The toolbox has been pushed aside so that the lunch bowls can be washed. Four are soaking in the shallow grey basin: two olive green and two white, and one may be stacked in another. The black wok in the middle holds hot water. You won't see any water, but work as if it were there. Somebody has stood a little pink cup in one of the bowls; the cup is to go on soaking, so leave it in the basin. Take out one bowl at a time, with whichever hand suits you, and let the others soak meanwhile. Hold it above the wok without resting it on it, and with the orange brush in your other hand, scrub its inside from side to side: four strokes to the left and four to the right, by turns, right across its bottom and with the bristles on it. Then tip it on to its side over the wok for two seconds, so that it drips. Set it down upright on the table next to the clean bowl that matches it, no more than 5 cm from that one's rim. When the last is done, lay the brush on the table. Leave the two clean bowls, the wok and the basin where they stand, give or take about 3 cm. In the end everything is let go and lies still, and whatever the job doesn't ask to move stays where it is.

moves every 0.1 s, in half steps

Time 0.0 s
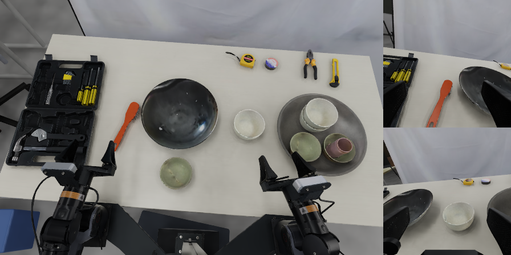C568 R561661296479518596596522517100 L433659302511513599598485491100

R524514503491512499489 L503520516490502509492
R547526508482526495489 L506538532480506521492
R562536509473534496485 L509548541473508528489
R564536511470534497490 L512546542473510528493
R562530509466530498484 L512544544477512526488
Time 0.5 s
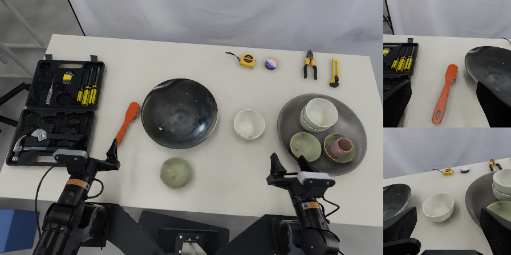C568 R569667296495530595598522498081 L434667307511530595599496490086

R557526509465528501488 L513542546483514526491
R556526509461526504485 L514536550487516523487
R555526507462524506490 L513534553490516520490
R555526507461522509485 L513538555490516514486
R555528507461522510489 L514538556490518509490
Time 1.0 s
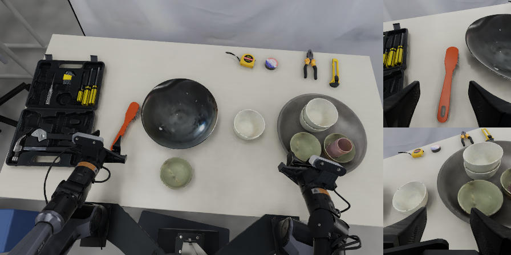C568 R582674297513557581593521471053 L436680316514549586597511478061

R556528509460520513485 L517540558492518502486
R556528509461518517489 L517542560495518497490
R559528508462518519483 L518544562498516492492
R559530508462516521487 L517546564499516490500
R557532509465514522490 L516544562502516487500
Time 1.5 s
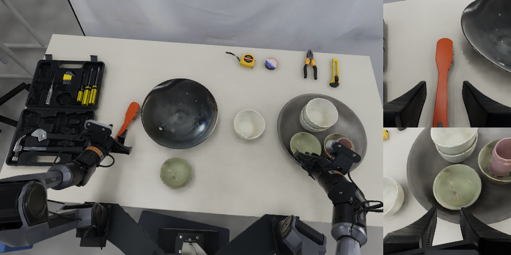C568 R593680298514579560585523452028 L439692326525556579594505466047

R556530509468510519495 L514540556504514486500
R549526507474508517500 L513532546506512486500
R540522506479506513500 L508516531505506490500
R533520504483504512500 L504502518504504494500
R528514503488504508500 L501496510
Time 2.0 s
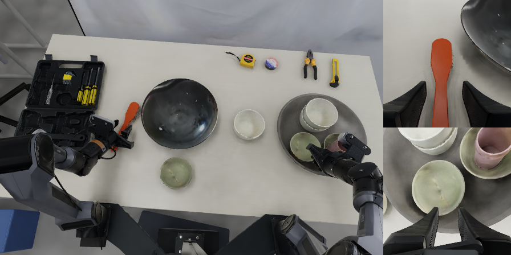C568 R601685299507589545579523443025 L441698332533554577592499461047

R524512503490504507500 L501496508
R521510501492502507500 L500496506
R520508502492502507500 L500496506
R518508503492502507500 L500496506
R518508503492502507500 L499496504
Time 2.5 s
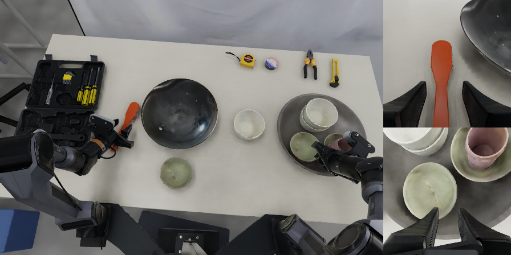C568 R605687299504591540576523440025 L441698333534553577592499460047

R515508501493502504500
R511504501
R506502500
hold
hold
hold
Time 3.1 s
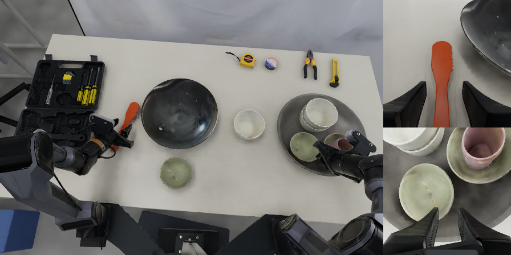C568 R606688299503592538576523439025 L441698333534553578592499460047

hold
hold
hold
hold
R504516507 L501510502
R511530513 L501522502503498501500
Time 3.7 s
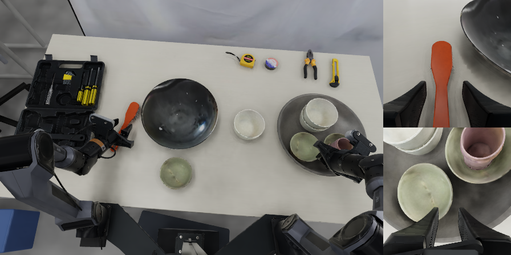C568 R606689299502593537576523439025 L441698333534553578592498460047

R515540520501500502506 L501530502
R516544524502500499506 L499532503
R510542524 L501532497
R506540525 L501532497
R501538523 L501530496
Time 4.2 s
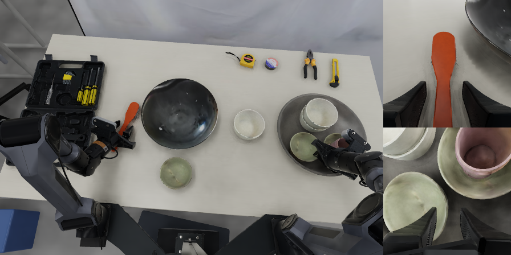C568 R609697303502593537575523438030 L441704334534552579592498462046

R496540520 L501528496
R494536514 L499522498
R493532511 L499518498
R493520504 L500512500
R492512501 L500508500
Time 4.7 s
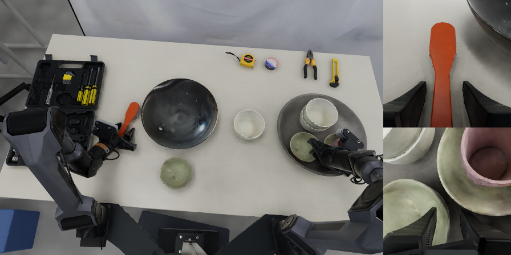C568 R610703307502593538575523438030 L441708334534552578592498462046

R493506498500498500471 L500506500501500502460
R493506498500498500470 L499504498501502502460
R492506496500498500485 L499506498499502503470
R491506497500500500495 L499506496499502503482
R492504496500500500495 L501506496499500503483
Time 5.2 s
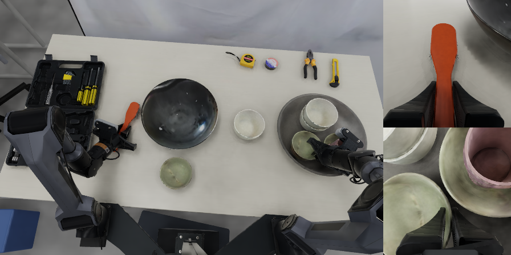C568 R609703307502592538576524439007 L441708334534551579592499461019

R492504496500500500495 L501506496499500503483
R494482494 L501482496
R494458494 L499458496
R492432496 L499438496
R496414501 L503430497
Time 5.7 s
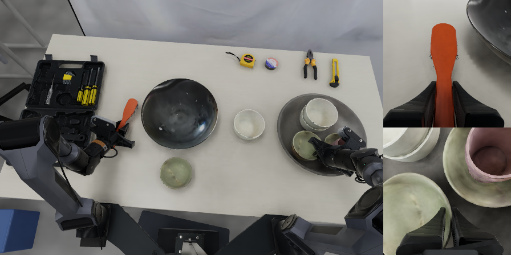C568 R608698306501593537576523439007 L440701335532551580592501462019

R501390504 L506430492
R501374504 L505432490
R499406504 L504454492
R499446503 L503474497
R496478501 L503488501
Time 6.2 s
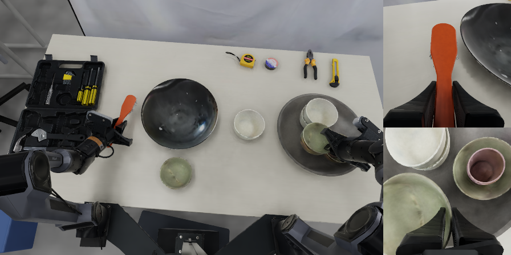C568 R609682306501593536575523438007 L440692333533553578592500461019

R497486503 L501490504
R500486506 L501488504
R500486506 L501490504
R500488506 L503494503
R499490504
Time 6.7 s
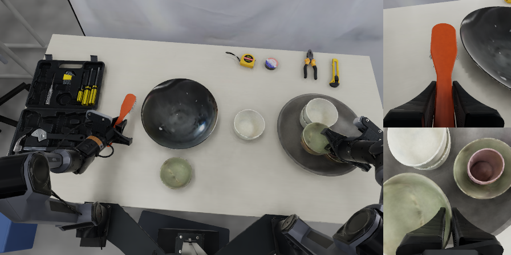C568 R609681306502593537576523439007 L441691334533552579592500461019

R499494504
R501496504
hold
hold
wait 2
R472500511502488499495
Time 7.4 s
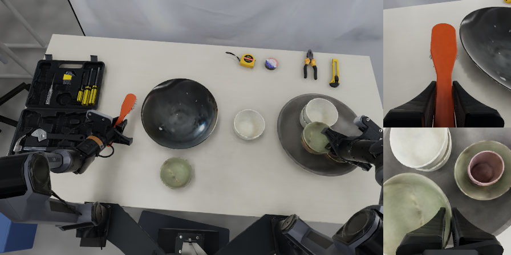C568 R609680307502593538576523439007 L441691334533552579592500461019

R445498524503476497495
R435498527503472497495
R427500528503468497495
R422504525503466497495
R429504521503468497495
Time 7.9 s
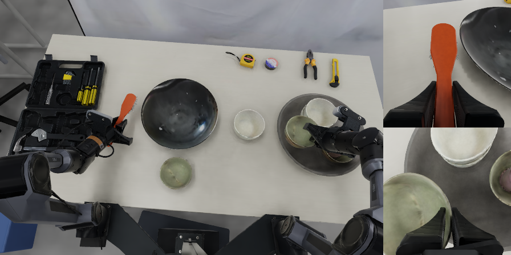C568 R596679313496592540587522457007 L441691334533552579592500461019

R428504523505468496495
R424504525504466494495
R430504525504470494495
R428504525503468495495 L513476487500504506490
R426502526504466494495 L527454474502506512490
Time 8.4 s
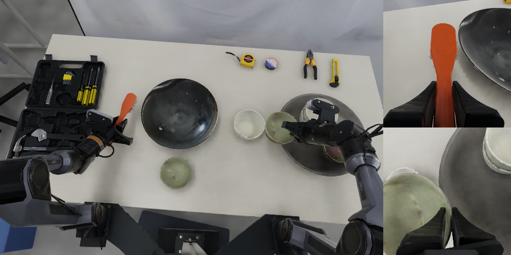C568 R583678318490590542595521476007 L441690333533552579592501461019

R435502527504468494495 L532450469501506515490
R435502532504468494495 L536454461500506513490
R429504534504466494495 L537454459499506511490
R435504532505470496495 L532460462498504507490
R433504532504468494495 L529466465496502506490
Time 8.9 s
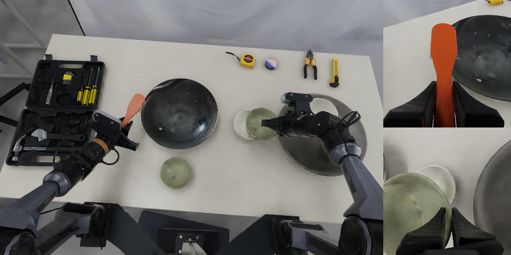C568 R567678325482589542598518502007 L450677326533553578589511455019

R429504534504466494495 L528466470494500506490
R435502534503468495495 L525470473494500506490
R433504532504466494495 L525470473490500503490
R429504534504466494495 L528468470488500502490
R433506528503468495495 L525470473488500502490
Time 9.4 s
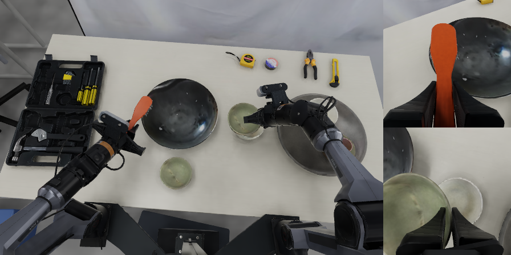C568 R553677332476589540596515526007 L456670320532557576588513453019

R430504529503468495495 L527470472486498502490
R426504530503466495495 L530470469485500505490
R433506526503468495494 L525472473486498502490
R431506527503466495495 L523472474485496505490
R426506526503464495495 L525474473482494508490
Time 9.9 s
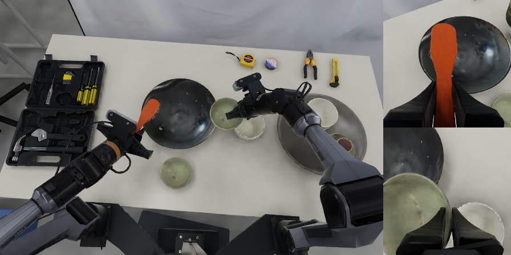C568 R538676339470588537587510547007 L463663315531565570587510452019

R435506525503468495495 L522478476482492508490
R431506527503466495495 L522478472478492511490
R426506526502464493495 L529478467477492514490
R434506523500468494495 L528482470479492513490
R432506524501468496495 L529488472478490516490
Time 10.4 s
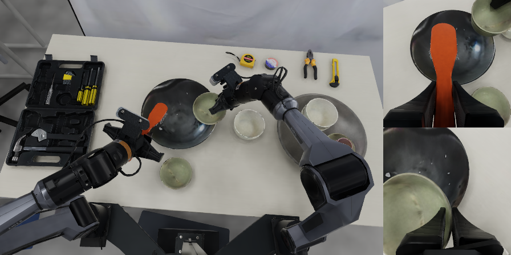C568 R525676345464588532576507565007 L469656309526574562588509453019

R428508525502466493495 L527494474477488520490
R434508523502466493495 L524496477480486521490
R432508524502466493495 L520504489481486521490
R430508525504464492495 L517510501483488520490
R438508522502466493495 L513512506487490517490
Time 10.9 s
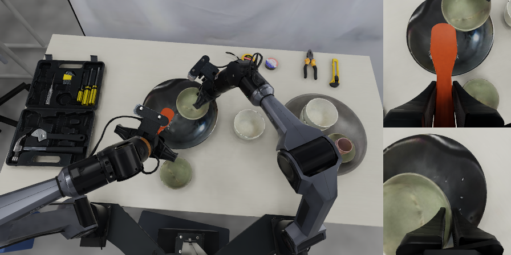C568 R508676352459588525558503582007 L476655306511584552590514459019

R444508520502468493495 L514516518490494514490
R451508518502472493495 L513520527491498511490
R457508516502476493495 L512520530492500509490
R466510513502480493495 L509518529494502508490
R483510506500486494495 L509516529497502505490
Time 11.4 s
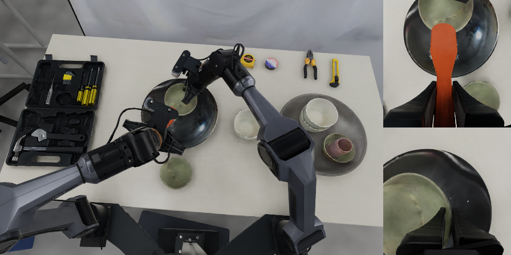C568 R498676357457588521544500590007 L479657309506588548590516460019

R496510501498492494495 L509514529497502505490
R504510499 L509514527
R506510500 L507512523
R506510500 L507512523499500503490
R504510501 L507512523
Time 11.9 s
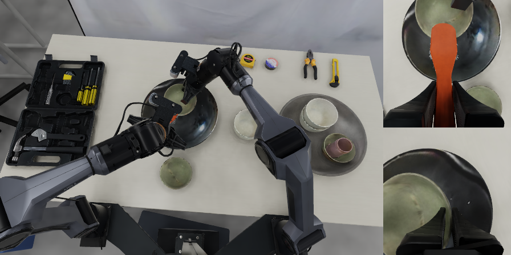C568 R497676357458589519541500591007 L480659313504589546590517459019

R504508501 L507512523497500505490
R504504501 L506510517
L502508512
L499506509
L498506507
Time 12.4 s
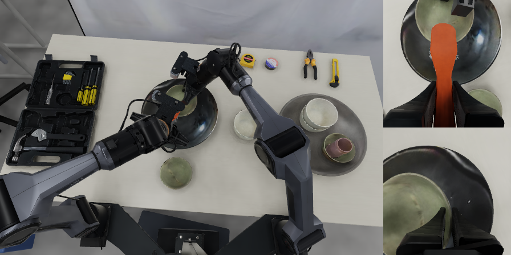C568 R497677357459589518541500591007 L481660315504589545590517459019

L498506507
L498506507
L497504505
L499502504
hold
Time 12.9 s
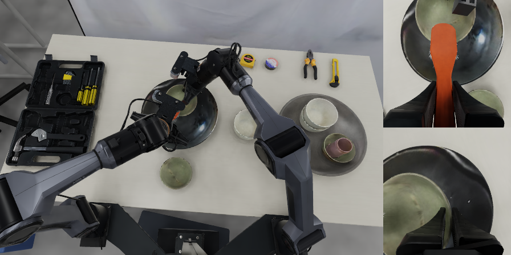C568 R497677357459589518541500591007 L481661316503590544589518459019

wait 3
L502500506
L506502511
L507504515
L509504516
L509504516498500501490
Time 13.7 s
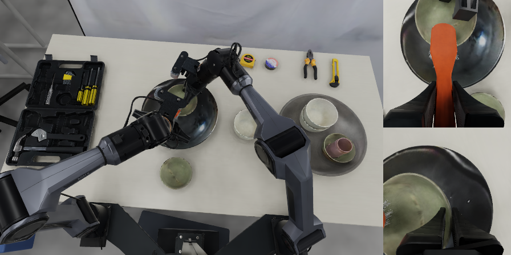C568 R498677357459589518541500591007 L482662318502590544589518459019

L509504514
L509504514
L508506512
L510506511497500499490
L512506511
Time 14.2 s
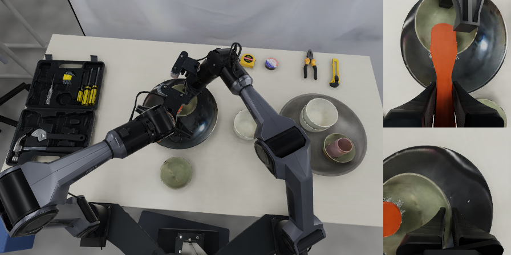C568 R498677357459589518541500591007 L484662321501590544589519459019

L512506511495500497490
L512504511
L512504511
L512506511497498499490
L509506510
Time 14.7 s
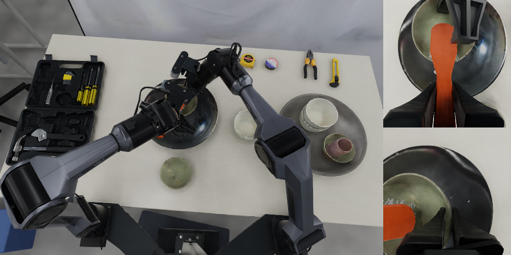C568 R498677357459589518541500591007 L485663324501591543589518459019

L510506511496498499490
L510506511
L509506510
L507508508
L507510508496500499490
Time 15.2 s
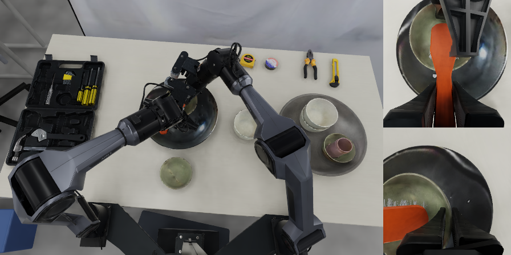C568 R498677357459589518541500591007 L487665327500591541589518459019

L507510508
L508510506
L508512506
L506512504
L506514504
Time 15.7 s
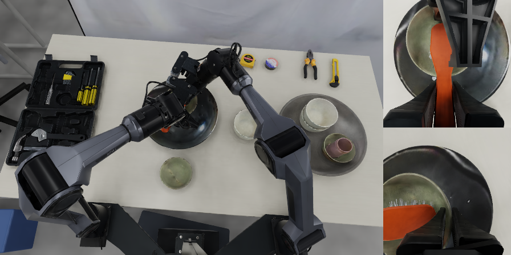C568 R498677357459589518541500591007 L488667329500591540589518459019

L503514503
L503518501
L500520500
L498524501
R495500497 L500500500500500500490
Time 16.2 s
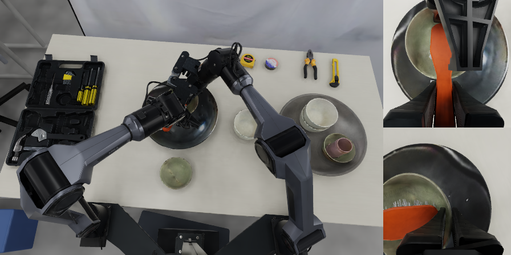C568 R498677358460590519541500591007 L489668330502591541589517458019

R492498496 L500500500
R492496496
R495496497
R495498497 L485496505500494500490
R497498497 L470490512501490497490
R497498499 L464480512503490497490
L460472507504490494490
R499500496 L479486499503496497490
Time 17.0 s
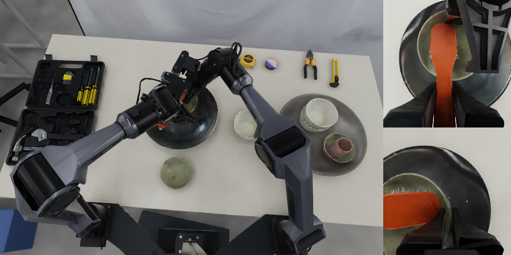C568 R498677358459589519541499591007 L486666332502590543591516462019

L498500492500500500490
L510510491499504503490
L512512492
L516514491497504503490
L520514489496504501490
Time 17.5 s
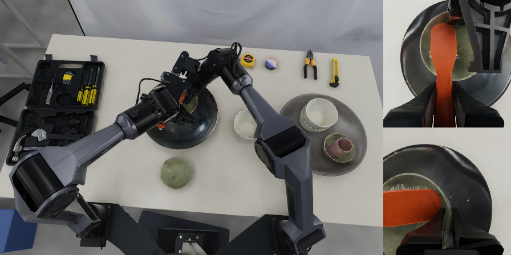C568 R498677357459590518541500591007 L485666332501590543591517461019

L522516489496506501490
L522516489496506501490
L518512490
L513508494
L509506495
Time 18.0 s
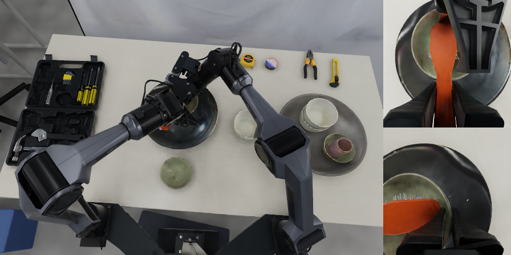C568 R498677358460590518541500591007 L487667331501591542590518459019

L509506495
L509506495
L509506495
L507506496
L505504496
L503502497
L503502497
hold
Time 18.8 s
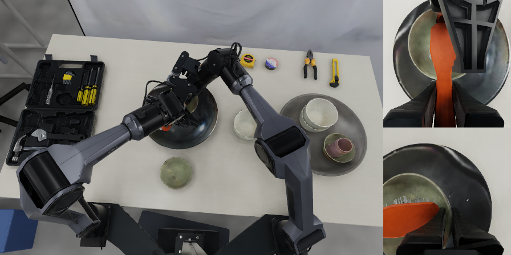C568 R498678358460590518541500591007 L488668331502591541589517459019

hold
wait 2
L509504489501504502490
L520508477499508503490
L523502474501510502490
L522498476500510500490
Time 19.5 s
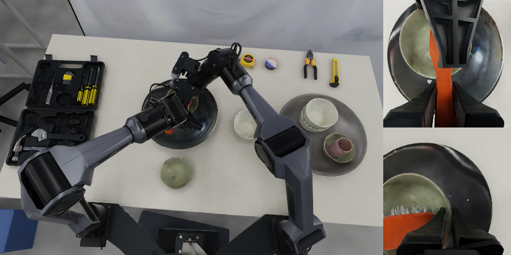C568 R498678357460590518541500591007 L491668329503591541589517457019

L519494479502510499490
L513490483502510499490
L499496492500504500490
L486500502500498500490
R498496501 L476504510498494501490
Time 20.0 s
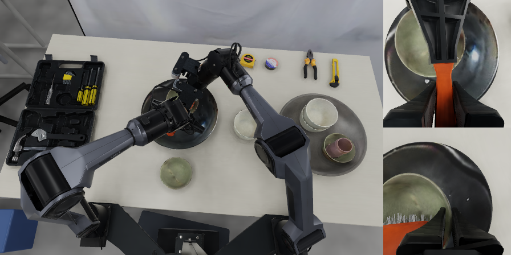C568 R499678357460590518540500592007 L492668327503591542587517455019

L466506517499492503490
L457502518499490503490
L449498517499488503490
R503500495 L447490513501488502490
R504502494 L455482510502488499490
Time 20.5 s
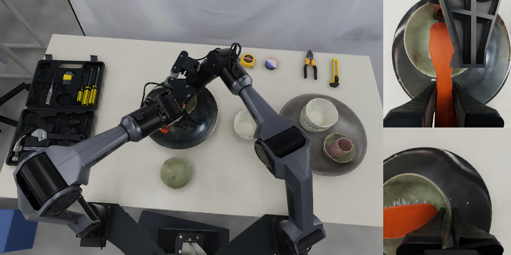C568 R497677358458589519541500591007 L487668330502591541590516459019

R508504498 L466476505503492497490
R510506499 L468476504504492499490
R508508499 L484488501503496501490
R509508501 L499500498499500504490
R507506502 L513510494497504505490
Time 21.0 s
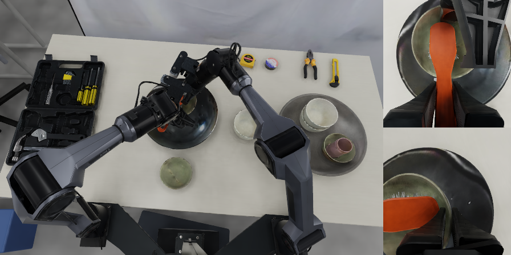C568 R497677357458589518541500591007 L485666330503591542591515460019

R505506503 L521516493498506507490
R503504503 L526512489498508507490
R501502504 L527506487499510504490
L524498484501510502490
R492498502 L525492481501510502490
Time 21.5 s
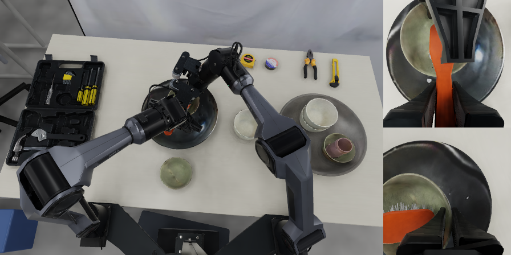C568 R499678357461590518540500591007 L491669328503591541588517456019

R490498503 L520488483502508499490
R490498503 L517486486504508499490
R492496501 L501492497502502499490
R492496502 L489496506500498500490
R492496502 L477500514500494500490
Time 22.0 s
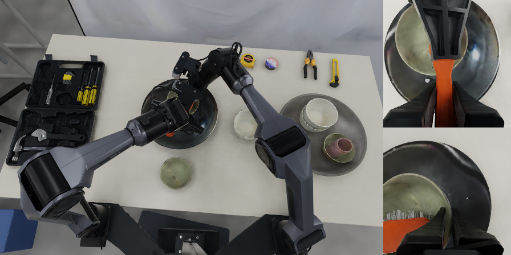C568 R499678357461590518540499592007 L492668327503591541587518454019

R494498500 L468502519499490503490
R497498497 L461498517498488501490
R500500494 L455494517500488500490
R504502492 L454488513500488500490
R504502494 L457482510502490499490
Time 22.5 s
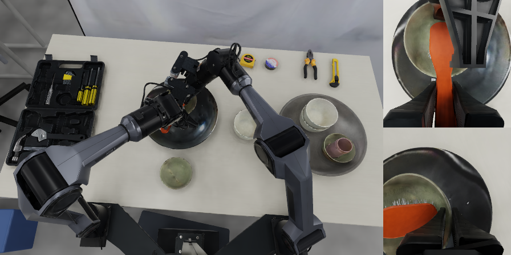C568 R497677358458589519541500591007 L487669330502591541590516459019

R508502498 L466476505504492499490
R508500499 L470474504506494498490
R509500501 L484486501503498501490
R508500504 L496496499
R506500506 L501500497501502504490
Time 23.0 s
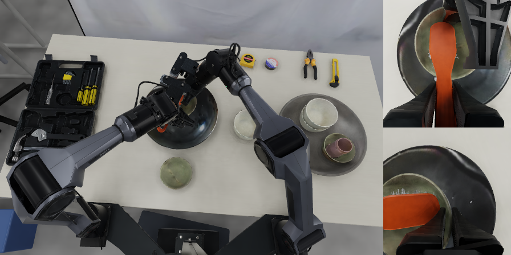C568 R497677356459589517540501591007 L485667330502591541591515461019

R506500506 L504504499499502504490
R506500506 L506504498499504504490
R504500505 L506504500
L508504499499504504490
L508504499
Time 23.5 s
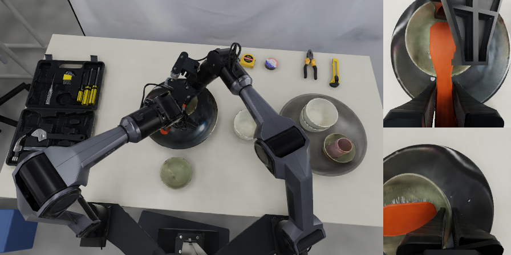C568 R498677357459590518541500591007 L488669329502592540589516458019

L504500501
hold
R496498499
L496496501
L496498501
L496498501
L498498501
hold
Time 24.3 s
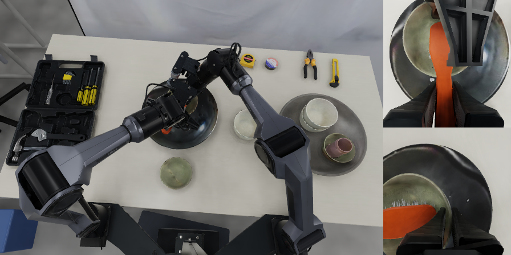C568 R498677357460590518541500591007 L488669329502591540589517458019

hold
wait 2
L508500493500504500490
L520502485501508502490
L525498481500510500490
L530494482501510497490
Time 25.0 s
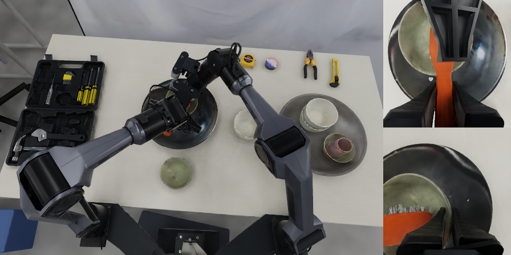C568 R498678357460590518541500591007 L489669328501591541588519456019

L527492485501508496490
L523490486503506495490
L509496495501502496490
L496502506499498496490
L483506512499494496490
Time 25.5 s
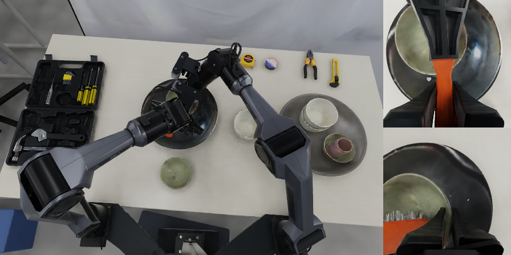C568 R498678357460590518540500591007 L491668327502591541587519454019

L475508519497490499490
L466504519499488498490
L461498517499488496490
R504502499 L464492512501490496490
R504504499 L467484509503492495490
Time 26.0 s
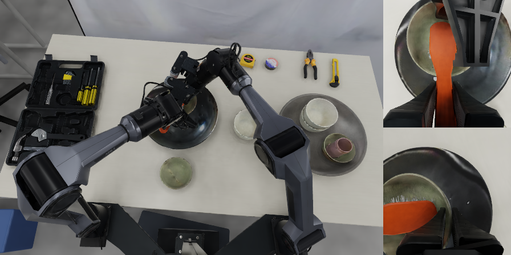C568 R497677358459589519541499591007 L486668330500591541590518459019

R506504498 L472484505503492495490
R506504498 L478484503504494494490
R504504499 L495496497501498497490
R504504499 L511508494500502500490
R504502501 L523516493498506501490
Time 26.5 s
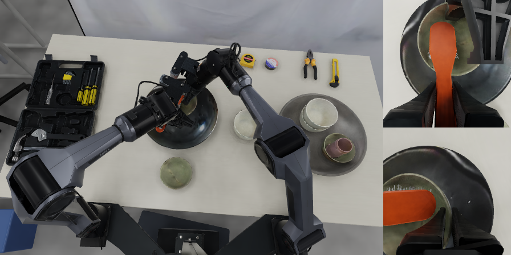C568 R497677357459589518541500591007 L484666330500591541590518461019

L531522492496508501490
L537516490498508501490
L540508487499510498490
L537500484501510497490
L532496483501508496490
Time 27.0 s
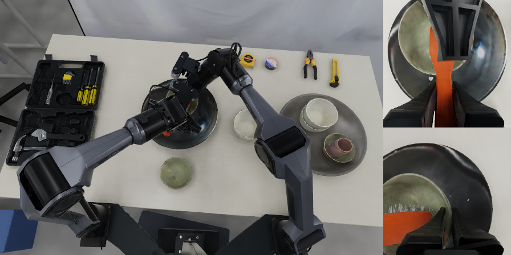C568 R498678357460590518540500591007 L490669327501592540587519455019

R496498499 L527492485503508495490
R494498500 L523490486503506495490
R494498500 L508496498501502496490
R494496502 L496500506499496496490
R494496502 L483504514499492496490
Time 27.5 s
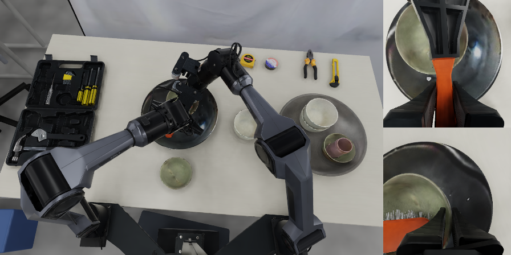C568 R498678357460590518540500592007 L491669327501591541587519454019

R496498501 L475506519499490496490
L467502521499488496490
L464496518501488496490
L466490513501490496490
R503502497 L469484508503492495490
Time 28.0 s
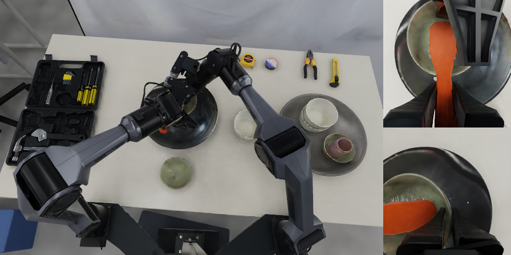C568 R497677358459589519541499591007 L486668330500591541589518459019

R503502497 L472484505503492495490
R503504497 L475482502504494494490
R504502499 L493496498501498497490
L511508494500502500490
L512490473496504501490
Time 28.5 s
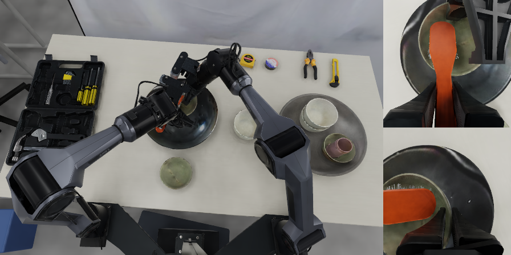C568 R497677357459589518541500591007 L484667330500591541590518460019

L511470450494502502490
L499458433497500499490
L491454427503498495490
L487462435506498494490
L483474447505498496490
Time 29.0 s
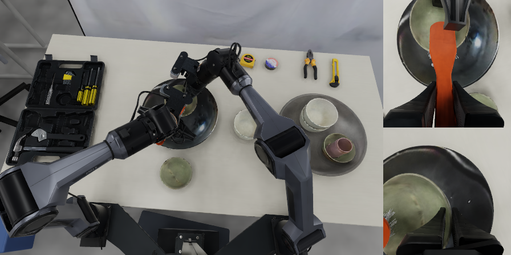C568 R497677357459589518541500591007 L485660317502591542589518458019

L480482456
L480484464503498497490
L482488470
L484490478
L488492481504496499490
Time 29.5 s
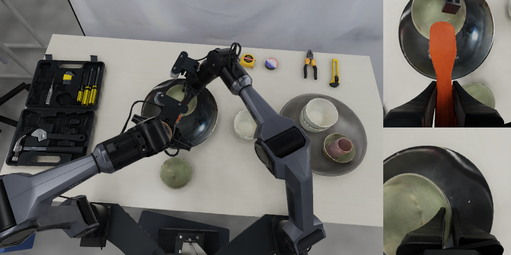C568 R497677357459589518541500591007 L483657311503590543589517458019

L488492481
L486492482
L486492482
L487494485
L489498491
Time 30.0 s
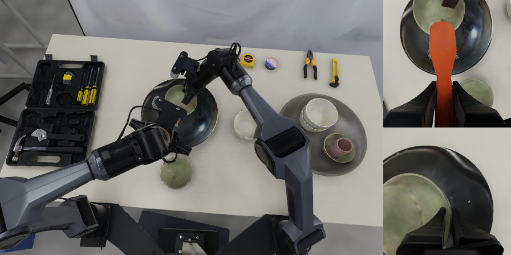C568 R497677357459589518540500591007 L482655308503589545589518458019

L491500497
L491500499
L491500499
L491500499
L493500498
L496500499
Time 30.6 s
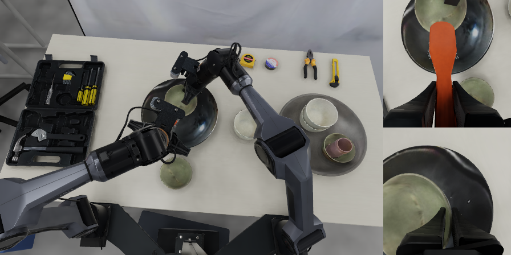C568 R497677357459589518541500591007 L482655308503589545590518459019

hold
hold
hold
R499496498511502494495 L470498510501488496490
R499492496522502489495 L441498519498478492490
R496490495525502486495 L434498523497474490490
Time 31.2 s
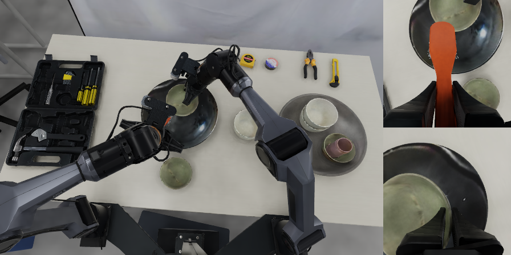C568 R499677358463590524541492591007 L475655309501589545593516466019

R491486492529502484495 L432498524496470489490
R491484490532502483495 L430500525498468486490
R493486492527502487495 L444500520498472488490
R494484494531502486495 L444500522498470488490
R496482495534504483495 L439498526499466485490
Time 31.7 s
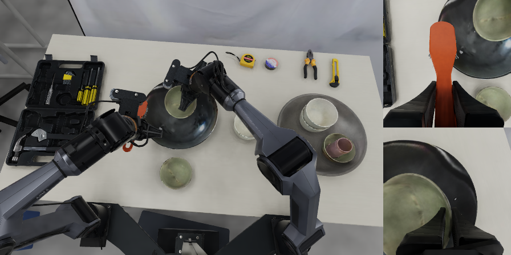C568 R498674356473587542540470587007 L460654314496590543599510489019

R496486495529502486495 L450500522500472487490
R494484496531502486495 L449500523500470487490
R494482494532502483495 L442498527499466485490
R496482495527502487495 L455498523500474487490
R494480494527500487495 L450498522503472489490
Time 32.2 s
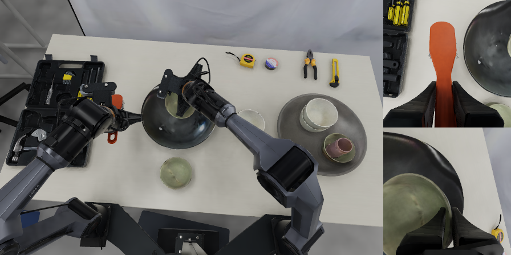C568 R497671356484579559536449578007 L447654319491591540599504513019

R494480496531500486495 L443498527503468489490
R494484496526500489495 L457498522503474489490
R494482494527500487495 L452498526503472489490
R493482492529500486495 L447496530505470488490
R496484493525500488495 L456496527503474491490
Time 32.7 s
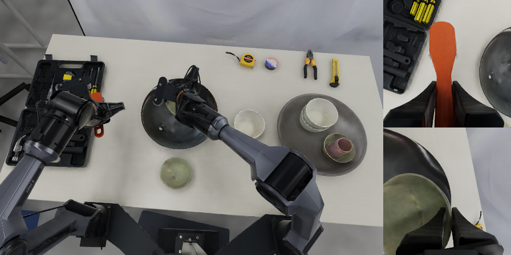C568 R497668355492568573531432567007 L435654322487592538594499535019

R498484492525500488495 L459494530503478491490
R498484492524500488495 L464494531503480491490
R499484492522502489495 L463496529503480491490
R502486493519502488495 L469496529504484492490
R504490494514502491495 L481496525504490494490
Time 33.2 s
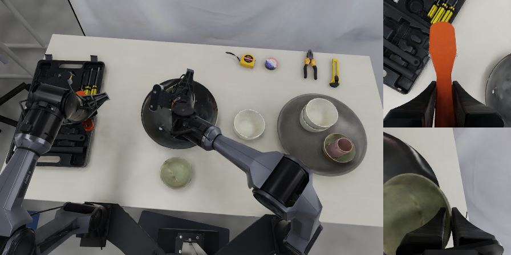C568 R495665355495558581526422557007 L426654325485592535586495550019

R504488492522502484495 L494496521505496496490
R505484490533504479495 L502496518
R506486492528504483495 L506496517
R501488491529504480495 L506496517
R501492491531504478495 L506496517
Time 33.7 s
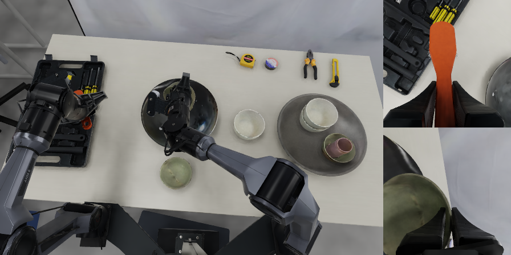C568 R494661353499545589520412544007 L425654325484592536586495552019

R506496494527504479495 L506496517
R506492492529504478495 L504498513
R504488492532504477495 L502498508
R504490492529504480495 L501500504
R504494494520504485495
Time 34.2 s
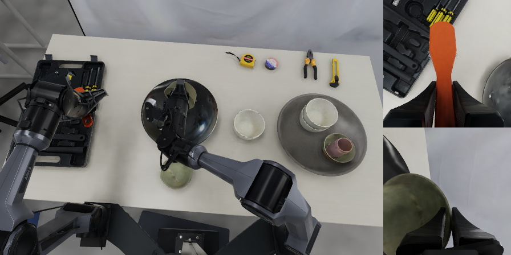C568 R494659352505527596509404527007 L425654327485592537586493551019

R507498496512502492495
R507498496508502493495
R507500496506502494495
R505498496504502494495
R505500496504502494495
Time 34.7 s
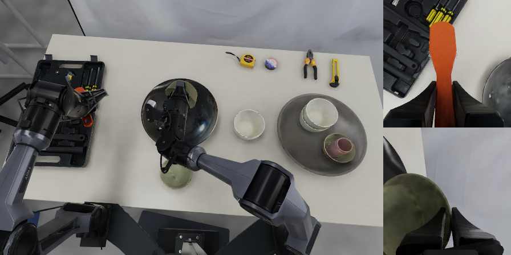C568 R494658352506523597507403523007 L426654327486592537586493551019

R503502497
hold
hold
hold
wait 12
R505490496489506512495
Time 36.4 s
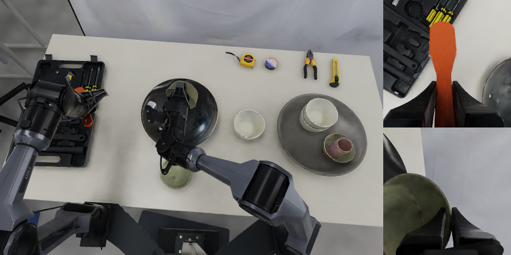C568 R495659352507522597506403522007 L426654327486592537586493551019

R510480491480512523495
R513472487472516530495
R512462486470516537495
R512462486470516537495
R514466485469516540495
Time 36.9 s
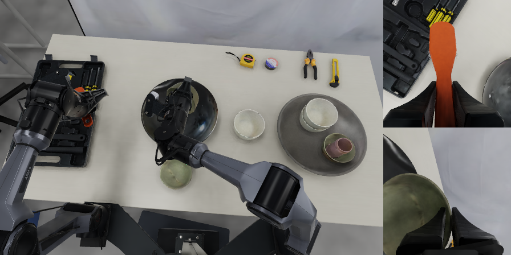C568 R498656349513539591524410535007 L426654327486592537586493551019

R515472482468516538495
R517474482470516537495
R519476481470516537495
R519478479471516539495
R523482474471516539495
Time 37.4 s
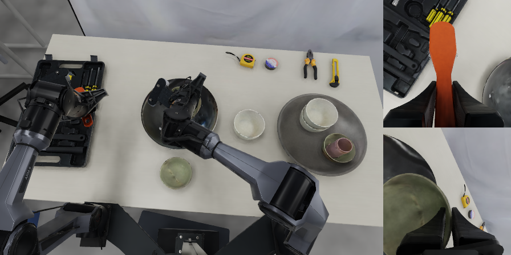C568 R503654344514562577551429548007 L426654327486592537586493551019

R524484469471516541495
R527490466471514541495
R526496464473514540495
R529506461472514538495
R529514459473514540495
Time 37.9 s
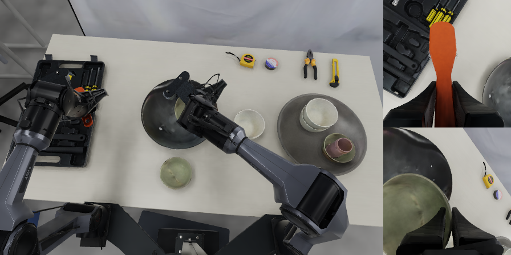C568 R512656335509579560572453551007 L426654327486592537586493551019

R527520460471514541495
R523520461474514542495
R520522464474514544495
R516522465477514545495
R518530465478514543495
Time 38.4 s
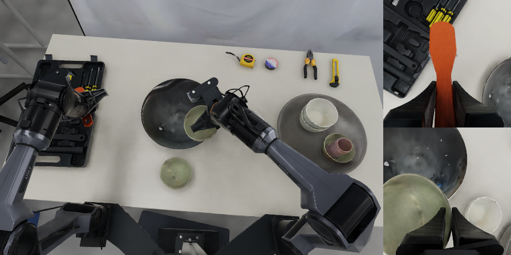C568 R520663326499591542586480547007 L426654327486592537586493551019

R521536462480512542495
R511526475488508533495
R510530478491508530495
R510538480493508530495
R515548476493510532495
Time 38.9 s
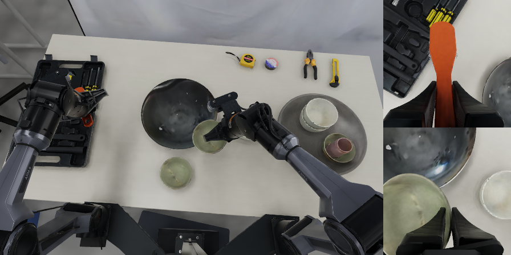C568 R528674316485595527592503540007 L426654327486592537586493551019

R514554479491512532495
R512556484491514532495
R510552491493514530495
R504558499499510523495
R500560506506506517495
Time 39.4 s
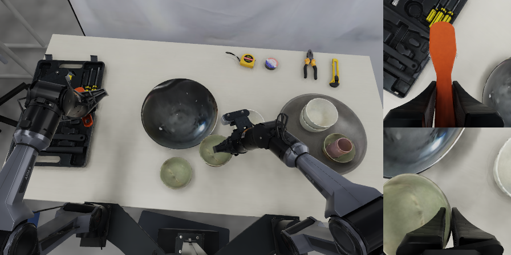C568 R532688308473595518592520533007 L426654327486592537586493551019

R496546514507504510495
R495542518509504508495
R494538521508506506495
R496538520508506506495
R495532518508506506495
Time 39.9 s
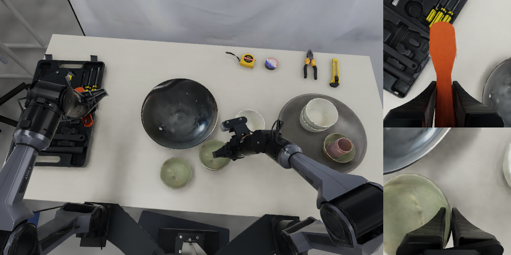C568 R532698308471594519592522533007 L426654327486592537586493551019

R495526518508506504495
R497522518506506504495
R497518518506506504495
R497518518506506504495
R499512517507506502495
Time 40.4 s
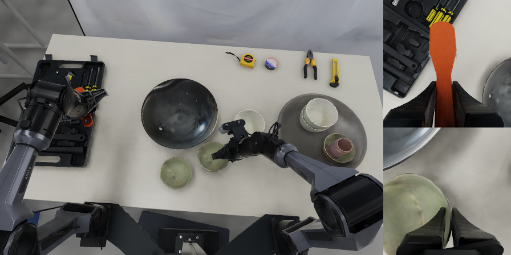C568 R531702308470594518591523534007 L426654327486592537586493551019

R499512517507506502495
R501514516507506502495
R501512515505506503495
R501506515505506503495
R501506515504506501495
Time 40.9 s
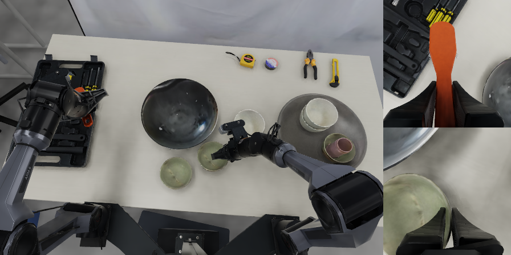C568 R531703308469593520591523534007 L426654327486592537586493551019

R502506512504506501495
R502506512504506501519
R502506514504506501519
R503504510504506501513
R501504504
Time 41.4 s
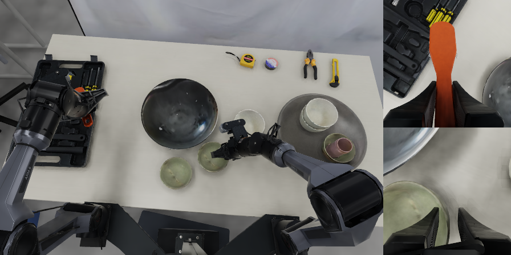C568 R531704310470593522592523531024 L426654327486592537586493551019

R503502501
hold
hold
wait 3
R505486496
R510472493
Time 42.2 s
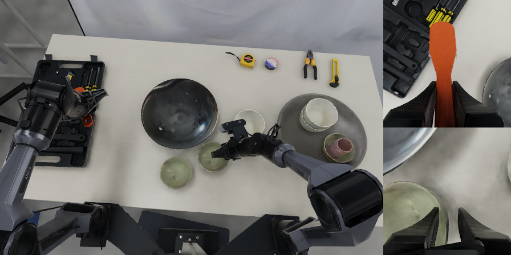C568 R531704310470593523592522531024 L426654327486592537586493551019

R511460490
R513454489
R523440486
R534424487
R554432499500506500500
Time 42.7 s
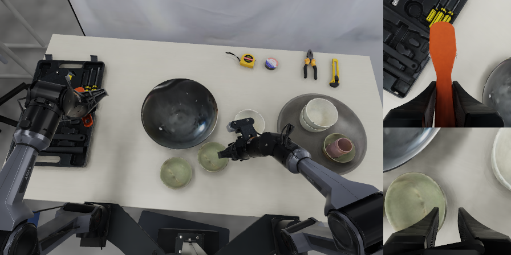C568 R536694307470593522593523530024 L426654327486592537586493551019

R569448513502512499500
R574462520503516501500
R578470525504514501500
R580474527504512501500
R580476527504512499500
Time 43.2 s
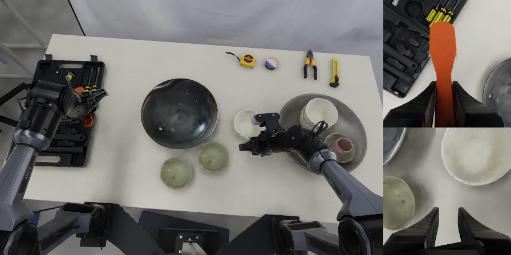C568 R553690310472593524595523519024 L426654327486592537586493551019

R579476529504514501500
R579476529504516501500
R579478529504518501500
R581480529503518501500
R583482528503520501500
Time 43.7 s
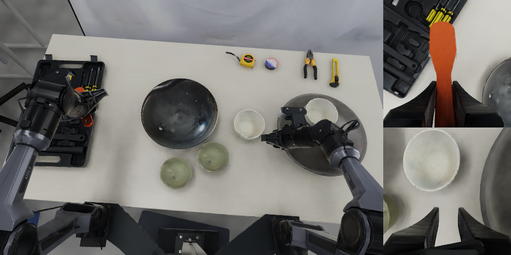C568 R568687314476593529597523507024 L426654327486592537586493551019

R580484527501518502500
R580484527501518502500
R581484529501518502500
R580484527500516500500
R582484526500516500500
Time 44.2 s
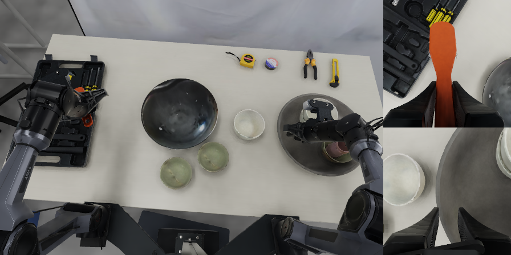C568 R586685320479592533597525492024 L426654327486592537586493551019

R584484525500518500500
R583486524500516500500
R585486523500516500500
R588486524499518498500
R585486523499518498500
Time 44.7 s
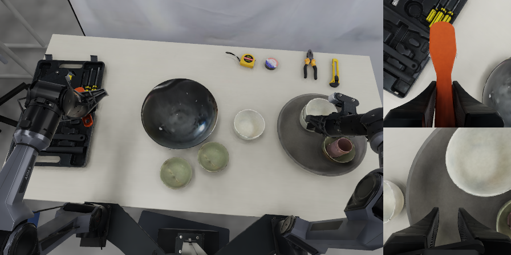C568 R603683325483592536594525479024 L426654327486592537586493551019

R585486523499518498500
R585486523500518500500
R580486520500516500500
R557488513500512500500
R547488510498510501500
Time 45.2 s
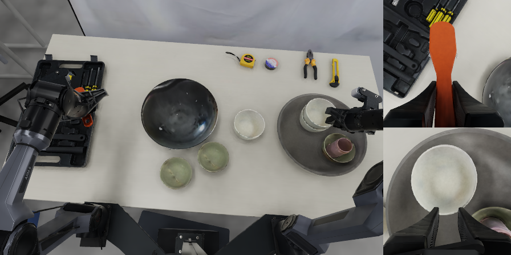C568 R617682329487592538592525469024 L426654327486592537586493551019

R543490509497508499500
R541490510497508499500
R539490509499508498500
R532490507500508500500
R527490504500506500500
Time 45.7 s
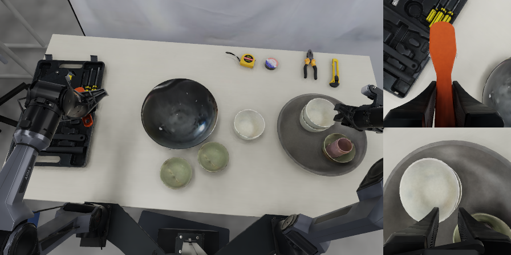C568 R624682331489592538590525464024 L426654327486592537586493551019

R523490505
R523490505499504498500
R523490505499504498500
R522490503499506498500
R515490501
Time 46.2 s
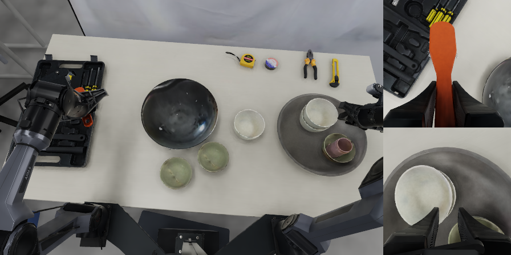C568 R627682332490592538589525462024 L426654327486592537586493551019

R511492501
R506492500
R506492500
R506492500
R506492500
R504494499
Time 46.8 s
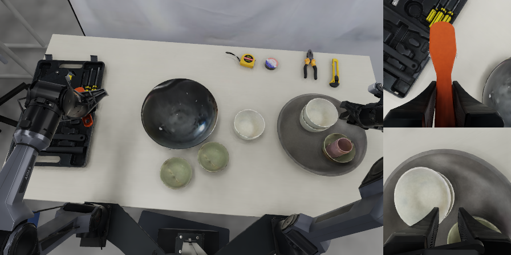C568 R628681332491592538589525461024 L426654327486592537586493551019

R502496499
hold
hold
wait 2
R500512506
R500526513
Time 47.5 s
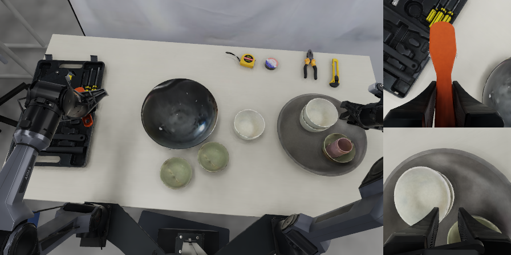C568 R628681332490592537588525461024 L426654327486592537586493551019

R500536519500500500506
R499540521500500500506
R495538523
R492534521
R491526518
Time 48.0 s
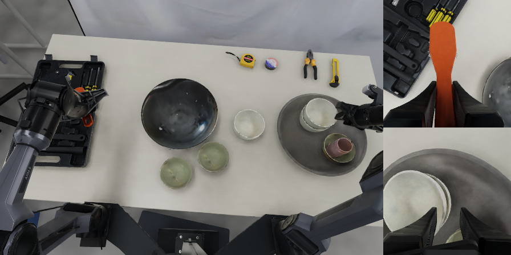C568 R629688335491593536588524460029 L426654327486592537586493551019

R490524514
R489522512
R489524512
R489522510
R488524508
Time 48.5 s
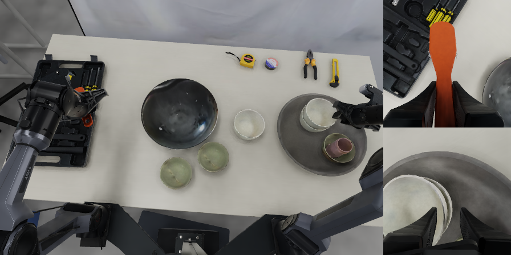C568 R629690337491592537588524460029 L426654327486592537586493551019

R488526508
R489524506
R491516505
R490512503
R490510503
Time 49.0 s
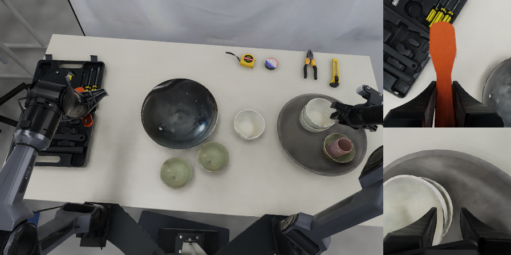C568 R629692337491593537588525460029 L426654327486592537586493551019

R490508503
R490508503501498502471
R492508502501498502471
R496506501500500500486
R499504498500500500493
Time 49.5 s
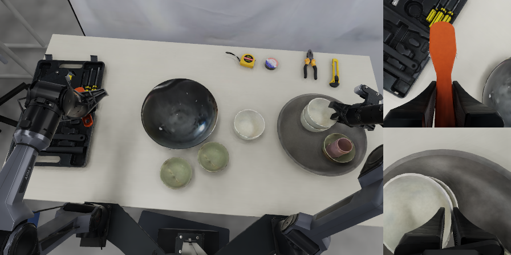C568 R627693338490592538589525461009 L426654327486592537586493551019

R501504497500500500493
R501504497500500500493
R501504497
R501504497
R501504497
R501504497
R501504497
R501504497
R501504496
R501502497
R501482496498502501493
R500460494
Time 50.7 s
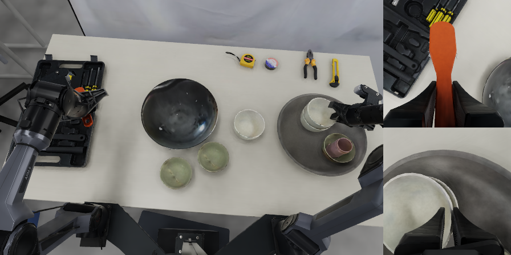C568 R627693338490592538588526461009 L426654327486592537586493551019

R500426494
R501392497
R504400505
R507424508505502496493
R504452505505502496493
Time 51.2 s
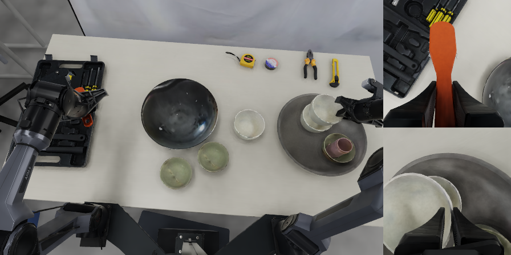C568 R627684337489593535588526460009 L426654327486592537586493551019

R504464505
R504466505
R504464505505500496493
R504468505
R502478506
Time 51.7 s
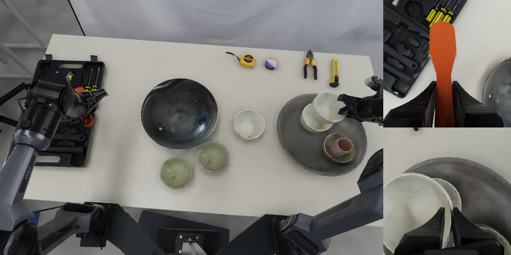C568 R627681337490593536588525460009 L426654327486592537586493551019

R501490502
hold
hold
hold
R470498505502490499493
R440496509503480497493
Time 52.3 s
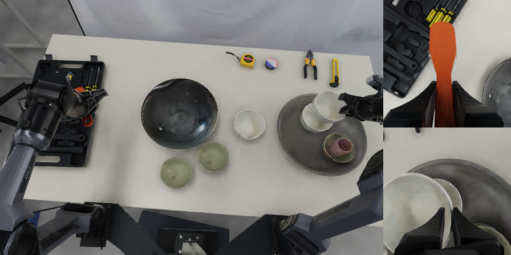C568 R626679338490592537589525462009 L426654327486592537586493551019

R417498510505474496493
R405502512505470496493
R406502514508470498493
R408500515508470498493
R408500515508470498493
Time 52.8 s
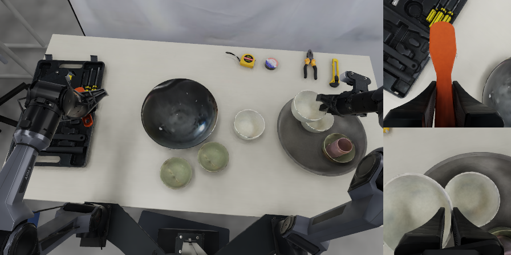C568 R608678340485592537596523482009 L426654327486592537586493551019

R408500515508470498493
R409500512508470498493
R408500513507470496493 L520500491501510502490
R408502513507470496493 L541500483502520506490
R408502513508470498493 L555500474502528508490
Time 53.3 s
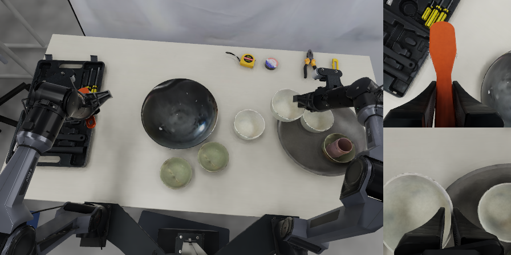C568 R590677343480591537598520504009 L430654326487592538589494545019

R409502511508470498493 L557498469502530508490
R409502511506470498493 L555498470504528507490
R409500511505470496493 L555498468505528509490
R409500511505470496493 L551500469503528510490
R409498512508470498493 L547500470503528510490
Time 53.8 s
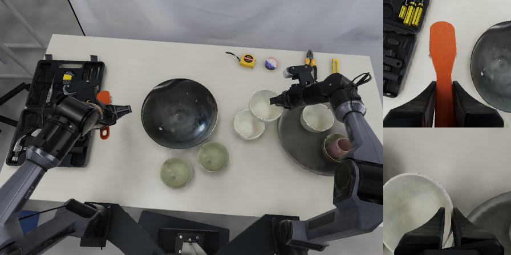C568 R572677345474590535595518526009 L442654321492590543597497524019

R413496516510470497493 L543500471503528510490
R411496518510470497493 L543500469503528510490
R410496521510472497493 L545500469503528510490
R410498521508472498493 L545500469503526510490
R409504519507470496493 L543500469503526510490
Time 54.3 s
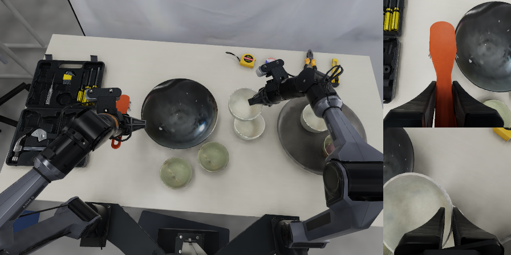C568 R556674347469589534589514544009 L452654316497588547600501504019

R411506518507470496493 L541502470503526510490
R413508516504470494493 L539502471503528510490
R413508516504470494493 L537502471503528510490
R413508516504470494493 L536500474503528510490
R413508511504468494493 L534500474504528511490
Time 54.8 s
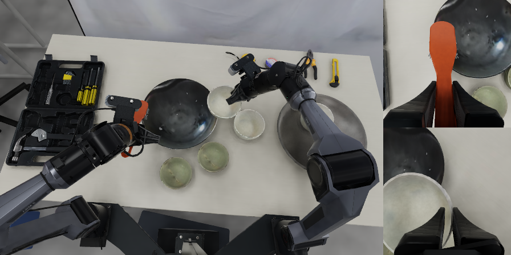C568 R537673351465588531578509562009 L462654311503587549599505484019

R413508511504468494493 L544502473504528511490
R413508509504468494493 L551502471502528512490
R413510511504470494493 L558504471502528512490
R413510511503470495493 L552504485502524512490
R411510510502468493493 L546506500501522510490
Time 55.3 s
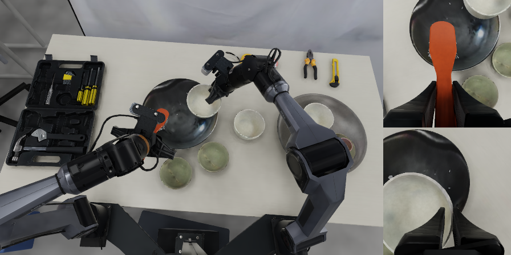C568 R517673354461588526561504579009 L474655305508587548592512463019

R413510509504468492493 L540508508501520510490
R416508508504470494493 L533512519501516508490
R427510507503474495493 L527512525498510507490
R437510508503478495493 L521510527497504505490
R449512506503482495493 L516508524
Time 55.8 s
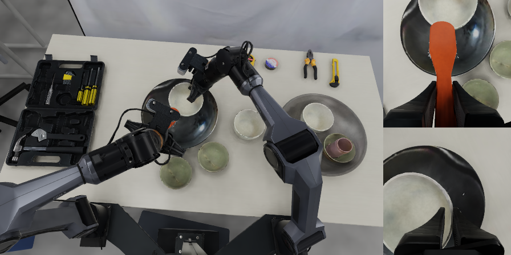C568 R501672357459588522546499589009 L480658309506588547589516456019

R463512503501486496493 L512506517
R480512502499490496493 L510506518498500501490
R492512502499494498493 L511506520496500501490
R499512503 L511506520
R499512503 L510506518
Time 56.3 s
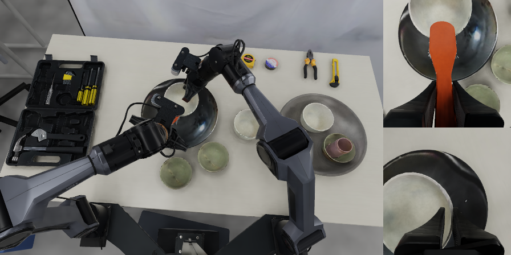C568 R498672357459589520541499591009 L482660313505589545589517457019

R499514503 L507504517498502501490
R499512503 L507506517
R499510503 L507506515499502503490
R499508503 L506502511
R499506503 L504500505
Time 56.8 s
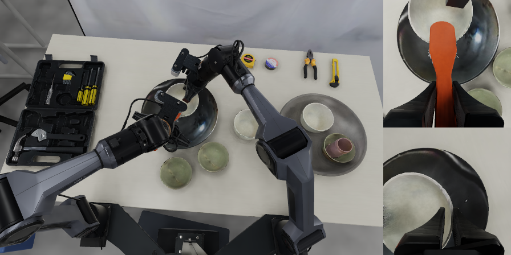C568 R498674357459589519540499591009 L483661315504590544588517456019

R498502501 L503498503
hold
hold
hold
hold
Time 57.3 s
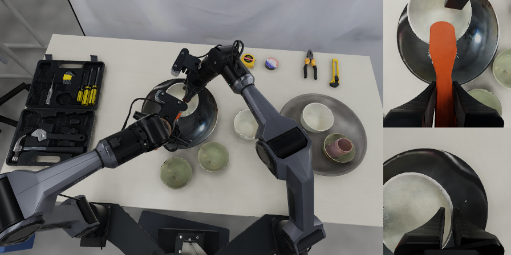C568 R498674358459589520541498591009 L483661316504590544588517456019

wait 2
L502502506
L503504510
L504504513498500501490
L507504515
L507504515
L506506513
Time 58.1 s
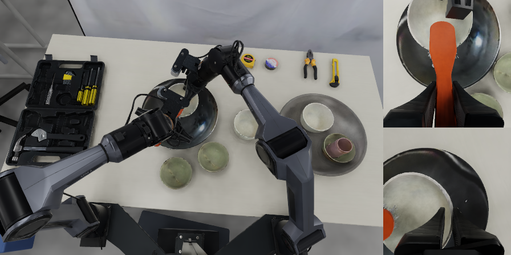C568 R498674357459589520540498591009 L484662318504590543588517456019

L506506513498500501490
L507504515
L506504513
L506504513498502501490
L506506513
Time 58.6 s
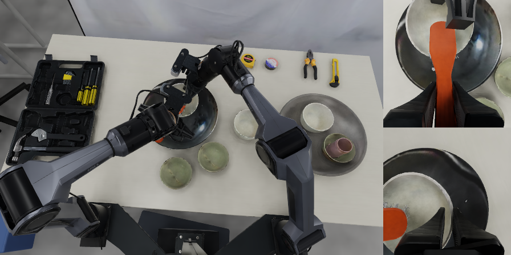C568 R498674357459589520540498591009 L485663321504591542588517455019

L506504513
L507504515499500503490
L507504515
L504504513
L502506512
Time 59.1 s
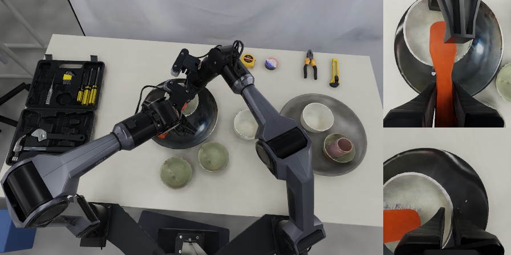C568 R498674357459589520540498591009 L487664325503591542587518455019

L504508511
L504508511498500501490
L504508513
L504506513498500501490
L506506511
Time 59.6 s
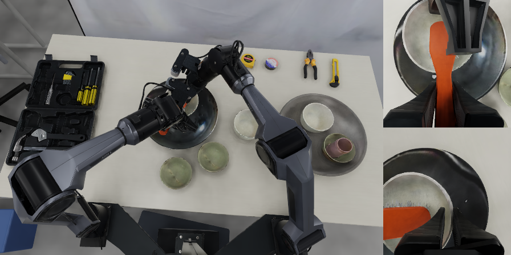C568 R498674357459589520540498591009 L487666327502591541587518455019

L505508509
L502510508
L502512506
L500512506
L499514504
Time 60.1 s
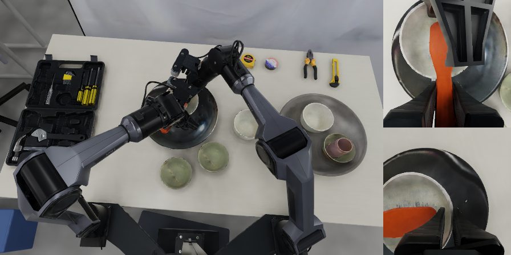C568 R498674357459589520540498591009 L488667329502591541587518455019

L497518503
L496520501
L496522499
L494522500
L494524500
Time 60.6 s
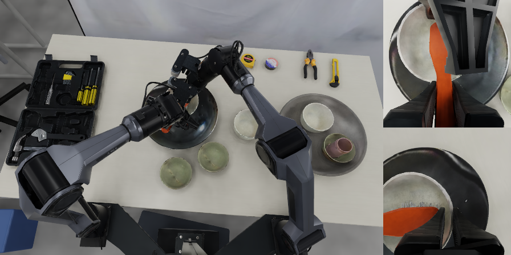C568 R498674358459589520541498591009 L489669330504591541587517454019

L500500500500500500490
L500500500
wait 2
L485496507500496500490
L471492514501490497490
L466482513503490497490
L465474507505490496490
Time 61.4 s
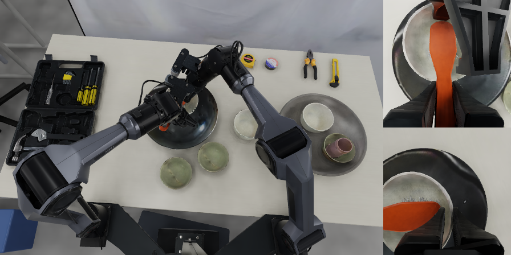C568 R498674358459589520541498591009 L487668332504591541589516456019

R501500497 L479484500504494499490
L492496496
L498506494499500503490
L503510495
L504512494499502504490
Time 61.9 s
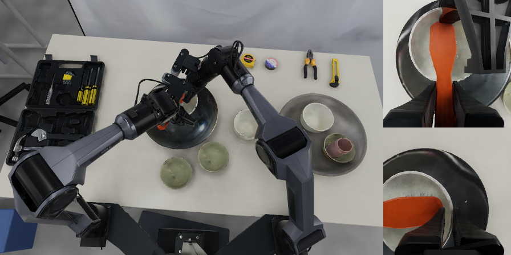C568 R498674358459589520541499591009 L486667332505590542589515457019

L507516496497502505490
L509516495
L505512496
L501512496
R496498499 L499510496
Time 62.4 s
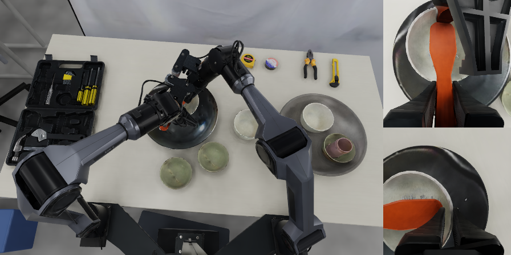C568 R499675358460590519541499591009 L487668332504591542589516456019

R496498499 L499510496
L499510496
L499510496
L499508496
L499508496
L497506497
L497504499
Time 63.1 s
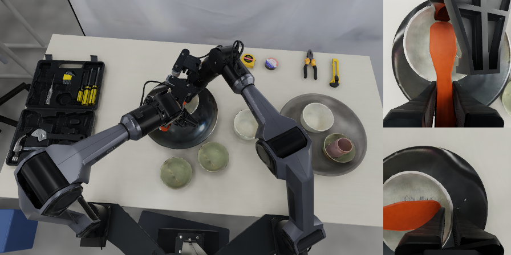C568 R499675358460589520541498591009 L488669332504591542588517456019

L497504499
L497502499
L497502499
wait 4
L508506487499506503490
L519512475497512503490
L524506471499512503490
L526498475500512500490
R501496504 L520490479501510497490
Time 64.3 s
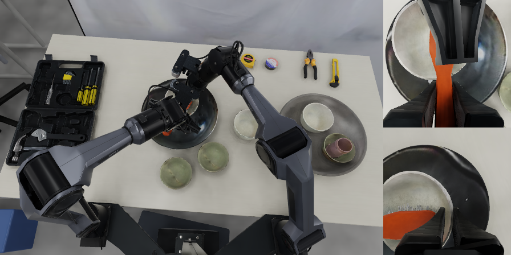C568 R499675357460590519540499592009 L490670328503591541586518453019

R501496504 L519484481503508495490
R499496504 L510488493501504496490
R499496504 L501492502501500496490
R500496506 L494494508501498496490
R500496506 L488498514499496498490
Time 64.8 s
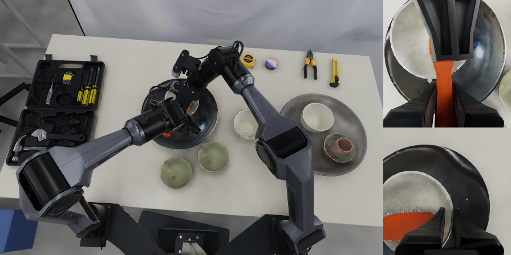C568 R499675357460589519540499592009 L490670328503591541586519452019

R499496504 L475494519501492497490
L463490522501488496490
R501500497 L459486517501486496490
R504506492 L460484513501486497490
R505508490495500497493 L466482507501490497490
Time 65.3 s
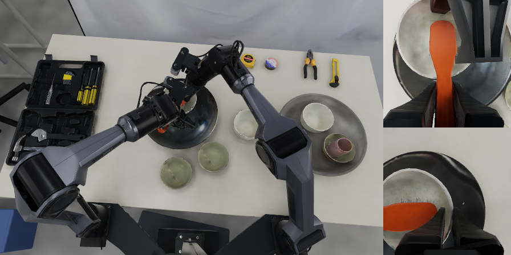C568 R498673359458588522541497591008 L486669331503591542588517456019

R504508492 L472478503503492497490
R504508494 L487486500501496497490
R503506497 L503494497500500500490
R506508500 L512502498498502501490
R504506499 L520508496499504503490
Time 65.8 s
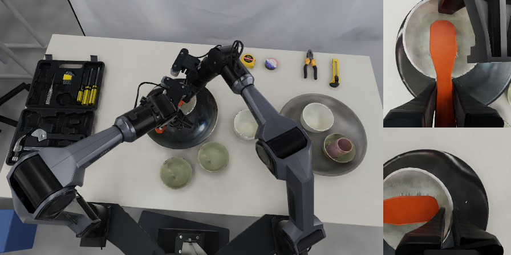C568 R498674357459589520541498591008 L485669330503591541588517456019

R504504501 L530508490498508501490
L541508485498510501490
R495496504 L538500481500510500490
R492494507 L536494482501510497490
R492492507 L527486485503508495490
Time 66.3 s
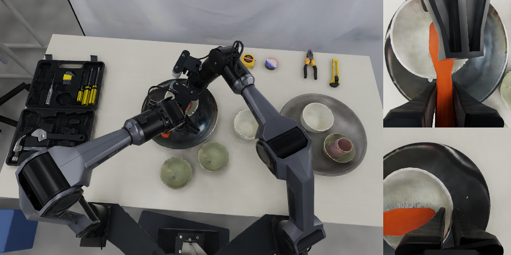C568 R499675357461590518540499591008 L489671327503592540586518452019

R494492506 L523480486503508495490
R494494506 L513484496503504495490
R496494506 L504488505503500495490
R496494506 L497492511501498496490
R496496506 L490494516501496496490
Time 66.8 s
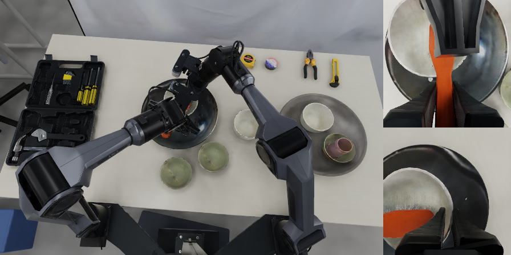C568 R499675358460590520541498591008 L489671328502591540586519453019

L479490519501492496490
L468488523501488496490
R502502493 L466484517503488495490
R505506490495498497494 L466480513503488495490
R507508489494498496494 L469478508503490497490
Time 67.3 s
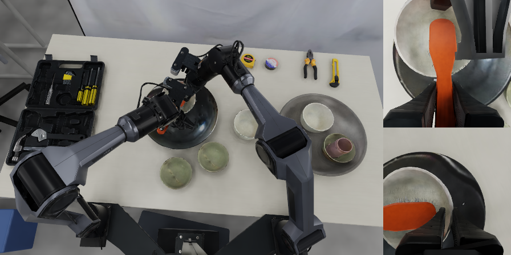C568 R497674359458588522541497591008 L486670330503591541588517456019

R508508491494498496494 L477474505504492494490
R507506496 L490482501503496497490
R506506498 L500490500501500497490
R506508500 L504494501
R506508500 L508496499500502500490
R504506501 L512500498
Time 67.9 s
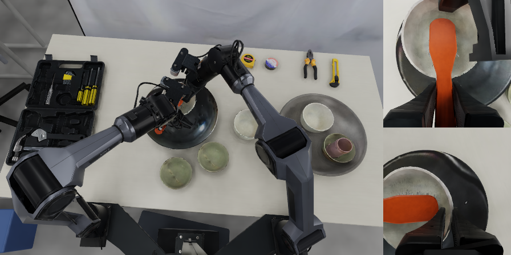C568 R498674358459589520540498592008 L484669330502591541589517457019

R504506501 L515504499500502500490
R503504501 L515504501498502501490
L511502503
R497498503 L507498502
R494496500 L504496501
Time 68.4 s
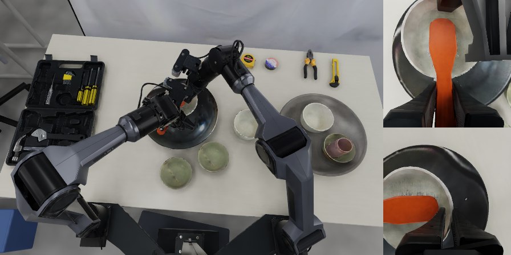C568 R499675357460590519540499591008 L486670330502591540588517456019

R494496500 L504496501
R494496500 L504496501
R496496501 L504496501
R496496501 L504496501
R496498501 L504496501
R496498501 L504498501
L504498499
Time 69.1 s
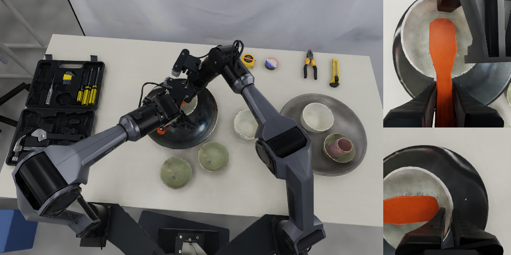C568 R499675358460590519540499591008 L486670330502592540588518456019

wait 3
L517502493502506499490
L532504483500510500490
L534500483502512499490
L529496484501510497490
L525490486503510497490
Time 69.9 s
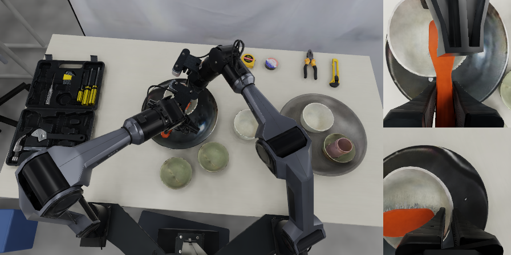C568 R499675358460590519541499591008 L489671328502592540586518453019

L523484486505510496490
L511488496503504497490
R496498501 L504492505
R496498501 L495496510501498497490
L488500516501496497490
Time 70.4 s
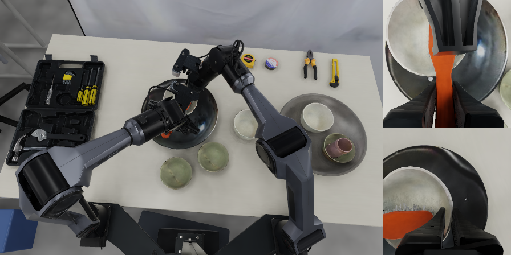C568 R499675358460589519540498591008 L489670328502592540586519453019

L476496523501492497490
L466492526503488495490
R504502494 L465486522503490495490
R506502494 L468482517505492496490
R509504495 L471478509505494496490
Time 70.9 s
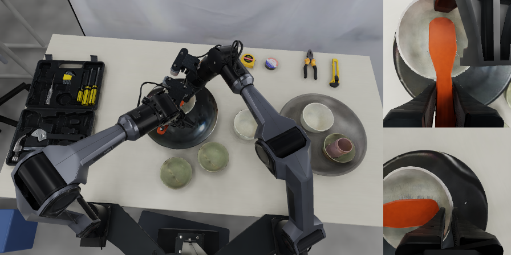C568 R497674358458589520541498591008 L485670330502592540589517457019

R507504496 L476476504507496496490
R508504499 L490486501506500498490
R508504499 L502498499502502499490
R507504502 L512506498501504502490
R505504503 L518512498499506504490
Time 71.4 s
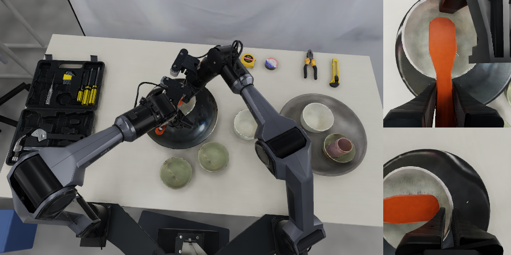C568 R497674357459589519540499592008 L485669330502592540589517457019

R505502503 L531512492501510502490
R503502503 L538508488501512502490
L533502485503512501490
L529496486504510499490
R492498501 L523490486503510497490
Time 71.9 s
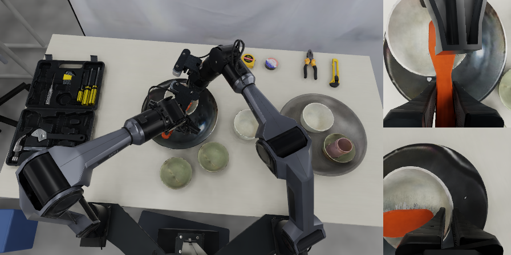C568 R500675358461590519540499591008 L489671327503592540586518452019

R492496501 L519484488505508496490
R492498501 L508488498503504497490
R492498501 L499492504503500497490
R492496502 L493496511501498497490
R494498502 L487500517501496497490
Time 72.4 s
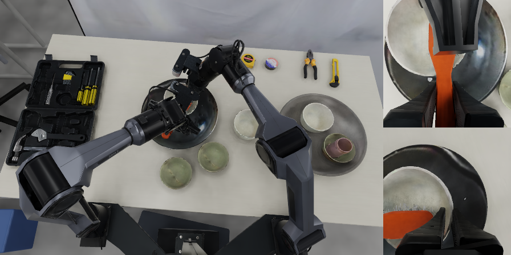C568 R499675358460590520540498592008 L489671328502592540586518453019

R496498499 L473496521501492497490
R499500496 L464492524501488497490
R500502494 L462486521503488497490
R504502492 L465482515505492496490
R506502494 L469478508505494496490
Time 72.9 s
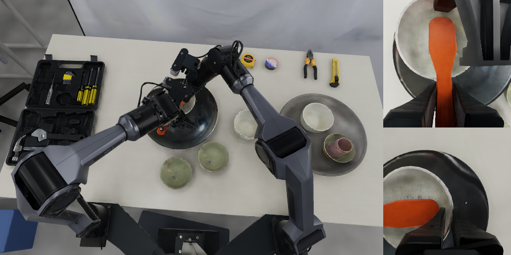C568 R497674358458589520541499591008 L485670330502592540589517457019

R508502498 L476474504507496496490
R509502501 L492484502505498496490
R509502501 L504498501502502499490
R508500504 L502478474501506504490
R506500504 L499454450500510506490
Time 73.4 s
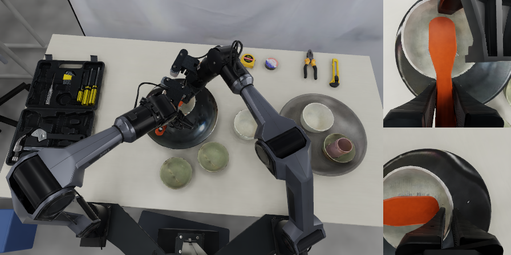C568 R497674357459589519540500592008 L485668328502592540588517456019

R506502504 L490446430501508504490
R506502504 L481446428506504500490
R506502504 L478456440508502498490
R503502503 L476470451508498498490
L475476462508498498490
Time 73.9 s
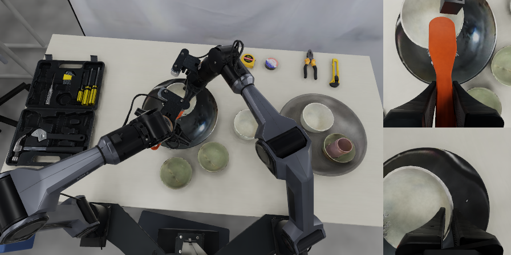C568 R498674357459589519541499591008 L483660315505591542586518452019

L475480468506498500490
L477482476506498500490
L479484481506496500490
L480486483504496499490
L481486485
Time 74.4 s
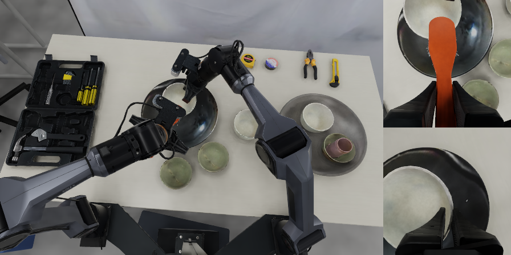C568 R498674357459589519541499591008 L482657310506590544586518452019

L483488487504498501490
L482488485
L484490490
L484492497
L485494501
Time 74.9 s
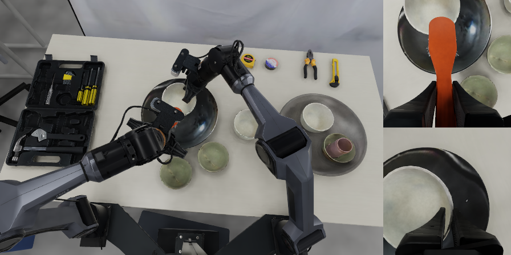C568 R498674357459589519541499591008 L481656307506590544586518452019

L485494501
L488494502
L488494502
L490494501
L494496500
hold
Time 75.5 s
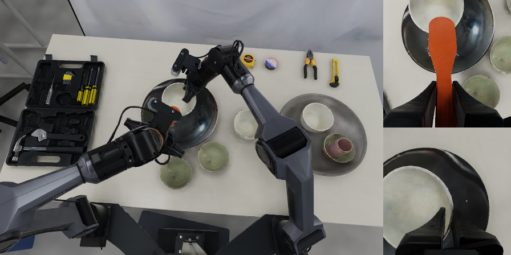C568 R498674357459589519541499591008 L479655308505589545587519454019

hold
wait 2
R499496498511500494494 L471500509501488496490
R496492495521502487494 L443500518499476492490
R496490495525502486494 L433498522499472490490
R493484492529502484494 L430498525498468488490
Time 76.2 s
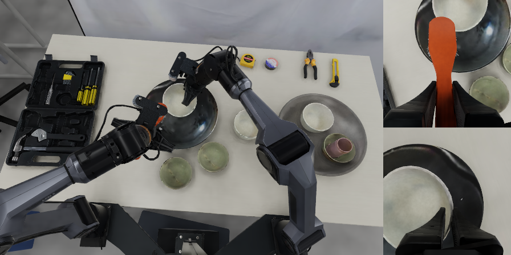C568 R498673357465589528539487591008 L470655310501589546592517464019

R493482492531502484494 L430498525497466484490
R497484497527504485494 L444500520498470486490
R497484497531504484494 L444498522499468485490
R497484497532504483494 L437498525499466485490
R497484499527504487494 L450498522500472487490
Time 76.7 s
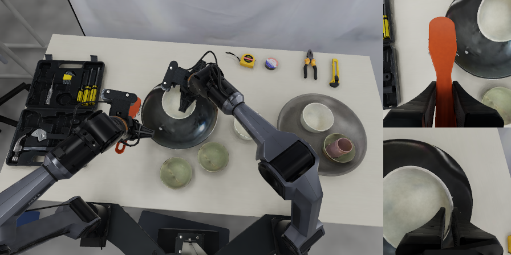C568 R497671355476586546537464586008 L456655314496590544599510488019

R496482499529504484494 L449498523500470487490
R495480497534504483494 L441498525500466487490
R497482499527504487494 L454498521501474489490
R496480499529502486494 L450498520503472489490
R495478497533502485494 L441498525502466487490
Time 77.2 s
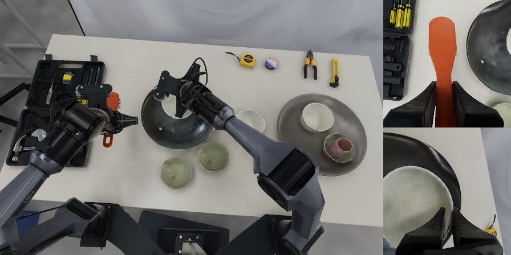C568 R497668354485579559532447578008 L445655318492590542600505508019

R497482499526502489494 L454498521503474489490
R497480499529502486494 L451498524503472491490
R495478497531502486494 L444496529503468489490
R497480497525504488494 L454496526503474491490
R497480499525504488494 L458494526503476491490
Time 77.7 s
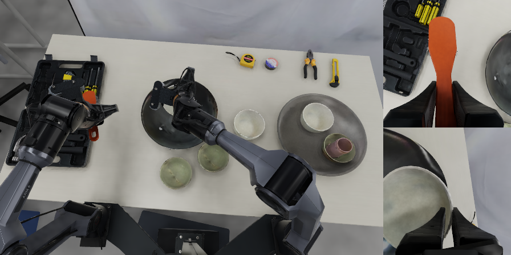C568 R495665353493566575525429565008 L431655321487591539594499533019

R501480496524504488494 L461494529504478492490
R506484498523504486494 L461494529506478492490
R508486498521504487494 L467496528504482492490
R506488500516504491494 L480496523504490494490
R506484498523506486494 L492496521505496496490
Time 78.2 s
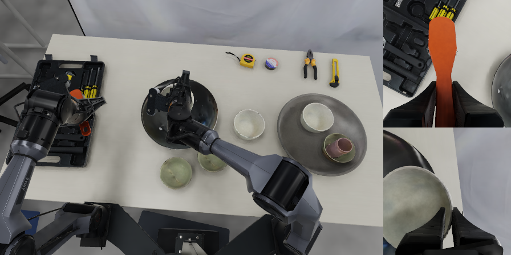C568 R494663352496556583520419556008 L424655323484591538589497546019

R505480496532506481494 L500496519
R506480494539506477494 L504496518
R504482492540506474494 L503496516
R503488497531506479494 L503496516
R506488498531506479494 L503496516
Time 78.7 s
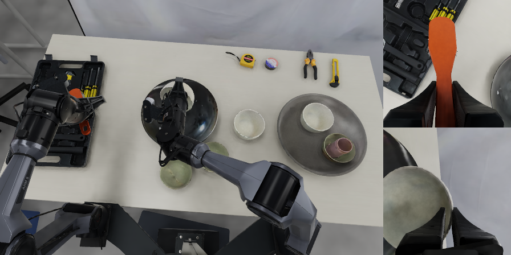C568 R492659350502538593509408537008 L424655324484591539589496546019

R508486498535508478494 L504496513
R508486498532506481494 L502498508
R506490498523506486494 L501498504
R506492500515504493494
R509492501509506495494
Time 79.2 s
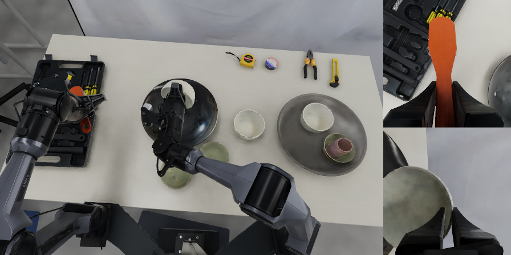C568 R492657349505526597502403526008 L424654326485591540589494545019

R509494503507506496494
R509494503507506496494
R509496501507504496494
R507494502505504496494
R503496501
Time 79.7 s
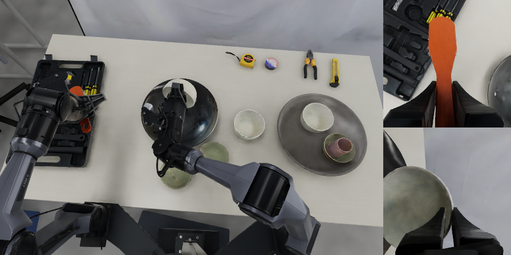C568 R493657350507523597501403523008 L424654326485591540589494545019

hold
hold
hold
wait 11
R509498501491506511494
R516498505482514523494
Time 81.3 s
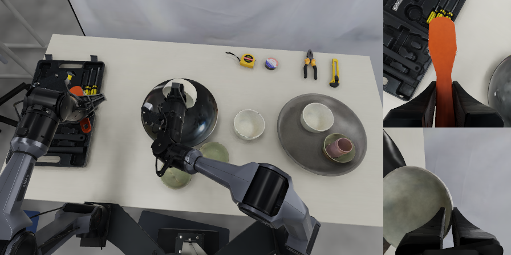C568 R493657350508523597501403523008 L424654326485591540589494545019

R525500507475518533494
R530498509472520536494
R533498510471520539494
R531498511471520539494
R531498511471520539494
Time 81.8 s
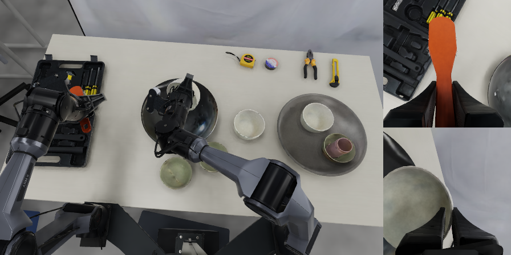C568 R500658351516544588529412539008 L424654326485591540589494545019

R531500511473520540494
R531500511473518540494
R531502511473518540494
R537504516474518542494
R542504518474518542494
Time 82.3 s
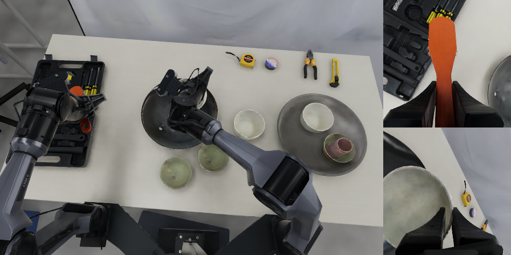C568 R508660353518562576552428546008 L424654326485591540589494545019

R547508521474518542494
R550508524474518544494
R552510525476516543494
R553510527477516545494
R554510529479516545494
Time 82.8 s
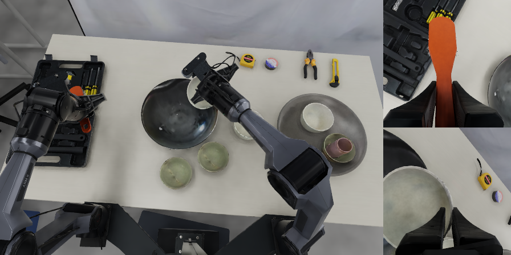C568 R523666357512582557576456547008 L424654326485591540589494545019

R552510530479518545494
R547510529481518544494
R545510529481518544494
R550518532480518542494
R557528532477520541494
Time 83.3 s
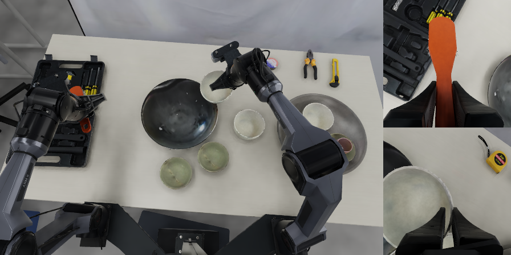C568 R536670361497591541591485540008 L424654326485591540589494545019

R559534533481518538494
R562536535482516535494
R557534534485514532494
R555538533485516532494
R553544533483518533494
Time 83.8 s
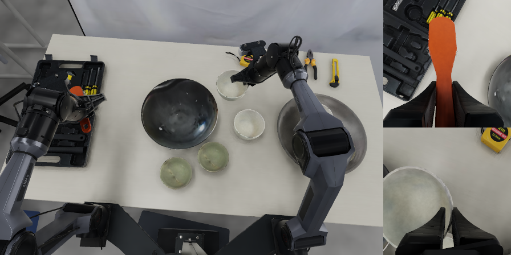C568 R550679366483595528595508529008 L424654326485591540589494545019

R538534528488516529494
R528546522494510521494
R519554519499506515494
R508544518504504511494
R501546515505506509494
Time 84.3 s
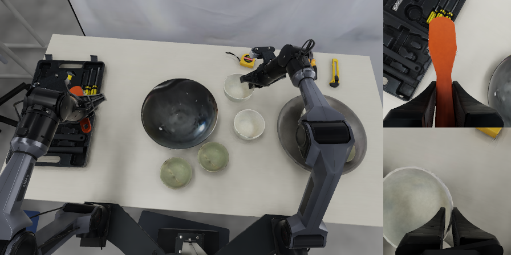C568 R557689368477595522595518524008 L424654326485591540589494545019

R498544513504506507494
R495542512504506507494
R495538510504504507494
R495532510504504507494
R495526510504506507494
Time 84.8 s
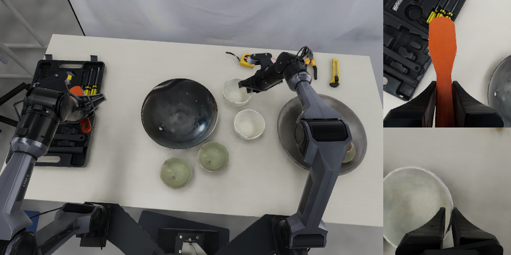C568 R557696368476595522595518524008 L424654326485591540589494545019

R495522510504506507494
R497522509504506507494
R497518509504506507494
R497516509504506507494
R497516509504506507494
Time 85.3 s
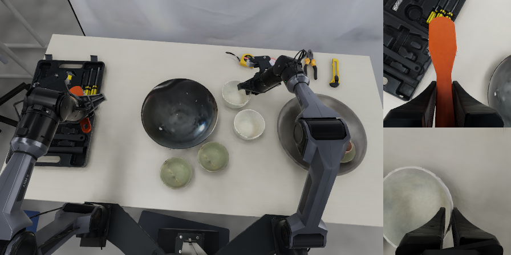C568 R556700368476594522595519524008 L424654326485591540589494545019

R497512509504506505494
R499510509504506505494
R498508507504506505494
R498508507504506505494
R498508507504506505518
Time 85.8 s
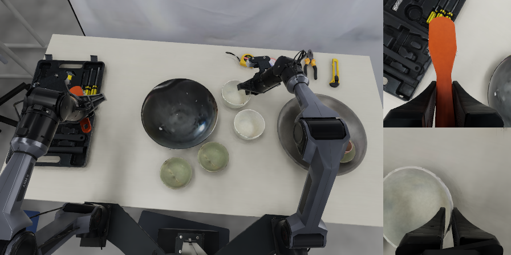C568 R556701368475594523595519524009 L424654326485591540589494545019

R498508507504506505518
R499506504501506504512
R501506502
R502504499
R501504497
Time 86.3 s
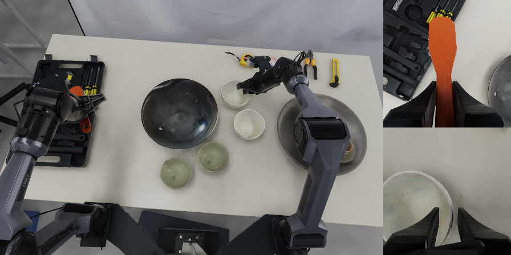C568 R556701369474593525595520522023 L424654326485591540589494545019

R501504497
hold
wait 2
R503486497 L508514504511510501490
R508472493 L515526508520522504490
R511460488 L521540512529532505490
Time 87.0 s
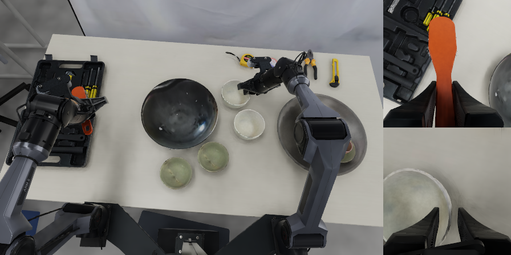C568 R557701368474593524595521521023 L425657326487588545591493540019

R513450487 L526544515534536508490
R521432481 L528542516536536507490
R529420474 L528536516536534507490
R526436477 L519520513527526506490
R544458473502502499500 L516516512525524507490
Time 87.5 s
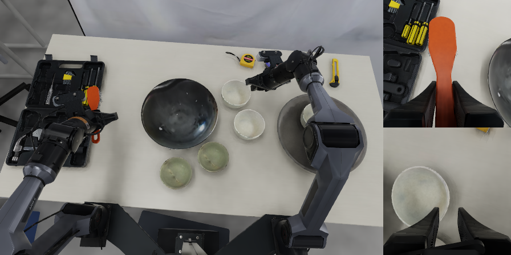C568 R561689366473593525595522520023 L429667327496578563598491518019

R561478468500508500500 L516516512525522507490
R574486463500510500500 L518520511527522506490
R580488468502512499500 L518522511525520507490
R579488470504510499500 L518522511525522507490
R579490470506510500500 L518524509523522507490
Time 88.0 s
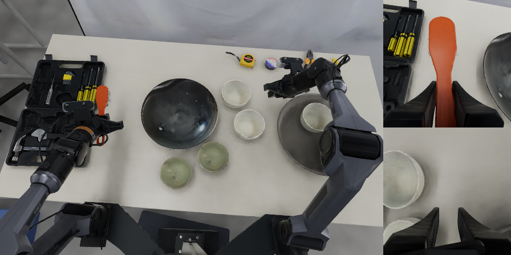C568 R576689358475593525597523511023 L433672329503567574600493503019

R578490468506512500500 L518528509521522508490
R579492470506514500500 L518530509519520506490
R577490471504514501500 L518530509518518505490
R577492471504514499500 L518528509518518505490
R579492470504512499500 L519526506518518505490
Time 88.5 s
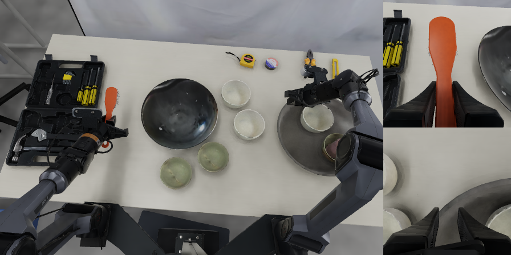C568 R591690351477593529597524500023 L435678330509560580600497491019

R579492470504512499500 L519524506518516505490
R578492468504512501500 L519528506514516506490
R578492468504514501500 L519532506512516505490
R578492468504514499500 L519534506512516505490
R578494468504512499500 L521534506511516503490
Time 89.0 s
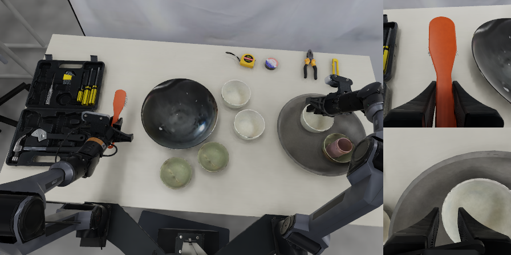C568 R609691344480593532596525488023 L439686332517553583598500479019

R578494468504512499500 L523532505511516503490
R578494468504510499500 L522532503511514503490
R577496467502510499500 L520536502507512502490
R576498467501510502500 L515538499503510501490
R576500469501510502500 L512540498498508501490
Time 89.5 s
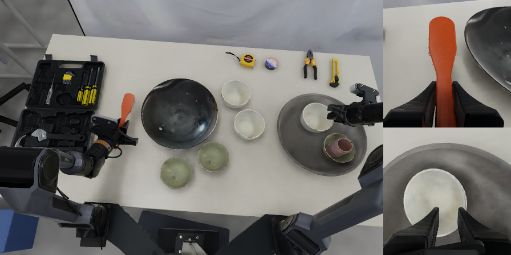C568 R625691337484592535594525479023 L442693333523551583596502472019

R549498482 L510552497492506501490
R523496493 L507564496485504501490
R504494501 L506556498485502501490
R497494503 L504544501490502501490
R496494506 L503526501494502500490
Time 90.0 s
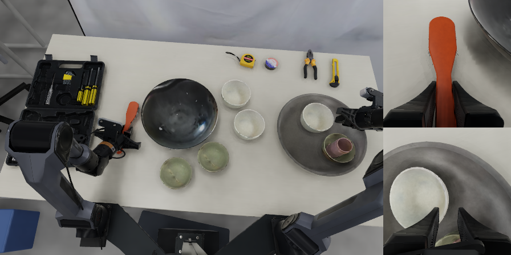C568 R631691334484592536593526475023 L443706332524560576595499470019

R496494506 L503516501
R495496504 L503504501
R497498503 L503500501
L502500499500502500528
L504500499500502500528
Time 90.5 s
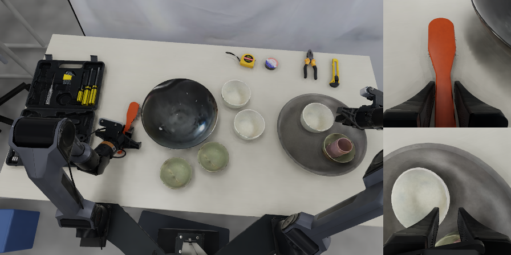C568 R631691335484592536594526476023 L443707333524560576595499470033

L501502497500502500521
L501502496
L503502497
L501500497
hold
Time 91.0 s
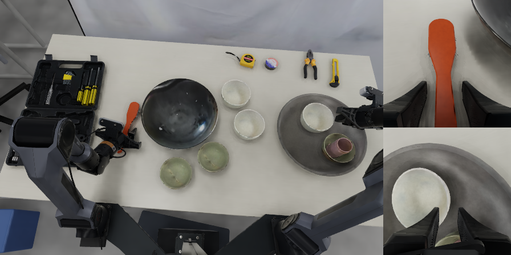C568 R631691335484592536594526476023 L443707333525560576595499470045

L501484497504500501500
L501470497508500499500
L499468498508500499500
L499468496506498500500
L498470494504496499500
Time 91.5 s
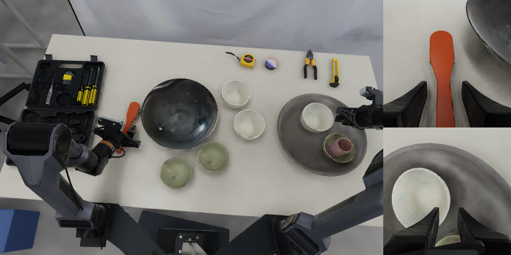C568 R631691335484592536594526476023 L443703334525557579595501469045

L498476492501494497500
L498480494499494498500
L498482494499494496500
L498482492497492497500
L498482492499492496500
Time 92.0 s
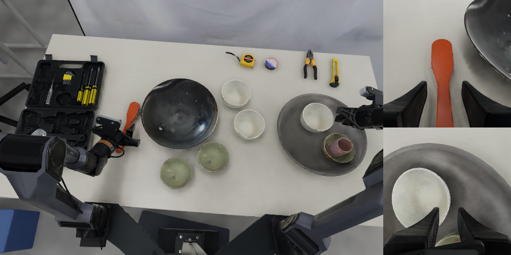C568 R631691335484592536594526476023 L443699333523556580596501471045

L498488492497494497500
L496494495
L498496494
L499498496
L499496498
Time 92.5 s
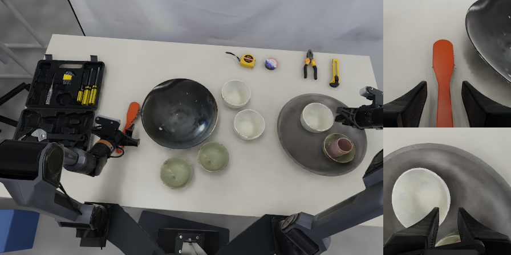C568 R631691335484592536594526476023 L443698333523556579596501472045

L499496498
hold
hold
hold
hold
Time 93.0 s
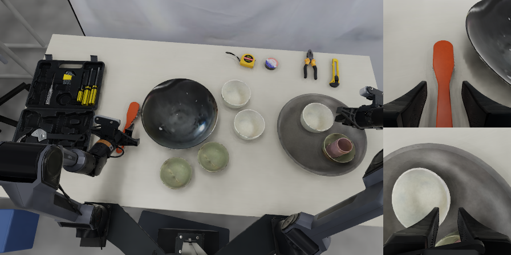C568 R631691335484592536594526476023 L443697333522556580596500473045

hold
R497512503500500500506 L502512499
R494526508499500498506 L504522501502498499500
R493536511 L505530503
R491540511 L506530504
R490542509 L504528505
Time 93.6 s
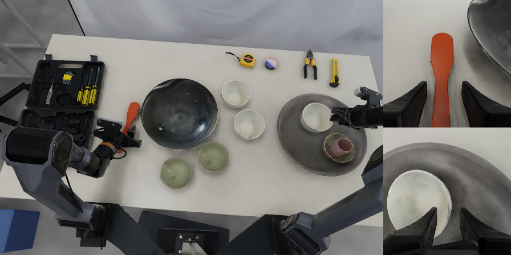C568 R630695337484592536594525477029 L444701332522557580597498475045

R490540509 L501526504
R490538509 L501524504
R490536509 L501524502
R492530507 L501520502
R493526504 L501516502
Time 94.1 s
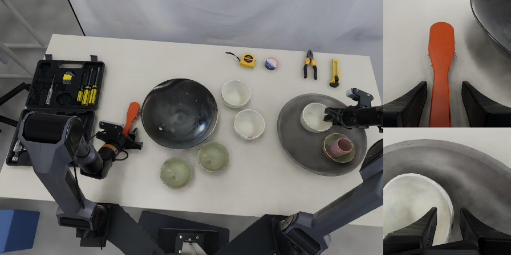C568 R628701340484592536594525477029 L444707332522556580597498475045

R496518499 L499508504
R497512497 L499504504
R498508494500502500472 L499502504503500503460
R498508494500502500472 L501502504503500503460
R498508494500500500486 L499502504501500504471
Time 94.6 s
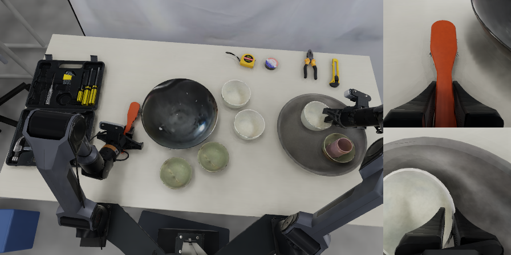C568 R628703340484592536594526476009 L444708333521556580597499475018

R499504496500500500493 L499502504503502501483
R499504496498500501493 L501502502501502502483
R499504496498500501493 L500502500501502502483
R499480496 L500480500
R499460496 L500456500
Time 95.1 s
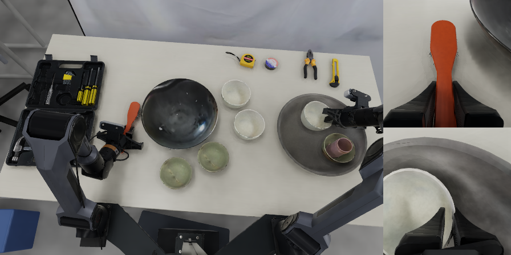C568 R627703340484592536594526477009 L444706333521556580597500475018

R499438496 L500438500
R502416499 L501430497
R506382506 L501430497
R507360510505502496493 L502428499
R507392508505502496493 L501450502
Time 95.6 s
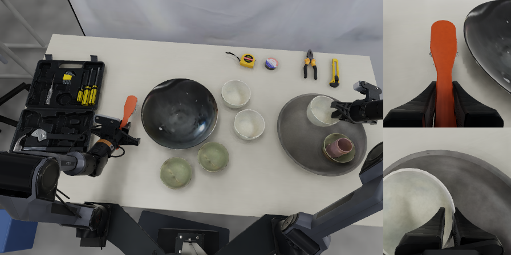C568 R627688339483592534593526476009 L444694332521556580597501474018

R504430505 L501470504
R503464503 L502484506
R504474505 L502486508
R506474506 L502484508
R506474506 L502484508
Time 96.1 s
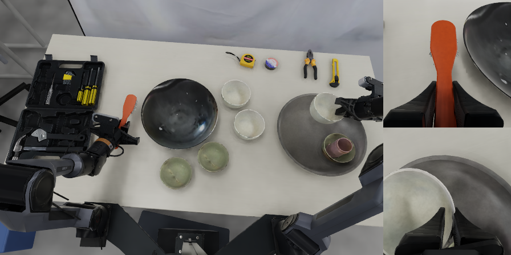C568 R627685339483592534593526476009 L443692332521557580597501475018

R504476505 L502488506
R503482503 L501494504
R503490501
R501496502
hold
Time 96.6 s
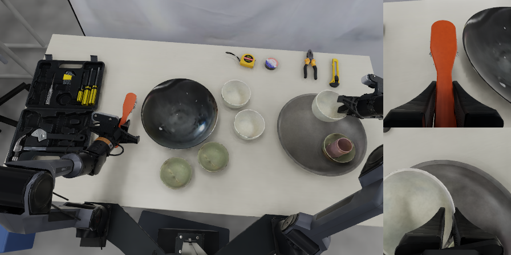C568 R628682340484592536594525476009 L444691333521556580597500475018

hold
R470498504502490499493
R441498506503480497493
R416498508505474496493
R406502509505472496493
R406504509508472498493
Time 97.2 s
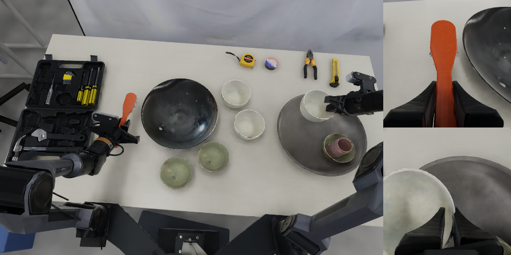C568 R615680341481592535597523490009 L444691333521556580597500475018

R409502511508472498493
R409502511508472498493
R409502511507472496493
R409502511507474496493
R409502511508474498493 L515484487497502499490
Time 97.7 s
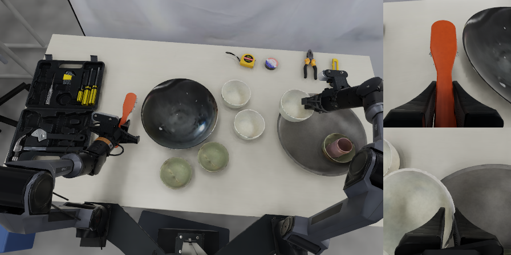C568 R597680343477591534597520510009 L444690333521556580597500474018

R409502511508474498493 L529468474492508496490
R411502510508472498493 L541460464491510497490
R411502510508472498493 L541464459489510497490
R410502508508474498493 L541466459487510500490
R410504508508474498493 L536468461487508500490
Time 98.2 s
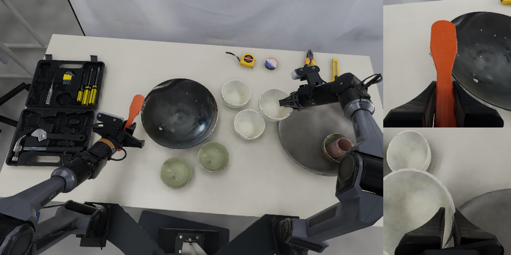C568 R579679346473590533594517530009 L452682326528559576594498467018

R410504508508474498493 L534468464485508501490
R410504508507474496493 L533470466485506501490
R410502508505474496493 L531472467484506503490
R411502510505474496493 L531470467485506505490
R413500511507474496493 L533470464485506507490
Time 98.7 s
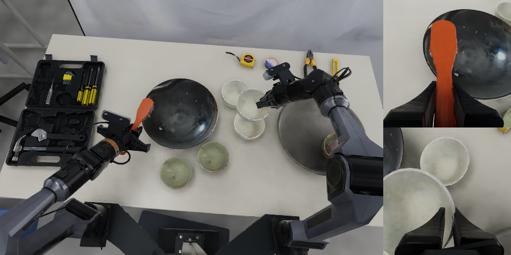C568 R560678347468590531586514549009 L459674320531566569592496462018

R416502514507474496493 L531468467486506509490
R416506514507474496493 L529470467485504511490
R414508515507472496493 L529470467485504513490
R414508515506472494493 L529472467485502513490
R414508515506472494493 L526472469484500516490
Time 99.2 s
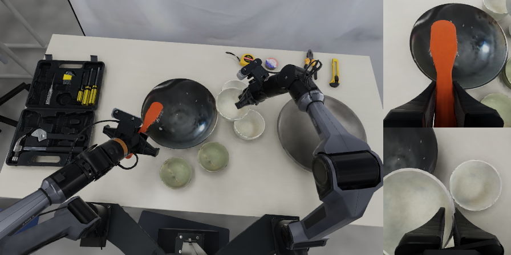C568 R542676350465589529575509565009 L466666313529574561591500458018

R414508515506472494493 L524472469485498518490
R416510513504472494493 L524476469483498520490
R415510511504472494493 L527476466486500521490
R415510509504472494493 L533472464488500523490
R415510509504472494493 L536466463490500522490
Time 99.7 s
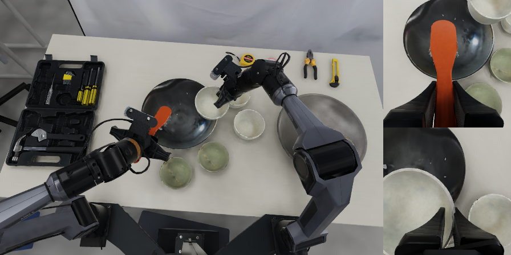C568 R526676352462589526563504578009 L472659308521580555590505457018

R413512509504472494493 L531478478491496524490
R413512509504472494493 L524490490493494523490
R415512509504472494493 L519498500493492523490
R418510507504472494493 L519508513494496519490
R427510507504474494493 L515514520494498513490
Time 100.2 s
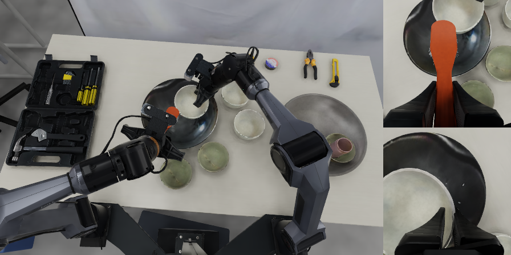C568 R506676355460589522545499589009 L480655306509585552590515460018

R437510508503478495493 L512518524493502511490
R449512506503482495493 L509518522494502508490
R464512505501486496493 L509514516496504506490
R480514504501492497493 L512514517495504504490
R492514502 L512516519495502504490
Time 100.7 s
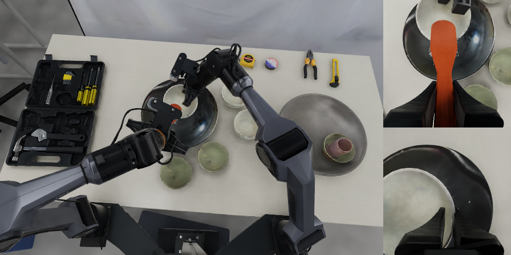C568 R497676356459589519536497593009 L481656310506586550590517459018

R499514503 L512516519495502504490
R499512504 L510516518495502504490
R499514504 L509516516495502504490
R499514504 L509516516497502503490
R499512504 L511514515497504503490
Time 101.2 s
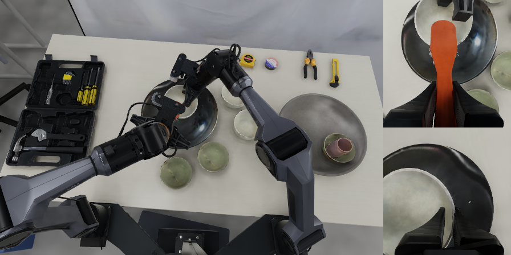C568 R497676356459589519535497594009 L482658313505588548590517460018

R499508503 L508512512
R499504503 L506510506
L505510503
L504508501
L504508501
L504508501
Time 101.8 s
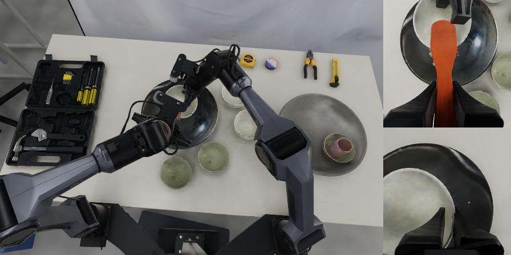C568 R497677356459589519535496594009 L483659315505588547589518458018

L504506501
L503504501
hold
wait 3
L501504504
L503506510498500501490
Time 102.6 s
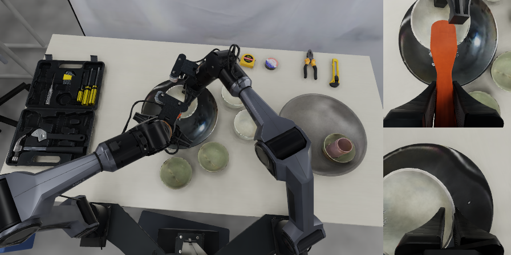C568 R497677356459589519535496594009 L484660315505588547589518458018

L504508513
L504508513499502503490
L504508513
L504508513
L505508515498500501490
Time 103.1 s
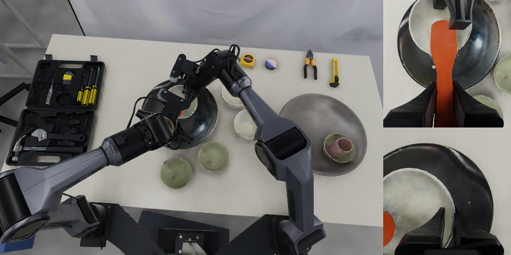C568 R497677356459589519535496594009 L484662318504589546588518457018

L505508515498502501490
L503508516
L504510513499502503490
L504508513
L504508513
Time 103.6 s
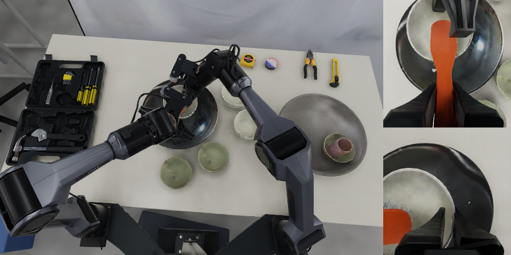C568 R497677356459589519535496594009 L485664321503589545588519456018

L503508516498502501490
L505510515
L504508513
L504510511499502503490
L504510511
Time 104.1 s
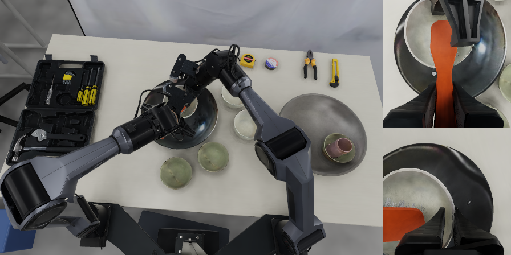C568 R497677356459589519535496594009 L486666324503590544587519455018

L504510513
L502510512
L501512510
L501512508
L500514506
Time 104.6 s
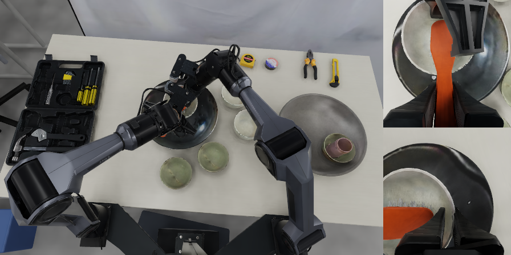C568 R497677356459589519535496594009 L487668326503590544587519455018

L497518505
L497520503
L494522502
L492522502
L492522502
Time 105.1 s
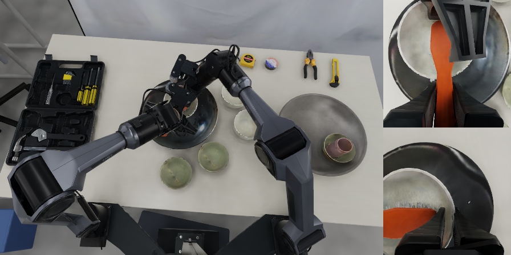C568 R497678356460590519535496594009 L487671328504590544587518454018

L490524503
R499494498 L490526503
R499492498 L489528504
R497492497 L500500500500500500490
R494490496 L500500500
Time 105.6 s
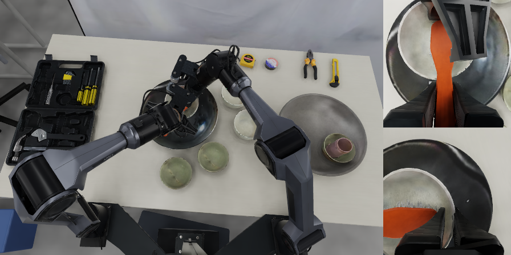C568 R498679357461590519535495594009 L488672328506589544587518453018

R494492496
R497492497 L497502499
R497492497 L483498506500496500490
R497494499 L471492514502490499490
R499494498 L466482513503490497490
R499494498 L463474510505490496490
R499496498 L477486501504494499490
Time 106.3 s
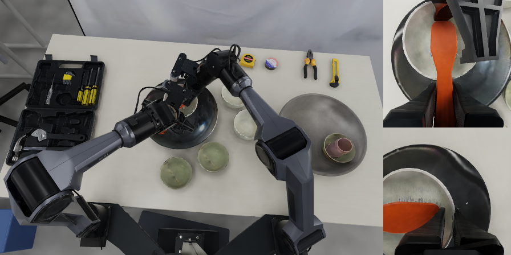C568 R497677357459589520536495593009 L486670330506589545588516456018

R503504497 L487498500501496502490
R505510496 L493506498499498503490
R505510496 L497510497
R503508497 L501514497499500504490
R503508497 L505516496497502505490
R502506499 L505518496497502505490
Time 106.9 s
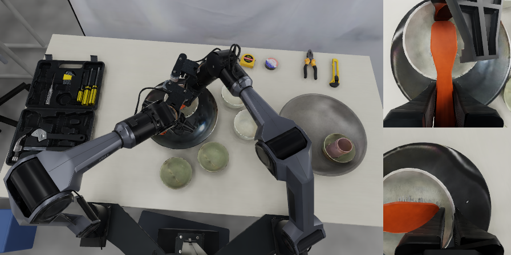C568 R498677357460590520535495593009 L487670329506589545588516455018

L502514499
R496500501 L500510500
R496498501 L498508501
R496496501 L497508499
R496498499 L497508499
R496498499 L497508499
R496498499 L496506499
R496498499 L496506499
R497496499 L497506499
R497496499 L497504499
R497498499 L497504499
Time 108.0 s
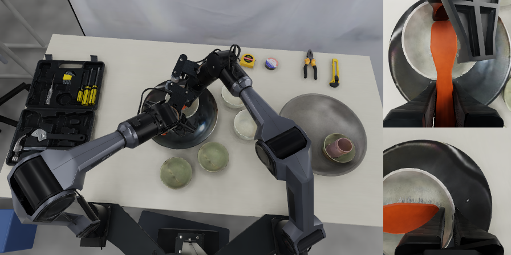C568 R498678357460590519535496593009 L487671329506589545587517454018

L497504499
L497504499
L505506488499504503490
L511508475499508503490
L517504474499510503490
R498496501 L520500472500510500490
R497492505 L521492474499510498490
R499492509 L518486477501508496490
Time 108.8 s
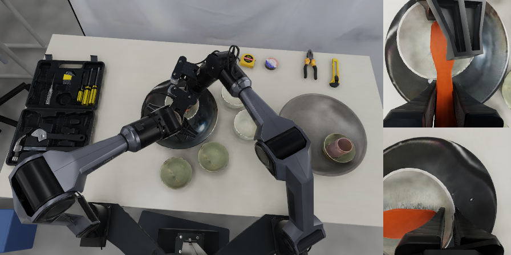C568 R498679355461591517534497594009 L488672326505589545586519452018

R499492509 L508488487501504496490
R499492511 L501492496499502496490
R499492511 L492496502499498496490
R499492509 L488500508499496498490
R500494506 L475496512499492498490
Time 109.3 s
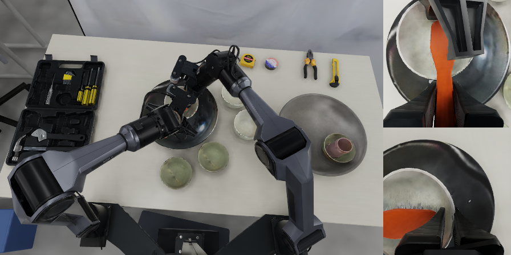C568 R498678356460590518535496594009 L488672327505589545586519453018

R501498504 L463492514499490496490
L459488511499490496490
R506504492 L459488505499488498490
R507510489494500496493 L466486498499490498490
R508512491494498496493 L471480495501492497490
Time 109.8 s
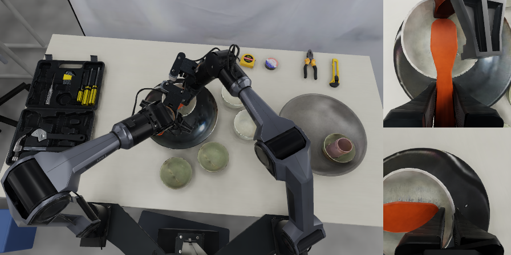C568 R496676358458588521536495593009 L484670329506589546588517456018

R510512493494498496493 L484488495499494498490
R511510494496498495493 L494496496498498501490
R511510496 L503504495497500503490
R510510497 L509510495497502503490
R506508500 L520510489497506503490
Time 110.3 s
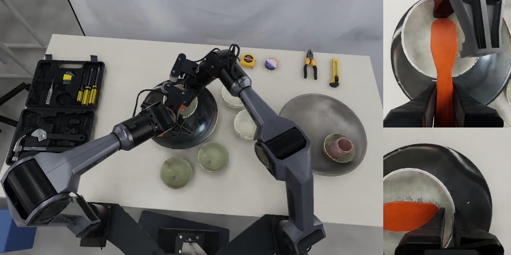C568 R497677356460590519535496594009 L486671328506589545587517454018

R500504500 L530510482497508503490
R496500501 L529504480499508503490
R490496503 L525496479499508503490
R490492507506502504493 L520488479499508498490
R490490509506502504493 L519482479501508496490
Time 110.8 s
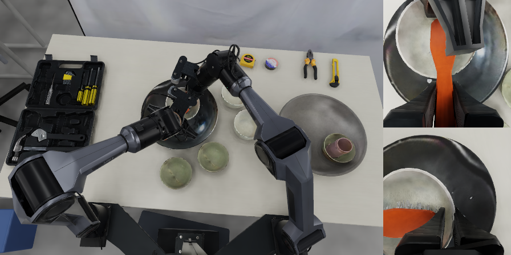C568 R499679355462591517534497594009 L488673326505589544585519451018

R490490509504502505493 L508486491501504496490
R494492506 L497490499501500496490
R494494506 L491492505499496498490
R496494506 L487496511499494498490
R497496503 L475492514499492498490
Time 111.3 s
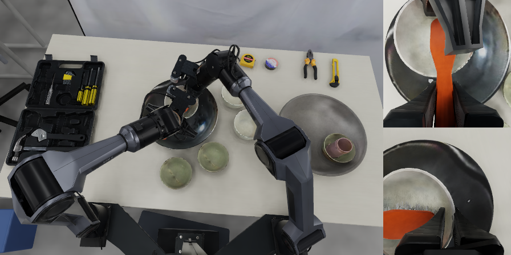C568 R498678357460590519535496594009 L488672327505589545586519453018

L464490518499488496490
R503500495 L461484515501488496490
R505504490 L463482508501488496490
R505506490 L470478499501492497490
R508508491496498495493 L474476498503492495490
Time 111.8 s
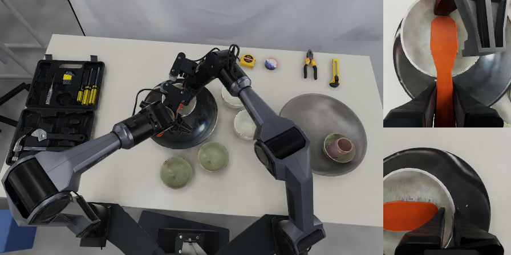C568 R496677358458588521536495593009 L484671329505589545588518456018

R508508493496498495493 L485482499501496497490
R508508493 L493488498
R509508495 L497492499500498500490
R508508498 L499496498
R506506498 L502500499498500501490
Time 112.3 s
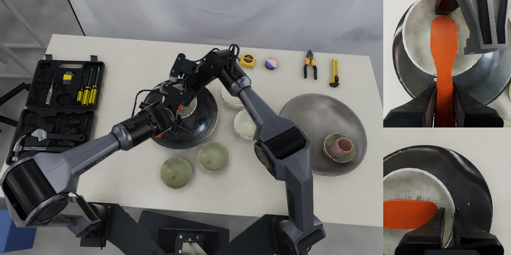C568 R497677357459589519535496594009 L484671328505589545588517455018

R504506501 L504502501
R503504501 L506502500499500503490
hold
hold
R492498502 L496496501
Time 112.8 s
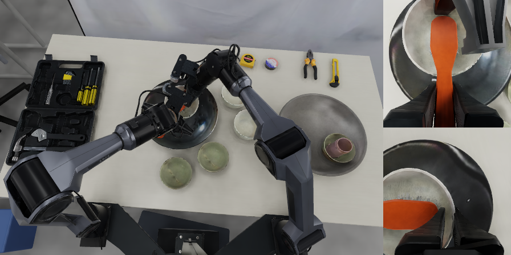C568 R498678356461590518535496594009 L485672328505589544587518454018

R492496502 L496496501
R494496502 L498496501
R494496502 L498496501
R496498501 L498496501
L498496501
hold
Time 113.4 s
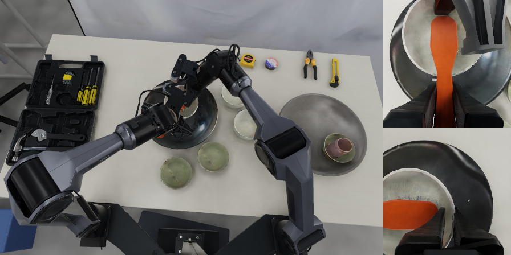C568 R498678356460590518535496593009 L485672328504590544587518454018

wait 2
L515502493500504500490
L529504486500510500490
L534500481500512500490
L533498479502514499490
L531492479501512497490
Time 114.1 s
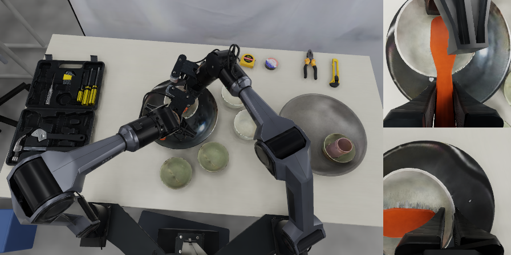C568 R498678356460590518535497594009 L487672326504590544586519453018

R499498504 L525486481503512495490
R499498504 L516490491503508495490
R499498504 L506494500501504497490
R499498504 L500498506501502497490
R499498504 L493502511499500498490
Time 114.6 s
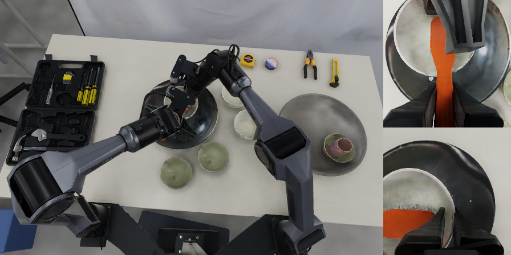C568 R497678356460590518535497594009 L487672326504590544586519454018

R499498504 L482498516501496497490
R501498504 L475492519503494497490
L473488513503492495490
R505504496 L473486509503494495490
R506506494 L476484504503496495490
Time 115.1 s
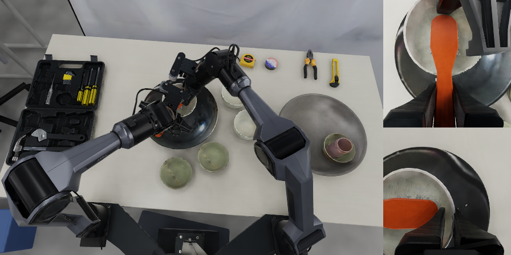C568 R496677358459589521535494593009 L483671329504589545589518458018

R506508492 L479482500504498494490
R506508492 L493492498503502497490
R506508494 L508502498500504500490
R505506496 L520510496499506503490
R503506497 L525516494499508503490
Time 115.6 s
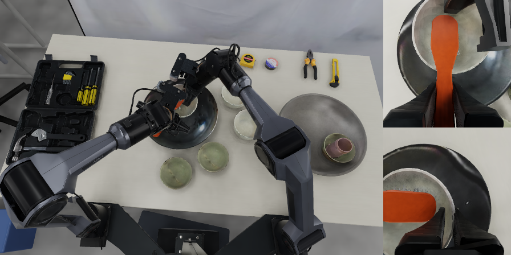C568 R498677357460590519535496593009 L483670328504589545589517458018

R499504498 L536516488499512503490
R494500500 L544516481499516503490
R492496501 L544508480501516502490
R492494502 L539498479502516499490
R493494504 L532488481503514497490
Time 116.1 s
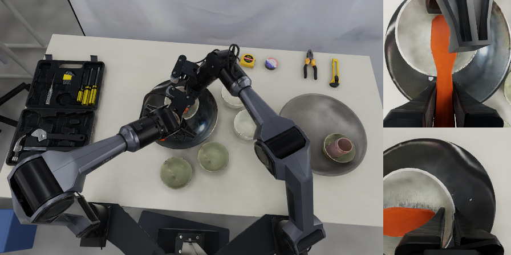C568 R498678356461591517534497594009 L487673326504590543586519453018

R496494506 L526484483504512494490
R498494507 L517486493503508495490
R498494507 L507490502503504495490
R498496507 L499496509501502497490
R497496505 L495500512501500497490
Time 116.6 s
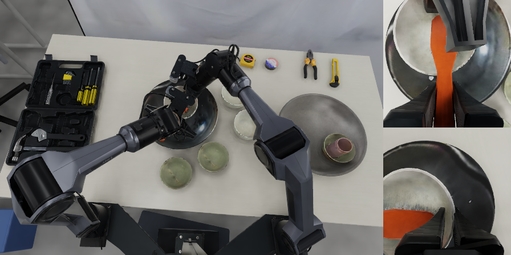C568 R497678356460590518535497594009 L486673326503590543587519454018

L484494516501496497490
L476490518503494497490
R503500497 L473486515503494495490
R503500497 L478482509504496494490
R504502494 L480480504504498494490
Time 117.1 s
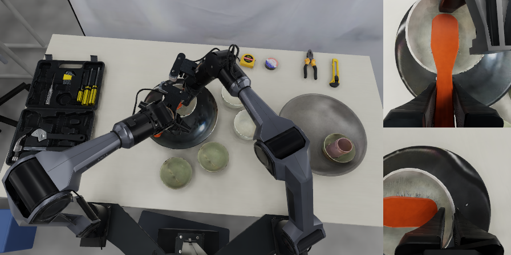C568 R496677358459589521535495593009 L483671329503590544589518458018

R506504492 L484478501504498494490
R506506492 L497488499503502497490
R504506494 L510500497502506499490
R504506494 L511480469497508505490
R504506494 L509456443494512508490
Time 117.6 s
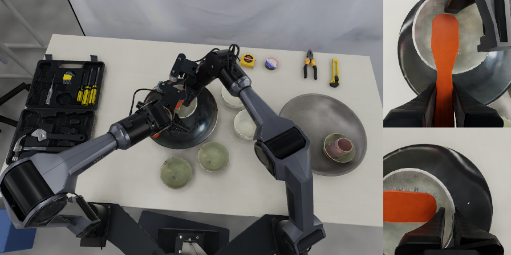C568 R497677356460590518535497594009 L482669327502590544589519458018

L499446425499510504490
R499500509 L498444421504510499490
R497498511505502503493 L496458430507508496490
R497498511505502503493 L494472443507506496490
R499498509 L493480452505506496490
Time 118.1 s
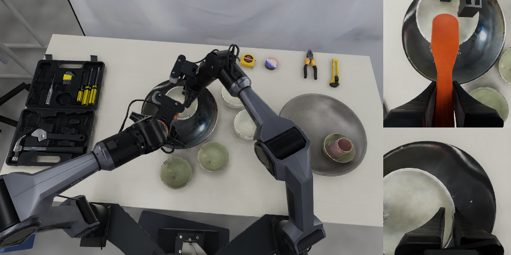C568 R497678356460590518535497594009 L480661314502589545588520456018

R500498506 L493484460505506496490
L495486466503506497490
L495488472503506497490
L496488476504506499490
L498490475504506499490
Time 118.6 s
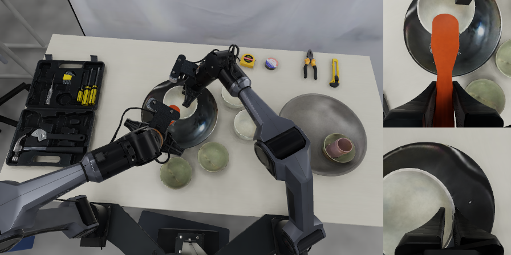C568 R497678356460590518535497594009 L478659309503588547588520456018

L498490475504506499490
L499490477503506497490
L498492482503506497490
L502494487501506497490
L503496491502506499490
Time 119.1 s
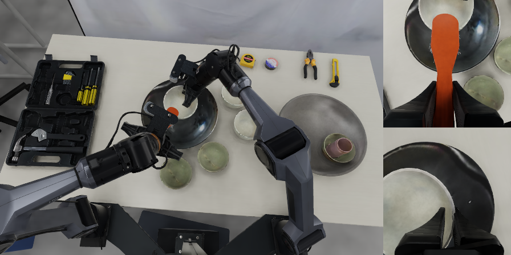C568 R497678356460590518535497594009 L477658307504588548588520457018

L504496492502506499490
L504496492502506499490
L504496492502506499490
L504498492
L503500497
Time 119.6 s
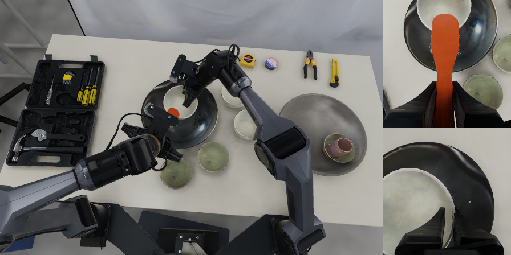C568 R497678356460590518535497594009 L478657306505587548587520455018

L502500499
hold
hold
R499494498514500491493 L474500511498488494490
R499488496526502483493 L446500522494474489490
R496484493537502478493 L428500532493462483490
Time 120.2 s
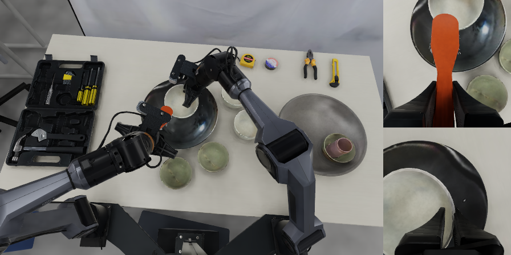C568 R498676357464590526535487593009 L472657308503588548591518463018

R493486490541502476493 L426500532492460482490
R493486490541502476493 L432500530494460481490
R496486493540502474493 L433502528494460483490
R499484496542504474493 L436502529496458482490
R499482496543504476493 L436500529496458482490
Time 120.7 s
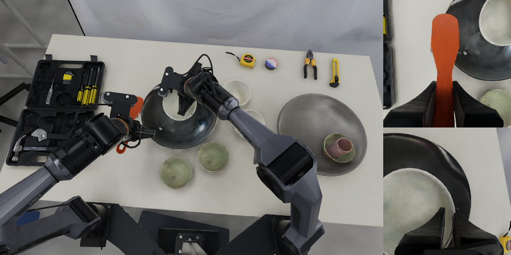C568 R497672355480584551531456584009 L456657315498589545599507491018

R498482494541502476493 L436500529496458482490
R496482495541502476493 L436500529498458482490
R497482497539502477493 L442500529499460484490
R497484497536500480493 L450498527499466485490
R497486497531500484493 L459498524500470487490
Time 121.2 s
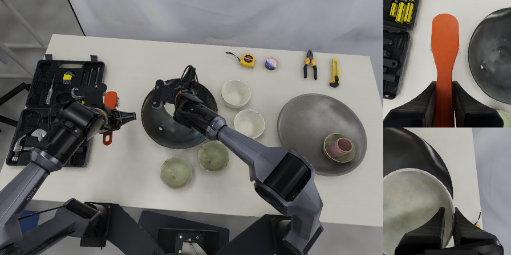C568 R496668354493570571523432570009 L443657320493591542598498520018

R497490497520498489493 L478498518501482489490
R497486497523500486493 L496496514501492491490
R498482494531500479493 L506496511502498493490
R499480492538502475493 L507496510
R501480489541502472493 L506496511
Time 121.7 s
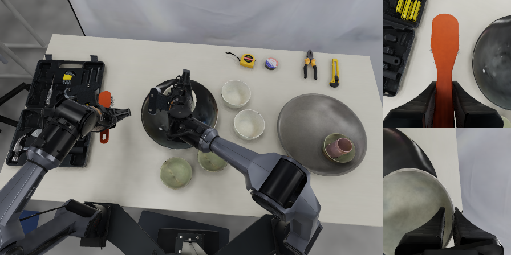C568 R495664354497558582517420557009 L440657320493591541597496525018

R501482491541502472493 L506496511
R504486492541504472493 L505496509
R505494496532504477493 L504498507
R505494496532504477493 L501500504
R504490494534504474493
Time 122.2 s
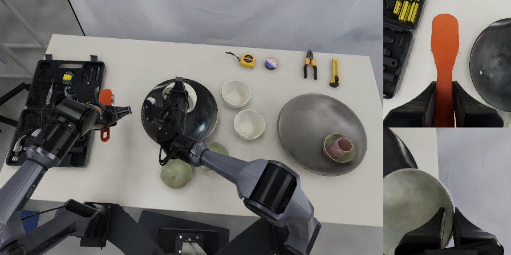C568 R493660352504537593506407537009 L441657322495591542597494525018

R504492494529504478493
R504496494520502483493
R505500496511502488493
R506502498508502491493
R506504498506502492493
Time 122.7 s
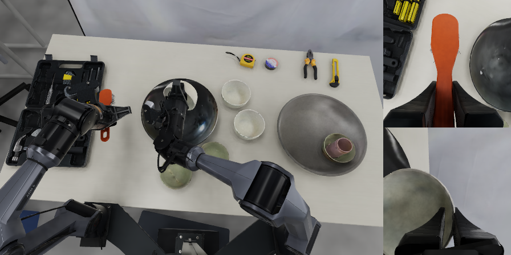C568 R493658351506527596500404527009 L441657322495591542597494525018

R506504498506502492493
R504504499504502492493
hold
hold
hold
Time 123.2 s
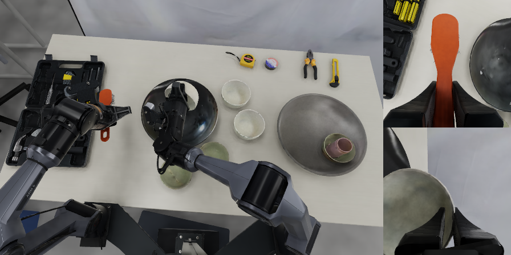C568 R494659351508525597497403525009 L441657322495591542597494525018

hold
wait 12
R509502495496508514493
R517506488492518526493
R524508484486526536493
R526506483484530543493
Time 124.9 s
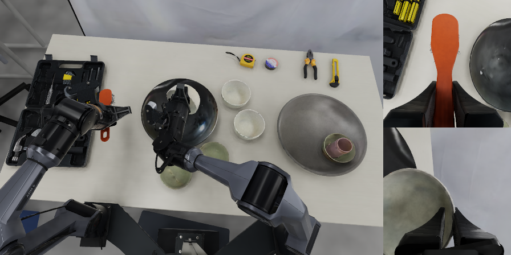C568 R496661350513529595506404529009 L441657322495591542597494525018

R527502481485530545493
R527498481486532547493
R529496480488532546493
R532494481488532546493
R534498483488532546493
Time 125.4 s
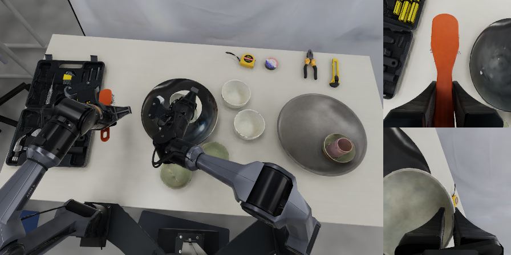C568 R503665344524545586539414534009 L441657322495591542597494525018

R536498482486532547493
R539500479486532547493
R543504476486532547493
R553510468486532547493
R559518462485532545493
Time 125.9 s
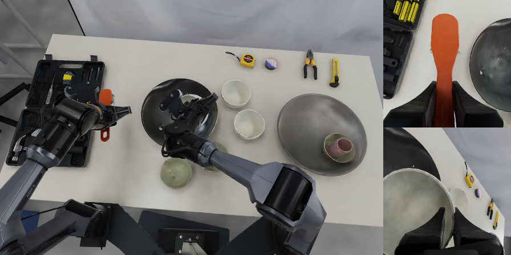C568 R512667338528560575567432529009 L441657322495591542597494525018

R562522459486530547493
R562522457486530547493
R562522457488528548493
R561522455488528548493
R540516468491520537493
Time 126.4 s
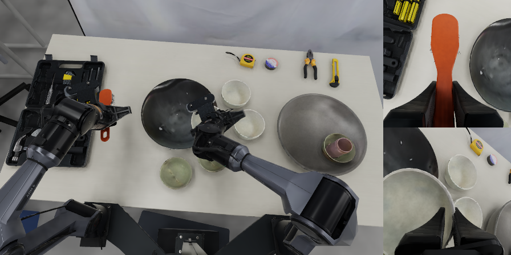C568 R527671328526573563587454518009 L441657322495591542597494525018

R538516469491520537493
R543518465490522539493
R531514473494518533493
R534516470492520534493
R540516466490524539493
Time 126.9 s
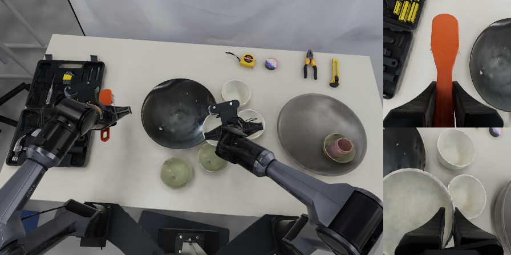C568 R536675322522580555594468509009 L441657322495591542597494525018

R548520461488528546493
R550520461488530548493
R550522461491524543493
R552522460493520538493
R552520460494518533493
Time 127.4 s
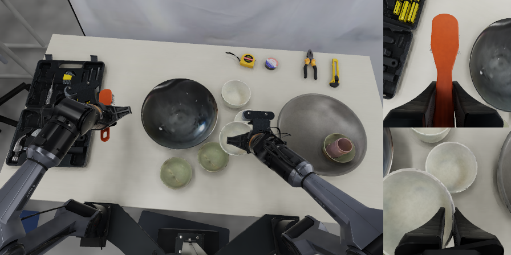C568 R549680312511589543599492491009 L441657322495591542597494525018

R530510476500510525493
R531510478500512527493
R538512475499514530493
R535510478500514527493
R532516477499516530493
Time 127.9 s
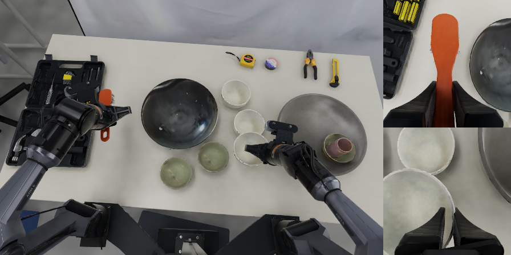C568 R561685302501594535598506479009 L441657322495591542597494525018

R534518481500518532493
R534534487502514527493
R529546491506512519493
R516534503510508511493
R508536512511506507493
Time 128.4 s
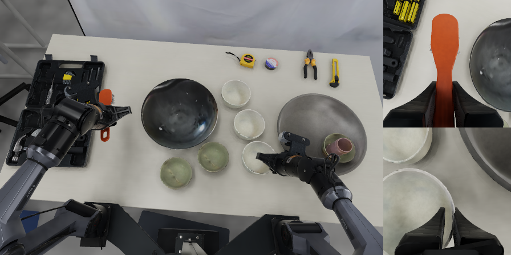C568 R567693296492594532595518473009 L441657322495591542597494525018

R502538518508506506493
R502540518508506504493
R503536516508508504493
R503522516509508501493
R505518515509508501493
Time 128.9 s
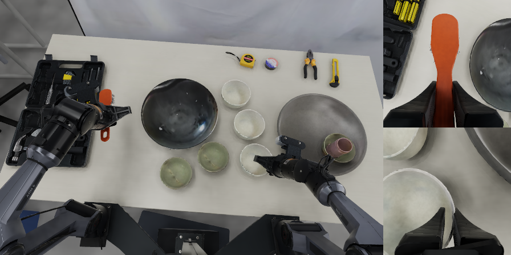C568 R566700297490594533594519473009 L441657322495591542597494525018

R505516515507508502493
R502518514506506500493
R504518513504506501493
R504514513506506500493
R504514511506506500493
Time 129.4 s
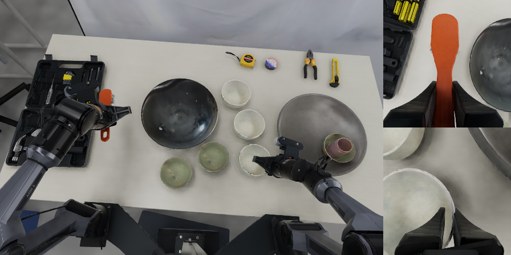C568 R566703297490594534594520474009 L441657322495591542597494525018

R506516511506508500493
R507514508504508501493
R507512502502506499493
R505512496
R504512494498506501493
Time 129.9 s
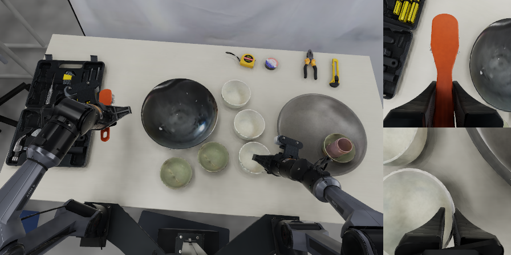C568 R566703299489592537594521474009 L441657322495591542597494525018

R507512496498506501517
R507512496497506499517
R506510494497506499512
R506504500
R505502503
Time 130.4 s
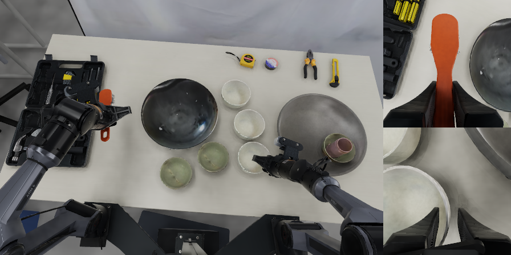C568 R566705298490593536593521471023 L441657322495591542597494525018

hold
hold
hold
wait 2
R500486494501500502500
R503472489501502504500
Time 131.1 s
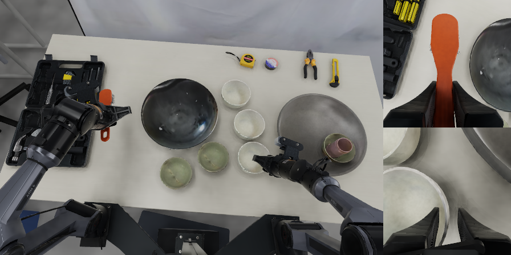C568 R567705299491593536593521471023 L441657322495591542597494525018

R503460484501502502500
R505454482500498500500
R512436479
R519416481
R549416497499514496511
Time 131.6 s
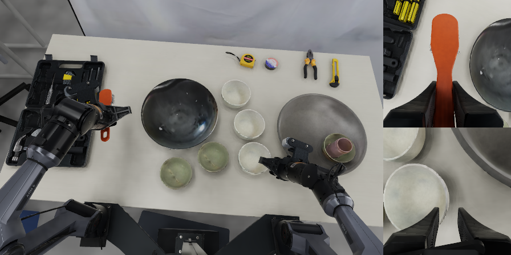C568 R569693294490593536593521470026 L441657322495591542597494525018

R575424510496530493511
R587442522495536491513
R588452526497534490509
R577466523498528492505
R577474523496530493511
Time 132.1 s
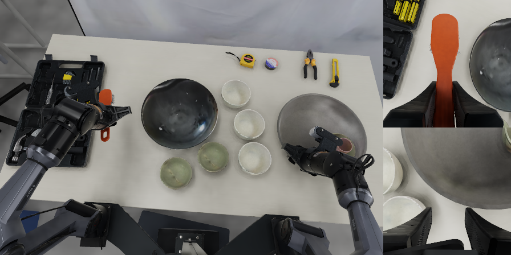C568 R584684298503594534585516450044 L441657322495591542597494525018

R581478524495536491510
R563482520496530493505
R566484521496530493511
R573484523496532493511
R570484521496530493505
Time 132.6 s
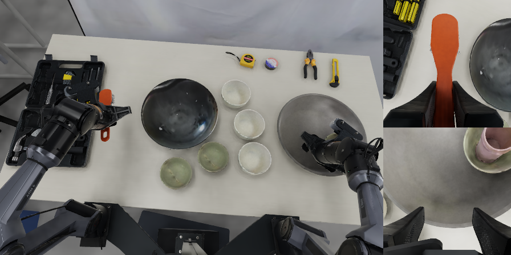C568 R598682302514595529573510433061 L441657322495591542597494525018

R574484522496532493511
R581484522495536491510
R569486520496530493505
R574490520496530493506
R574492520496530493506
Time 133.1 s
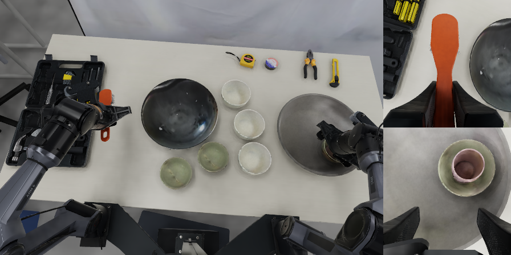C568 R610681307522595522559505420073 L441657322495591542597494525018

R576492520496530493500
R552492512498522494500
R543494509498518494500
R540496508498516494500
R541496510498516494500
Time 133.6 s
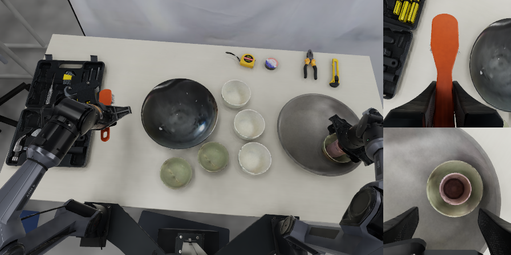C568 R620682310528595516546501411076 L441657322495591542597494525018

R539494509498514494500
R534492508499512496500
R529492505499510496500
R527492504499510496500
R527494504499510496500
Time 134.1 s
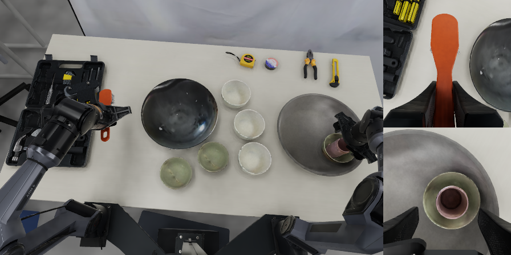C568 R625683312531594513540499408076 L441657322495591542597494525018

R527494504499510496500
R524492503499508496500
R517490501499506498500
R512490498
R510490499
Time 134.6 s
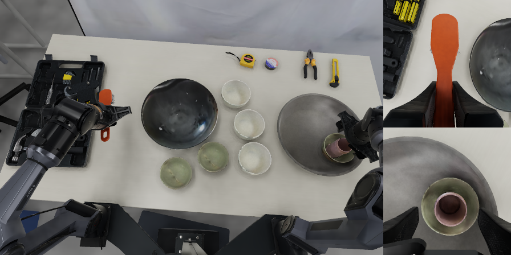C568 R627684313532594511537498407076 L441657322495591542597494525018

R508490499
R508490499
R506492498
R504494499
R502496499
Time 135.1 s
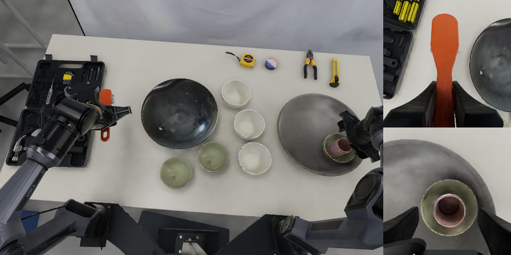C568 R628683312532594511536498407076 L441657322495591542597494525018

R502496499
hold
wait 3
R504510499499516498500
R508522499499530498500
R506534500499532498500
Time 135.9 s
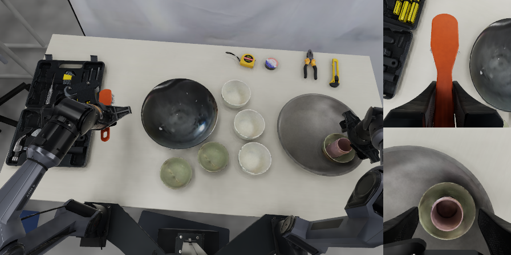C568 R629684312534594507526498404076 L441657322495591542597494525018

R503542501500526500500
R499544503500514500500
R497548503
R494544502
R492538501
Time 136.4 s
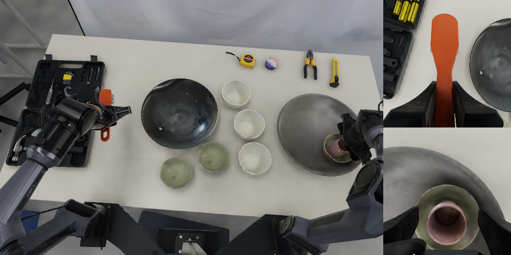C568 R630691312536593504517498401076 L441657322495591542597494525018

R492526501
R492518501
R492514501499498503460
R491514499499498503460
R491514499499498503460
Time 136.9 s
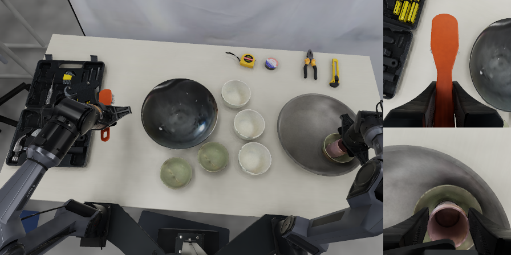C568 R631692312536593505517498401049 L441657322495591542597494525018

R491514499496498501460
R491512499496498501460
R493510498497498503460
R493492498
R493474498
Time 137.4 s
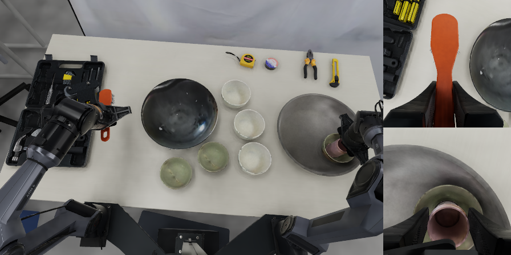C568 R630692313536593504518498402049 L441657322495591542597494525018

R495458497
R496442499
R501428502
R504422507505500496490
R504438507505500496490
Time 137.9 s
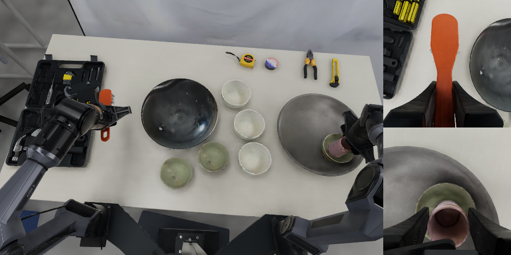C568 R629685312534594502518495402049 L441657322495591542597494525018

R504456505505500496490
R504468505505500496490
R504472507506500498490
R504472507506500498490
R504472507505500496490
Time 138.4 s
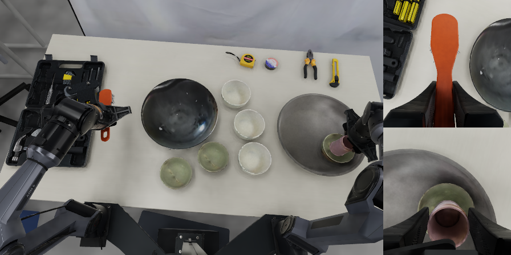C568 R629682312534594502518496402049 L441657322495591542597494525018

R504478505505500496490
R503486503
R503494501
hold
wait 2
R493500530
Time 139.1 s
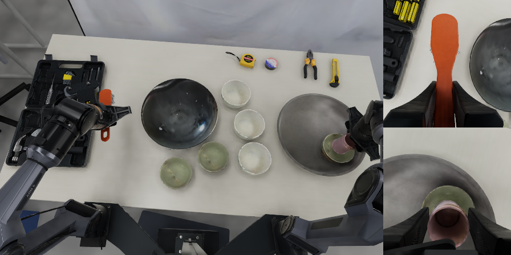C568 R629680313535593504518497402049 L441657322495591542597494525018

R485500557
R486502555
R483510558
R481514565
R485514551
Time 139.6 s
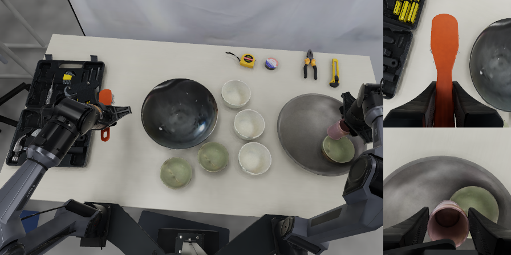C568 R627679325536593506519499402049 L441657322495591542597494525018

R483516558
R481518565
R488518552
R486538542
R488558535
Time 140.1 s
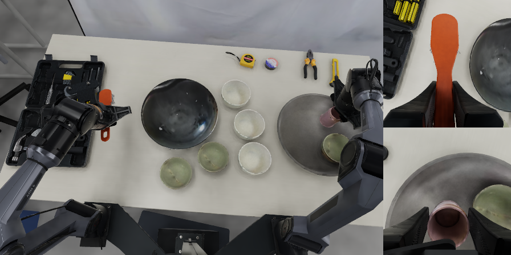C568 R623681337536593505519498402049 L441657322495591542597494525018

R493578523
R498586513
R500576506
R500568500
R499552498
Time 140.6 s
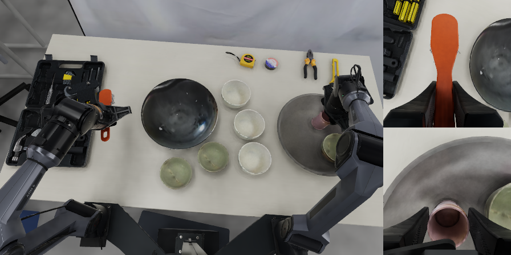C568 R623693340536593504518498402049 L441657322495591542597494525018

R499540498
R499528496
R498522494
R498520494
R498520494
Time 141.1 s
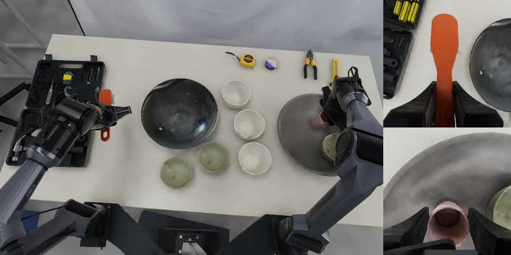C568 R623695340536593504518498402049 L441657322495591542597494525018

R498520494497500503528
R498520494497500503528
R498516494496500501523
R497512497498500501505
R499506498
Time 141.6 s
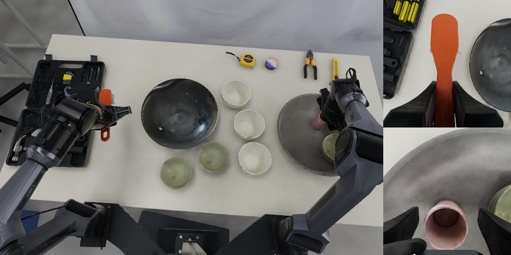C568 R623698339535594503518497402076 L441657322495591542597494525018

hold
hold
R500476500
R500450500
R499442484504510501493
R496438468509518503493
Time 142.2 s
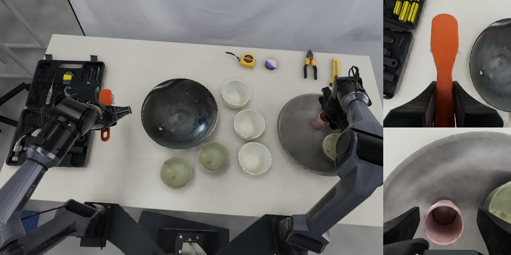C568 R622693338535593503516497401072 L441657322495591542597494525018

R492456444514532506484
R491478421515542508487
R495490439513534506494
R498490448516534505487
R496488449519538506487
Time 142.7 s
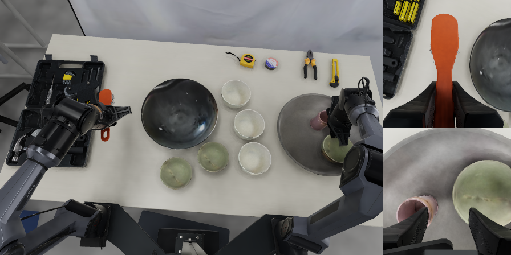C568 R620690327533594502497503400052 L441657322495591542597494525018

R494488437521546508482
R494490428521548508488
R494492430521546508485
R495492439519542506490
R495492453516536505495
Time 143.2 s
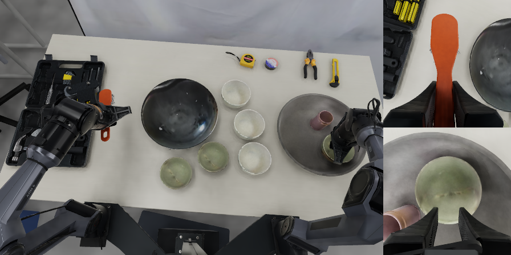C568 R619690313530595503465514408026 L441657322495591542597494525018

R497490463514528504500
R496490470511522503500
R498492473511518503500
R499492477509516503500
R498492482509514503500
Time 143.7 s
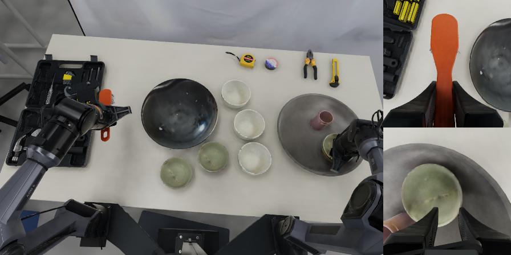C568 R618689307529596505453518414026 L441657322495591542597494525018

R499492484507514502500
R499494484507512502500
R498494482507512502500
R500494487507510502500
R500492494504506501500
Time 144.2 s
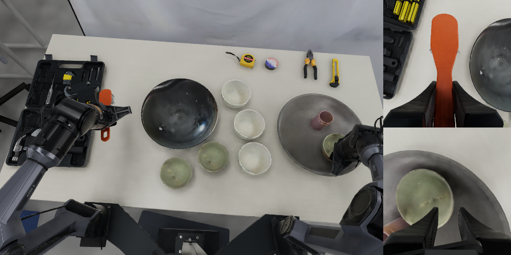C568 R617689304528596505447520417026 L441657322495591542597494525018

R500492500504504501500
R500492500
R500492500
R500492500
R500494500
hold
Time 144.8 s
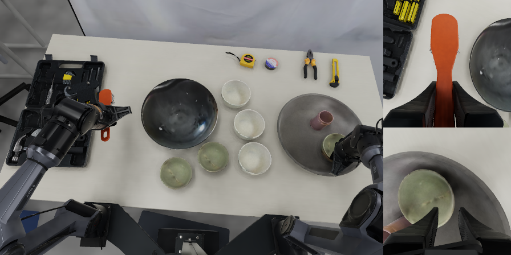C568 R617688304528596506446521418026 L441657322495591542597494525018

hold
hold
hold
R499516498
R499532496
R501542497500502500505
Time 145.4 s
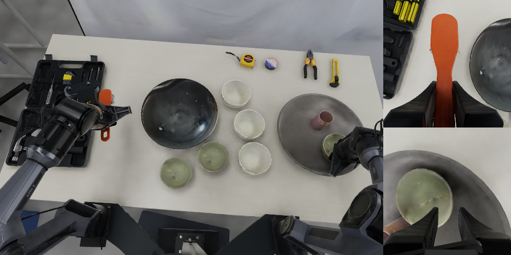C568 R617690304528596507445522419026 L441657322495591542597494525018

R506546500497500499505
R511546503
R514544504
R514542504
R514542504
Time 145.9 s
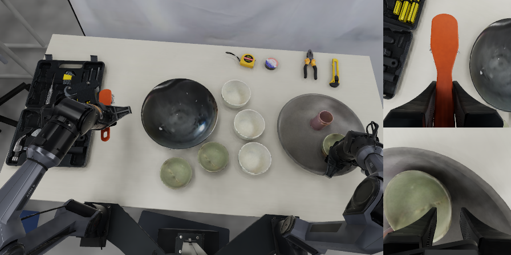C568 R619698304528596507445522420029 L441657322495591542597494525018

R512536505
R511532503
R506522500
R504514499
R501510497498498501471
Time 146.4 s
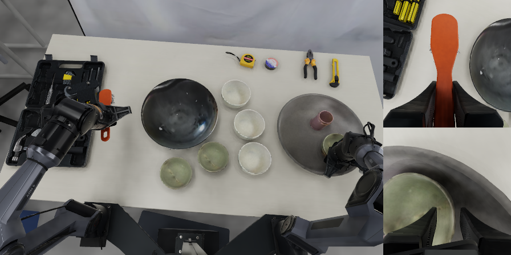C568 R620701305528596508445523420023 L441657322495591542597494525018

R501510497498498501471
R501510496496498501485
R499508498
R499508498
R499508498
R499488498
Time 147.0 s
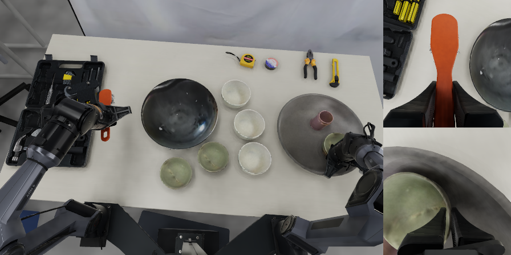C568 R620702305528596508445523420006 L441657322495591542597494525018

R499468498
R500450500
R501434502
R505404509
R506384513507500496496
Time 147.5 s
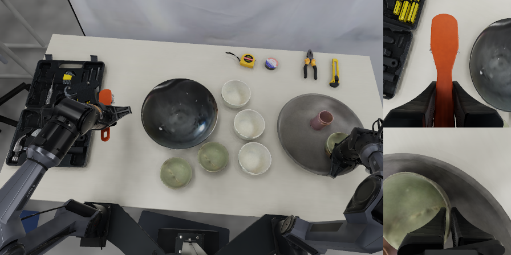C568 R620694303527596503445518419006 L441657322495591542597494525018

R504408513507500496496
R503442510507500496496
R501468508506500498496
R501476510508498498496
R501476510508498498496
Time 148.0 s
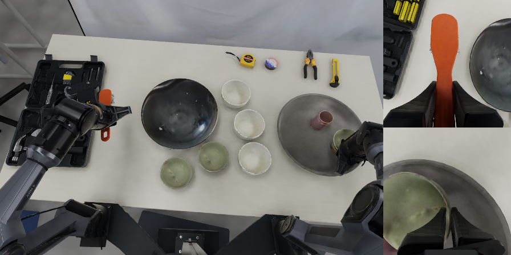C568 R620687303527596503445518419006 L441657322495591542597494525018

R502474512507498496496
R503478510505500496496
R502486508
R501494504
hold
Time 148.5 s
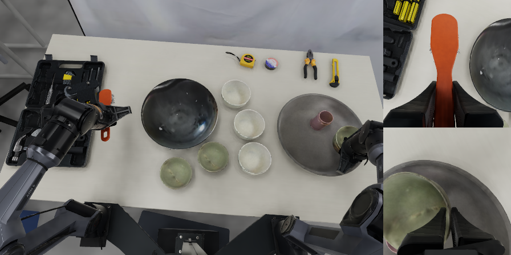C568 R621684304528596505445521419006 L441657322495591542597494525018

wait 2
R476492510501484497496
R454486519500468494496
R437484525499456492496
R431488522497452490496
R433492520496450489496
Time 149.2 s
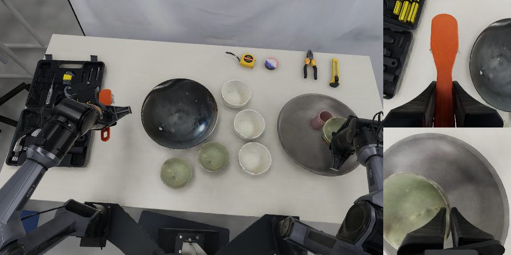C568 R612681309530595513462524411006 L441657322495591542597494525018

R433492522496450489496
R433492522496450489496
R434490523496450489496
R434492523496448489496
R436492523496448487496
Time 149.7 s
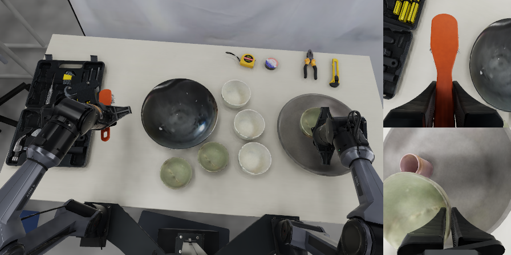C568 R598677314530593523496525403006 L441657322495591542597494525018

R435494521496450487496
R436496523498450486496
R436496523498450488496
R437494525498450488496
R435494527500448487496
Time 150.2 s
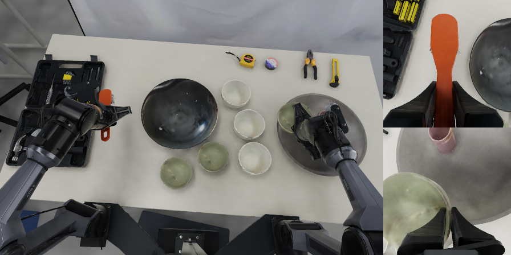C568 R583676318527591531534522408006 L441657322495591542597494525018

R435492532502448487496
R434490536503448489496
R435490538503448489496
R435492538503448489496
R432498537500448487496
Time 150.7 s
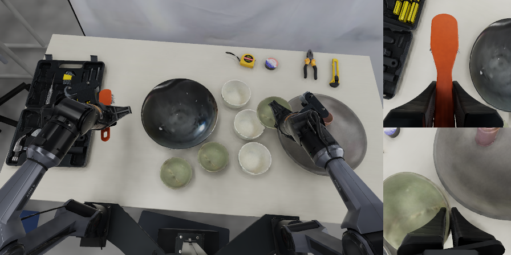C568 R571673323520589541565519426006 L441657322495591542597494525018

R429500535500450487496
R428500536499450490496
R428498536499450490496
R428498536501448489496
R428500536501450489496
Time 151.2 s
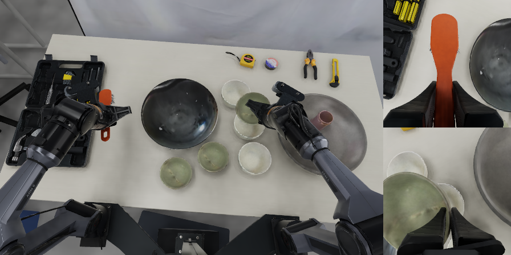C568 R558672329512588546587512453006 L441657322495591542597494525018

R425500535501450489496
R425500535499450492496
R425500535499448492496
R425500535499448492496
R424502533499450492496
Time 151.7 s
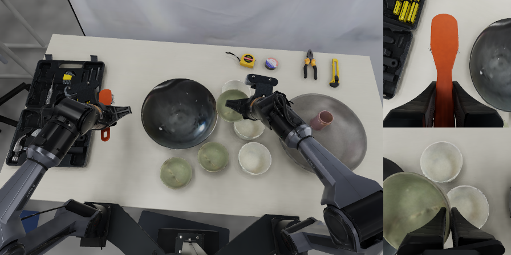C568 R544671335502588547599506486006 L441657322495591542597494525018

R426502532501450491496
R426504530501450489496
R433506528499454490496 L527500485501508504490
R441506525499460492496 L554500472504516505490
R448508521498464494496 L565502462504520507490
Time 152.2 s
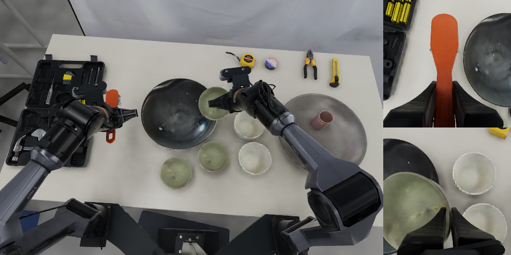C568 R532670341492588546598500518006 L447656320497590544598495518018

R450508520498466494496 L565504454502522508490
R448508521498464492496 L564506450503524510490
R449508519498468494496 L557506454503524510490
R449508519498468494496 L557504456504524511490
R449510519498466494496 L561504455504526511490
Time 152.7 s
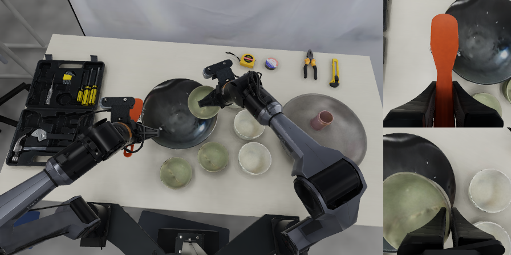C568 R522670346486589543591495540006 L462657311501588547600499499018

R451510518498468494496 L557506456504524511490
R449510519500466494496 L560506459504524511490
R445510520498464492496 L565504460506522511490
R451510518498468494496 L558502464505520509490
R445512520498464494496 L562506482503520510490
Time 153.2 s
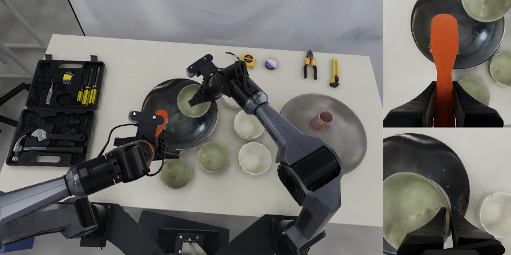C568 R513671350481590538579492560006 L476658303505587548598505480018

R442514521498460492496 L562508497501520510490
R452512515498468494496 L546508504501514510490
R454512513498470494496 L531508519501510508490
R458512514498472494496 L521508531498504507490
R459512515498472494496 L515508535497504505490
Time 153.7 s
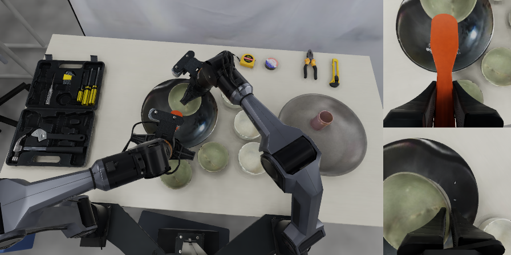C568 R504672355477592533563489577006 L484660305504588547596510473018

R469512508499478496496 L509506527
R480510504497488499496 L507506521
R490508501498494501496 L508506518496500501490
R494508500 L508506518
R494508500 L506506519
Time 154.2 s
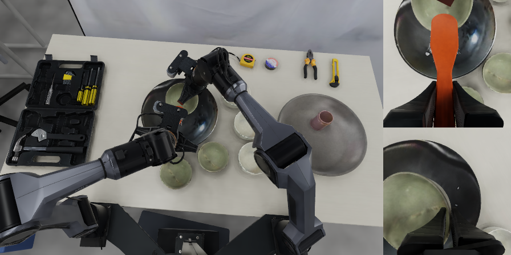C568 R501672356476592531557488581006 L486662309502589545596511473018

R496508501 L506504517499502503490
R496508501 L506504517
R496506501 L506504517498502501490
R498506501 L504502511
L502500506
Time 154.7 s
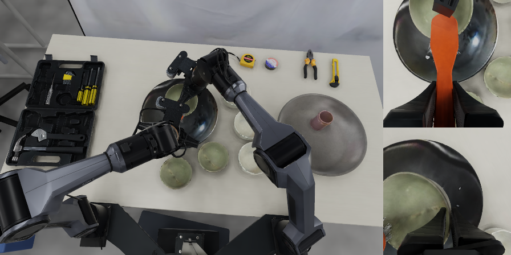C568 R501673355476592530557489581006 L486663313502590544595512472018

hold
hold
hold
hold
hold
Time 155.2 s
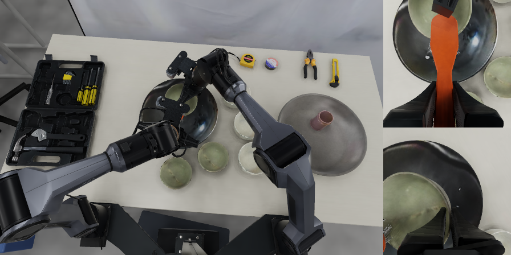C568 R501673355475592530557489581006 L486663313502590544595512472018

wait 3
L502502506
L504504511
L504506513498498501490
L505506515
L503506516
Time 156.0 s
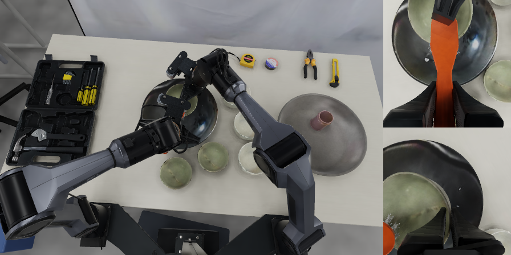C568 R501673355475592530557489581006 L487663315502590543595511473018

L502506514
L502508514
L505508515
L505506515
L505506515
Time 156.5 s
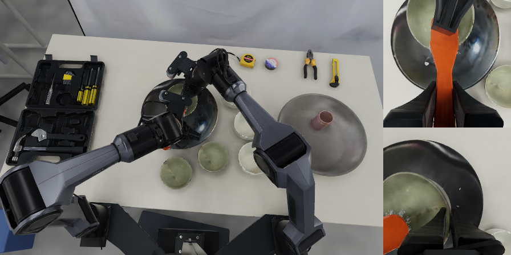C568 R501673355475592530557489581006 L488665318501590543595511473018

L502506514
L502506514500498500490
L503506516
L505506515
L505506515
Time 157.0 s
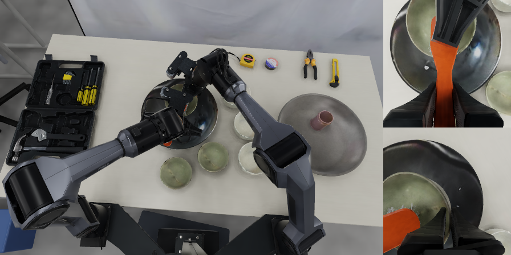C568 R501673355475592530557489581006 L489666321501590543596511473018

L504506513
L503508516
L502508514498500501490
L502508514
L502508514
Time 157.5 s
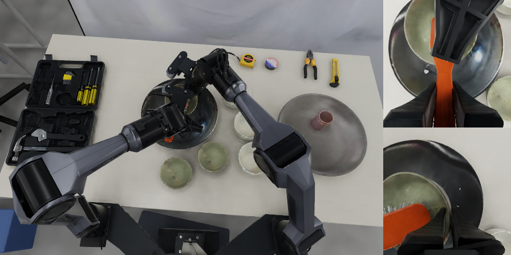C568 R501673355475592530557489581006 L489667324501591542596512474018

L504508511
L503510510
L502510508
L501512508
L501514508
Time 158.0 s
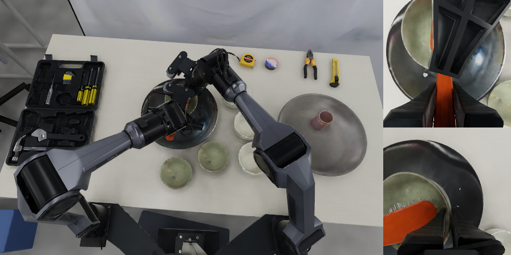C568 R501673355475592530557489581006 L490669327501591542596511474018

L500516506
L499518504
L497520505
R495498497 L500500500500500500490
R493498498 L500500500
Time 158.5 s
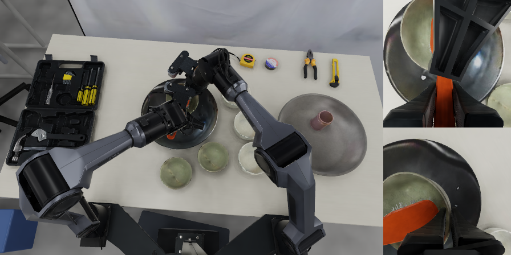C568 R502674356476592530558489581006 L491670328502590543596510473018

R495498497
R495498497
R495498497 L484496503500496500490
R497498499 L468492506502492499490
L461484504503492497490
L458476499503492497490
L480486496502496499490
R504502501 L499500496501500502490
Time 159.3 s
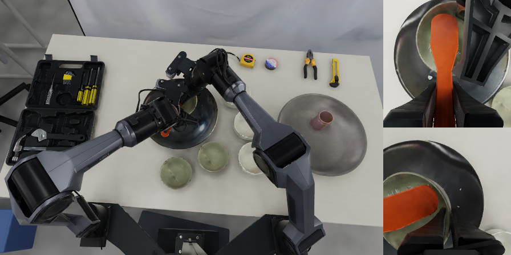C568 R500673355475592530557489582006 L486667329503590544597508477018

R503500503 L508508493499502503490
R503500503 L511510494499504503490
R503500503 L515510495
R503500503 L518510496499504503490
L518510496
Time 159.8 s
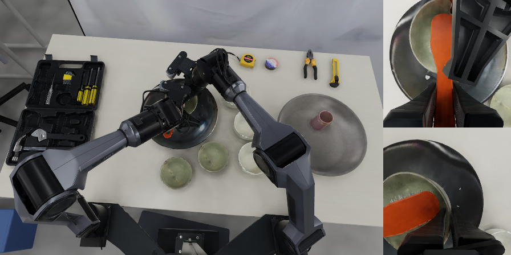C568 R501673355476592530557489581006 L488668328502590543596509475018

L518510496499504503490
L513508496
L508506498
R495500497 L505504496
R495500497 L503504497
R496498499 L503504497
R497500499 L503504495
L503504495
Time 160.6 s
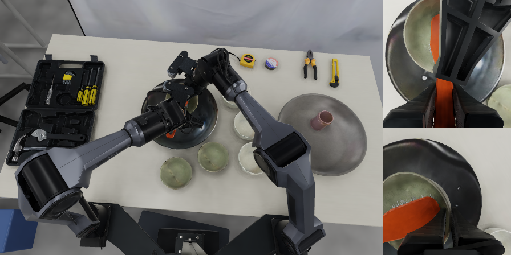C568 R501674356476592530557489581006 L490669328502590543596510474018

L501504497
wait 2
L512504492501506502490
L522508484499508503490
L528502483500510500490
R498496501 L526496483501510497490
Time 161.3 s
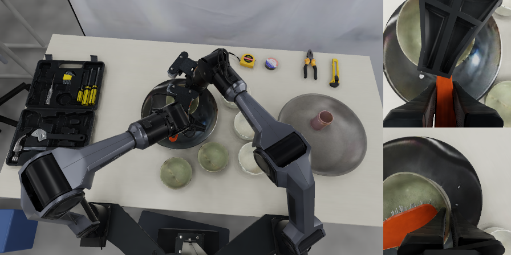C568 R502674356477593529557489581006 L492670326502591542595511472018

R496496501 L523490486503508497490
R496496501 L521486487503508495490
R496494501 L508490498501504496490
R496494501 L492496509501498497490
R496494501 L482500514499494498490
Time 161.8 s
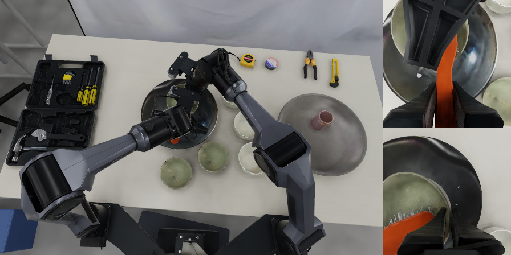C568 R502674356477593529557488581006 L493670325502590543595512470018

R496496501 L473502519499492498490
R497496499 L462498519499490498490
R501500496 L455496517499488498490
R504502492 L455492510499490498490
R507504496 L459484505501492496490
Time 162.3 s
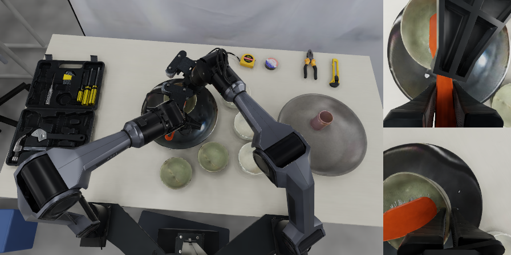C568 R499673356474592531557489581006 L488670327501591542596511475018

R511504496 L469480502503494495490
R512504498 L473478500504494494490
R511506501 L492490501503498497490
R509506501 L509502501500500500490
R508504504 L521510501498502501490
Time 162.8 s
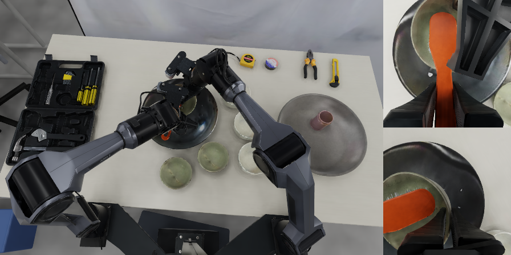C568 R500673355475592529557489582006 L487669327501590543596510475018

R508504504 L530514501499504503490
R505504503 L535510497500506500490
L535502493500508500490
R496500499 L532494490501508497490
R491498499 L530488488503508495490
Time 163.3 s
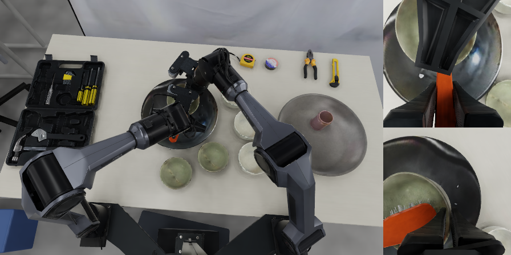C568 R502674356477593529557489581006 L492671326502591542595512471018

R491498499 L524486488503508495490
R491498499 L520484489504506494490
R489496499 L506488498503502495490
R490496501 L494494506501498497490
R492496501 L482498514499494498490
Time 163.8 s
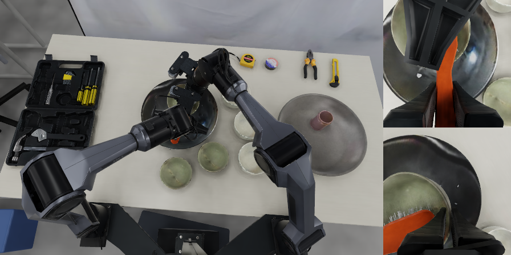C568 R502674356477593529557488581006 L493671325502591542595512470018

R492496501 L471500520499492498490
R496498499 L464498518499490498490
R499500496 L455494517499488498490
R503500495 L457488510501490497490
R508500498 L459482505503492495490
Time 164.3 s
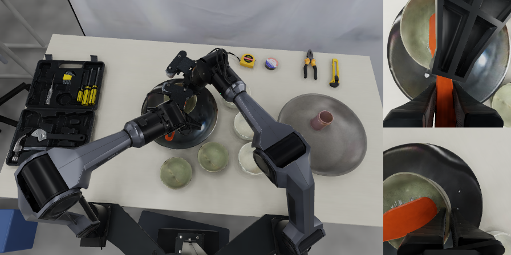C568 R499673356474592531557489581006 L488670327500591542596511475018

R510504499 L467480502503492495490
R511504501 L473478500504494494490
R511504503 L490490501503498497490
R509502503 L503498501499500498490
R506502506 L509502501500502500490
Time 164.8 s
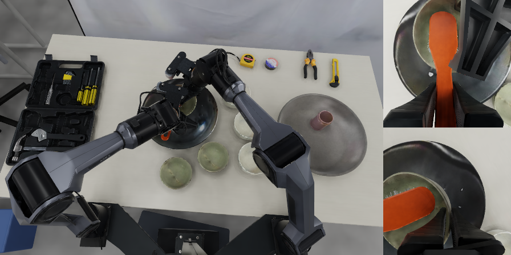C568 R500673355475592529557490582006 L486669327501590543596510476018

R506502506 L511504503
R504500505 L515506501
R503500503 L516506503500502500490
L516504503
L514502506500502500490
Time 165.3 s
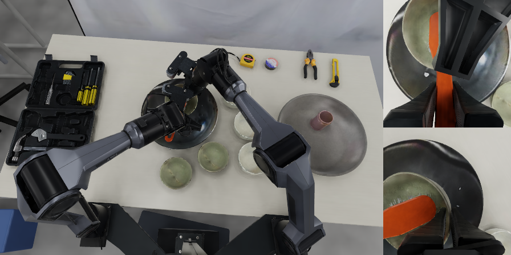C568 R501673356476592529557489581006 L489671327501591542596512474018

L510500505
L506498504
R493500498
R493500498
R495500497
R495500497
R496500499
hold
L511500494499504498490
L524500490499506498490
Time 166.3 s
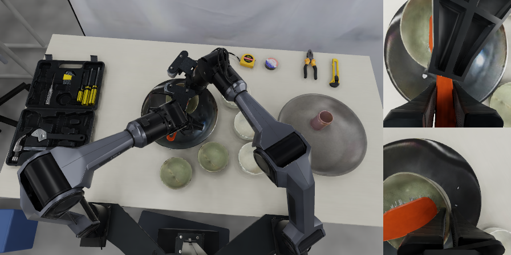C568 R501673356476592530557489581006 L490671327501591542596512473018

L529498486501508497490
L532494483503510497490
L526490483503510495490
L525488486503510495490
R496498499 L509492495503504497490
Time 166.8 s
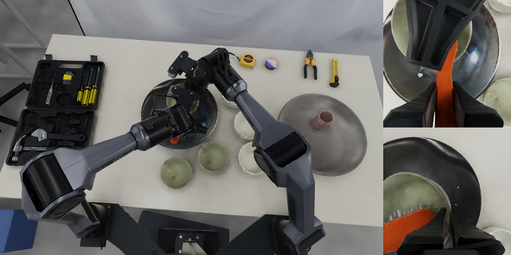C568 R502674356477593530557488581006 L493671325502591542595512471018

R496498499 L497498503501500497490
L487502511499496498490
L476504516499494498490
L467500515499492498490
R501500496 L458498514499490498490
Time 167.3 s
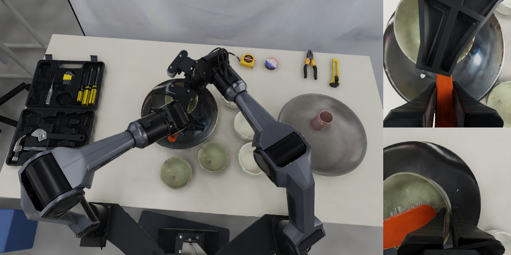C568 R501673357475592531557488581006 L491671327501591542595511472018

R504502494 L458492507501490497490
R508500498 L461486504503492497490
R511500501 L470482499505494496490
R511500501 L475482500505496496490
R509500503 L494494500502500499490
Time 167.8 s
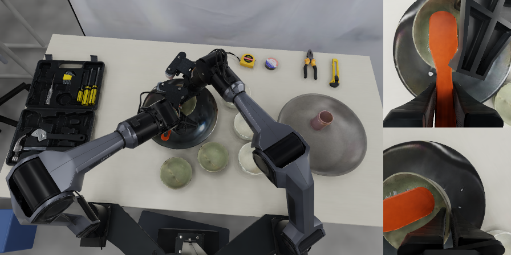C568 R500674355475592529557490582006 L486669327501591542597510476018

R508500506 L511504501
R506500506 L523512499499506503490
R506498504 L534518500499506503490
R503498503 L536514495501508502490
L537506490500510500490
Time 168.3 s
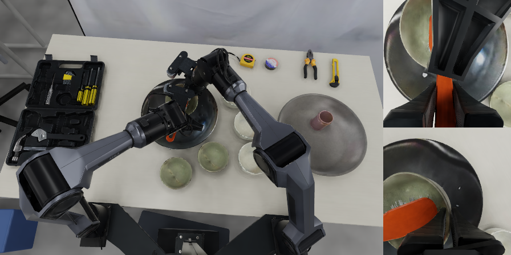C568 R501674356476593529557489581006 L490671326501591541595512473018

L532498490501510497490
R493500498 L530492488503510497490
R493500498 L527490485503508497490
R493498498 L523488486503508495490
R493498498 L505492496503502497490
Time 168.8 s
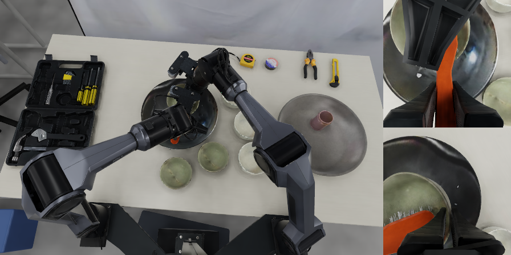C568 R502674356477593529557488581006 L493671325502591542595511470018

R494498500 L493500504501498497490
R494498500 L482504510500494500490
R494498500 L470506518500492500490
R495500497 L463502516500490500490
R498502494 L454500513500488500490
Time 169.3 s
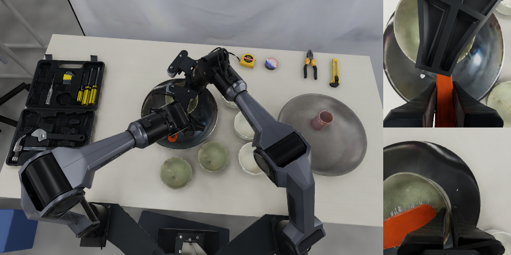C568 R501673357475592531557488581006 L490671327501591542596511473018

R503502495 L456492508501490497490
R505504496 L461486502503492497490
R508504499 L470482499503494497490
R510504499 L475482500503496497490
R509504501 L491494499
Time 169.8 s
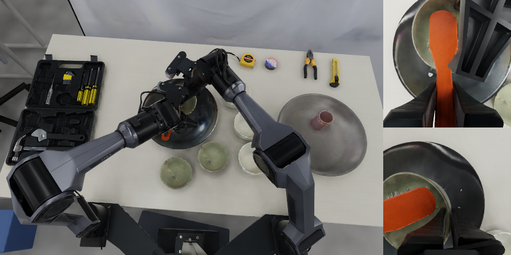C568 R500673355475592529557489582006 L486669327501590543597510476018

R508502504 L508506498500502500490
R506502504 L507494470499504503490
R506502504 L504480446499506504490
R506502504 L494472424501504504490
R504502505 L483470421505500503490
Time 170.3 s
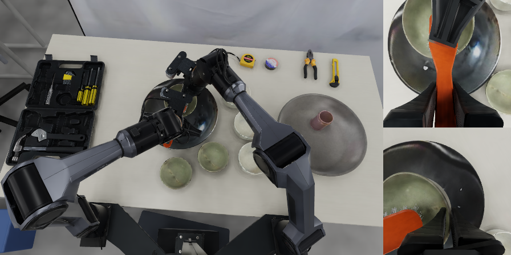C568 R500673355475592529557490582006 L488666319503590543595511472018

R503502503 L478476431507498502490
L478484444506496500490
L479488454506496500490
L479490462504496501490
L480492471
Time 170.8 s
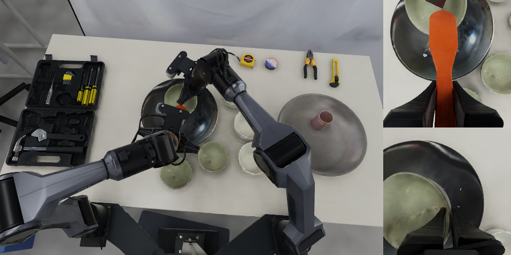C568 R500673355475592529557490581006 L487663309504589546595511471018

L479492475504496501490
L481494479
L481494481
L482496483
L482496483504498501490
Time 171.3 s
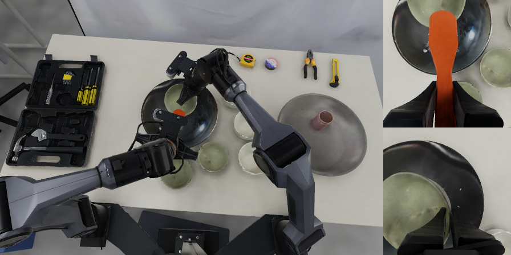C568 R500673355475592529557489581006 L486662305504588547595511472018

L483496487
L485496492
L484498497
L485498499
L485500499
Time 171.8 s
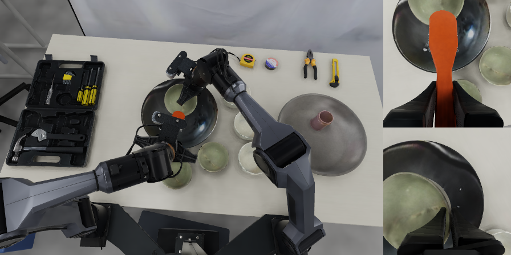C568 R500673355475592529557489581006 L485661303505587548595511472018

L485498499
L489498499
L494500500
hold
hold
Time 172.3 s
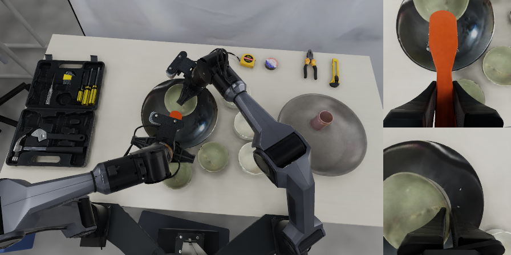C568 R500673355475592529557489581006 L484661303503587549596512473018

hold
hold
L472500511497486497490
L444500522496474493490
L446500522496474493490
R497494499513500494496 L440502522493470490490
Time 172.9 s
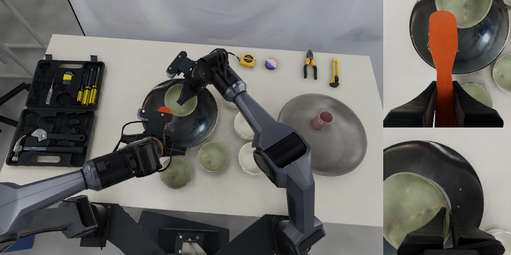C568 R501674355476592530557489581006 L477661306500588548598509483018

R496488495525498486496 L434502523492466488490
R494488496524498488496 L451502518493474490490
R489480493529496486496 L447502519495472491490
R487478492533496485496 L442502521494468489490
R489474493540498481496 L429504527494462487490
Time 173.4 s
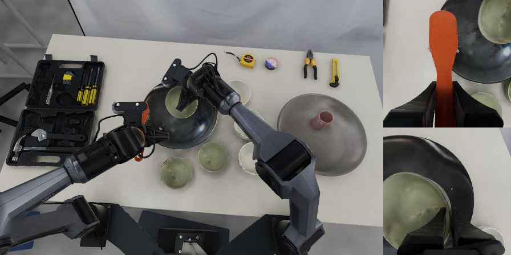C568 R500672354485588546552467579006 L464661311495589545600503506018

R487472494542498480496 L429504527495458485490
R488472495544496480496 L431502528496458487490
R490472495544496480496 L436500529498460486490
R490470495544496480496 L436500531499460485490
R490470495544496480496 L436500531499458484490
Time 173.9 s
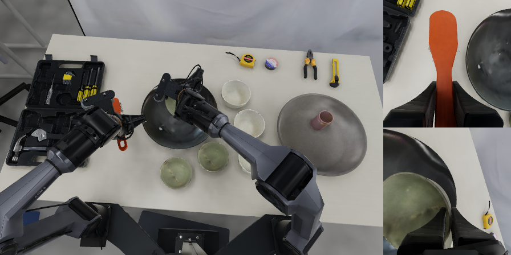C568 R499668353496572569542439567006 L448661317488591539593497536018

R490468495544496480496 L437500533501458483490
R490468495543496482496 L441498532501462485490
R492472496532498488496 L462496527503474489490
R494474496526500489496 L471496526503478491490
R499476496524500490496 L475496527503480491490
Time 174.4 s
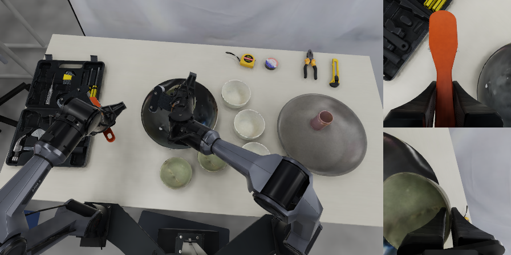C568 R496664352499556583532421553006 L436661321485592535582492557018

R501478496524500488496 L475498527501480491490
R503480497520502489496 L479498526501484491490
R506482498518504490496 L485498524502486493490
R503478497525502488496 L494498519502492493490
R502478493532502483496 L501498516503496495490
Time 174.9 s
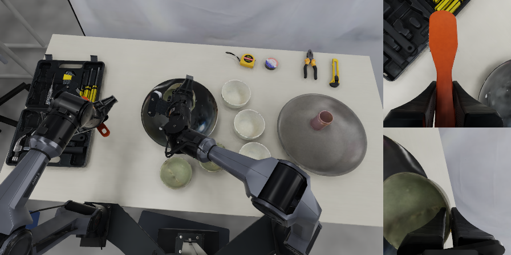C568 R496662351501544590526413543006 L431661323483593533575490565018

R503482495529502484496 L505498515
R503480495532502483496 L505498515
R501482496536502480496 L505498515
R503484495530504482496 L507498515
R503486497522504489496 L506498513
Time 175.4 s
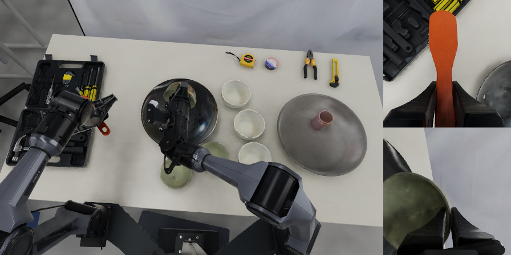C568 R494659350502528596516405527006 L432661324484593533575489566018

R506488498513504494496 L504498507
R508490499509504495496 L501498504
R508492499507504496496
R508492499507506496496
R506492500508506498496
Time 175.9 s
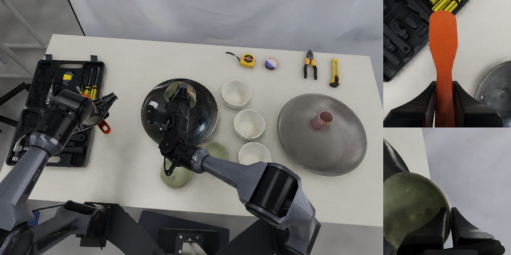C568 R495658350503526597514404525006 L432661325485593534574488566018

R504492501506504498496
R503496501
hold
hold
hold
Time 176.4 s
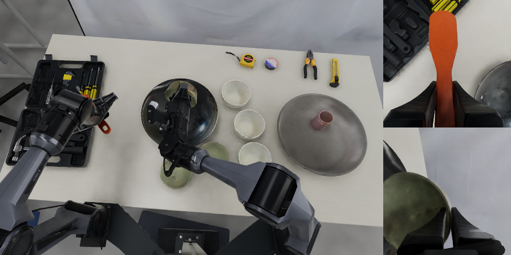C568 R495658350504524597514404523006 L432661325485593534574488566018

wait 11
R503504491489506510496
R508508480476512518496
R512510473468516525496
R513508468464518531496
R512504465464518533496
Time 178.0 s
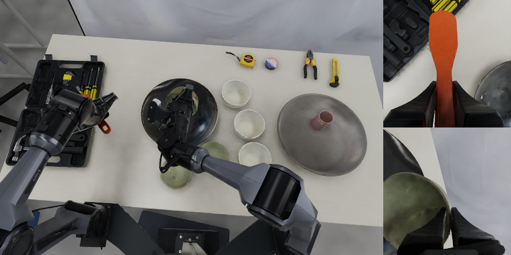C568 R498661346511540591529411536006 L432661325485593534574488566018

R511506463462518533496
R512508460462516533496
R516508459462518533496
R522510457464518533496
R523510453464518533496
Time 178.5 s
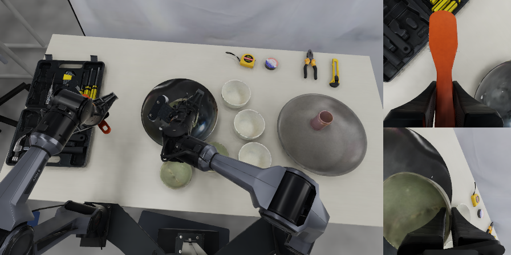C568 R501664337512563577552430550006 L432661325485593534574488566018

R526514443463518535496
R532520435462518533496
R535528426462518533496
R534530422462516533496
R520520445474510523496
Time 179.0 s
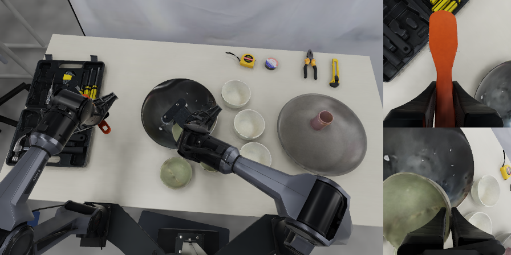C568 R509669323509582557571455554006 L432661325485593534574488566018

R514518447477510526496
R516520440474510529496
R513516450479508526496
R514518445475510527496
R516520438473512532496
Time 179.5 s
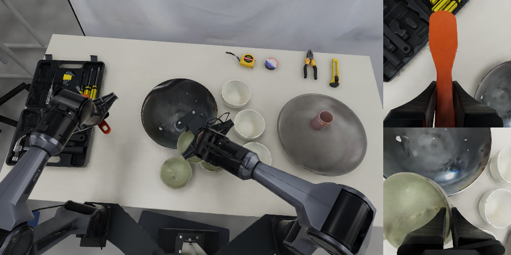C568 R514673313503590544580471553006 L432661325485593534574488566018

R519522429467516536496
R520524426466518538496
R520524424471514535496
R520524424478512530496
R520524424481510527496
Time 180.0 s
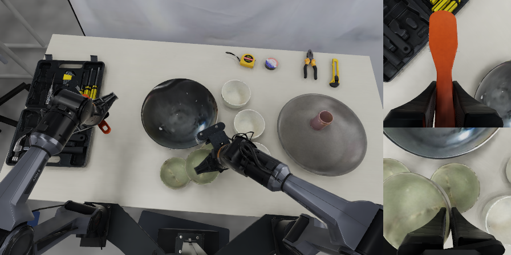C568 R522678296491597524589497546006 L432661325485593534574488566018

R509514451488508521496
R508516453487508523496
R510520446483512526496
R513524443482512529496
R511542448485510524496
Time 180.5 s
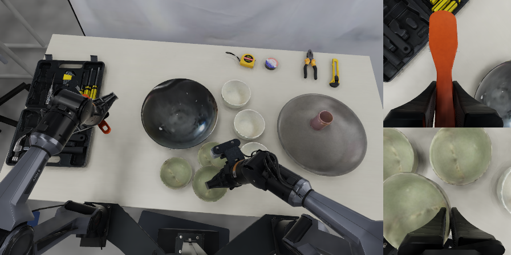C568 R528684282481598511591514538006 L432661325485593534574488566018

R504552461490508520496
R497542478497506516496
R492540494502506512496
R489540506504504511496
R488542508505504509496
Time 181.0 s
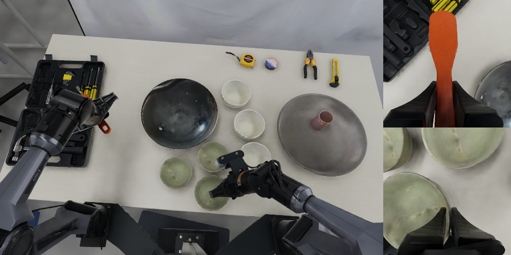C568 R529693277476597508591520536006 L432661325485593534574488566018

R490540507502502508496
R492526507502504506496
R492522507502502506496
R494522506502504506496
R494524506504504505496
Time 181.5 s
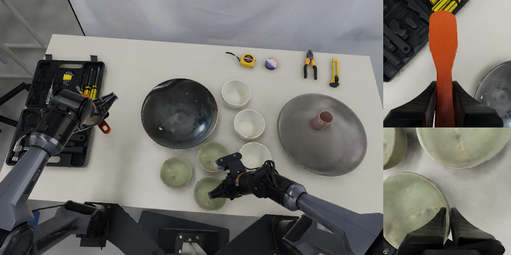C568 R529698277474596508591521536006 L432661325485593534574488566018

R496524506503504503496
R496520506503504503496
R496518506
R495520504
R495516504
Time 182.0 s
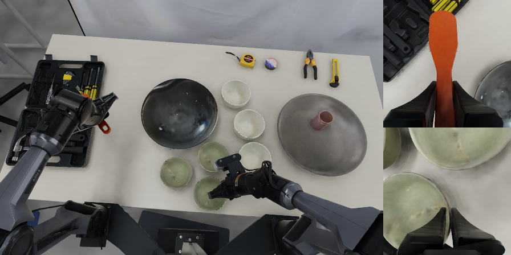C568 R529701277474596508591521536006 L432661325485593534574488566018

R495510504
R496506506
R497506505
R497506505501504504520
R497506503501504504520
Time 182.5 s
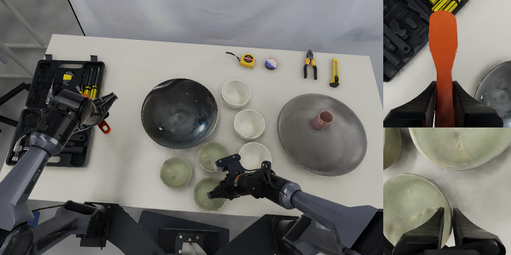C568 R528702277473596509591522535017 L432661325485593534574488566018

R497504503501504502513
R502506499
R505506496
R503504497
hold
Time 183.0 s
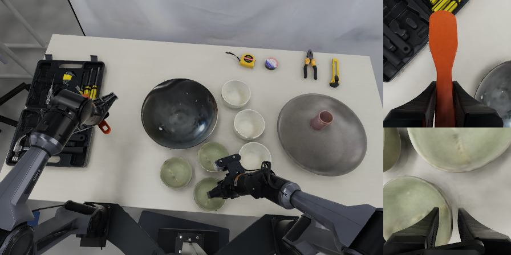C568 R528702278473596509591522535024 L432661325485593534574488566018

hold
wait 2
R504488499 L503512503511514501490
R508474498 L509522508520526502490
R510464497 L512530511526536502490
R512458498 L513532513528538503490
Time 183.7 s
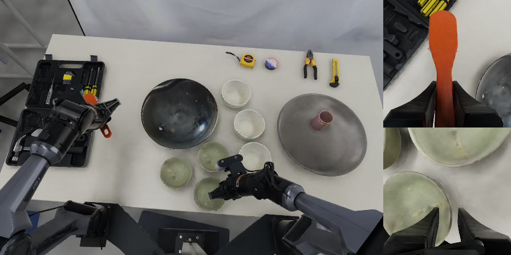C568 R529701276473596508592522533024 L433664325489590541581484557018

R513444502 L513530515531540505490
R516432503 L515530514532538507490
R524420496 L515528514532538507490
R534416487 L515524514532536507490
R527438487 L509512510525526507490
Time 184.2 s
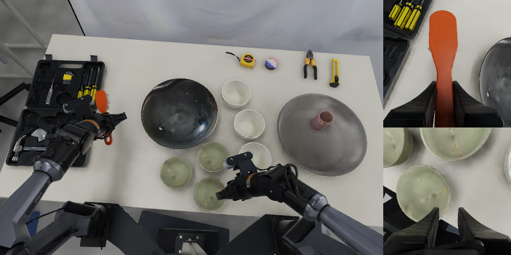C568 R533687274473596508591523534024 L435673327500580560594480527018

R534442481 L511512509525524507490
R541438476 L511514509525524507490
R543438476 L509516510523522507490
R529458484 L512520511525528511490
R513476496 L515528514527530512490
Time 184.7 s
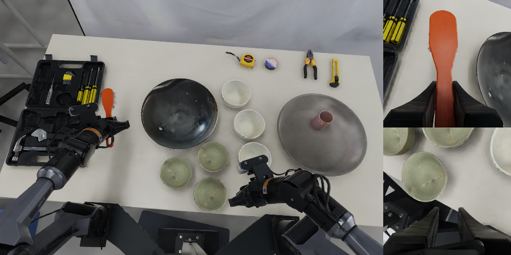C568 R540679269473596507592523533024 L437677328507570571598482509018

R505486503 L517536513528534516490
R502486506504498501500 L519536513531534517490
R502488506 L519534513529534518490
R502488508506498500500 L517536513528530516490
R502490506 L518538515524528515490
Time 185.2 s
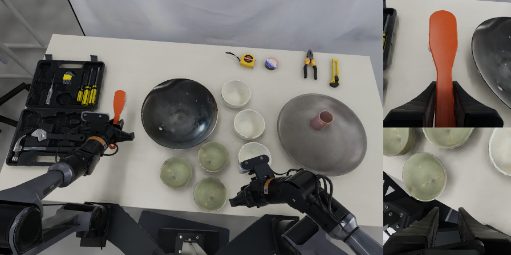C568 R540678270473596508591523533024 L440686331517559579598494484018

R501494504 L521542514522530516490
L518550511515524514490
L517556507507520510490
L511562501496512506490
L506568498484504503490
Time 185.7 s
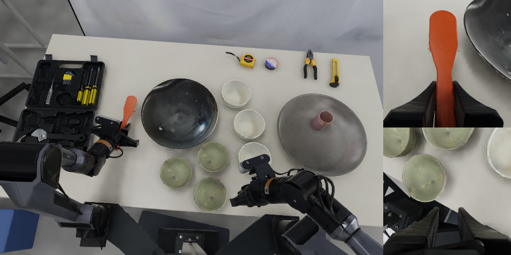C568 R540677270473596509591522534024 L443699332524558578595502470018

L503560497484502501490
L503546501487500500490
L501530502493500498490
L501516504497500499490
L501504504
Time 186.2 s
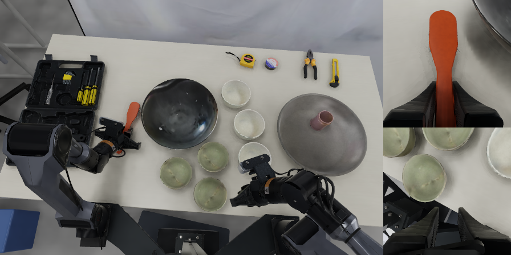C568 R540677270473596509591522534024 L443707332524565573595500469018

hold
L502502499500500500529
L501502497500500500529
L501502497498500501522
L501502496
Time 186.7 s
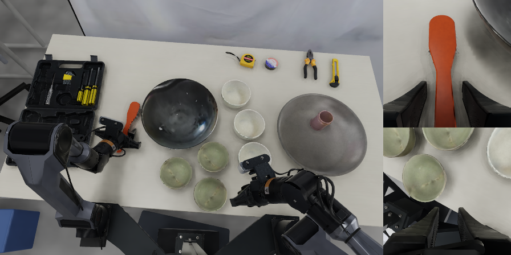C568 R540677270473596509591522534024 L443707333524564573595500469045

L501502496
L501502496
L501502496
L501486496504500499500
L501470497508500499500
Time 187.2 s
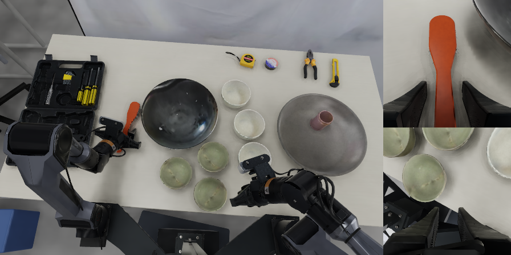C568 R540677270473596509591522534024 L443707333523564573595500469045

L501446497516500499500
L501434497520500498500
L499446498516500497500
L499454498514500498500
L501460497514500498500
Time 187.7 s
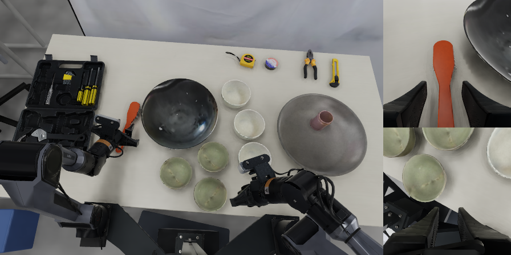C568 R540677270473596509591522534024 L443697333523555580595504470045

L501462496514500498500
L501466496512500498500
L502466499512500498500
L502470499512502498500
L502474499510502499500
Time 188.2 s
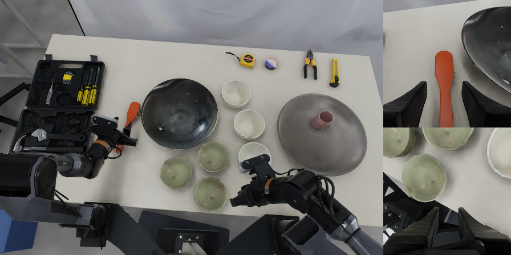C568 R540677270473596509591522534024 L443692333524551583595505470045

L501474497510500499500
L502472499510500499500
L501478497508500498500
L501486497
L501494497
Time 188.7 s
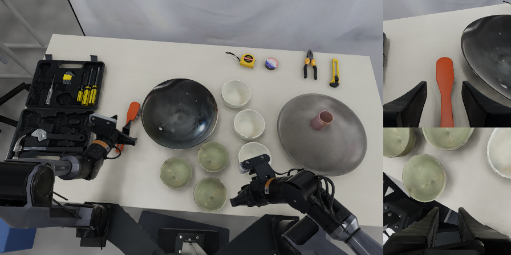C568 R540677270473596509591522534024 L443688333524547585595506470045

L501496497
L501496497
L501496497
L501494497
L500494500
L501494502
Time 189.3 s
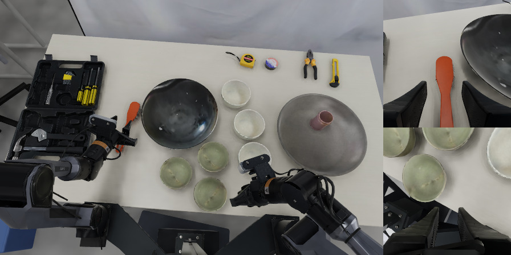C568 R540677270473596509591522534024 L443688332524547585595506470045

L501496502
hold
hold
hold
hold
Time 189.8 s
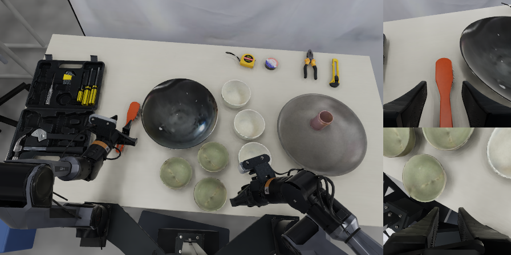C568 R540677270473596509591522534024 L443688332524546585595506470045

hold
hold
hold
hold
hold
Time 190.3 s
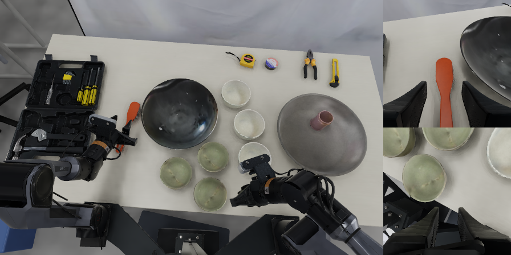C568 R540677270473596509591522534024 L443688332524546585595506470045

hold
hold
hold
hold
hold
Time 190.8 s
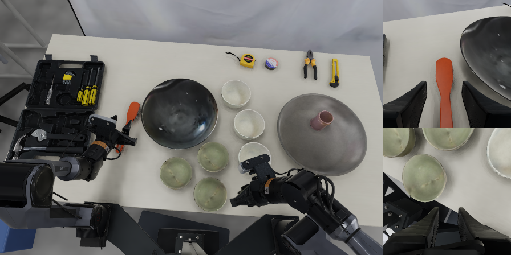C568 R540677270473596509591522534024 L443688332524546585595506470045

done
